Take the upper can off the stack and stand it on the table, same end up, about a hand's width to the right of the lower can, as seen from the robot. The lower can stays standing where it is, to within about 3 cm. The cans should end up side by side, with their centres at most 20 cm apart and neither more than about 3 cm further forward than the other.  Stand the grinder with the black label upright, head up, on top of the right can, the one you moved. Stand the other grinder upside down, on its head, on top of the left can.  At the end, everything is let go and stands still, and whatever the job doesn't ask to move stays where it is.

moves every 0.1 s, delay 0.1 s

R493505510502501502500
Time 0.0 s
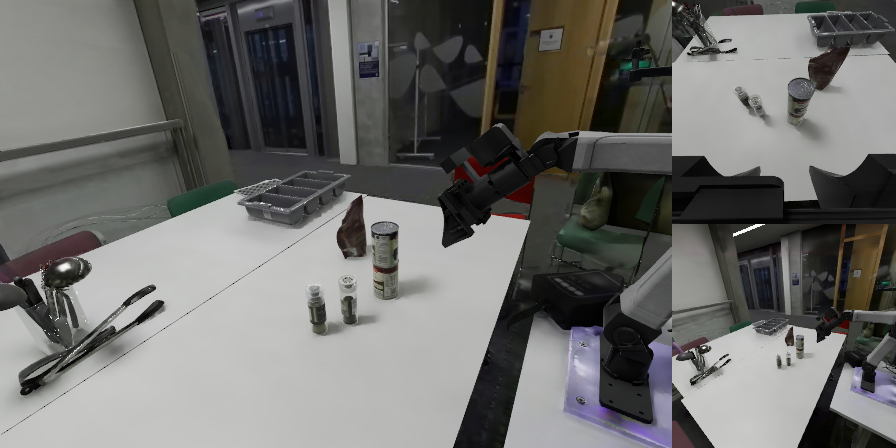C525 R559591410438567542558502581074

R487510519503502504500
R479516529507503509500
R476527535509504511500
R480532529507503508500
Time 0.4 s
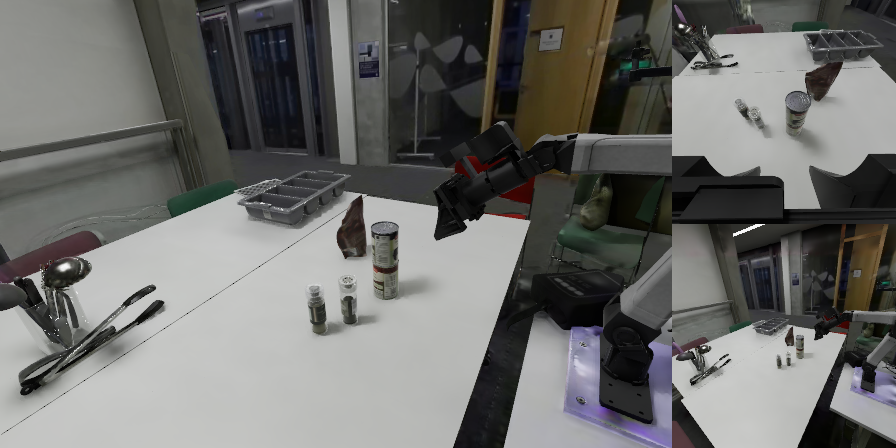C525 R555590415434558547559502580074

R478530531509503510500
R475523534511503513500
R478520531511502512500
R480521528509502510500
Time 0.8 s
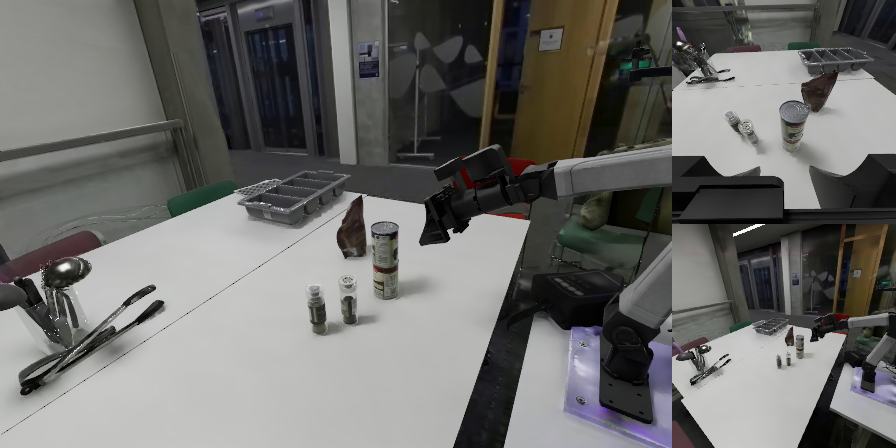C525 R549597423429545554561502579074

R483518525509502509500
R485517523508502508500
R489520519506501506500
R493520515505501503500
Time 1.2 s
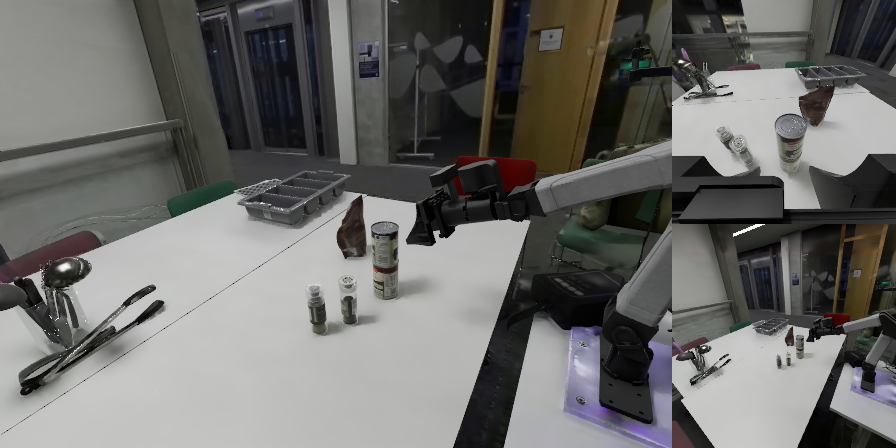C525 R542599431425530559563502578074

R495520512503501501500
R496522510
R498524509
R499527508499501496500
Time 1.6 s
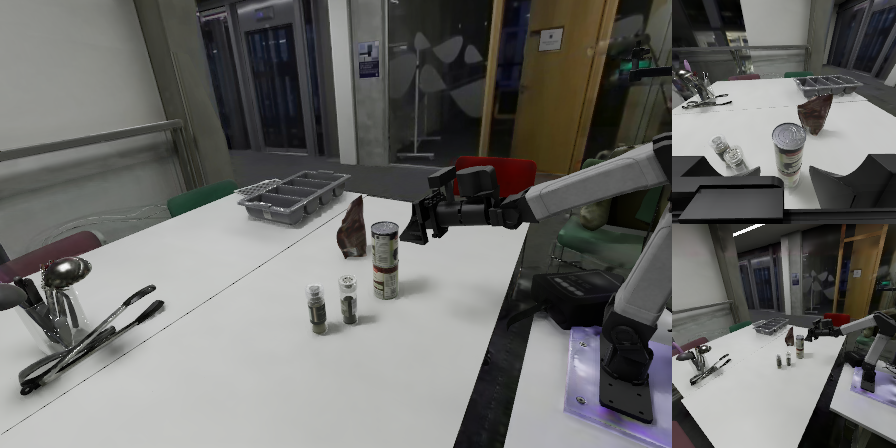C525 R539599434424524561563502578074

R499527508499501496500
R499525507499501496500
R501524505499501496500
R503522504499501496500
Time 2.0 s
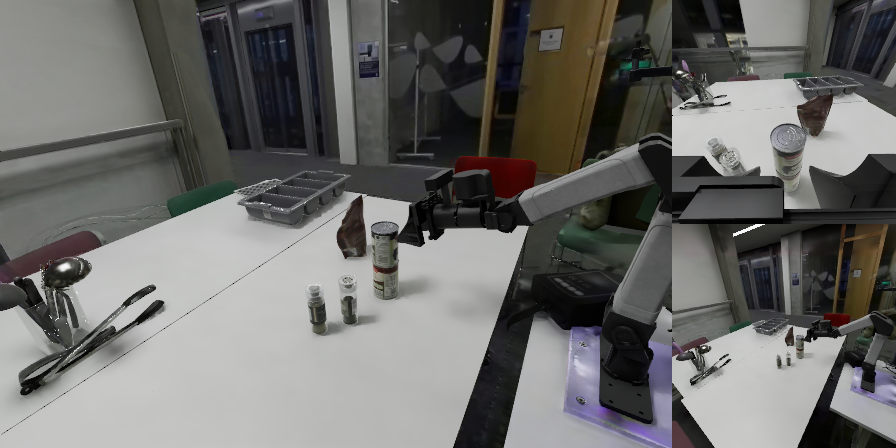C525 R538601436424523561563502577074

R504521503498501496500
R504523503498501495500
R505524502497501494500
R504523501497500494500
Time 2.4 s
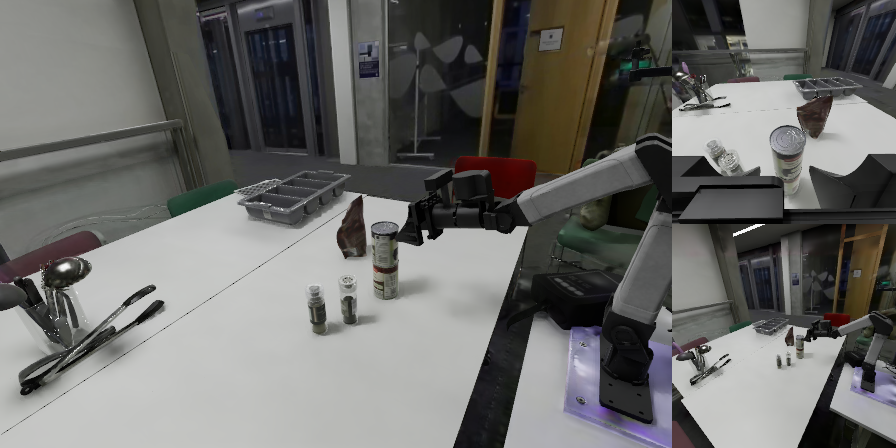C525 R537602437425523562564502577074

R504518500498500496500
R504512499499500497500
R502506499
hold
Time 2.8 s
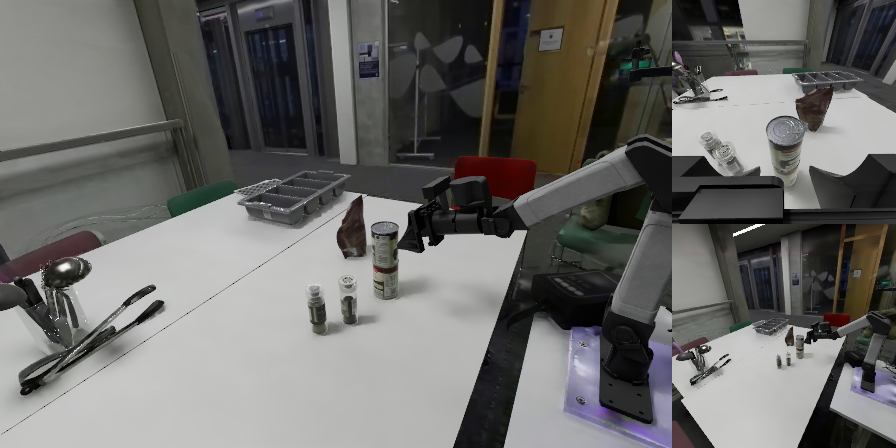C525 R539606437426527561564501577074

hold
hold
R493503505
R486508511
R479509516
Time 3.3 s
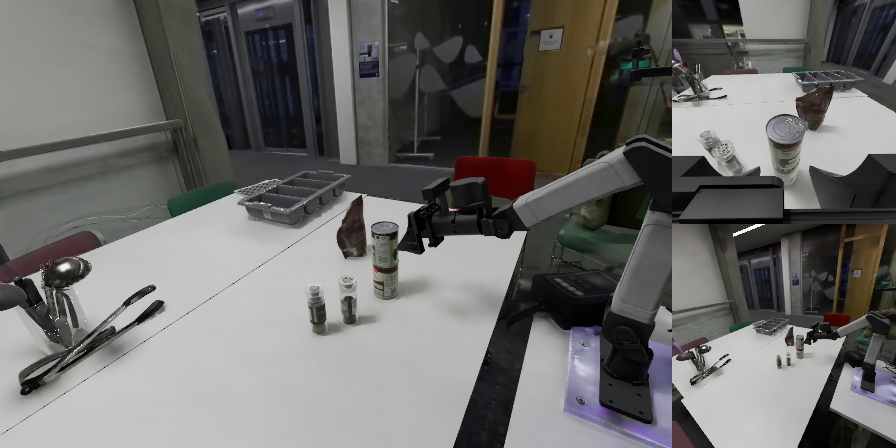C525 R539608437426528561564501577074

R476501519
R479486517503500505500
R479479516505500506500
R480479516505500506500
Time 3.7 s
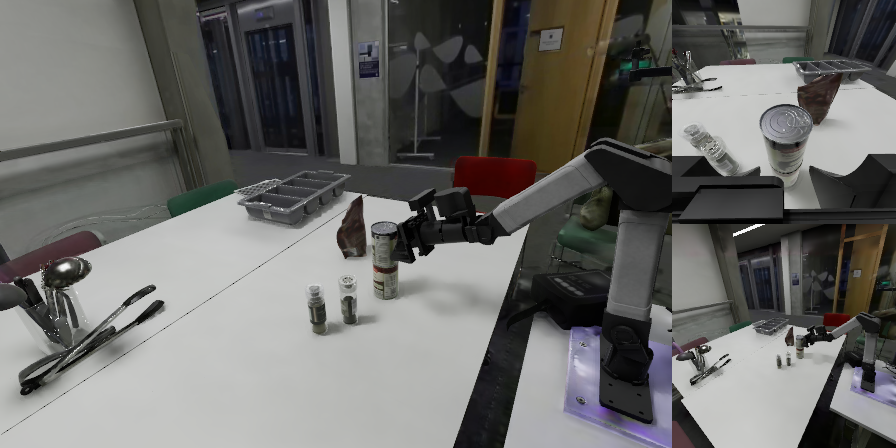C525 R534615441427532560564501577074

R480483515504500505500
R483487513503500504500
R485487511503500504500
R486486511503500504500
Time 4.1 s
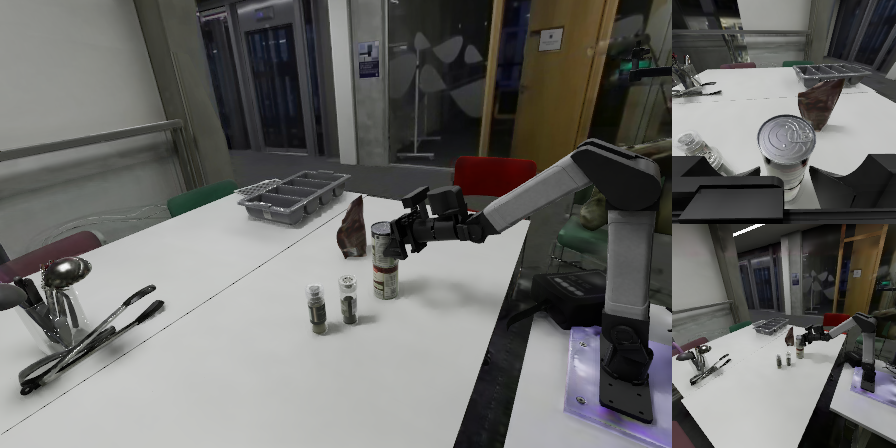C525 R530615444427531560564501577074

R486485510503500504500
R486484511503500504500
R487485510503500504500
R488485508502500504500
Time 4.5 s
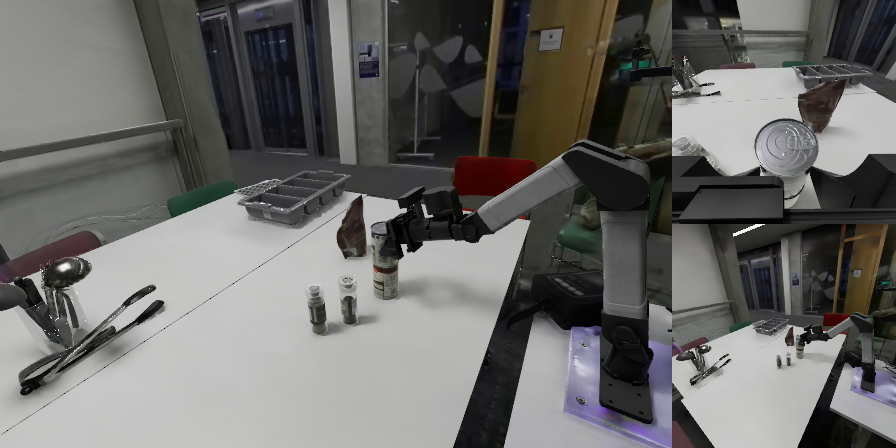C525 R528615446427530561564501577074

R491485506502499504500
R492485504502499504500
R493486504502500503500
R493486504502500503500
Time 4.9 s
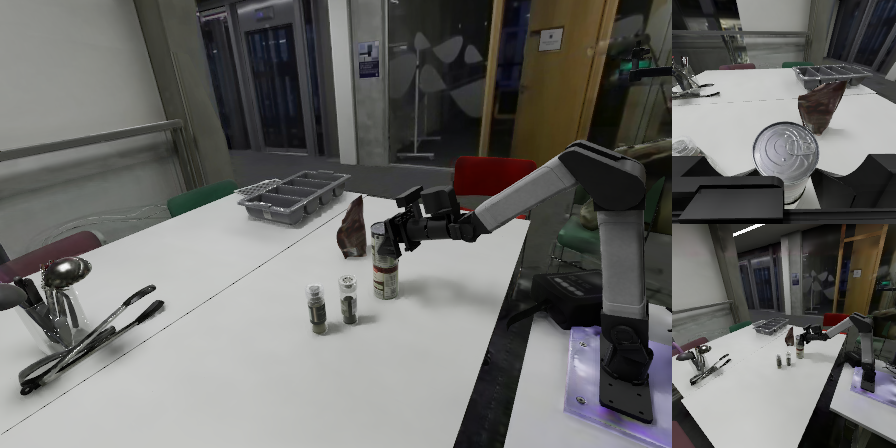C525 R527615447427530561564500577074

R493486504502500503500
R494488503502499503500
R496494501
R498499499
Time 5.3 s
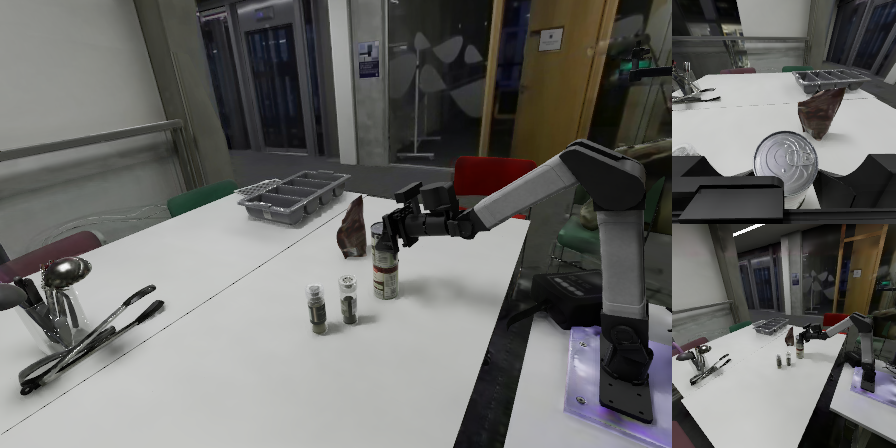C525 R526612448426527562564500577074

hold
hold
R499500499500500500460
R499499499500500500460
R500499500500500500460
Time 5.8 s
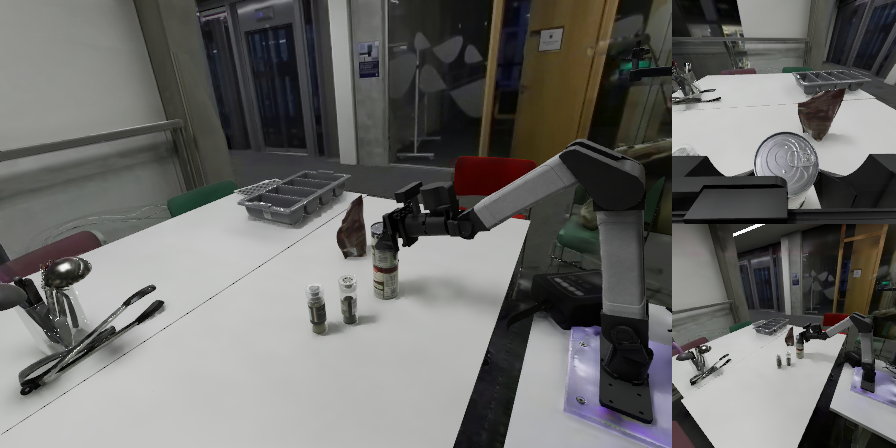C525 R526612448426527561564501577071

R501499501500500500460
R497485503503500504460
R494472505506500508490
R492450506509500511490
R490428508512500515490
R490428508512500515490
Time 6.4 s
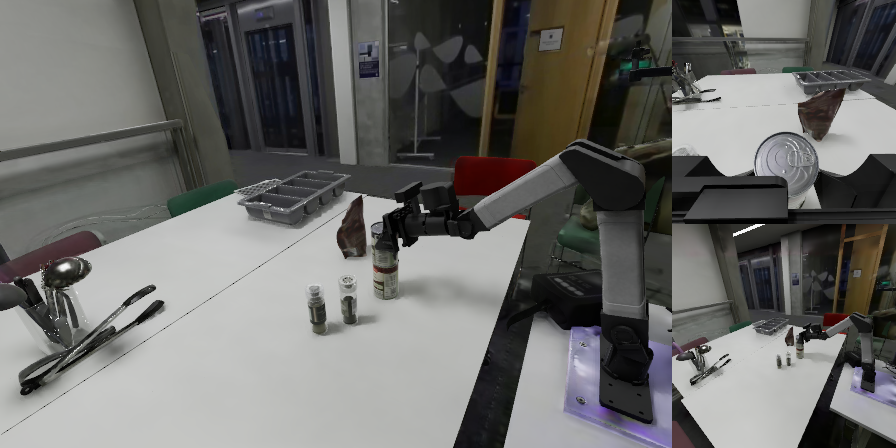C525 R526612448426527561564501577071

R500416519512503515490
R502423517511503514490
R513416526511506513490
R512423520511505512490
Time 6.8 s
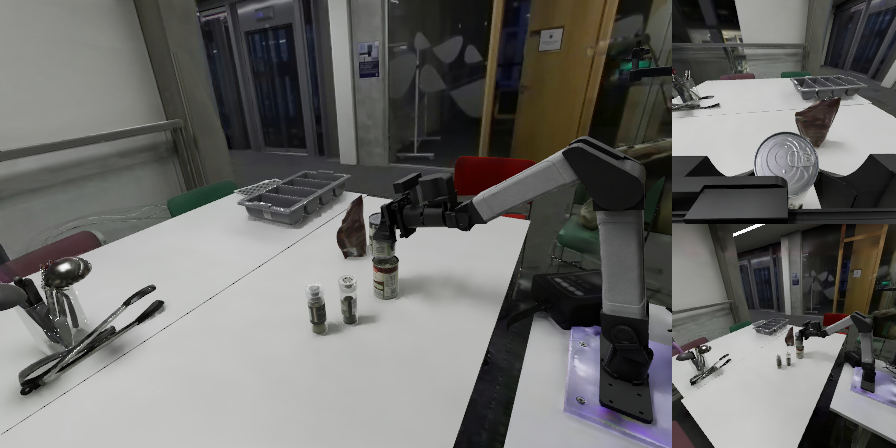C525 R525605453427524564566501575071

R508429512510503512490
R512436516511504512490
R518440525511506511490
R524441535511509512490
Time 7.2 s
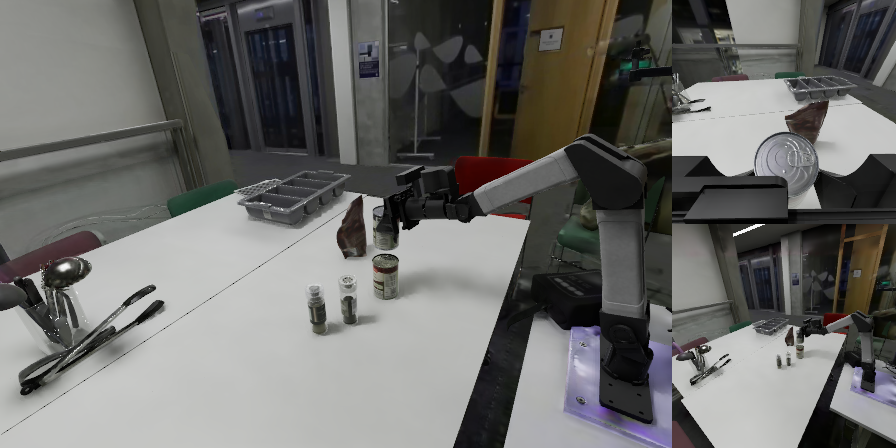C525 R528603457429525566569501573071

R519440531512507512490
R517449530512507512490
R513462528512506511490
R513472532512506510490
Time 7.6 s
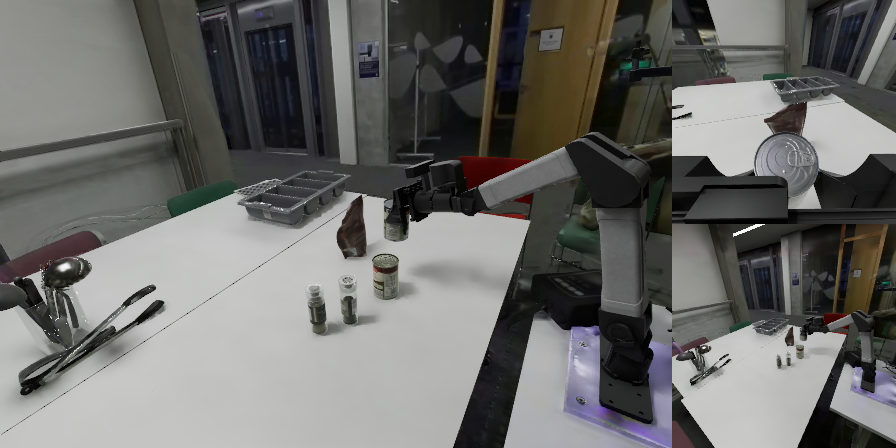C525 R537602466436524573575501566071

R507471526512505510490
R509477527512505510490
R509479527513505511490
R509483530514505511490
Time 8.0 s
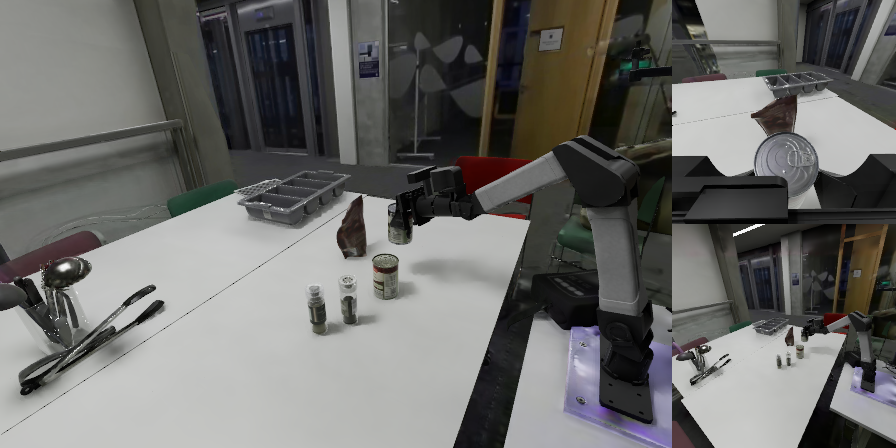C525 R541609473440525576578501562071

R507480524513504511490
R508487521512504510490
R506491519513504509490
R505494521514504510490
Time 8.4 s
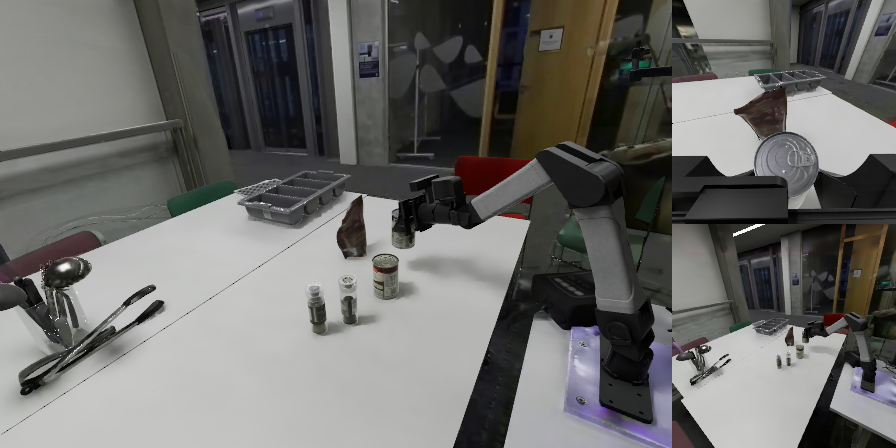C525 R544616478443524578581501559071

R504500519513503509490
R503502516513502509490
R501487513513502510490
R498479511514501510490
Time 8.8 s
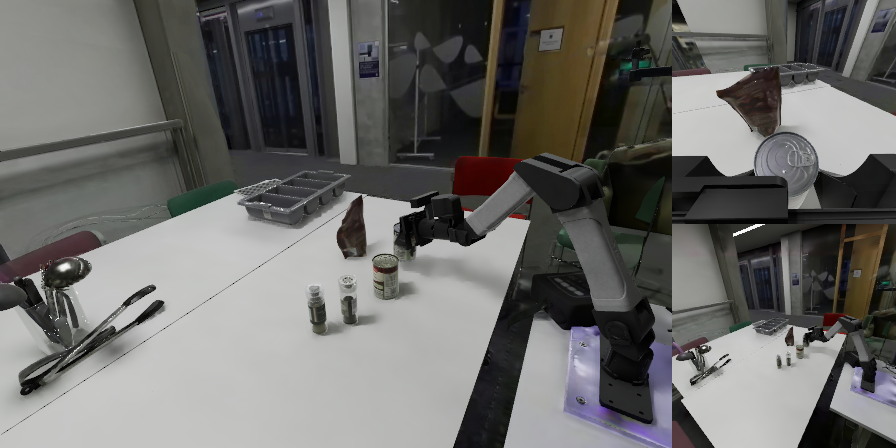C525 R546630481445526579582501557071

R497472510515501510490
R497474509513501509490
R500482506509501506490
R500482504507501505490
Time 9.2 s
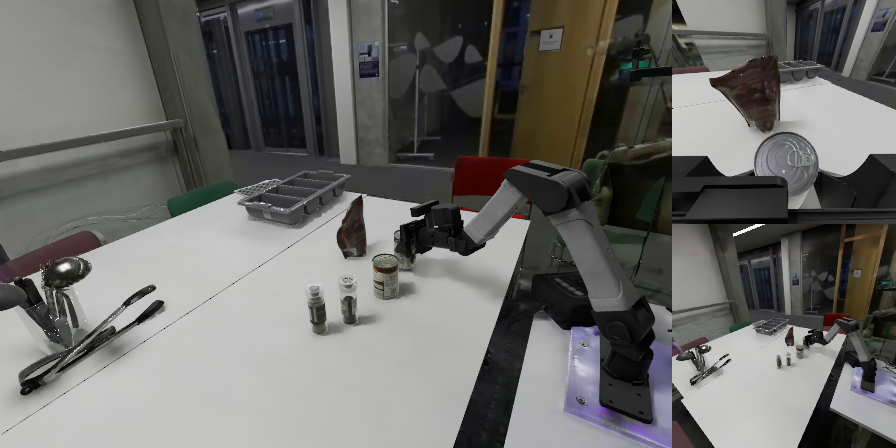C525 R546636481445525579582501557071

R501484503506501505490
R501485502505501504490
R502487502504501504490
R502488501504501503490
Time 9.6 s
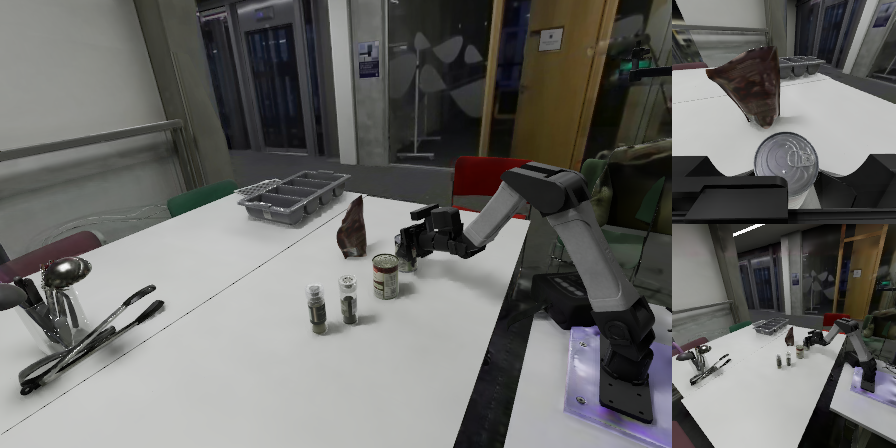C525 R547638481445527579582501557071

R502491501503501503490
R503494500502501502490
R504496499
R504499498501501501490
R505502497500501500490
R505502497
R504501497
R504501497
R504501497
R504501497
R504502497
R504501498
R504501498
R504501499
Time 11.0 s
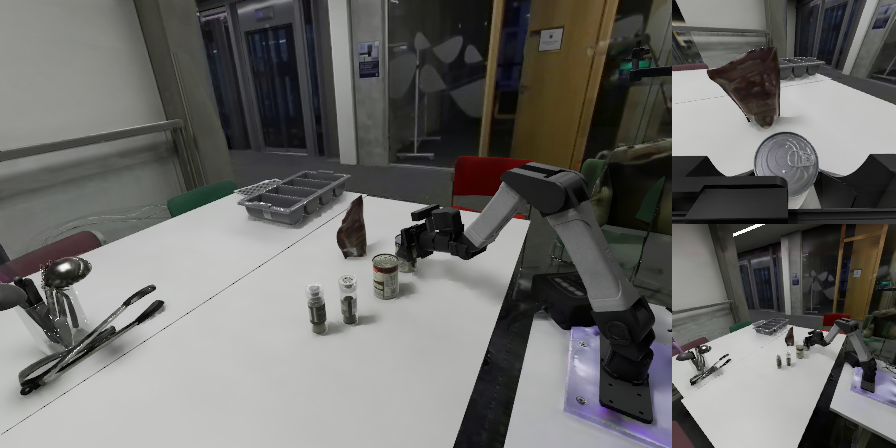C525 R547638480445526579582501557071

R504502499
R503502499
R503502499
R503502499
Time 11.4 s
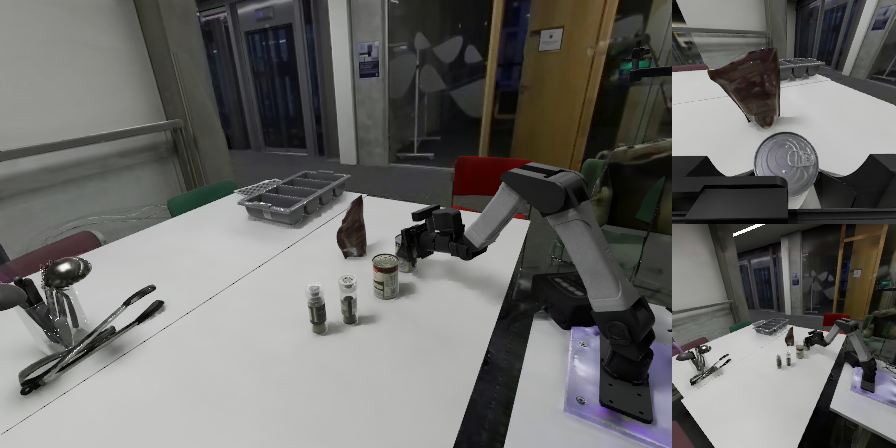C525 R547638480445526579582501557071

R503502499
R503502499
R503502499
R503502499
R502502499
R502502500
R501502500
R501502500
R501501500
R501501500
hold
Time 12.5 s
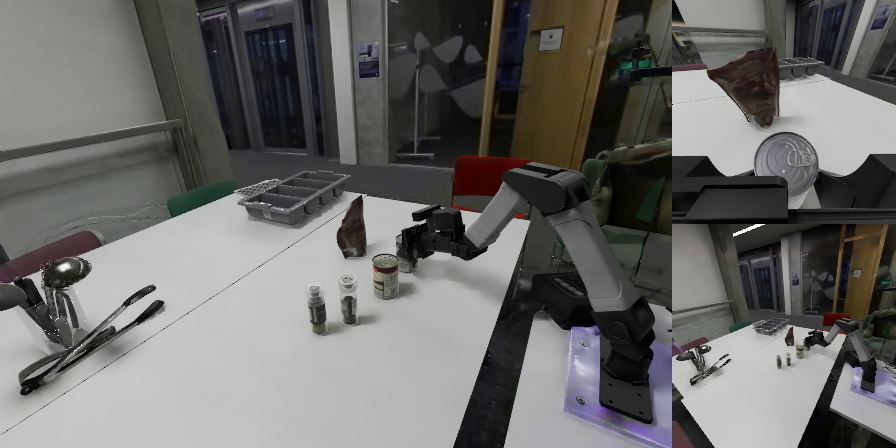C525 R548638480445526579582501557071

hold
hold
R500500500500500500514
R500498500500500500505
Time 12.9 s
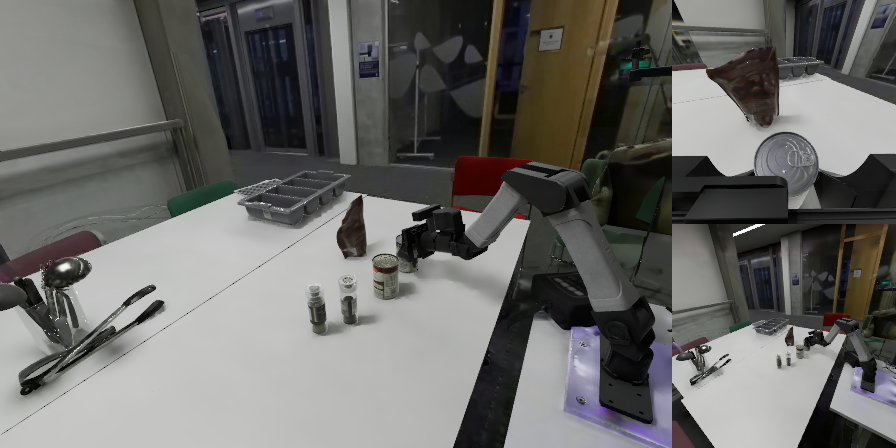C525 R548638480445527579582501557071

hold
R499498500
R498495501
R497491502503499502500
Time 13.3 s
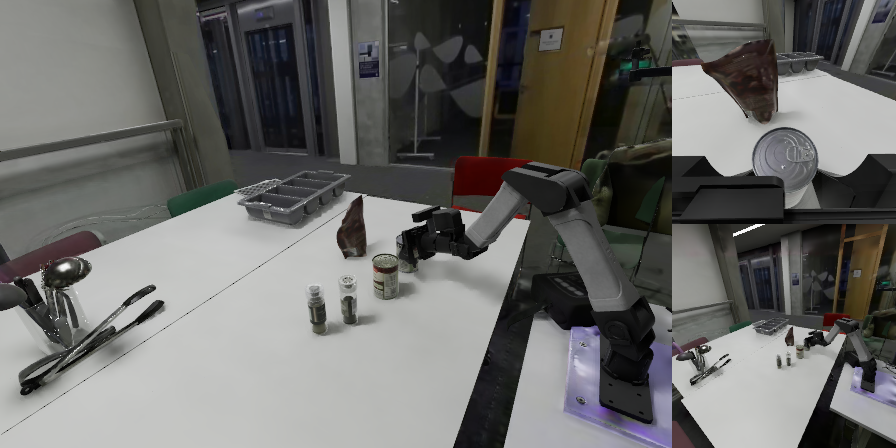C525 R549641479447530579583501556074

R503489492503499503500
R509488482504499503500
R515486472504499503500
R513477470506498505500
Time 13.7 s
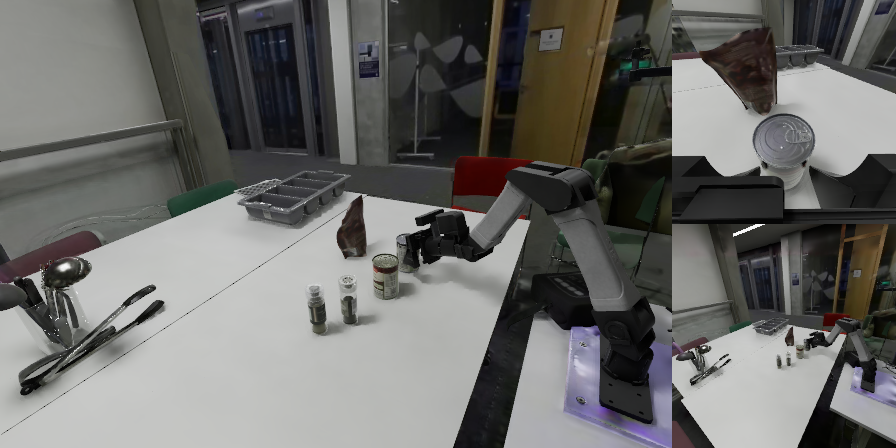C525 R553643474448535578583501555074

R509469474509498507500
R499466473509499508500
R491467470508499508500
R487471466506500508500
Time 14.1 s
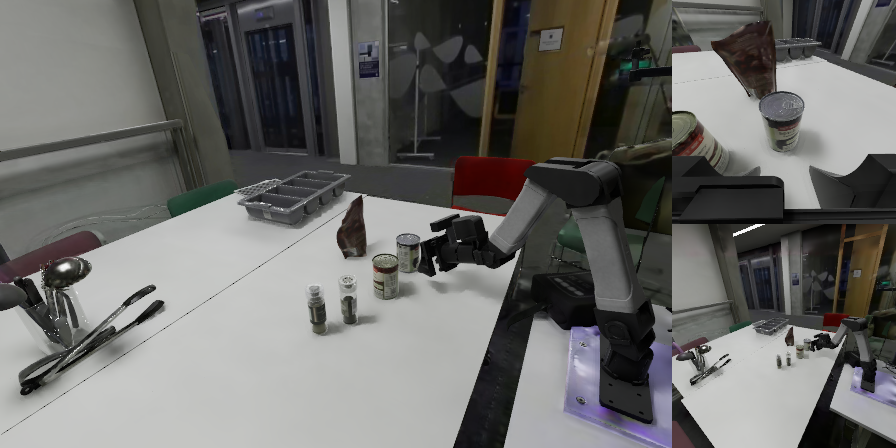C525 R561643462449538578584500554074

R477474462503500507500
R473477462501501507500
R473481463499503506500
R474488462497505504500
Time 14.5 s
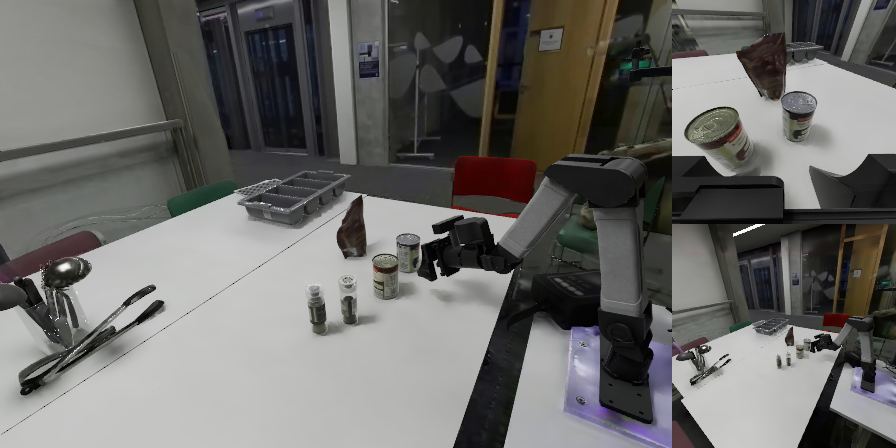C525 R557637450449536578584502555074

R474495461495506502500
R473498461495506501500
R481497475497505502500
R478493480498506502500
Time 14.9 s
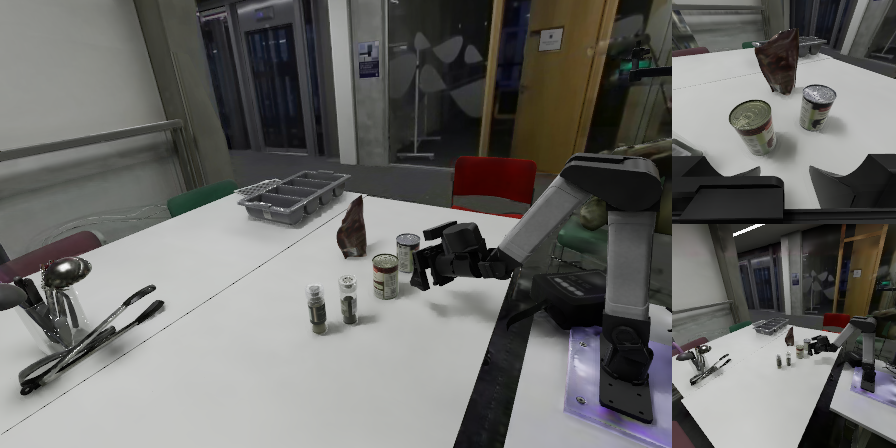C525 R549637436451541577585503552074

R471487480500506504500
R462483476501506504500
R453483471502505505500
R455487473502506504500
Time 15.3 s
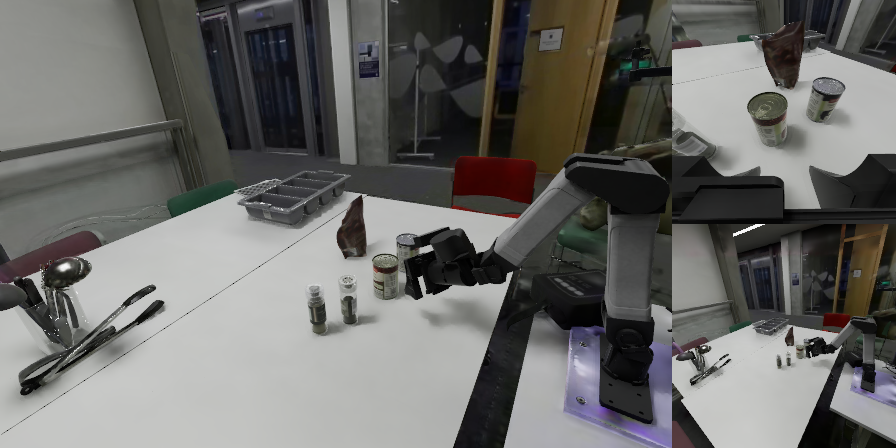C525 R541635427456543579588502548074

R458494475501508502500
R472503483500506501500
R472505482501507500500
R469505481503508500500
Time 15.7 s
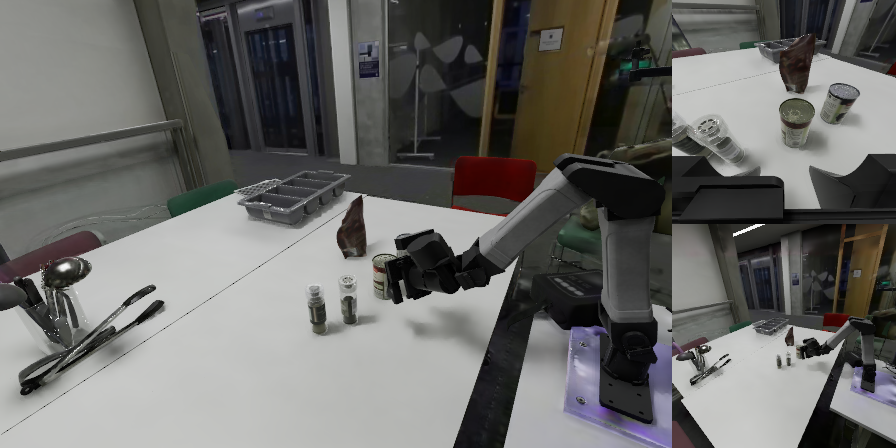C525 R532633420460541582590501543074

R458502477504508501500
R464500479503504503500
R466500480504506503500
R466502481505508503500
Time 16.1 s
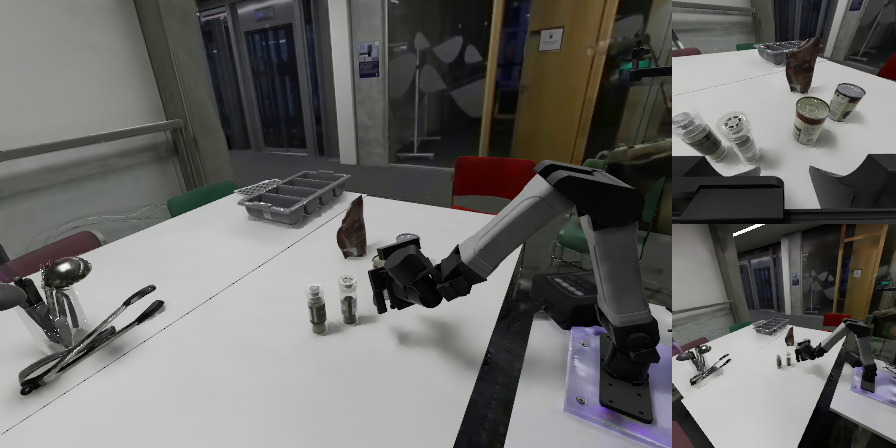C525 R523633414464538585592498539074

R457503478507509503500
R465504479505505503500
R467503478506505503500
R466503480508507503500
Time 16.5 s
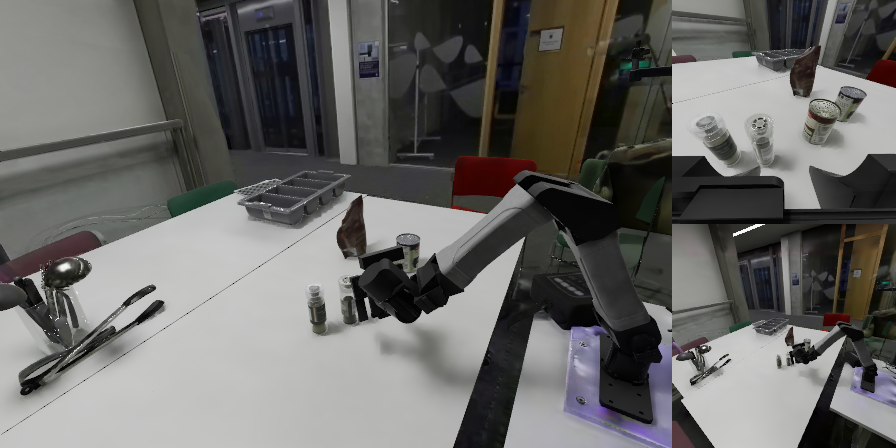C525 R513632408471532590595496532074

R457504478509509504500
R466505479507506504500
R468506477507505504500
R467506480508505503500
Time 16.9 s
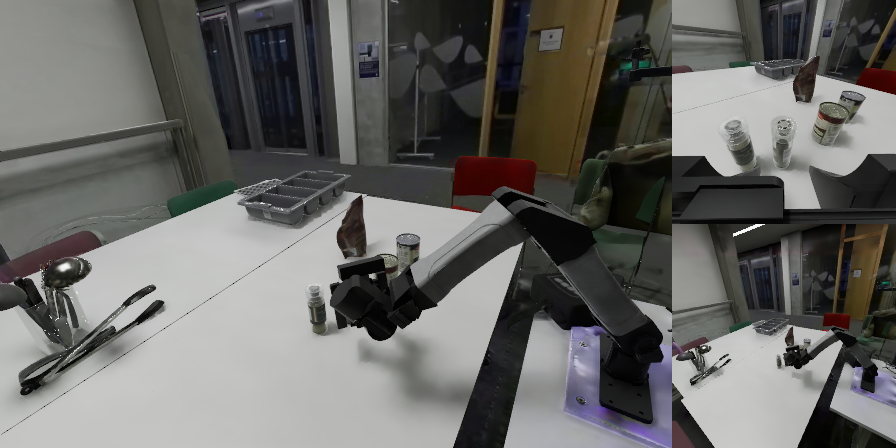C525 R503631405477524594597496525074

R459507480508505504500
R468509481506503503500
R474510481504501502500
R477510484503501501500
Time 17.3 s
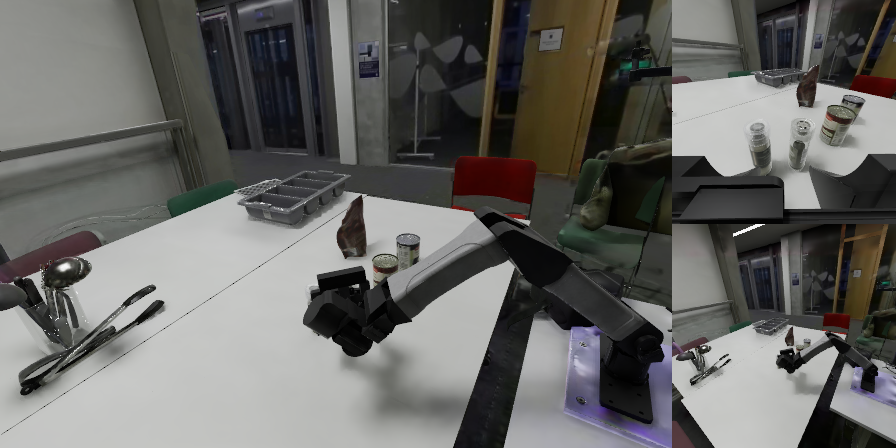C525 R494630401481517597598497520074

R474510485502500502500
R476512484
R481514484501498501500
R482515484
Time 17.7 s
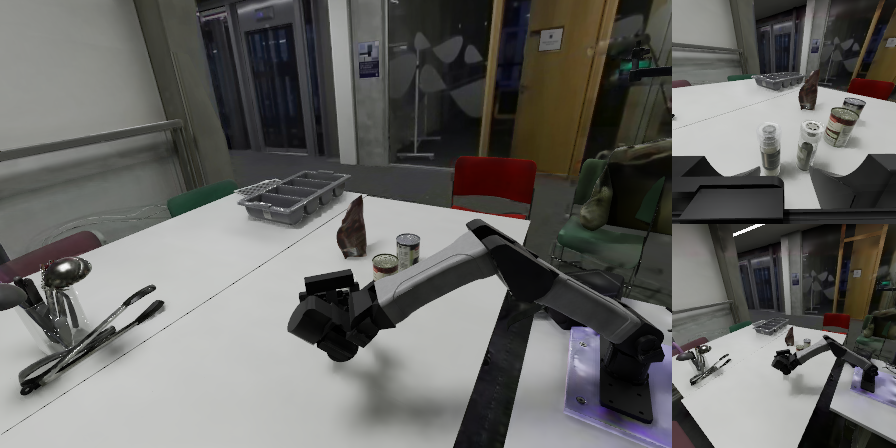C525 R488629400483514598598497518074

R483515485
R482514485
R482514485500498502500
R482514484500497502500
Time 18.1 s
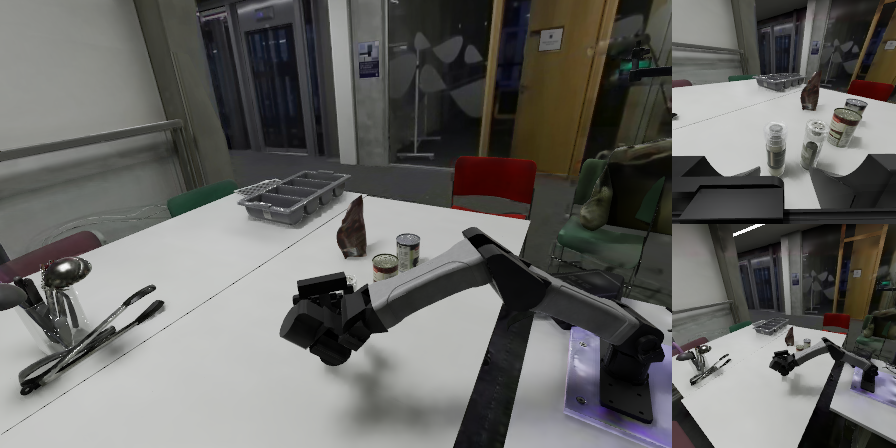C525 R485629399483513598598496517074

R484516485500497502500
R488517486500497501500
R489516487499497501500
R489515487499497501500
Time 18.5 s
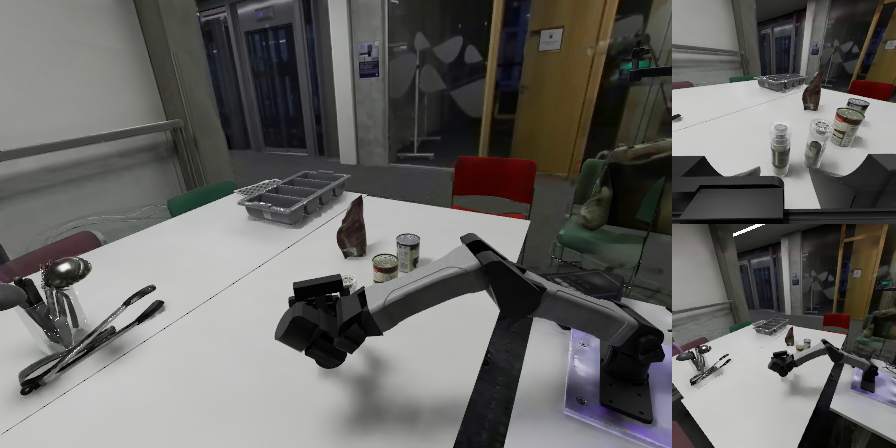C525 R484629398483512598598496517074

R489514488499497502500
R489514488499497502500
R491514489499498502500
R492509492499498503500
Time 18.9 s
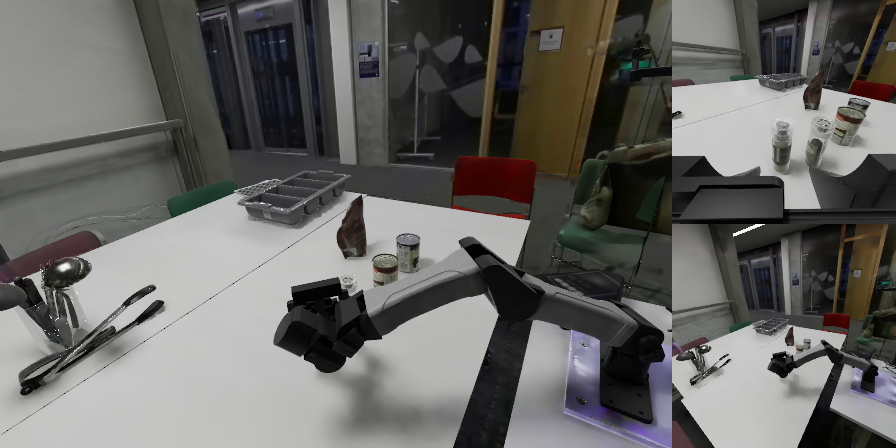C525 R482632396482513598598495519074

R494502496499499503500
R497496500499500503500
R497496502499500503500
R498497502
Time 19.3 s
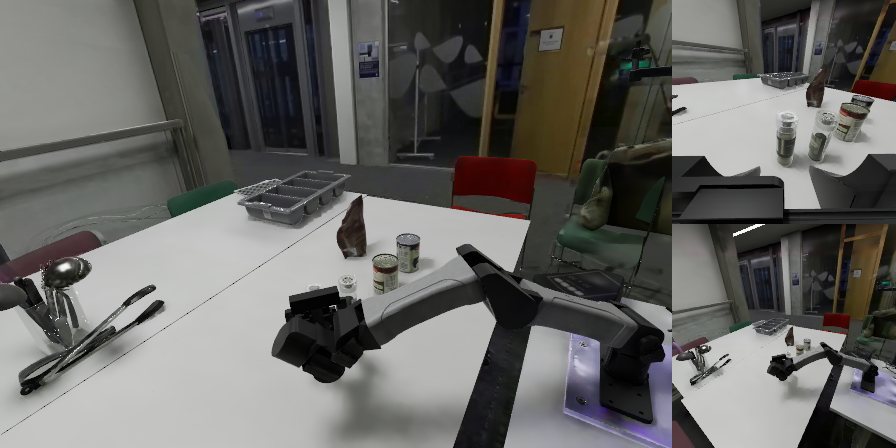C525 R481633395481513597598496520074

R499498502
R499499502
hold
hold
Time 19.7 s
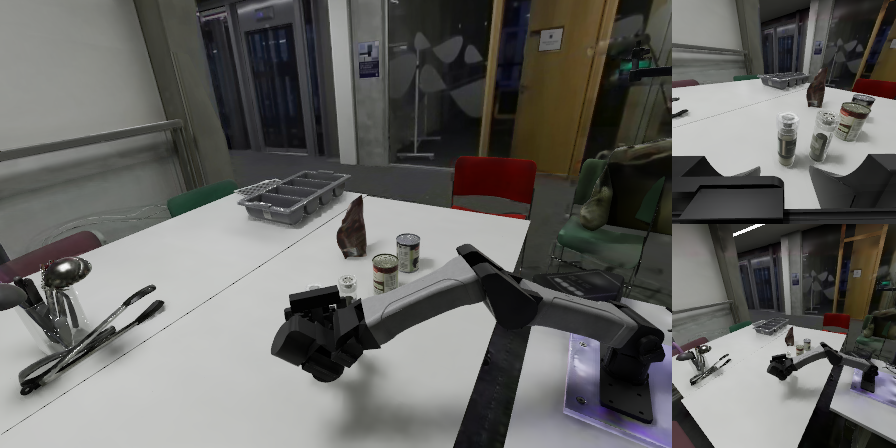C525 R481633395481512597598497520074

hold
hold
hold
hold
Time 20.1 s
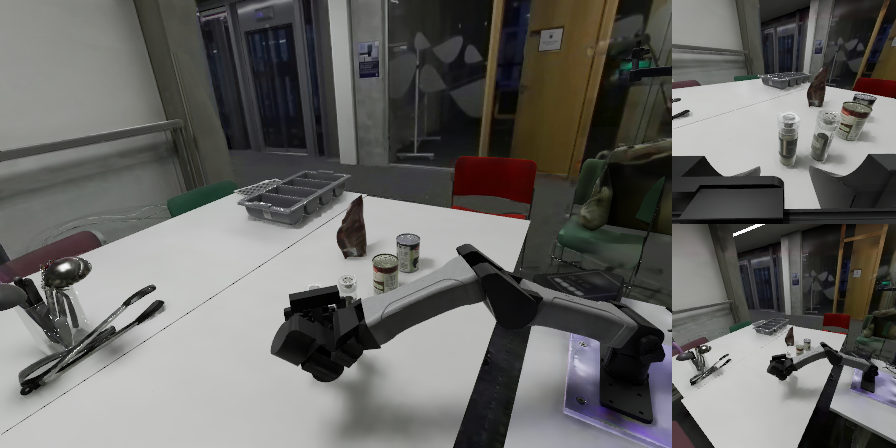C525 R480633394480513597598498520074

hold
R501498500
R501497500
R500496500
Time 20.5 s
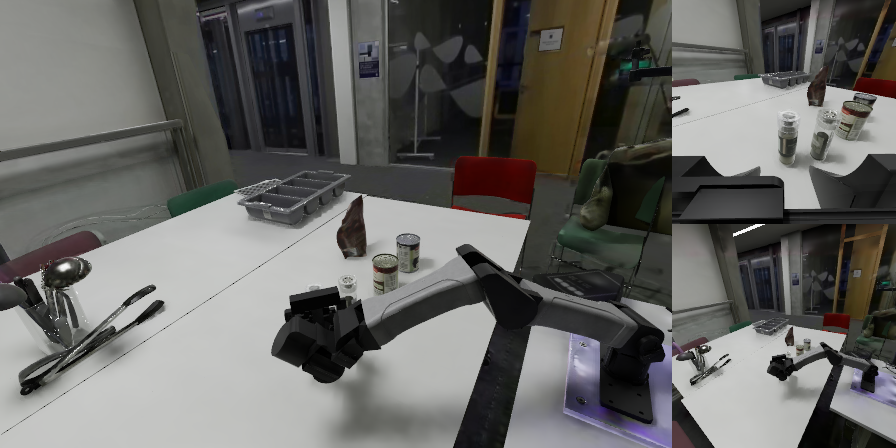C525 R481634394480513597598497520074

R500495500
R500495500
R500495500
R499498510
R499501520500501501500
R497503531
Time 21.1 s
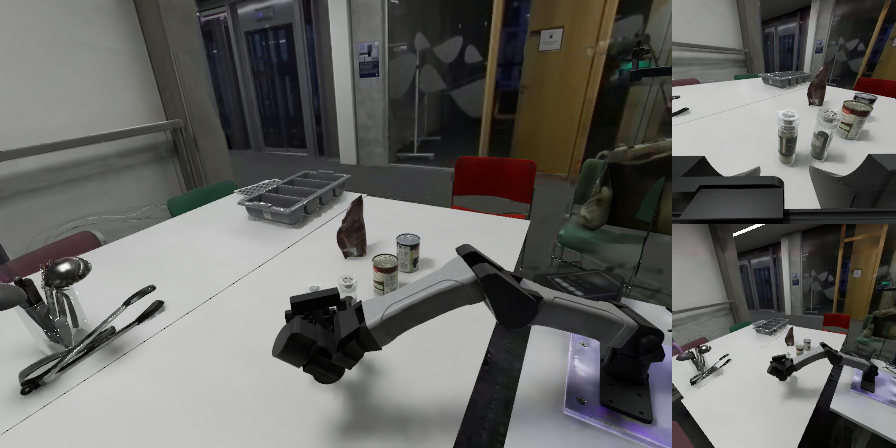C525 R481636395480513597598497521074

R495501538499500501500
R495497532
R493494526
R491491518501497502500
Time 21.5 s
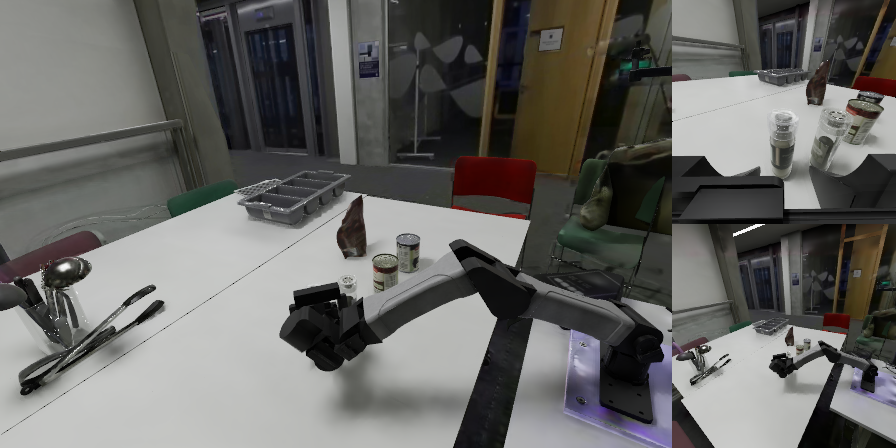C525 R482639406482515597598496518074

R490491515501497502500
R492493513501497501500
R493494510
R496496511
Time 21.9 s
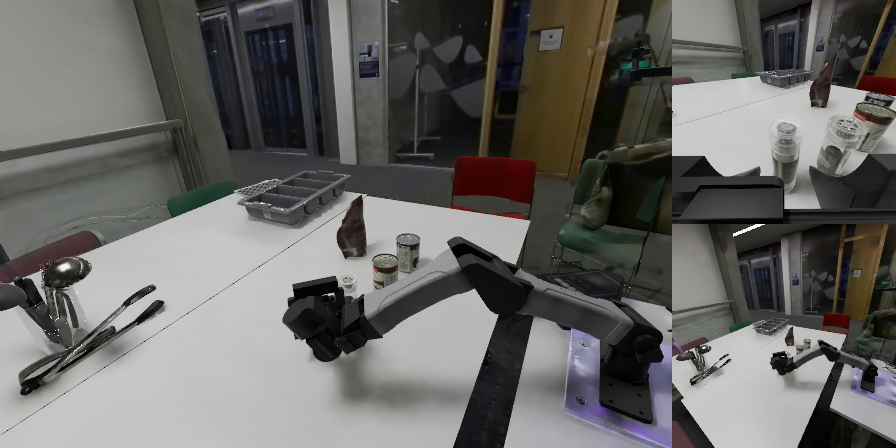C525 R479638409479514597598498521074

R498499513
R499501513501501499500
R499502513
R498503512
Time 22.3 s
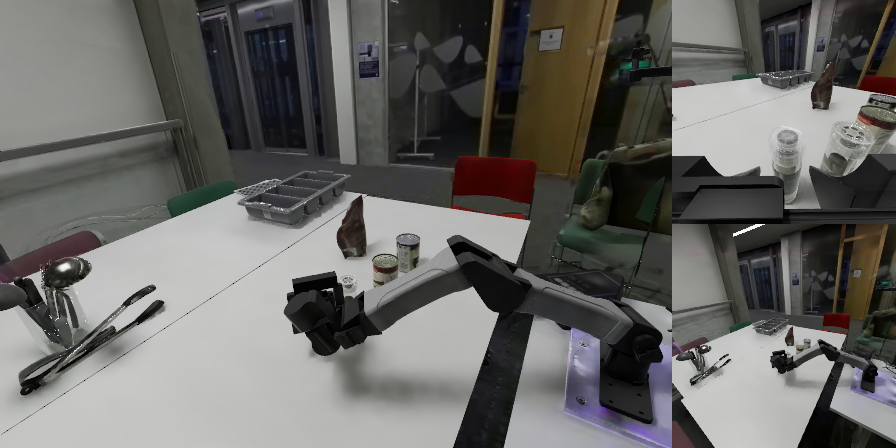C525 R479637413479513597598499521074

R497503509
R497503506
R497504504
R497505503
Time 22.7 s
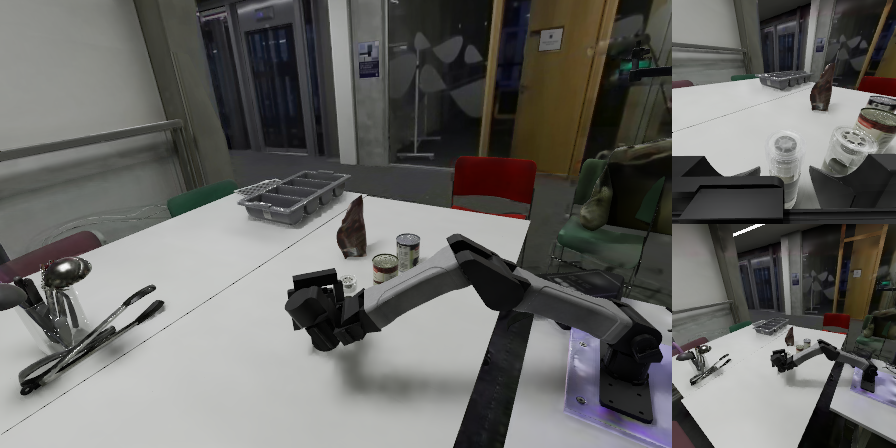C525 R479636414480513597598499521074

R497505503
R497505503
R498506503
R500510502
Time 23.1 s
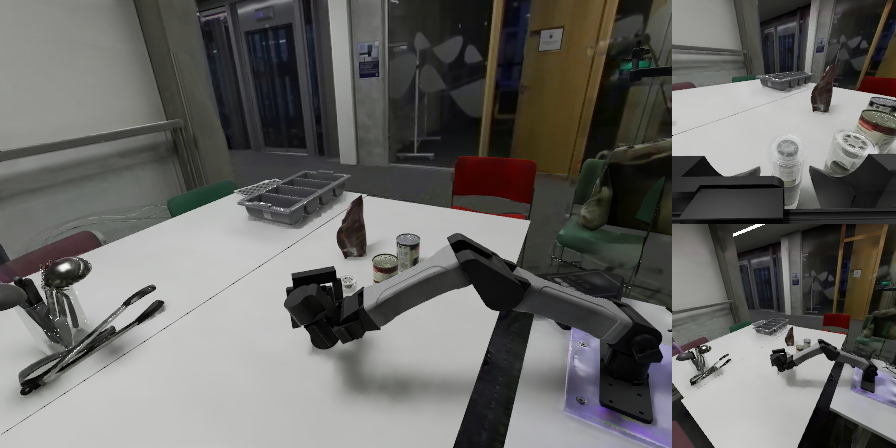C525 R477634415479512597598501521074

R502514502500501497500
R502515501500501496500
R502510500
R502502499
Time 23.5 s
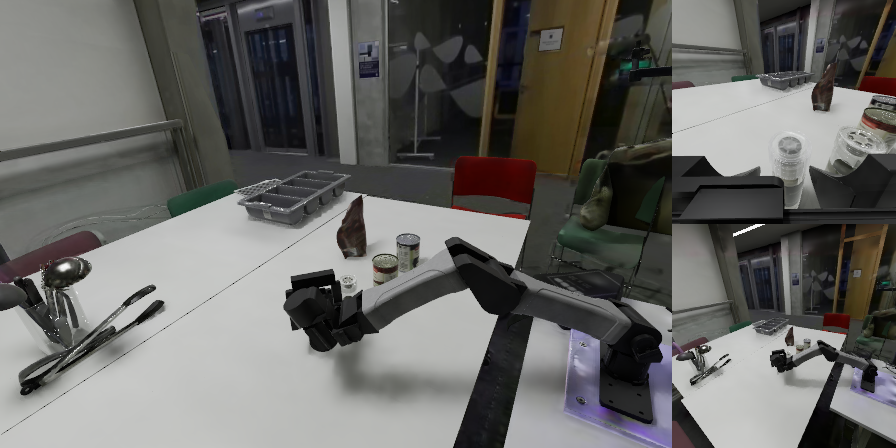C525 R477638415480513597598499521074

R502497499
R502496499
R502496499
R502497500
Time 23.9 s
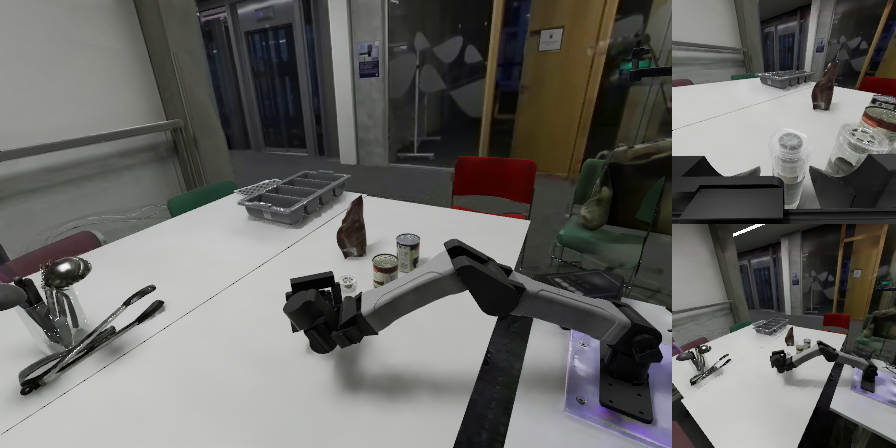C525 R477639415480513597598498521074

R501496500
R501495500
R500495500
R500496500
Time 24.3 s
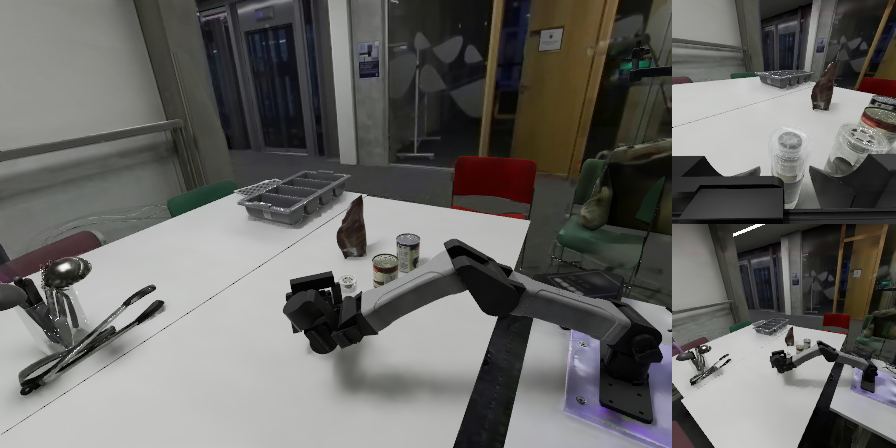C525 R478639415480514597598496521074

R500496500
R500496500
R500496500
R500496500500500502460
R500496500500500501460
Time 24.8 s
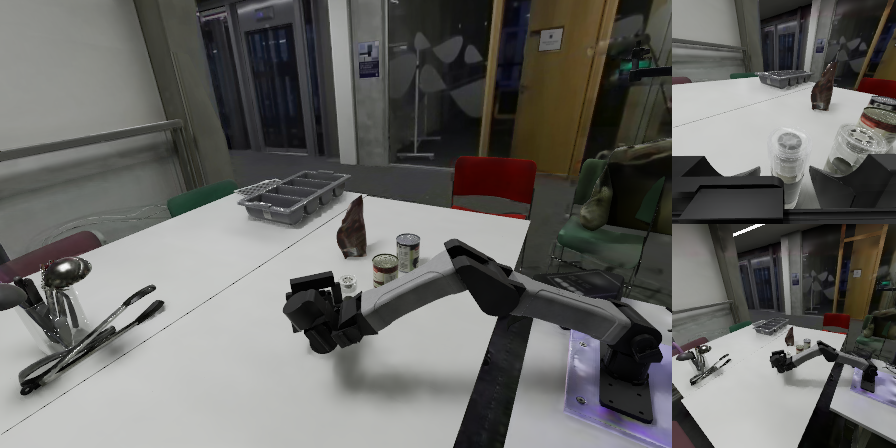C525 R478639415480513597598496520067

R500496500500500501460
R500495499500500501460
R500495499500499501461
R500495499500499501461
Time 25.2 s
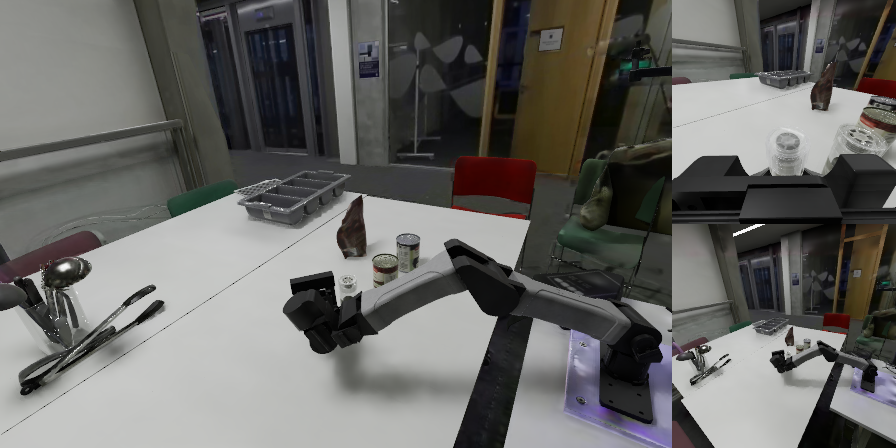C525 R478639415481513597598497520041

R499486501501500504461
R497477501501501507490
R497458500501501507490
R497438499501500507490
R495416497500497507490
R494421498500497508490
R492413496499495508490
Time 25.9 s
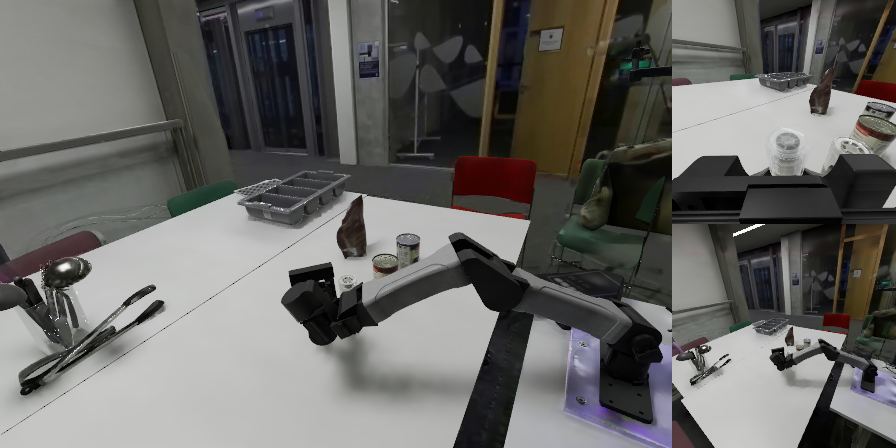C525 R478627415480513597598498520041

R495416497498490505490
R499419499496486501490
R514427512496485499490
R526434525496486499490
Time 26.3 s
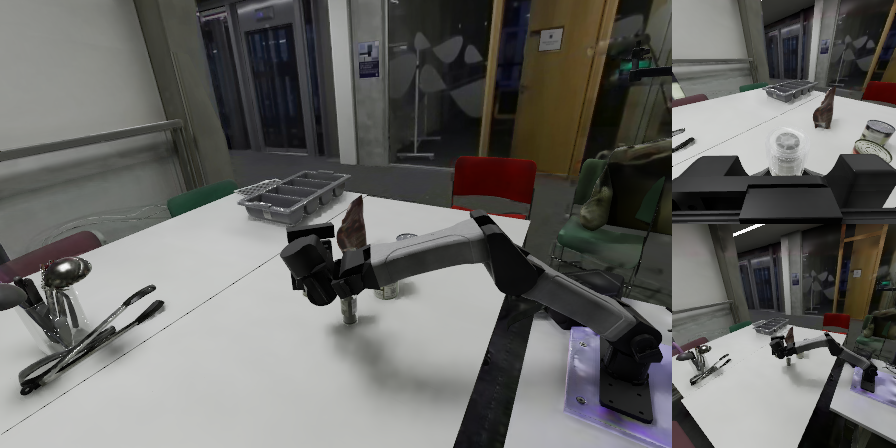C525 R476607414473513595596504527040

R534454536497489499490
R531470539498491500490
R525483534498491501490
R510491518499491502490
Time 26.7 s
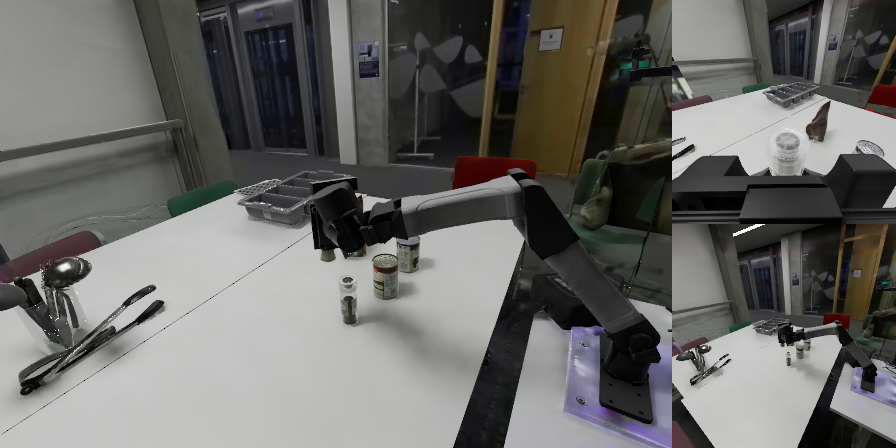C525 R490592426469518593595503531040

R509489516500491503490
R511483517501490505490
R519477523501491506490
R515472522502493508490
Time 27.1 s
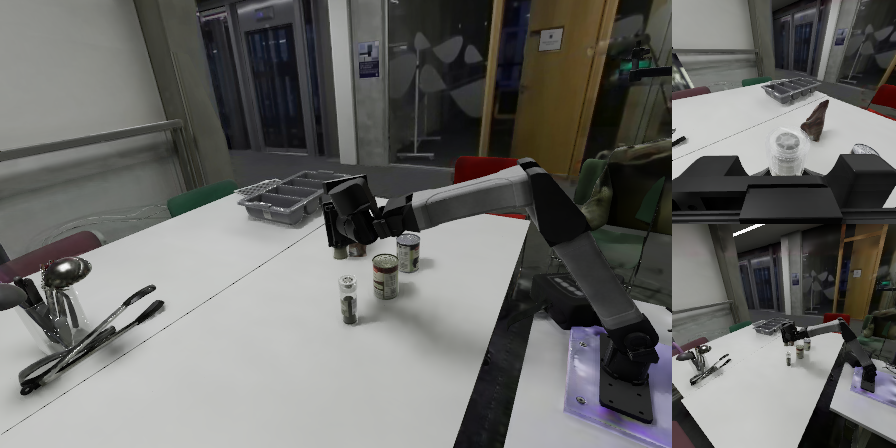C525 R497596433464523591593499537040

R517470526503495509490
R517474524504493509490
R522480526504493507490
R513482518504493506490
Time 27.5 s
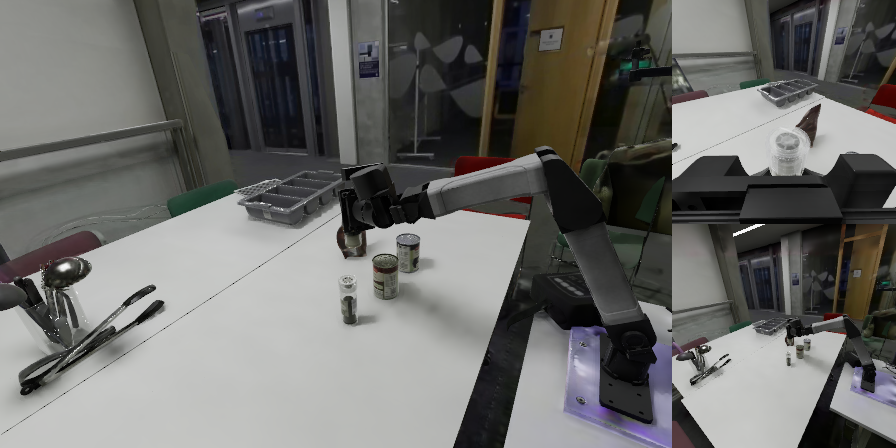C525 R505592442464522591593502536040

R515481522504493507490
R516480522505493507490
R522481524505492507490
R516479520506494507490
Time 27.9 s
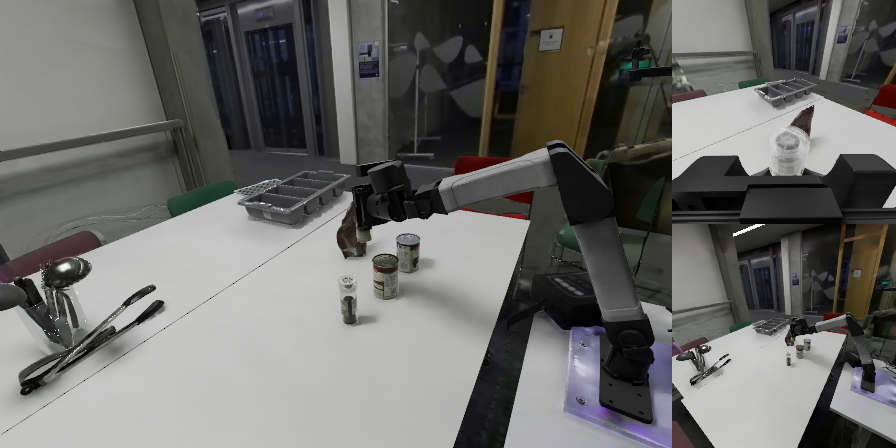C525 R513593450462522590592502538040

R516479522507494507490
R516481522507493506490
R521483524507493506490
R515482518507493506490
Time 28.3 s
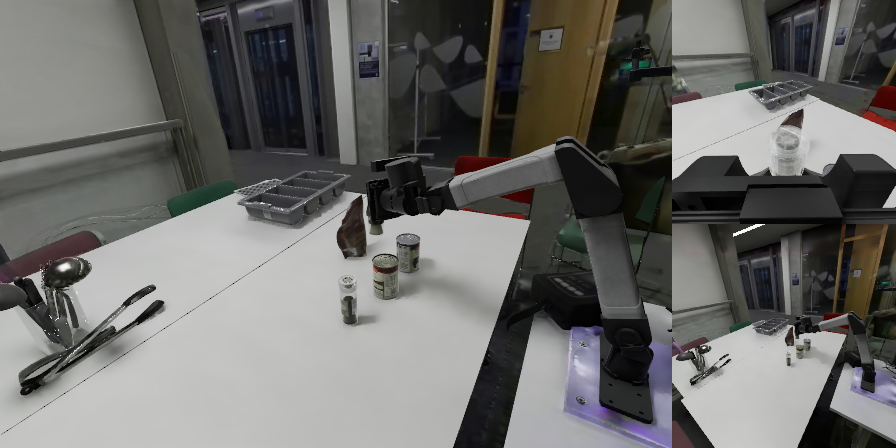C525 R521593458462521590592503538040

R517482520508494506490
R517482521509493506490
R522483524510493505490
R516482518509494505490
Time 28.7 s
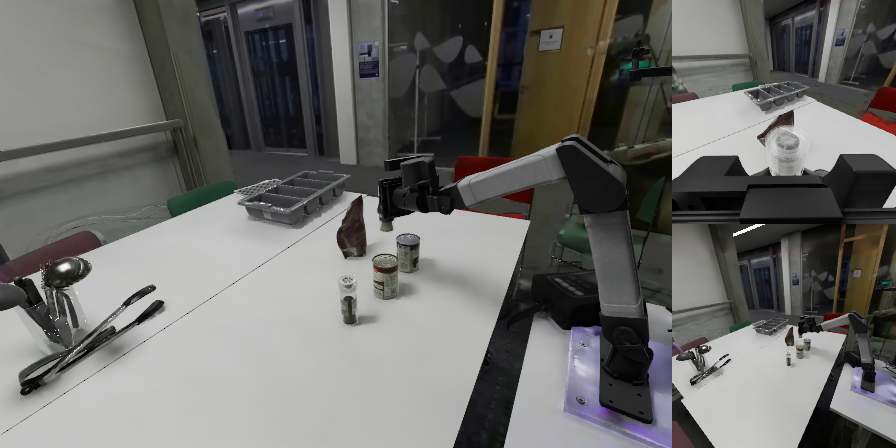C525 R530595466461520590592503539040

R518483520510496505490
R517483520510496505490
R521485523510496505490
R514484517509496505490
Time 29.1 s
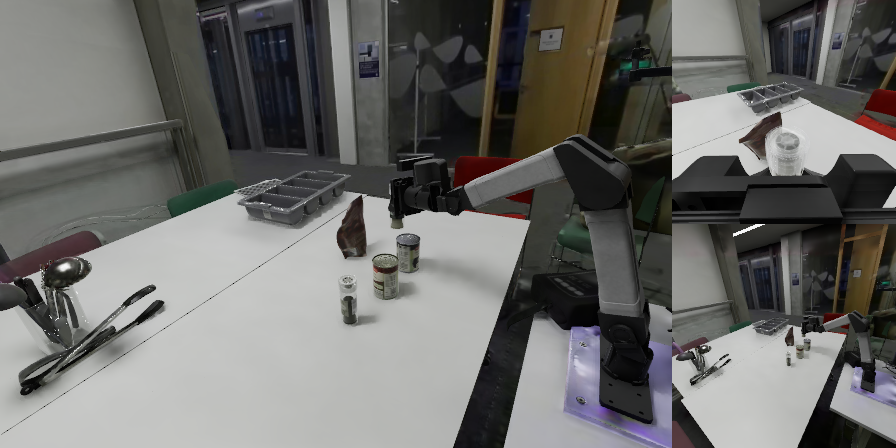C525 R539598475462517591592502538040

R517491519509498504490
R515499519509498504490
R513503517508498503490
R505514511507497502490
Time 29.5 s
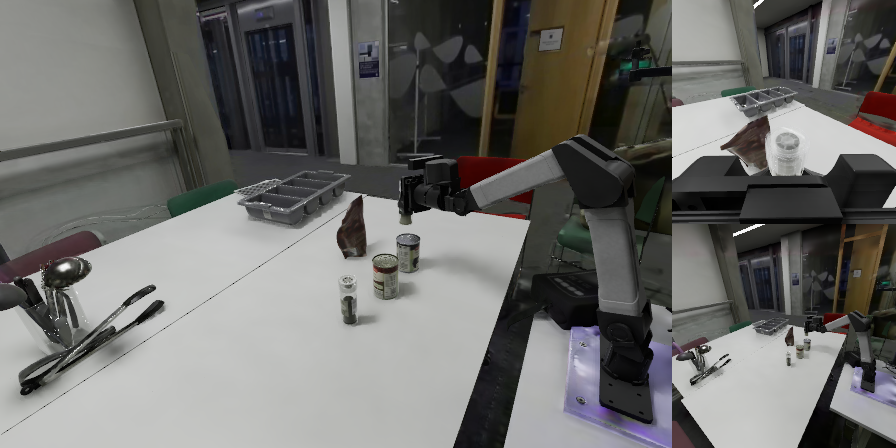C525 R546598480465513593594502535040

R499521508506496502490
R493524503504495501490
R492527501502495499490
R493522500502496499490
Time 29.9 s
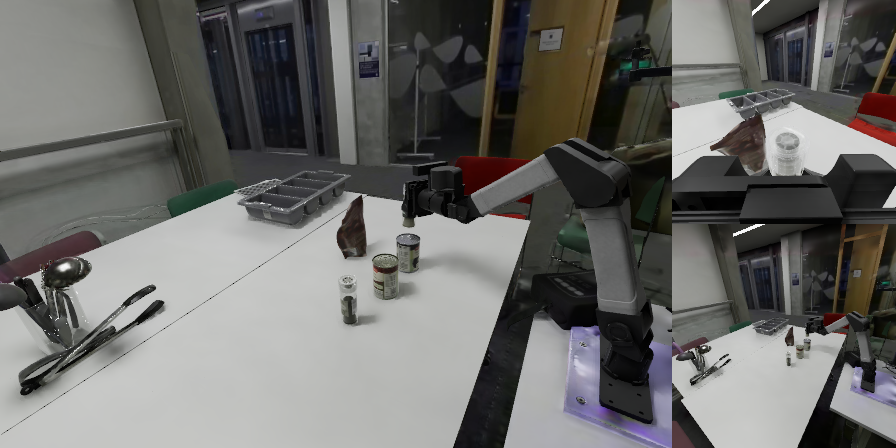C525 R548602483465511593594503534040

R493513501503496500490
R494513500502496500490
R495515499501496499490
R495518498500496498490
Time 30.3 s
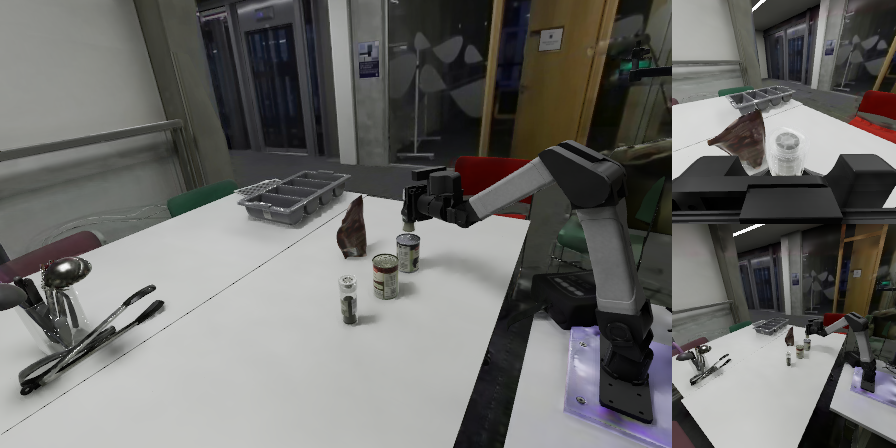C525 R548605483465512593594502535040

R495520498500496498490
R495521498499496497490
R496522498499496497490
R496521498499496497490
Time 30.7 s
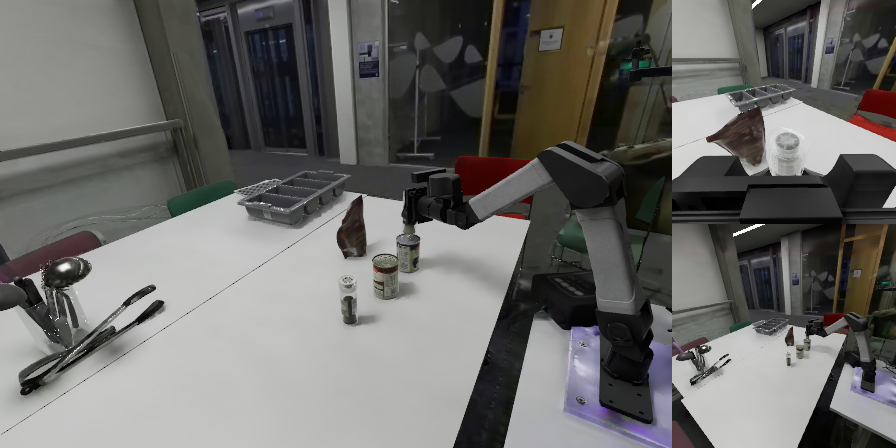C525 R548607483466514593594502535040

R496519498499496498490
R495518498499496498490
R495516498500496498490
R495516498500496498490
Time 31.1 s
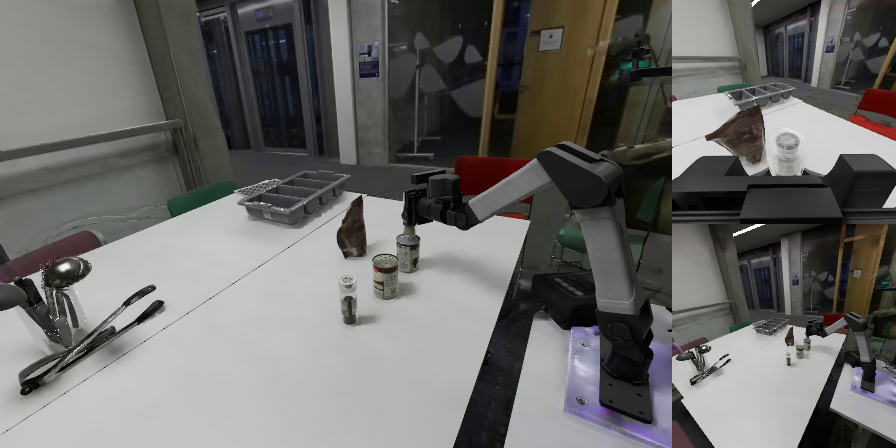C525 R549608482466514593594501535040

R495516498500496498490
R496516498500496498490
R496514498500496498490
R496505499
R498501500
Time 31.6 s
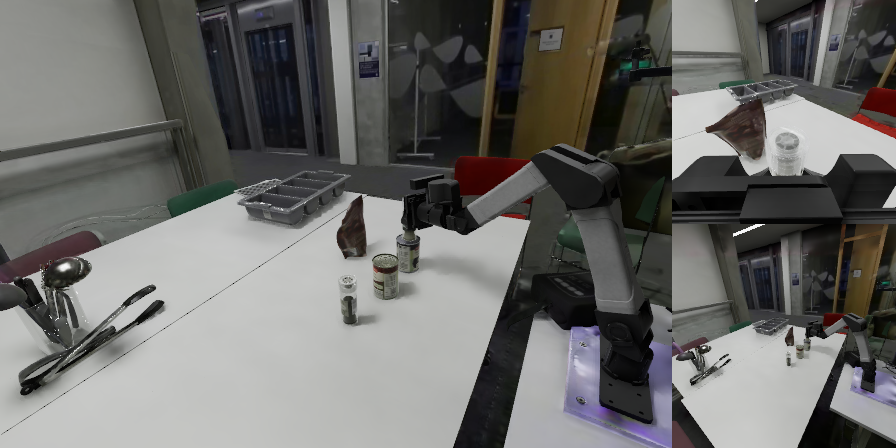C525 R548612482463516592593500537040

hold
hold
hold
hold
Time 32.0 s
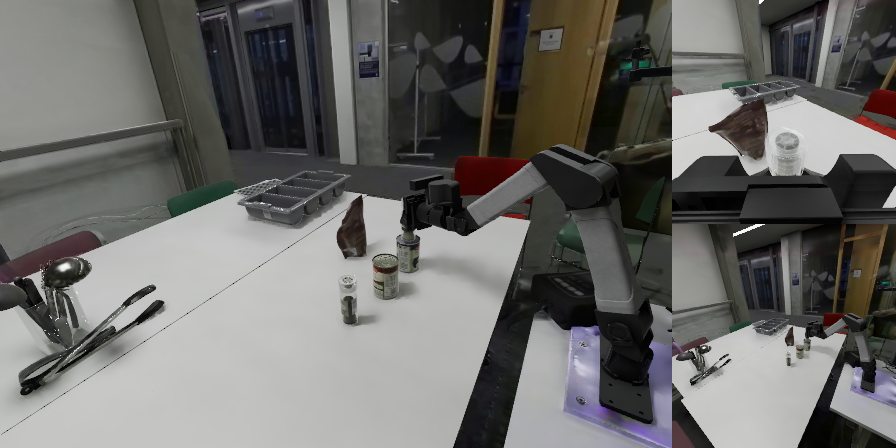C525 R547612482462515591592500539040

R501500500499501500535
R501500500499501500535
R501500500499501500534
R501499500499501500513
R506499488499500500500
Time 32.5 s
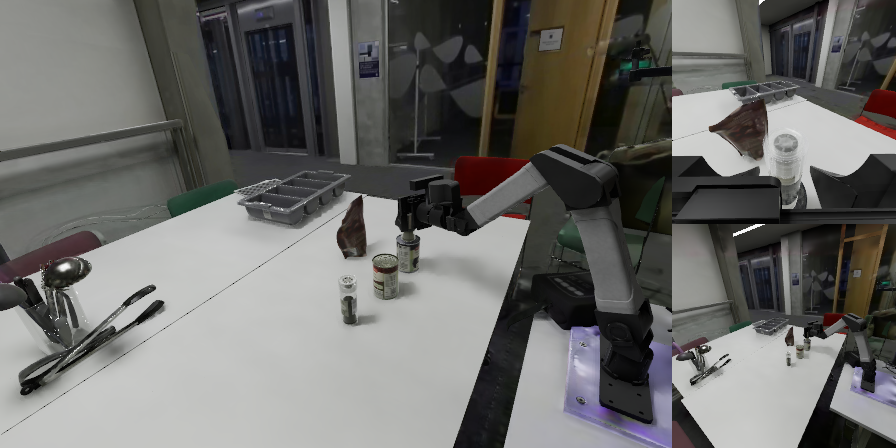C525 R547612482462515591592500539075

R511498476
R512497462499498500500
R510484456502496502500
R503471454505495505500
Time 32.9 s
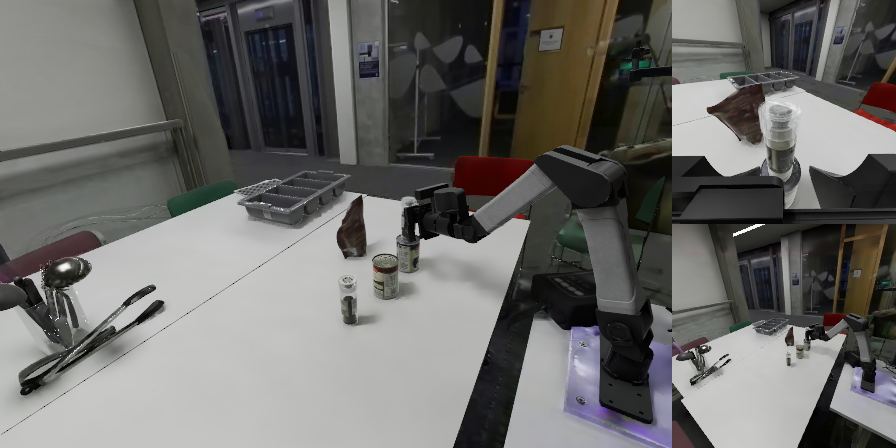C525 R552619474462522590592498539074

R492471455506493506500
R485478456505493506500
R482487457504493504500
R487490467503495504500
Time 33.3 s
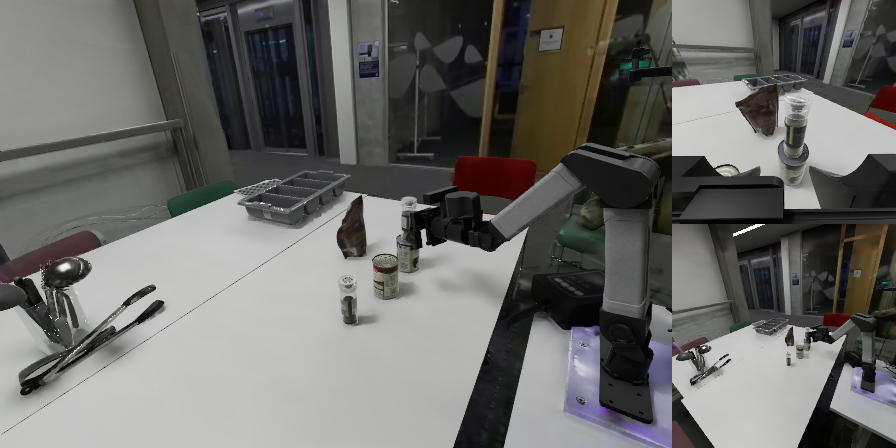C525 R550616460454519587588498547074

R487490470503496504500
R485488471503497504500
R481489465503495505500
R484487471503496505500
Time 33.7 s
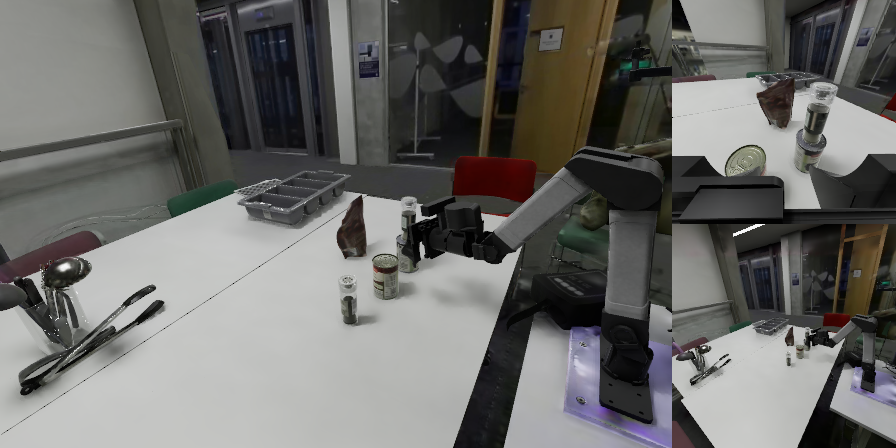C525 R545619449447520583584498554074

R486490472503497505500
R485491473503497505500
R480493467503496505500
R484494473502497505500
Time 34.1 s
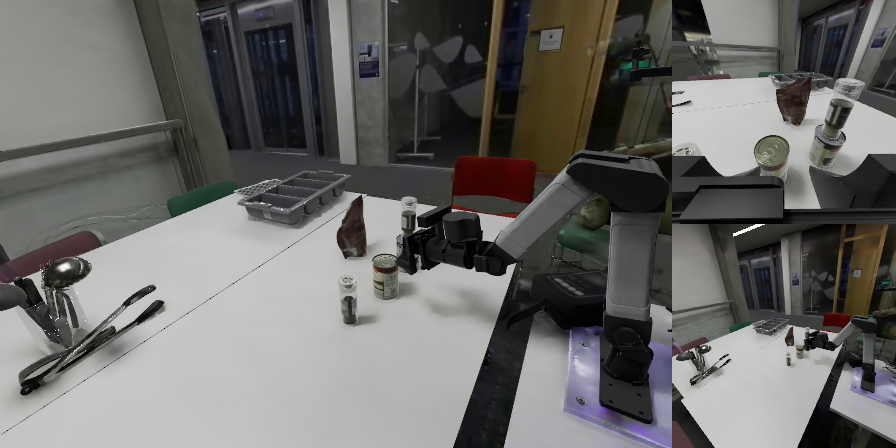C525 R539621439441518578579497561074

R484498474501497504500
R484504475500497503500
R480511469500496503500
R484512474499497502500
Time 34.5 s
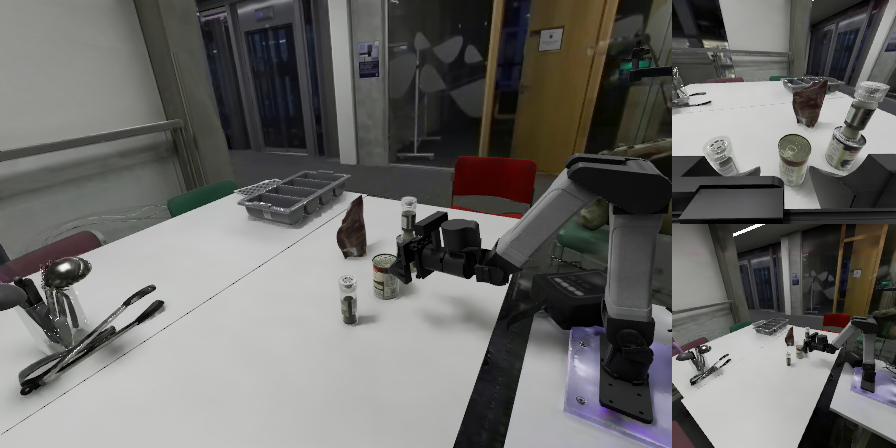C525 R531621429433515573573498568074

R484515474499498501500
R483513475499498502500
R479514472499497503500
R483511477499498503500
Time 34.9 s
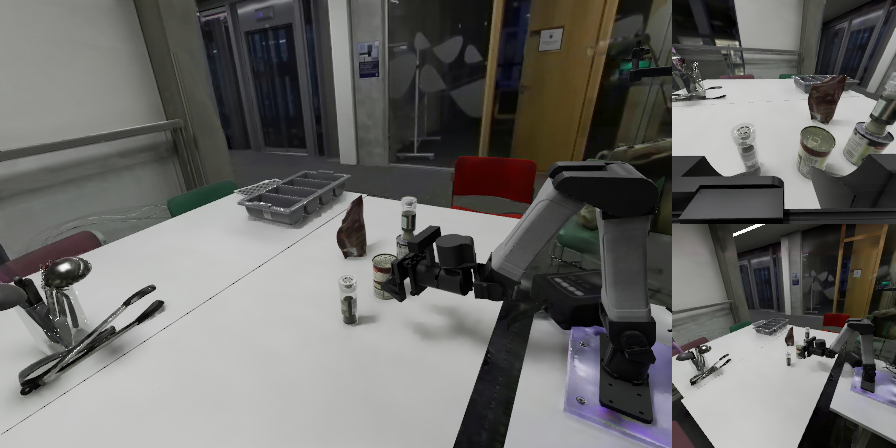C525 R526626421429516569569497572074

R485507482500499503500
R485503486500500504500
R484502486500499504500
R484501487500499504500
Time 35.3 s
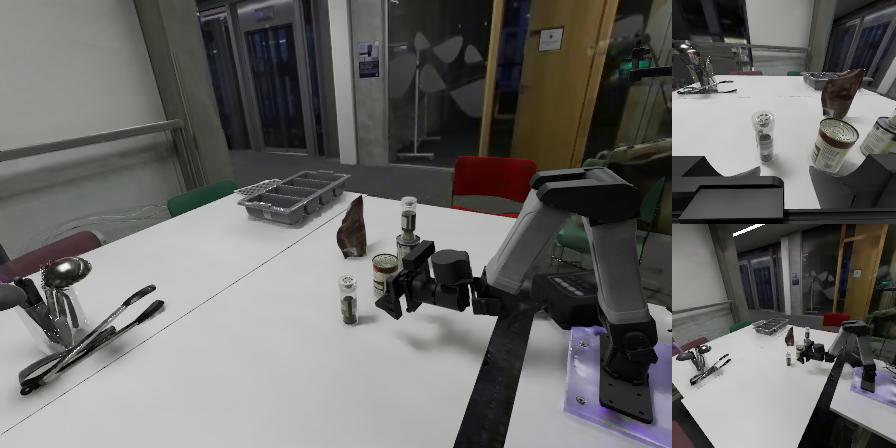C525 R521633413425518564565496576074

R486496491500500505500
R486493493500501506500
R487492494500501506500
R487493494500501505500
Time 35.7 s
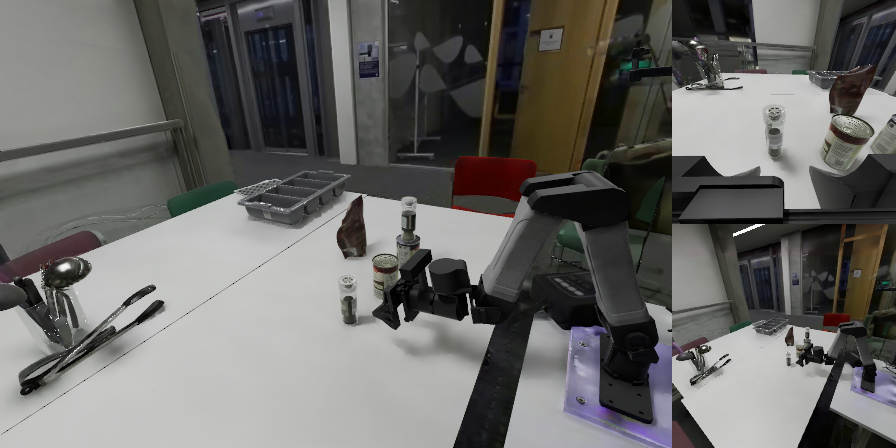C525 R519635410424517562563497578074

R488494494499501505500
R488494494499501504500
R488494495499501504500
R490494497499501504500
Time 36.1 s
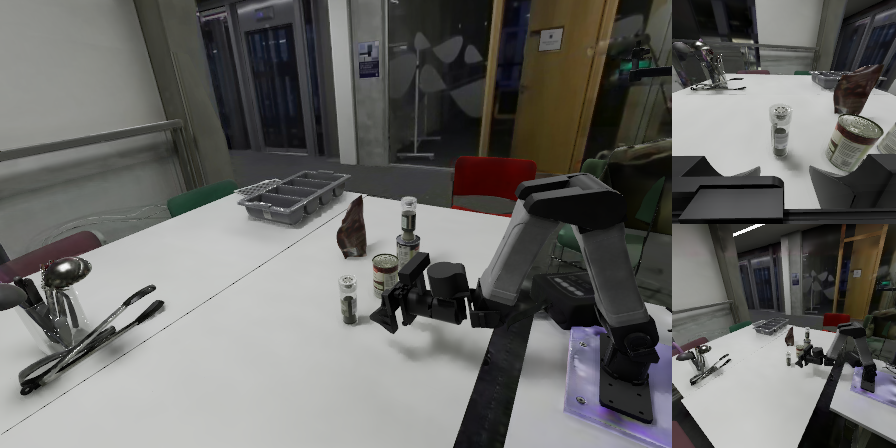C525 R517635408423517561561497579074

R492494498499502504500
R493493499499502504500
R493493500499502504500
R494493500499502504500
R494493500499502504500
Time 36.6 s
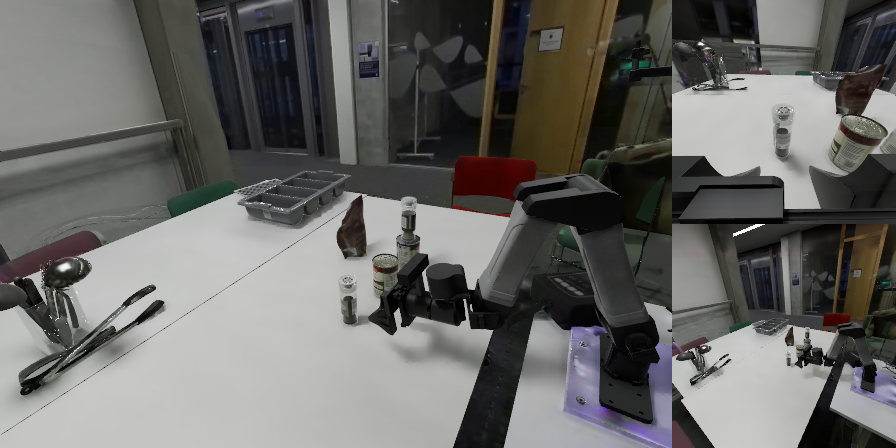C525 R516635407422517561561497579074

R495494499500502503500
R496496500
R499498500
hold
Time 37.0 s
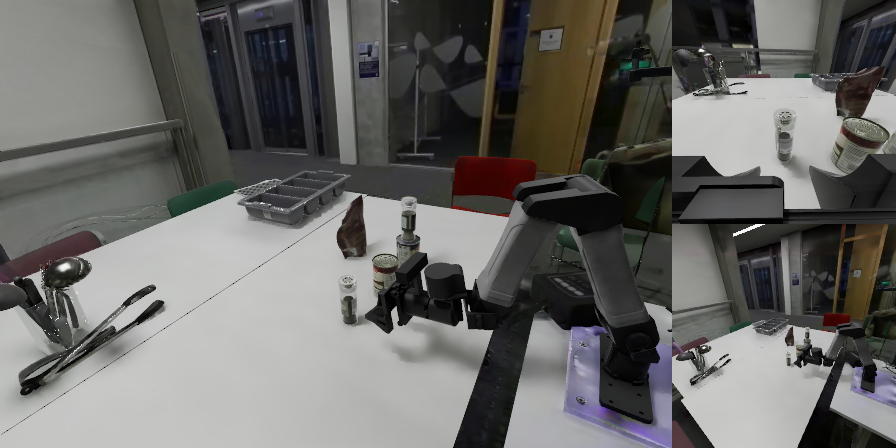C525 R515634407423514562562499578074

hold
hold
hold
R491504508501500502500
R482507515502500504500
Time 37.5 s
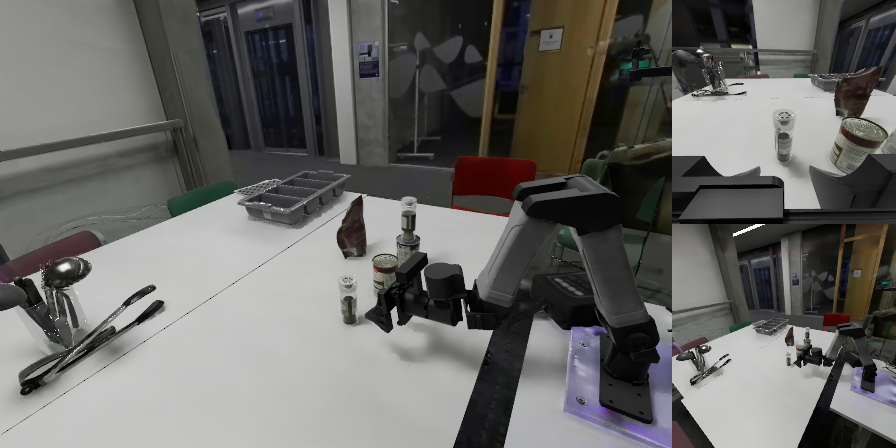C525 R515634407423514562563499578074

R473509523505500507500
R472507525508499509500
R480500521508498508500
R481494518509497508500
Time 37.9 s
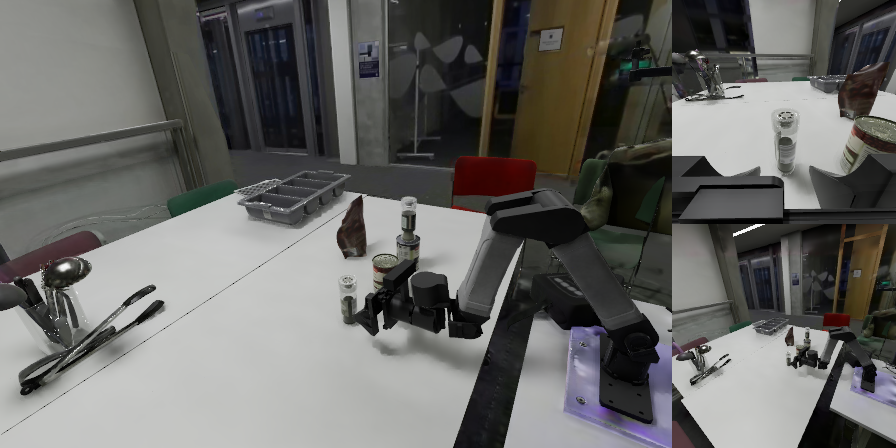C525 R506640414424508565565501576074

R481490514509496508500
R479491514509496508500
R484495512508496505500
R490497509507496503500
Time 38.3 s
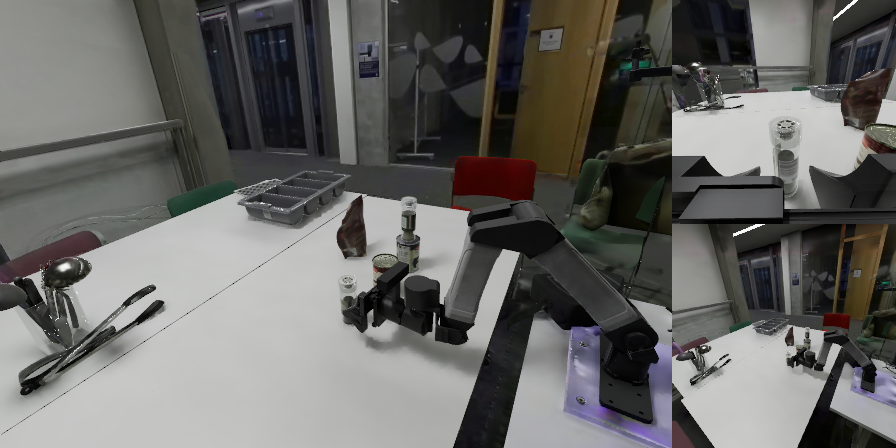C525 R500639418423497564564503577074

R492497508506497501500
R492497507505497500500
R492499507504497500500
R492501508504497499500
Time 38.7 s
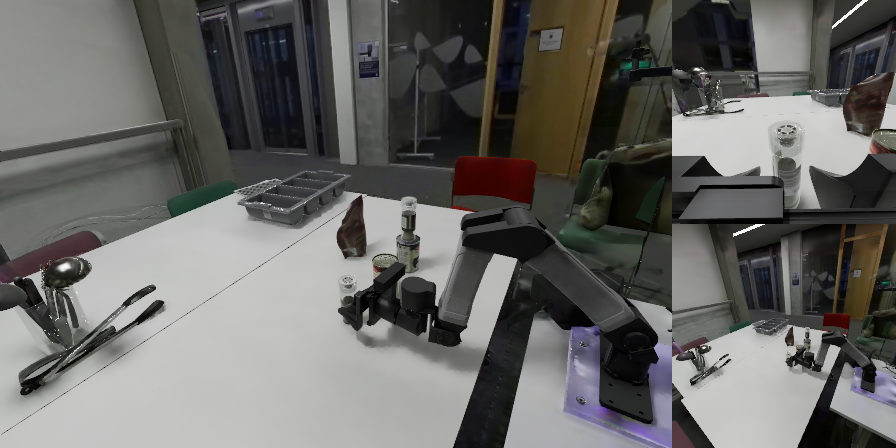C525 R498638419423494564564503577074

R493503508504498498500
R494504507503498498500
R496504505503498498500
R498504504503498497500
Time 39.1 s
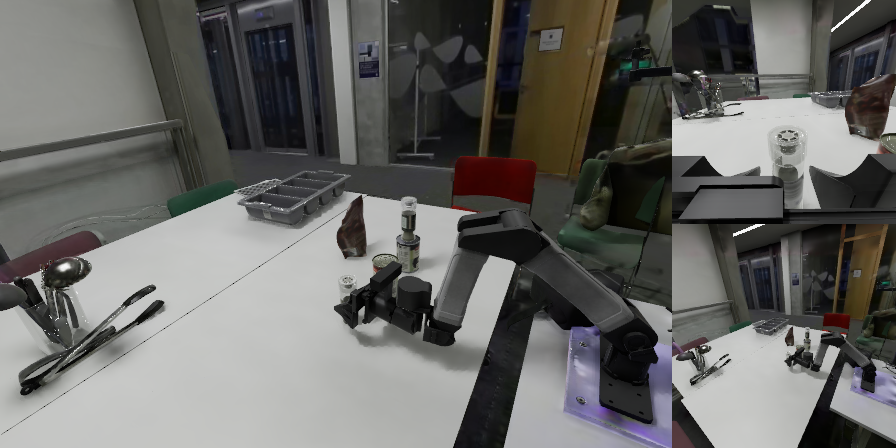C525 R496638421423492564564503577074

R500505504503498497500
R500504503503498497500
R500503503503498497500
R500503503503498497500
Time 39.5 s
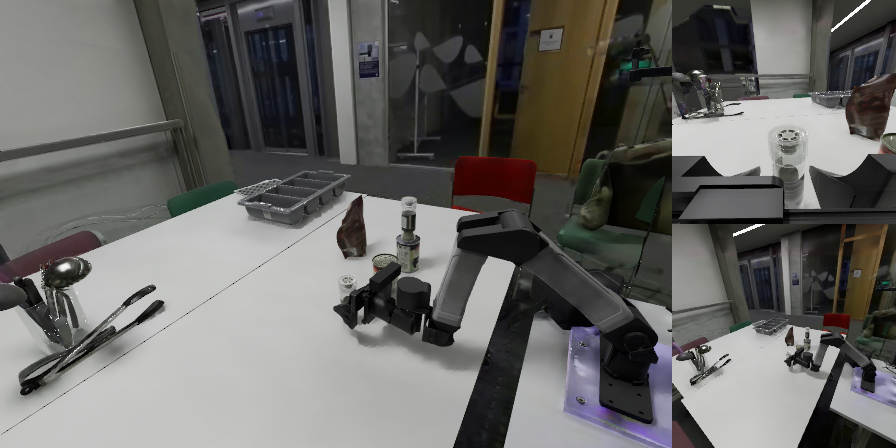C525 R496638421423492564564502577074

R500502503502498498500
R499501501
R499501500
hold
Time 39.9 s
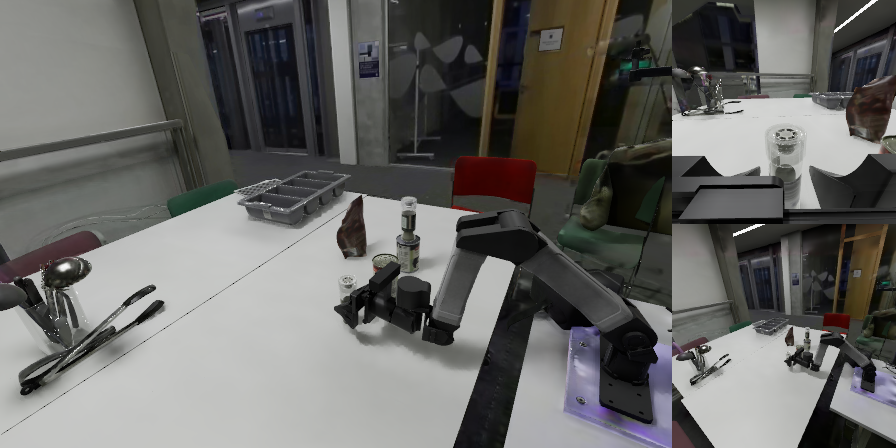C525 R496639422422492563563500578074

hold
hold
hold
hold
R500500500500500500460
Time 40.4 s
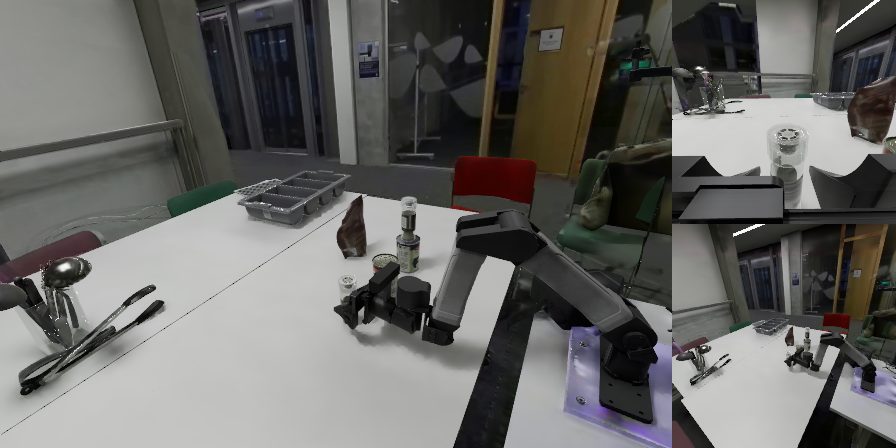C525 R496639422422492562562500578074

R500499500500500500460
R500499500500500500460
R500499500500500500461
R500498500500500500462
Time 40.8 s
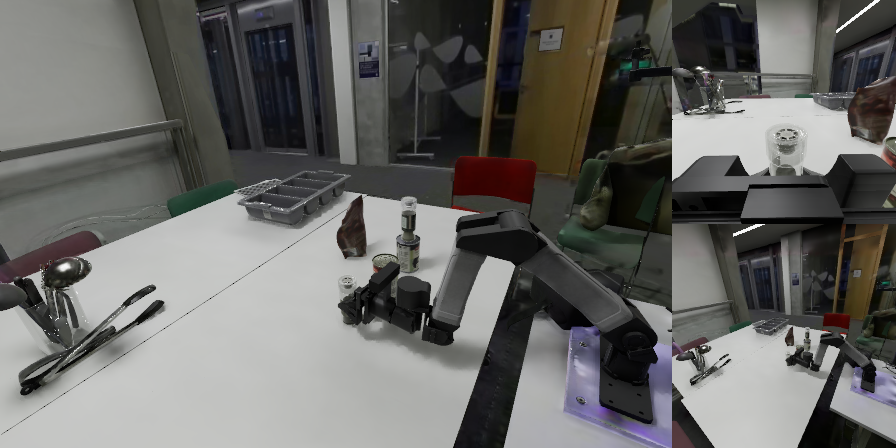C525 R495639422422492562562500578040

R500498500500500500462
R499489500501500503462
R497479501502500507490
R498460501503501505490
R498441502504502504490
R501432504506505496490
R503427506508508490490
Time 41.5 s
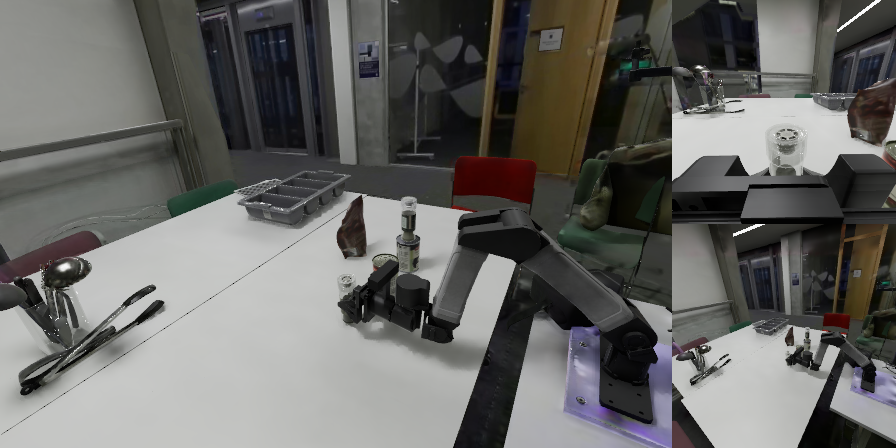C525 R495636422422493562562498578040

R507440507509510484490
R509460508508511478490
R510477505508511473490
R511483503507511471490
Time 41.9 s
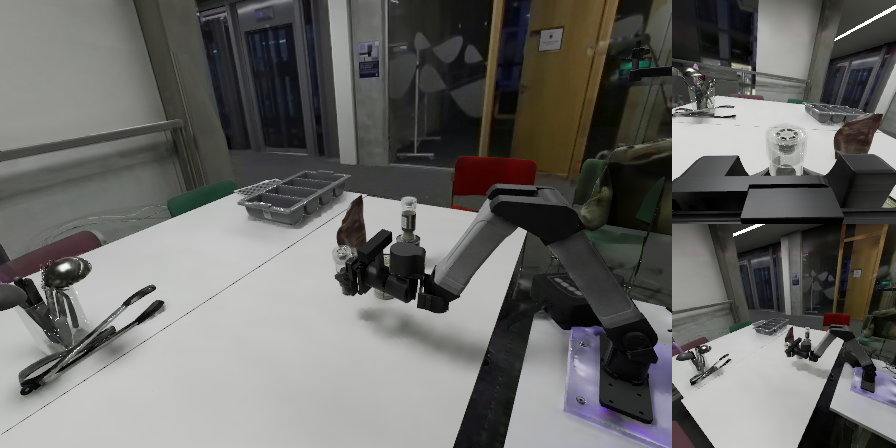C525 R496619426426498567566481573040

R513480503508510471490
R514473504509510473490
R515467505510510474490
R516465506511510474490
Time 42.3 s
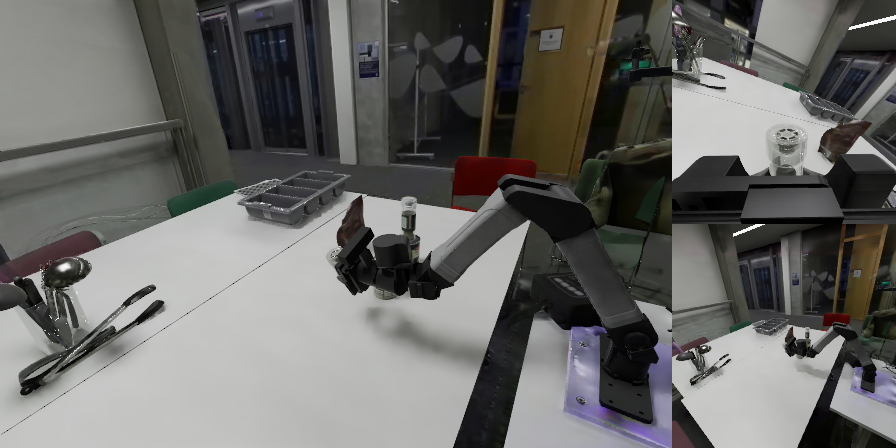C525 R498619427431513571562460567040

R517465505511509474490
R519466504511509473490
R520466504510508473490
R521466504510508473490
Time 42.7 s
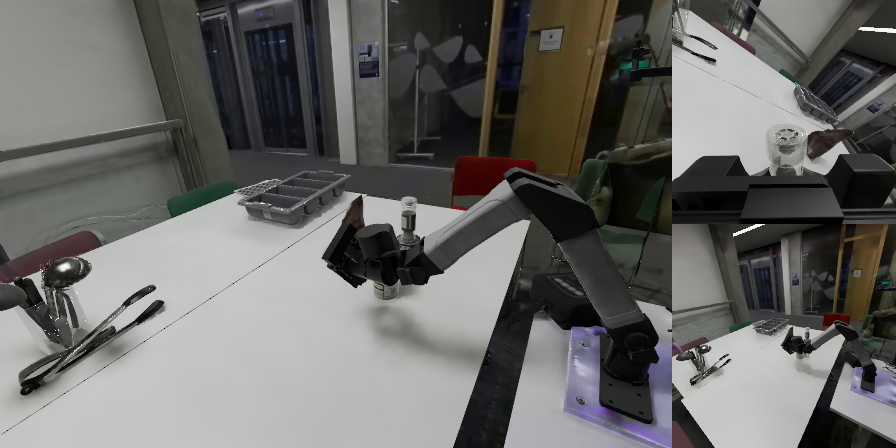C525 R500614430441524577551437558040

R521467504510508473490
R522470504511507472490
R522474504510507471490
R522479504510507470490
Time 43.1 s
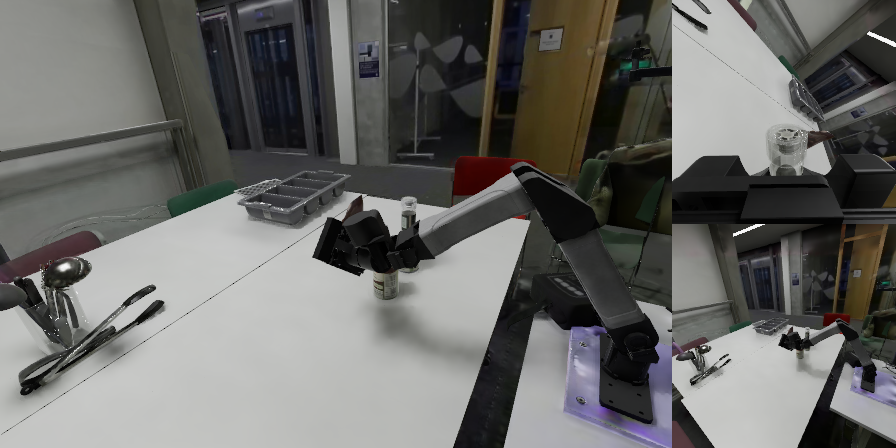C525 R504606433451530582537422550040

R521483504509507469490
R520489503509507467490
R521494503509506465490
R522495502508506464490
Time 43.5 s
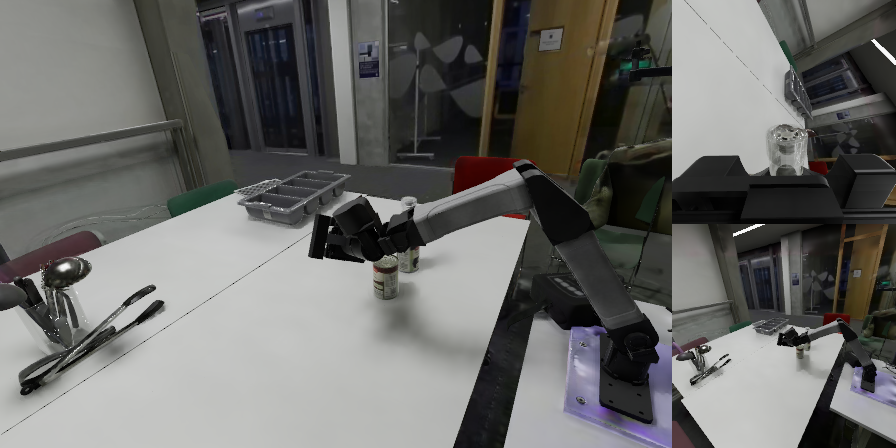C525 R507600435462533586518411542040

R522492502508506465490
R521488503508506466490
R522486504509506466490
R522486504509506466490
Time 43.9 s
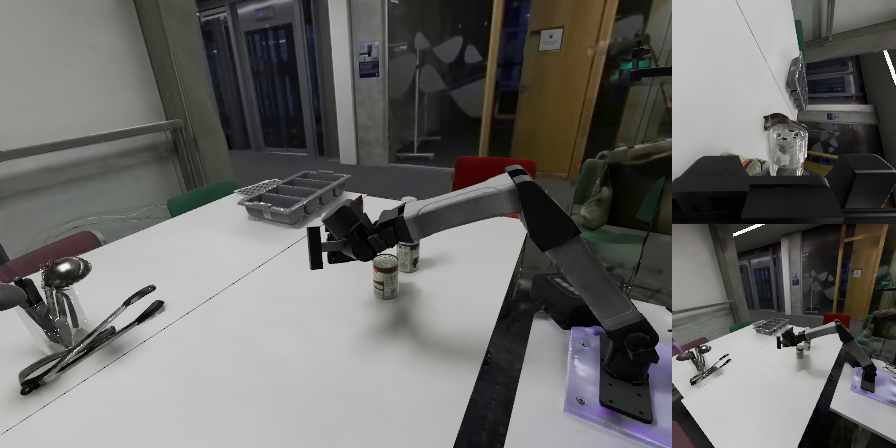C525 R510598437473537589496407538040

R522486505508506466490
R523486506508506465490
R523485506508506465490
R523485505508506465490
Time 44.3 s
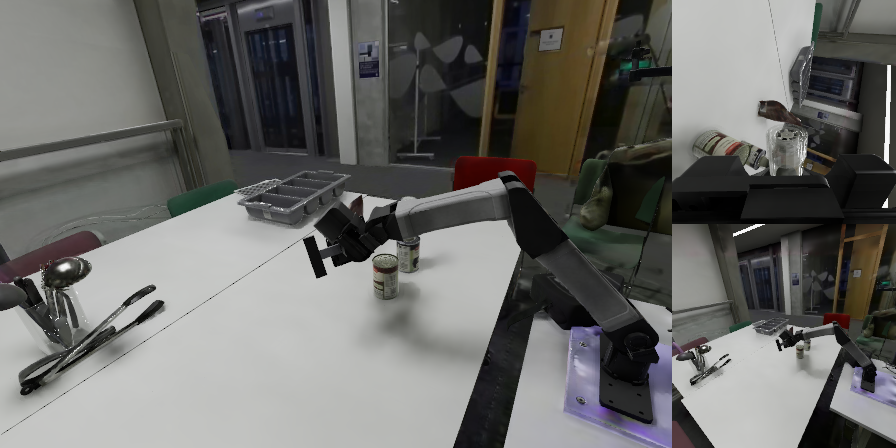C525 R513595438485537591472410532040

R523485507507506465490
R523485509507507465490
R524484510507507465490
R524484510507507465490
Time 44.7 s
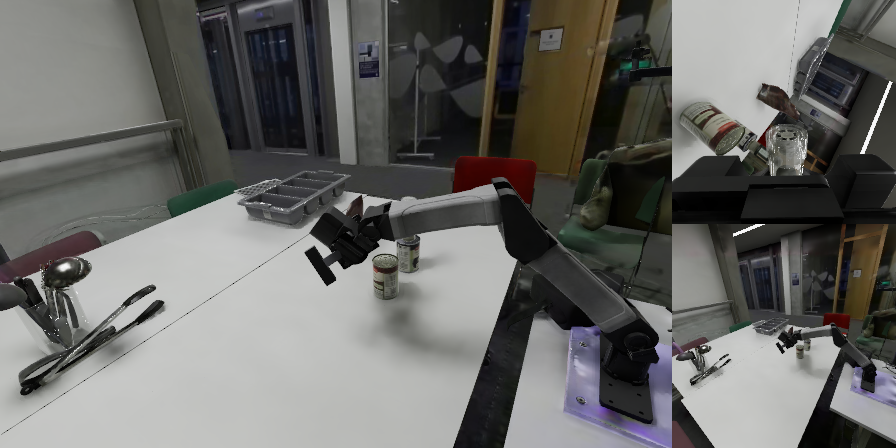C525 R515592441497536593449419529040

R523485509507506465490
R521485508506506465490
R520486509506506465490
R519487509506507465490
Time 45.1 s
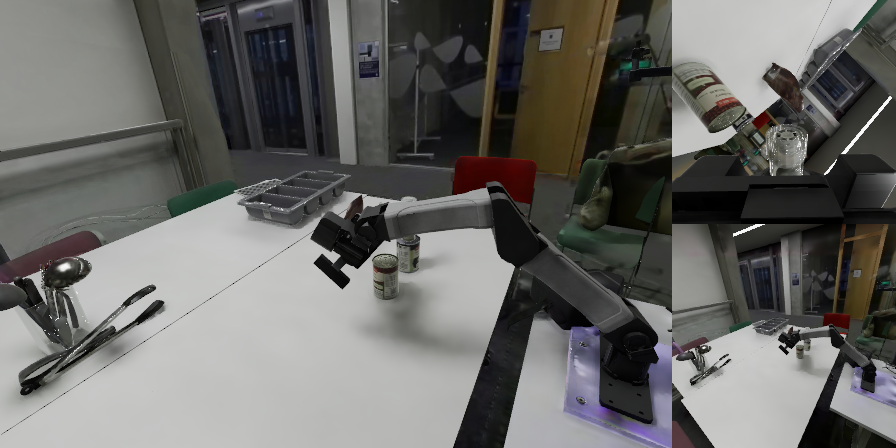C525 R520590444511531594427438529040

R519488509505507465490
R519488509505507465490
R519489509505506465490
R519490509505506465490
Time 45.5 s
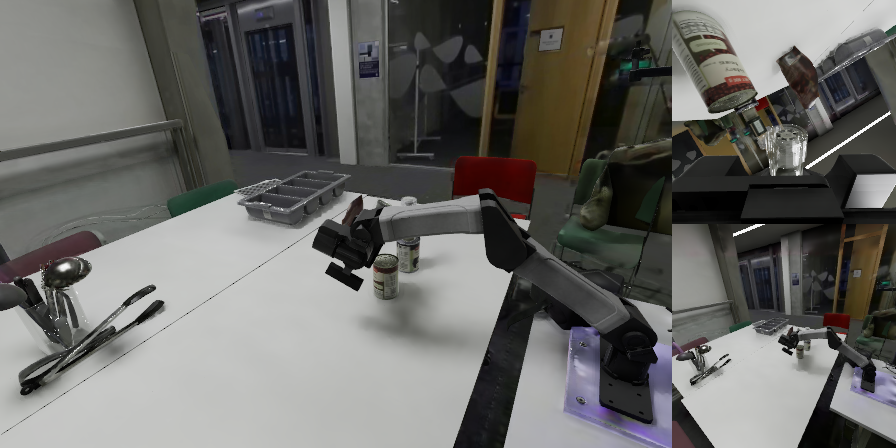C525 R522590448522526594415458531040

R519496510504506465490
R519500511504507466490
R516511508503506470490
R511518504503505475490
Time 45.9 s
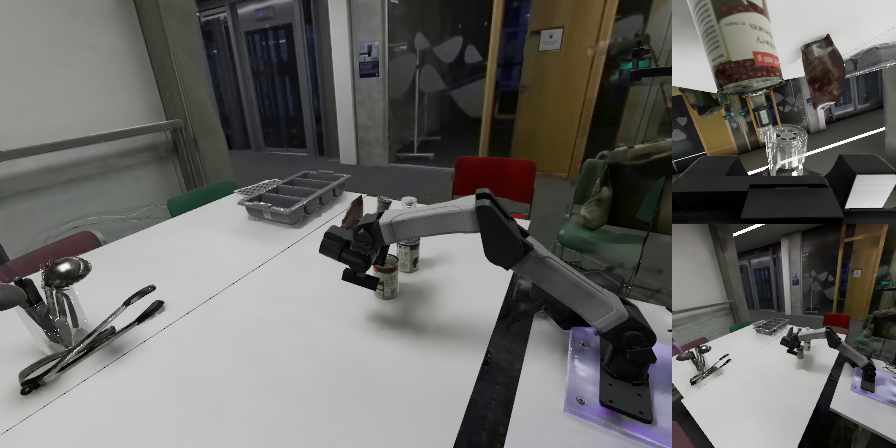C525 R526590452531518593408481535040

R507522501503503479490
R504520498503502483490
R504514497503501488490
R503508497505501493490
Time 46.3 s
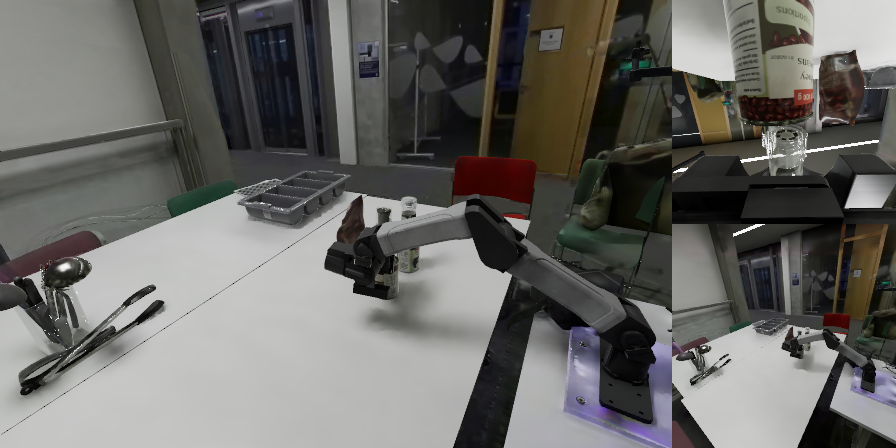C525 R528599453536514592407497537040

R502502498506501496490
R502500498505501497490
R502499498504501497490
R503501498503501497490
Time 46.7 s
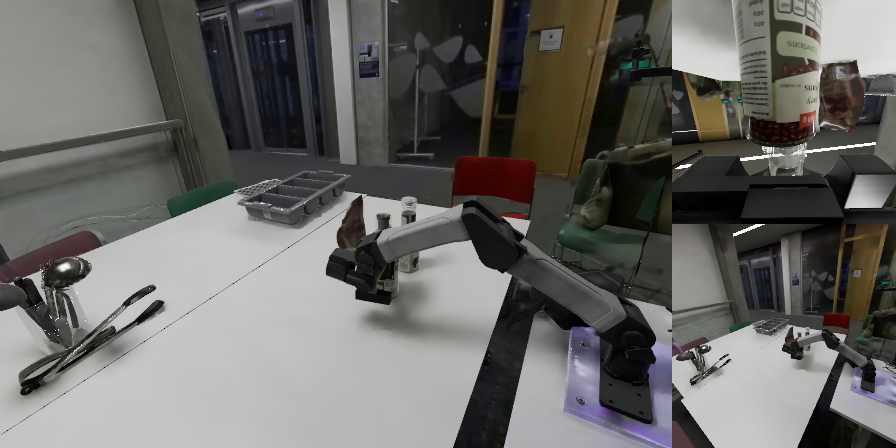C525 R528602453536513592407499536040

R503503499502501496490
R503506499501501496490
R503506499501501496490
R503505499501501497490
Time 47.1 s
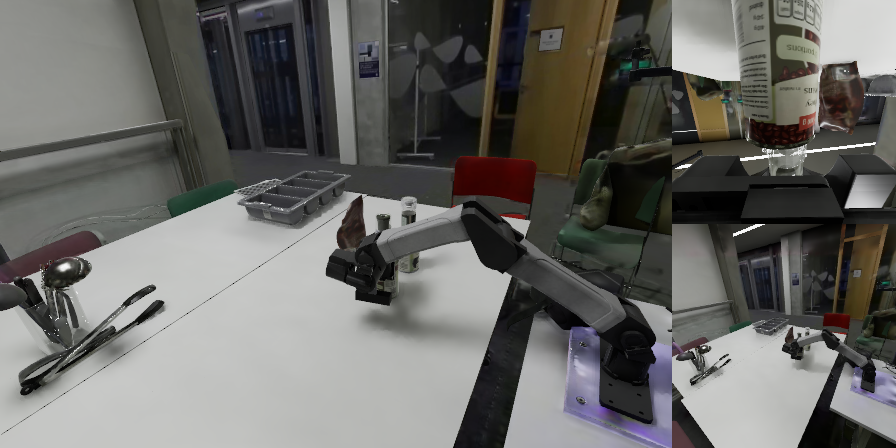C525 R528603453536513592407500536040

R503501499501501497490
R503500499
R503500499
R503500499
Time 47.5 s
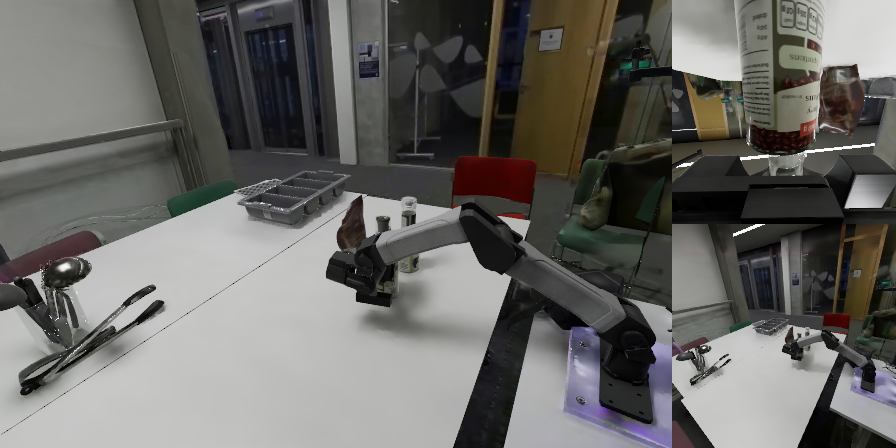C525 R528604453536513592407501537040

R503500499
R502500499
hold
hold
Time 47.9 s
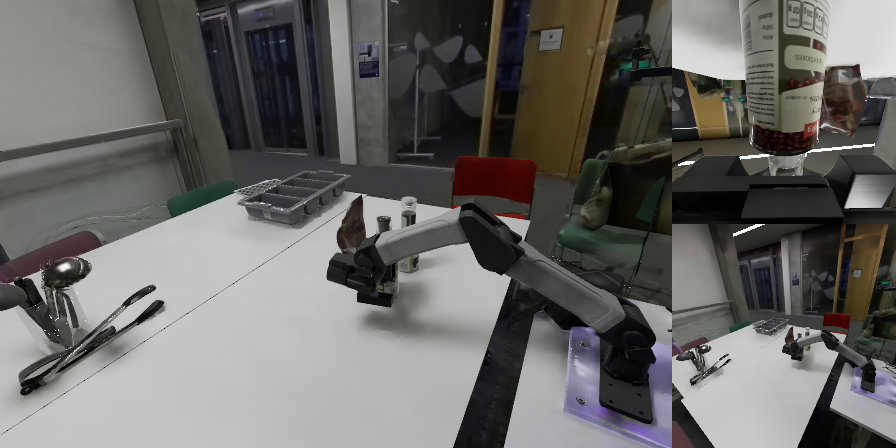C525 R528604453537512592407502537040

hold
hold
hold
hold
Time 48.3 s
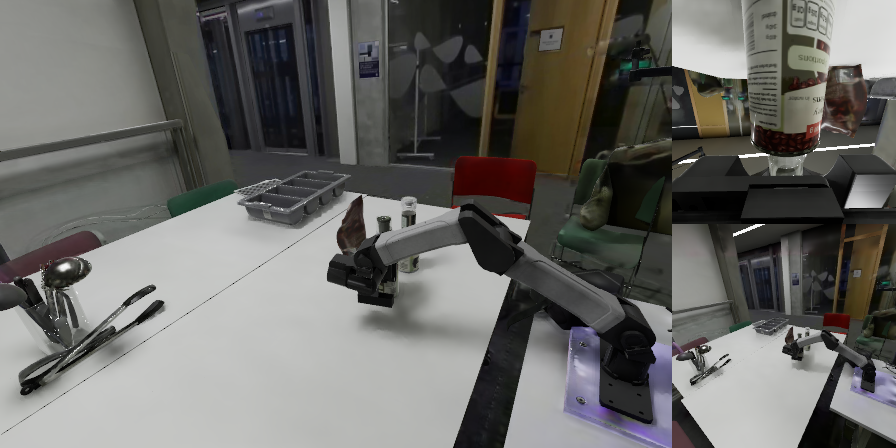C525 R528604453537512592407502537040

R500499500500500500536
R500499500500500500536
R500499500500500500534
R500498500500500500513
R499498500
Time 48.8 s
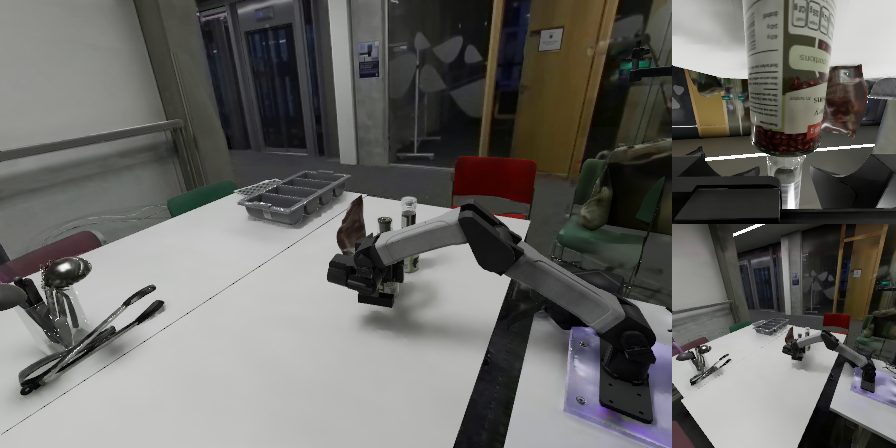C525 R528604453537512592407503537076

R499498500
R496498491500498501500
R492499482500495501500
R488498471500493500500
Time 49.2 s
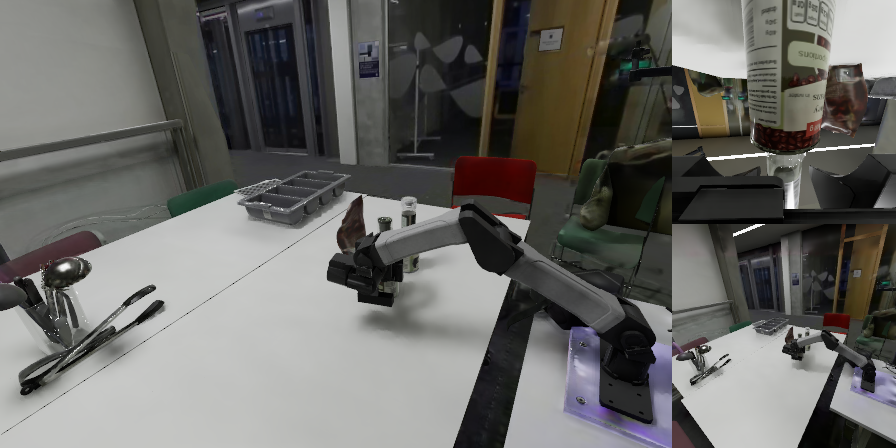C525 R528603453537512592407503537074

R486494465500491501500
R484482465502491504500
R487472470502492507500
R491466478503494509500
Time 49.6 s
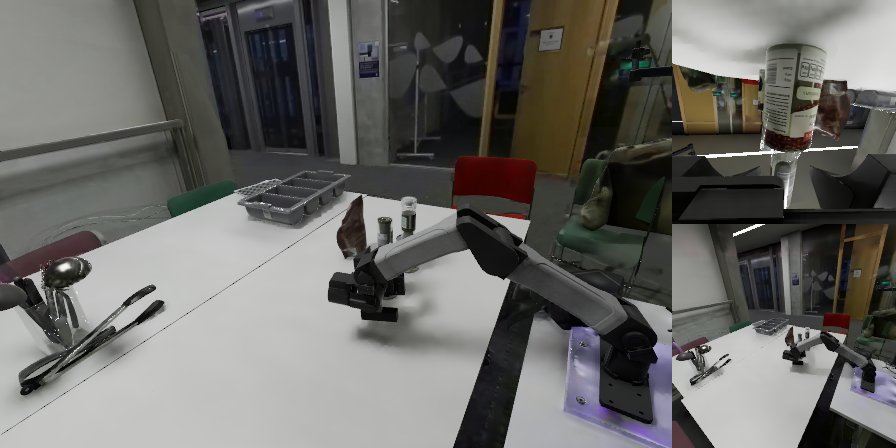C525 R525609444531512594405510530074

R494465483503495508500
R495469485502496507500
R495474486502496506500
R493474483501496506500
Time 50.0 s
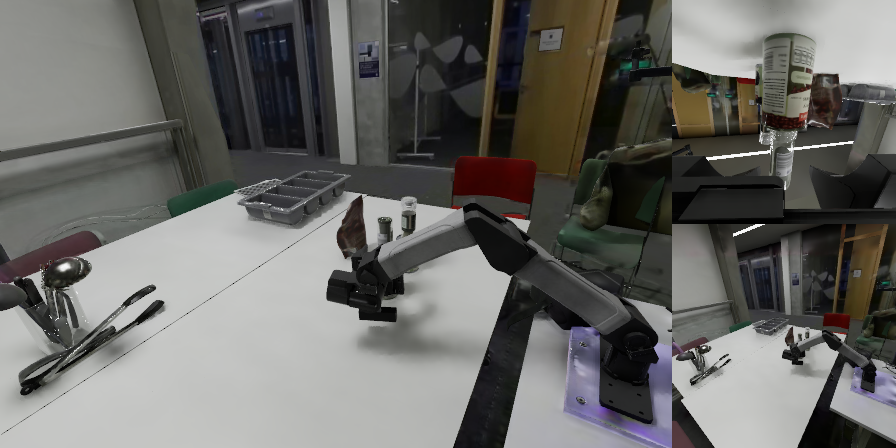C525 R523605441527512596404507527074

R493472481501495505500
R495472484501496505500
R497472488501497506500
R500474492501498506500
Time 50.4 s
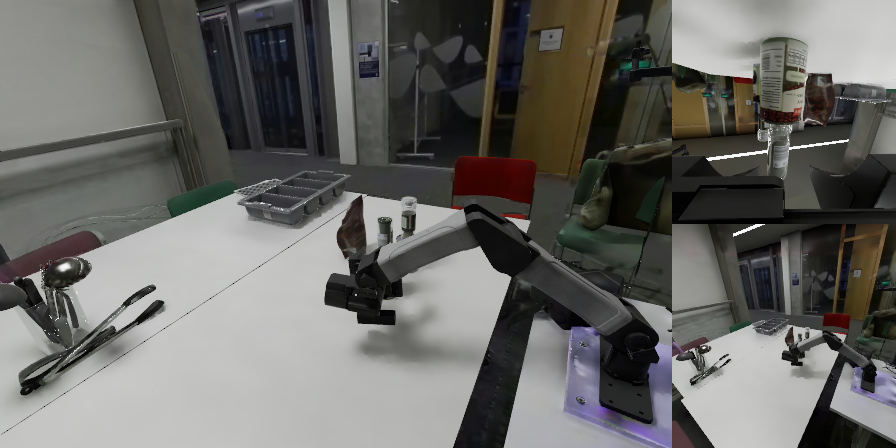C525 R521604437524512596403507523074

R501475494501499505500
R501476494501499505500
R501476494501499505500
R500477494501499506500
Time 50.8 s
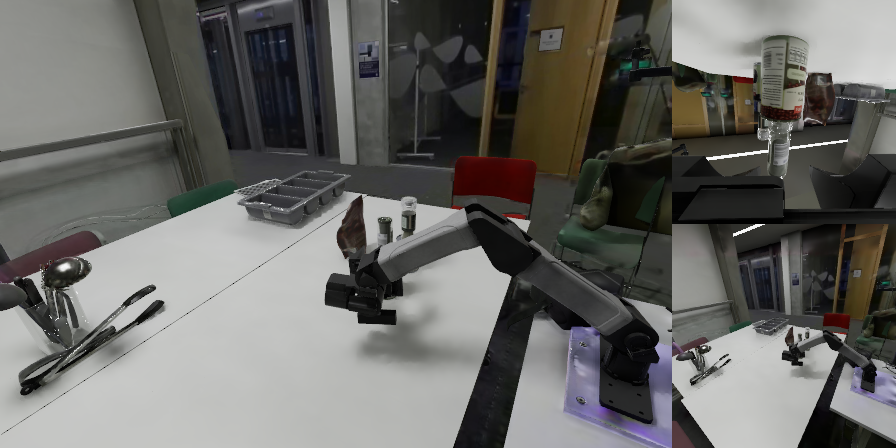C525 R521603437524512596403508523074

R499480495501499506500
R499488497501499504500
hold
R500506501
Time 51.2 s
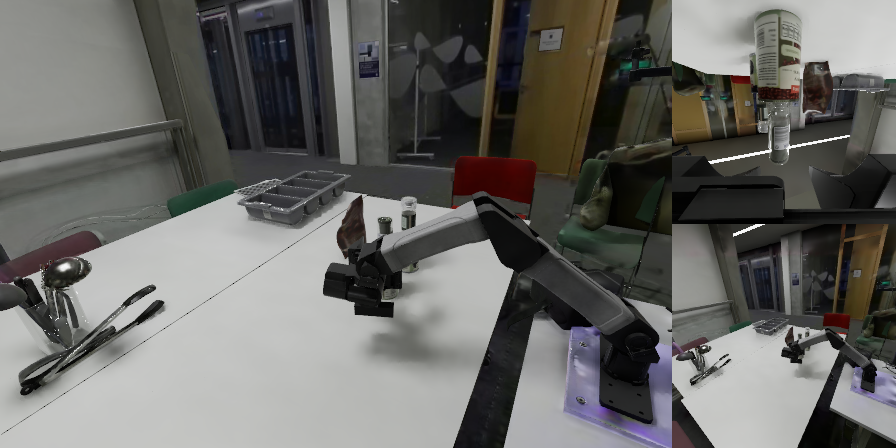C525 R521596435522512597403501522074

R500509501
R500509501
R500507501
R499505501
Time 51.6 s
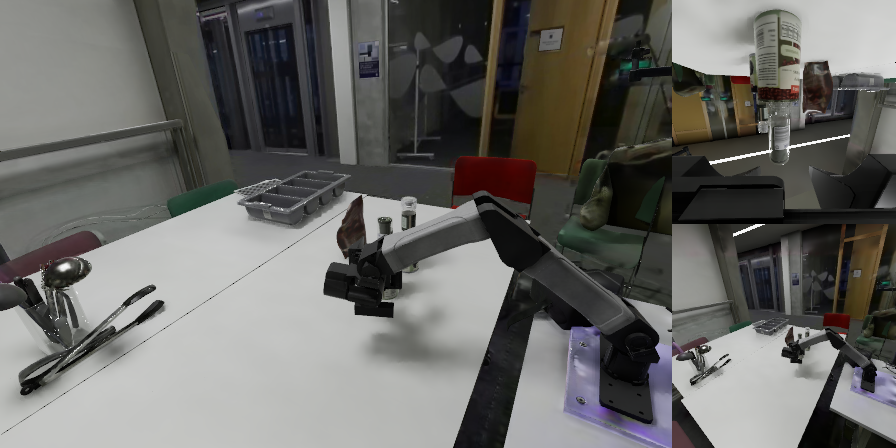C525 R521596435522512597403501522074

R500504501
R500503501
R500503501
R500503501
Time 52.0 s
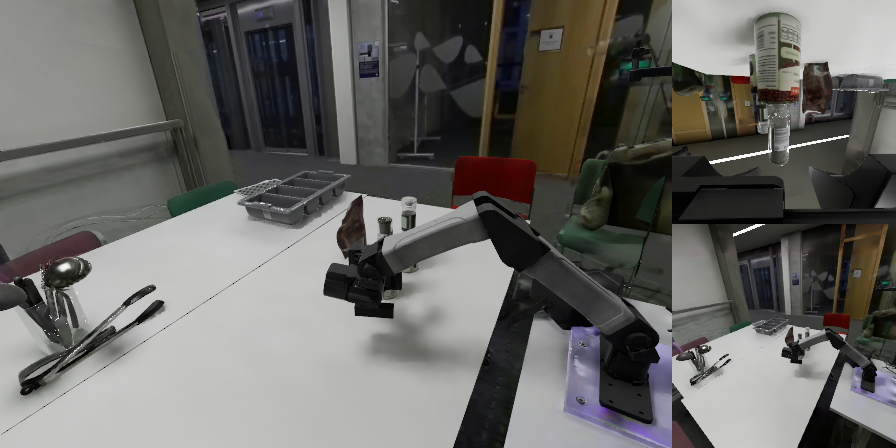C525 R521597435522512597402501522074

R500502501
R500502501
R500502501
R500502500
R500502500
R500502500
R500502500
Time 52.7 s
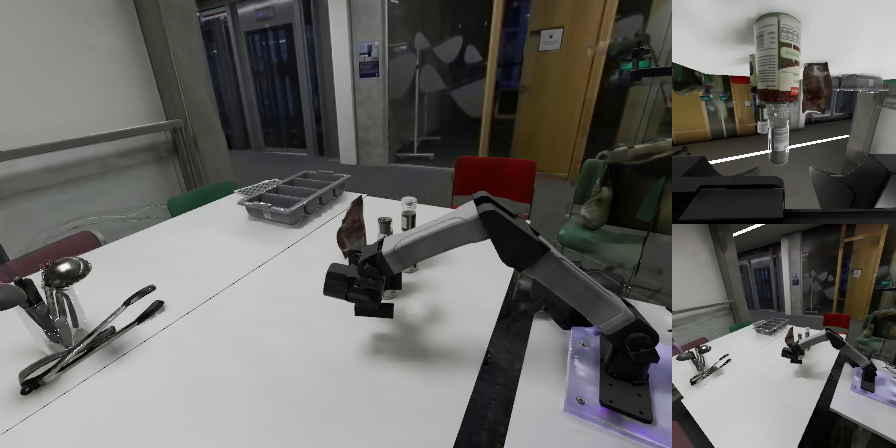C525 R521597435522512597402502522074

R500502500
R500502500
R500502500
R500502500
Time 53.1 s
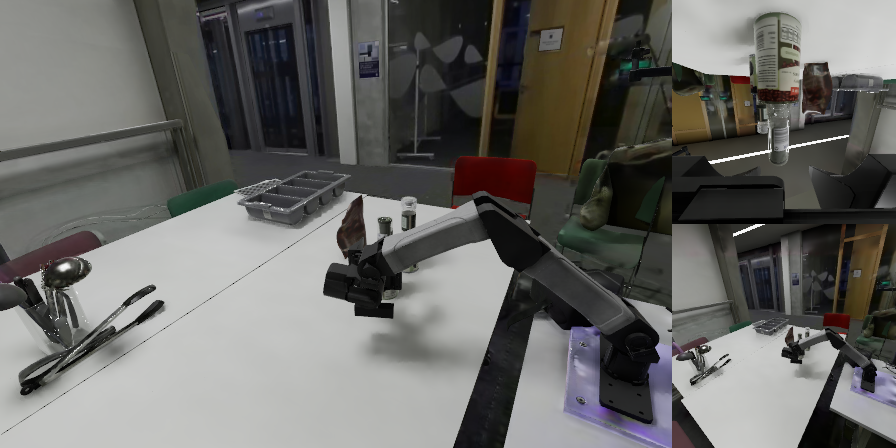C525 R521597435522512597402502522074

done
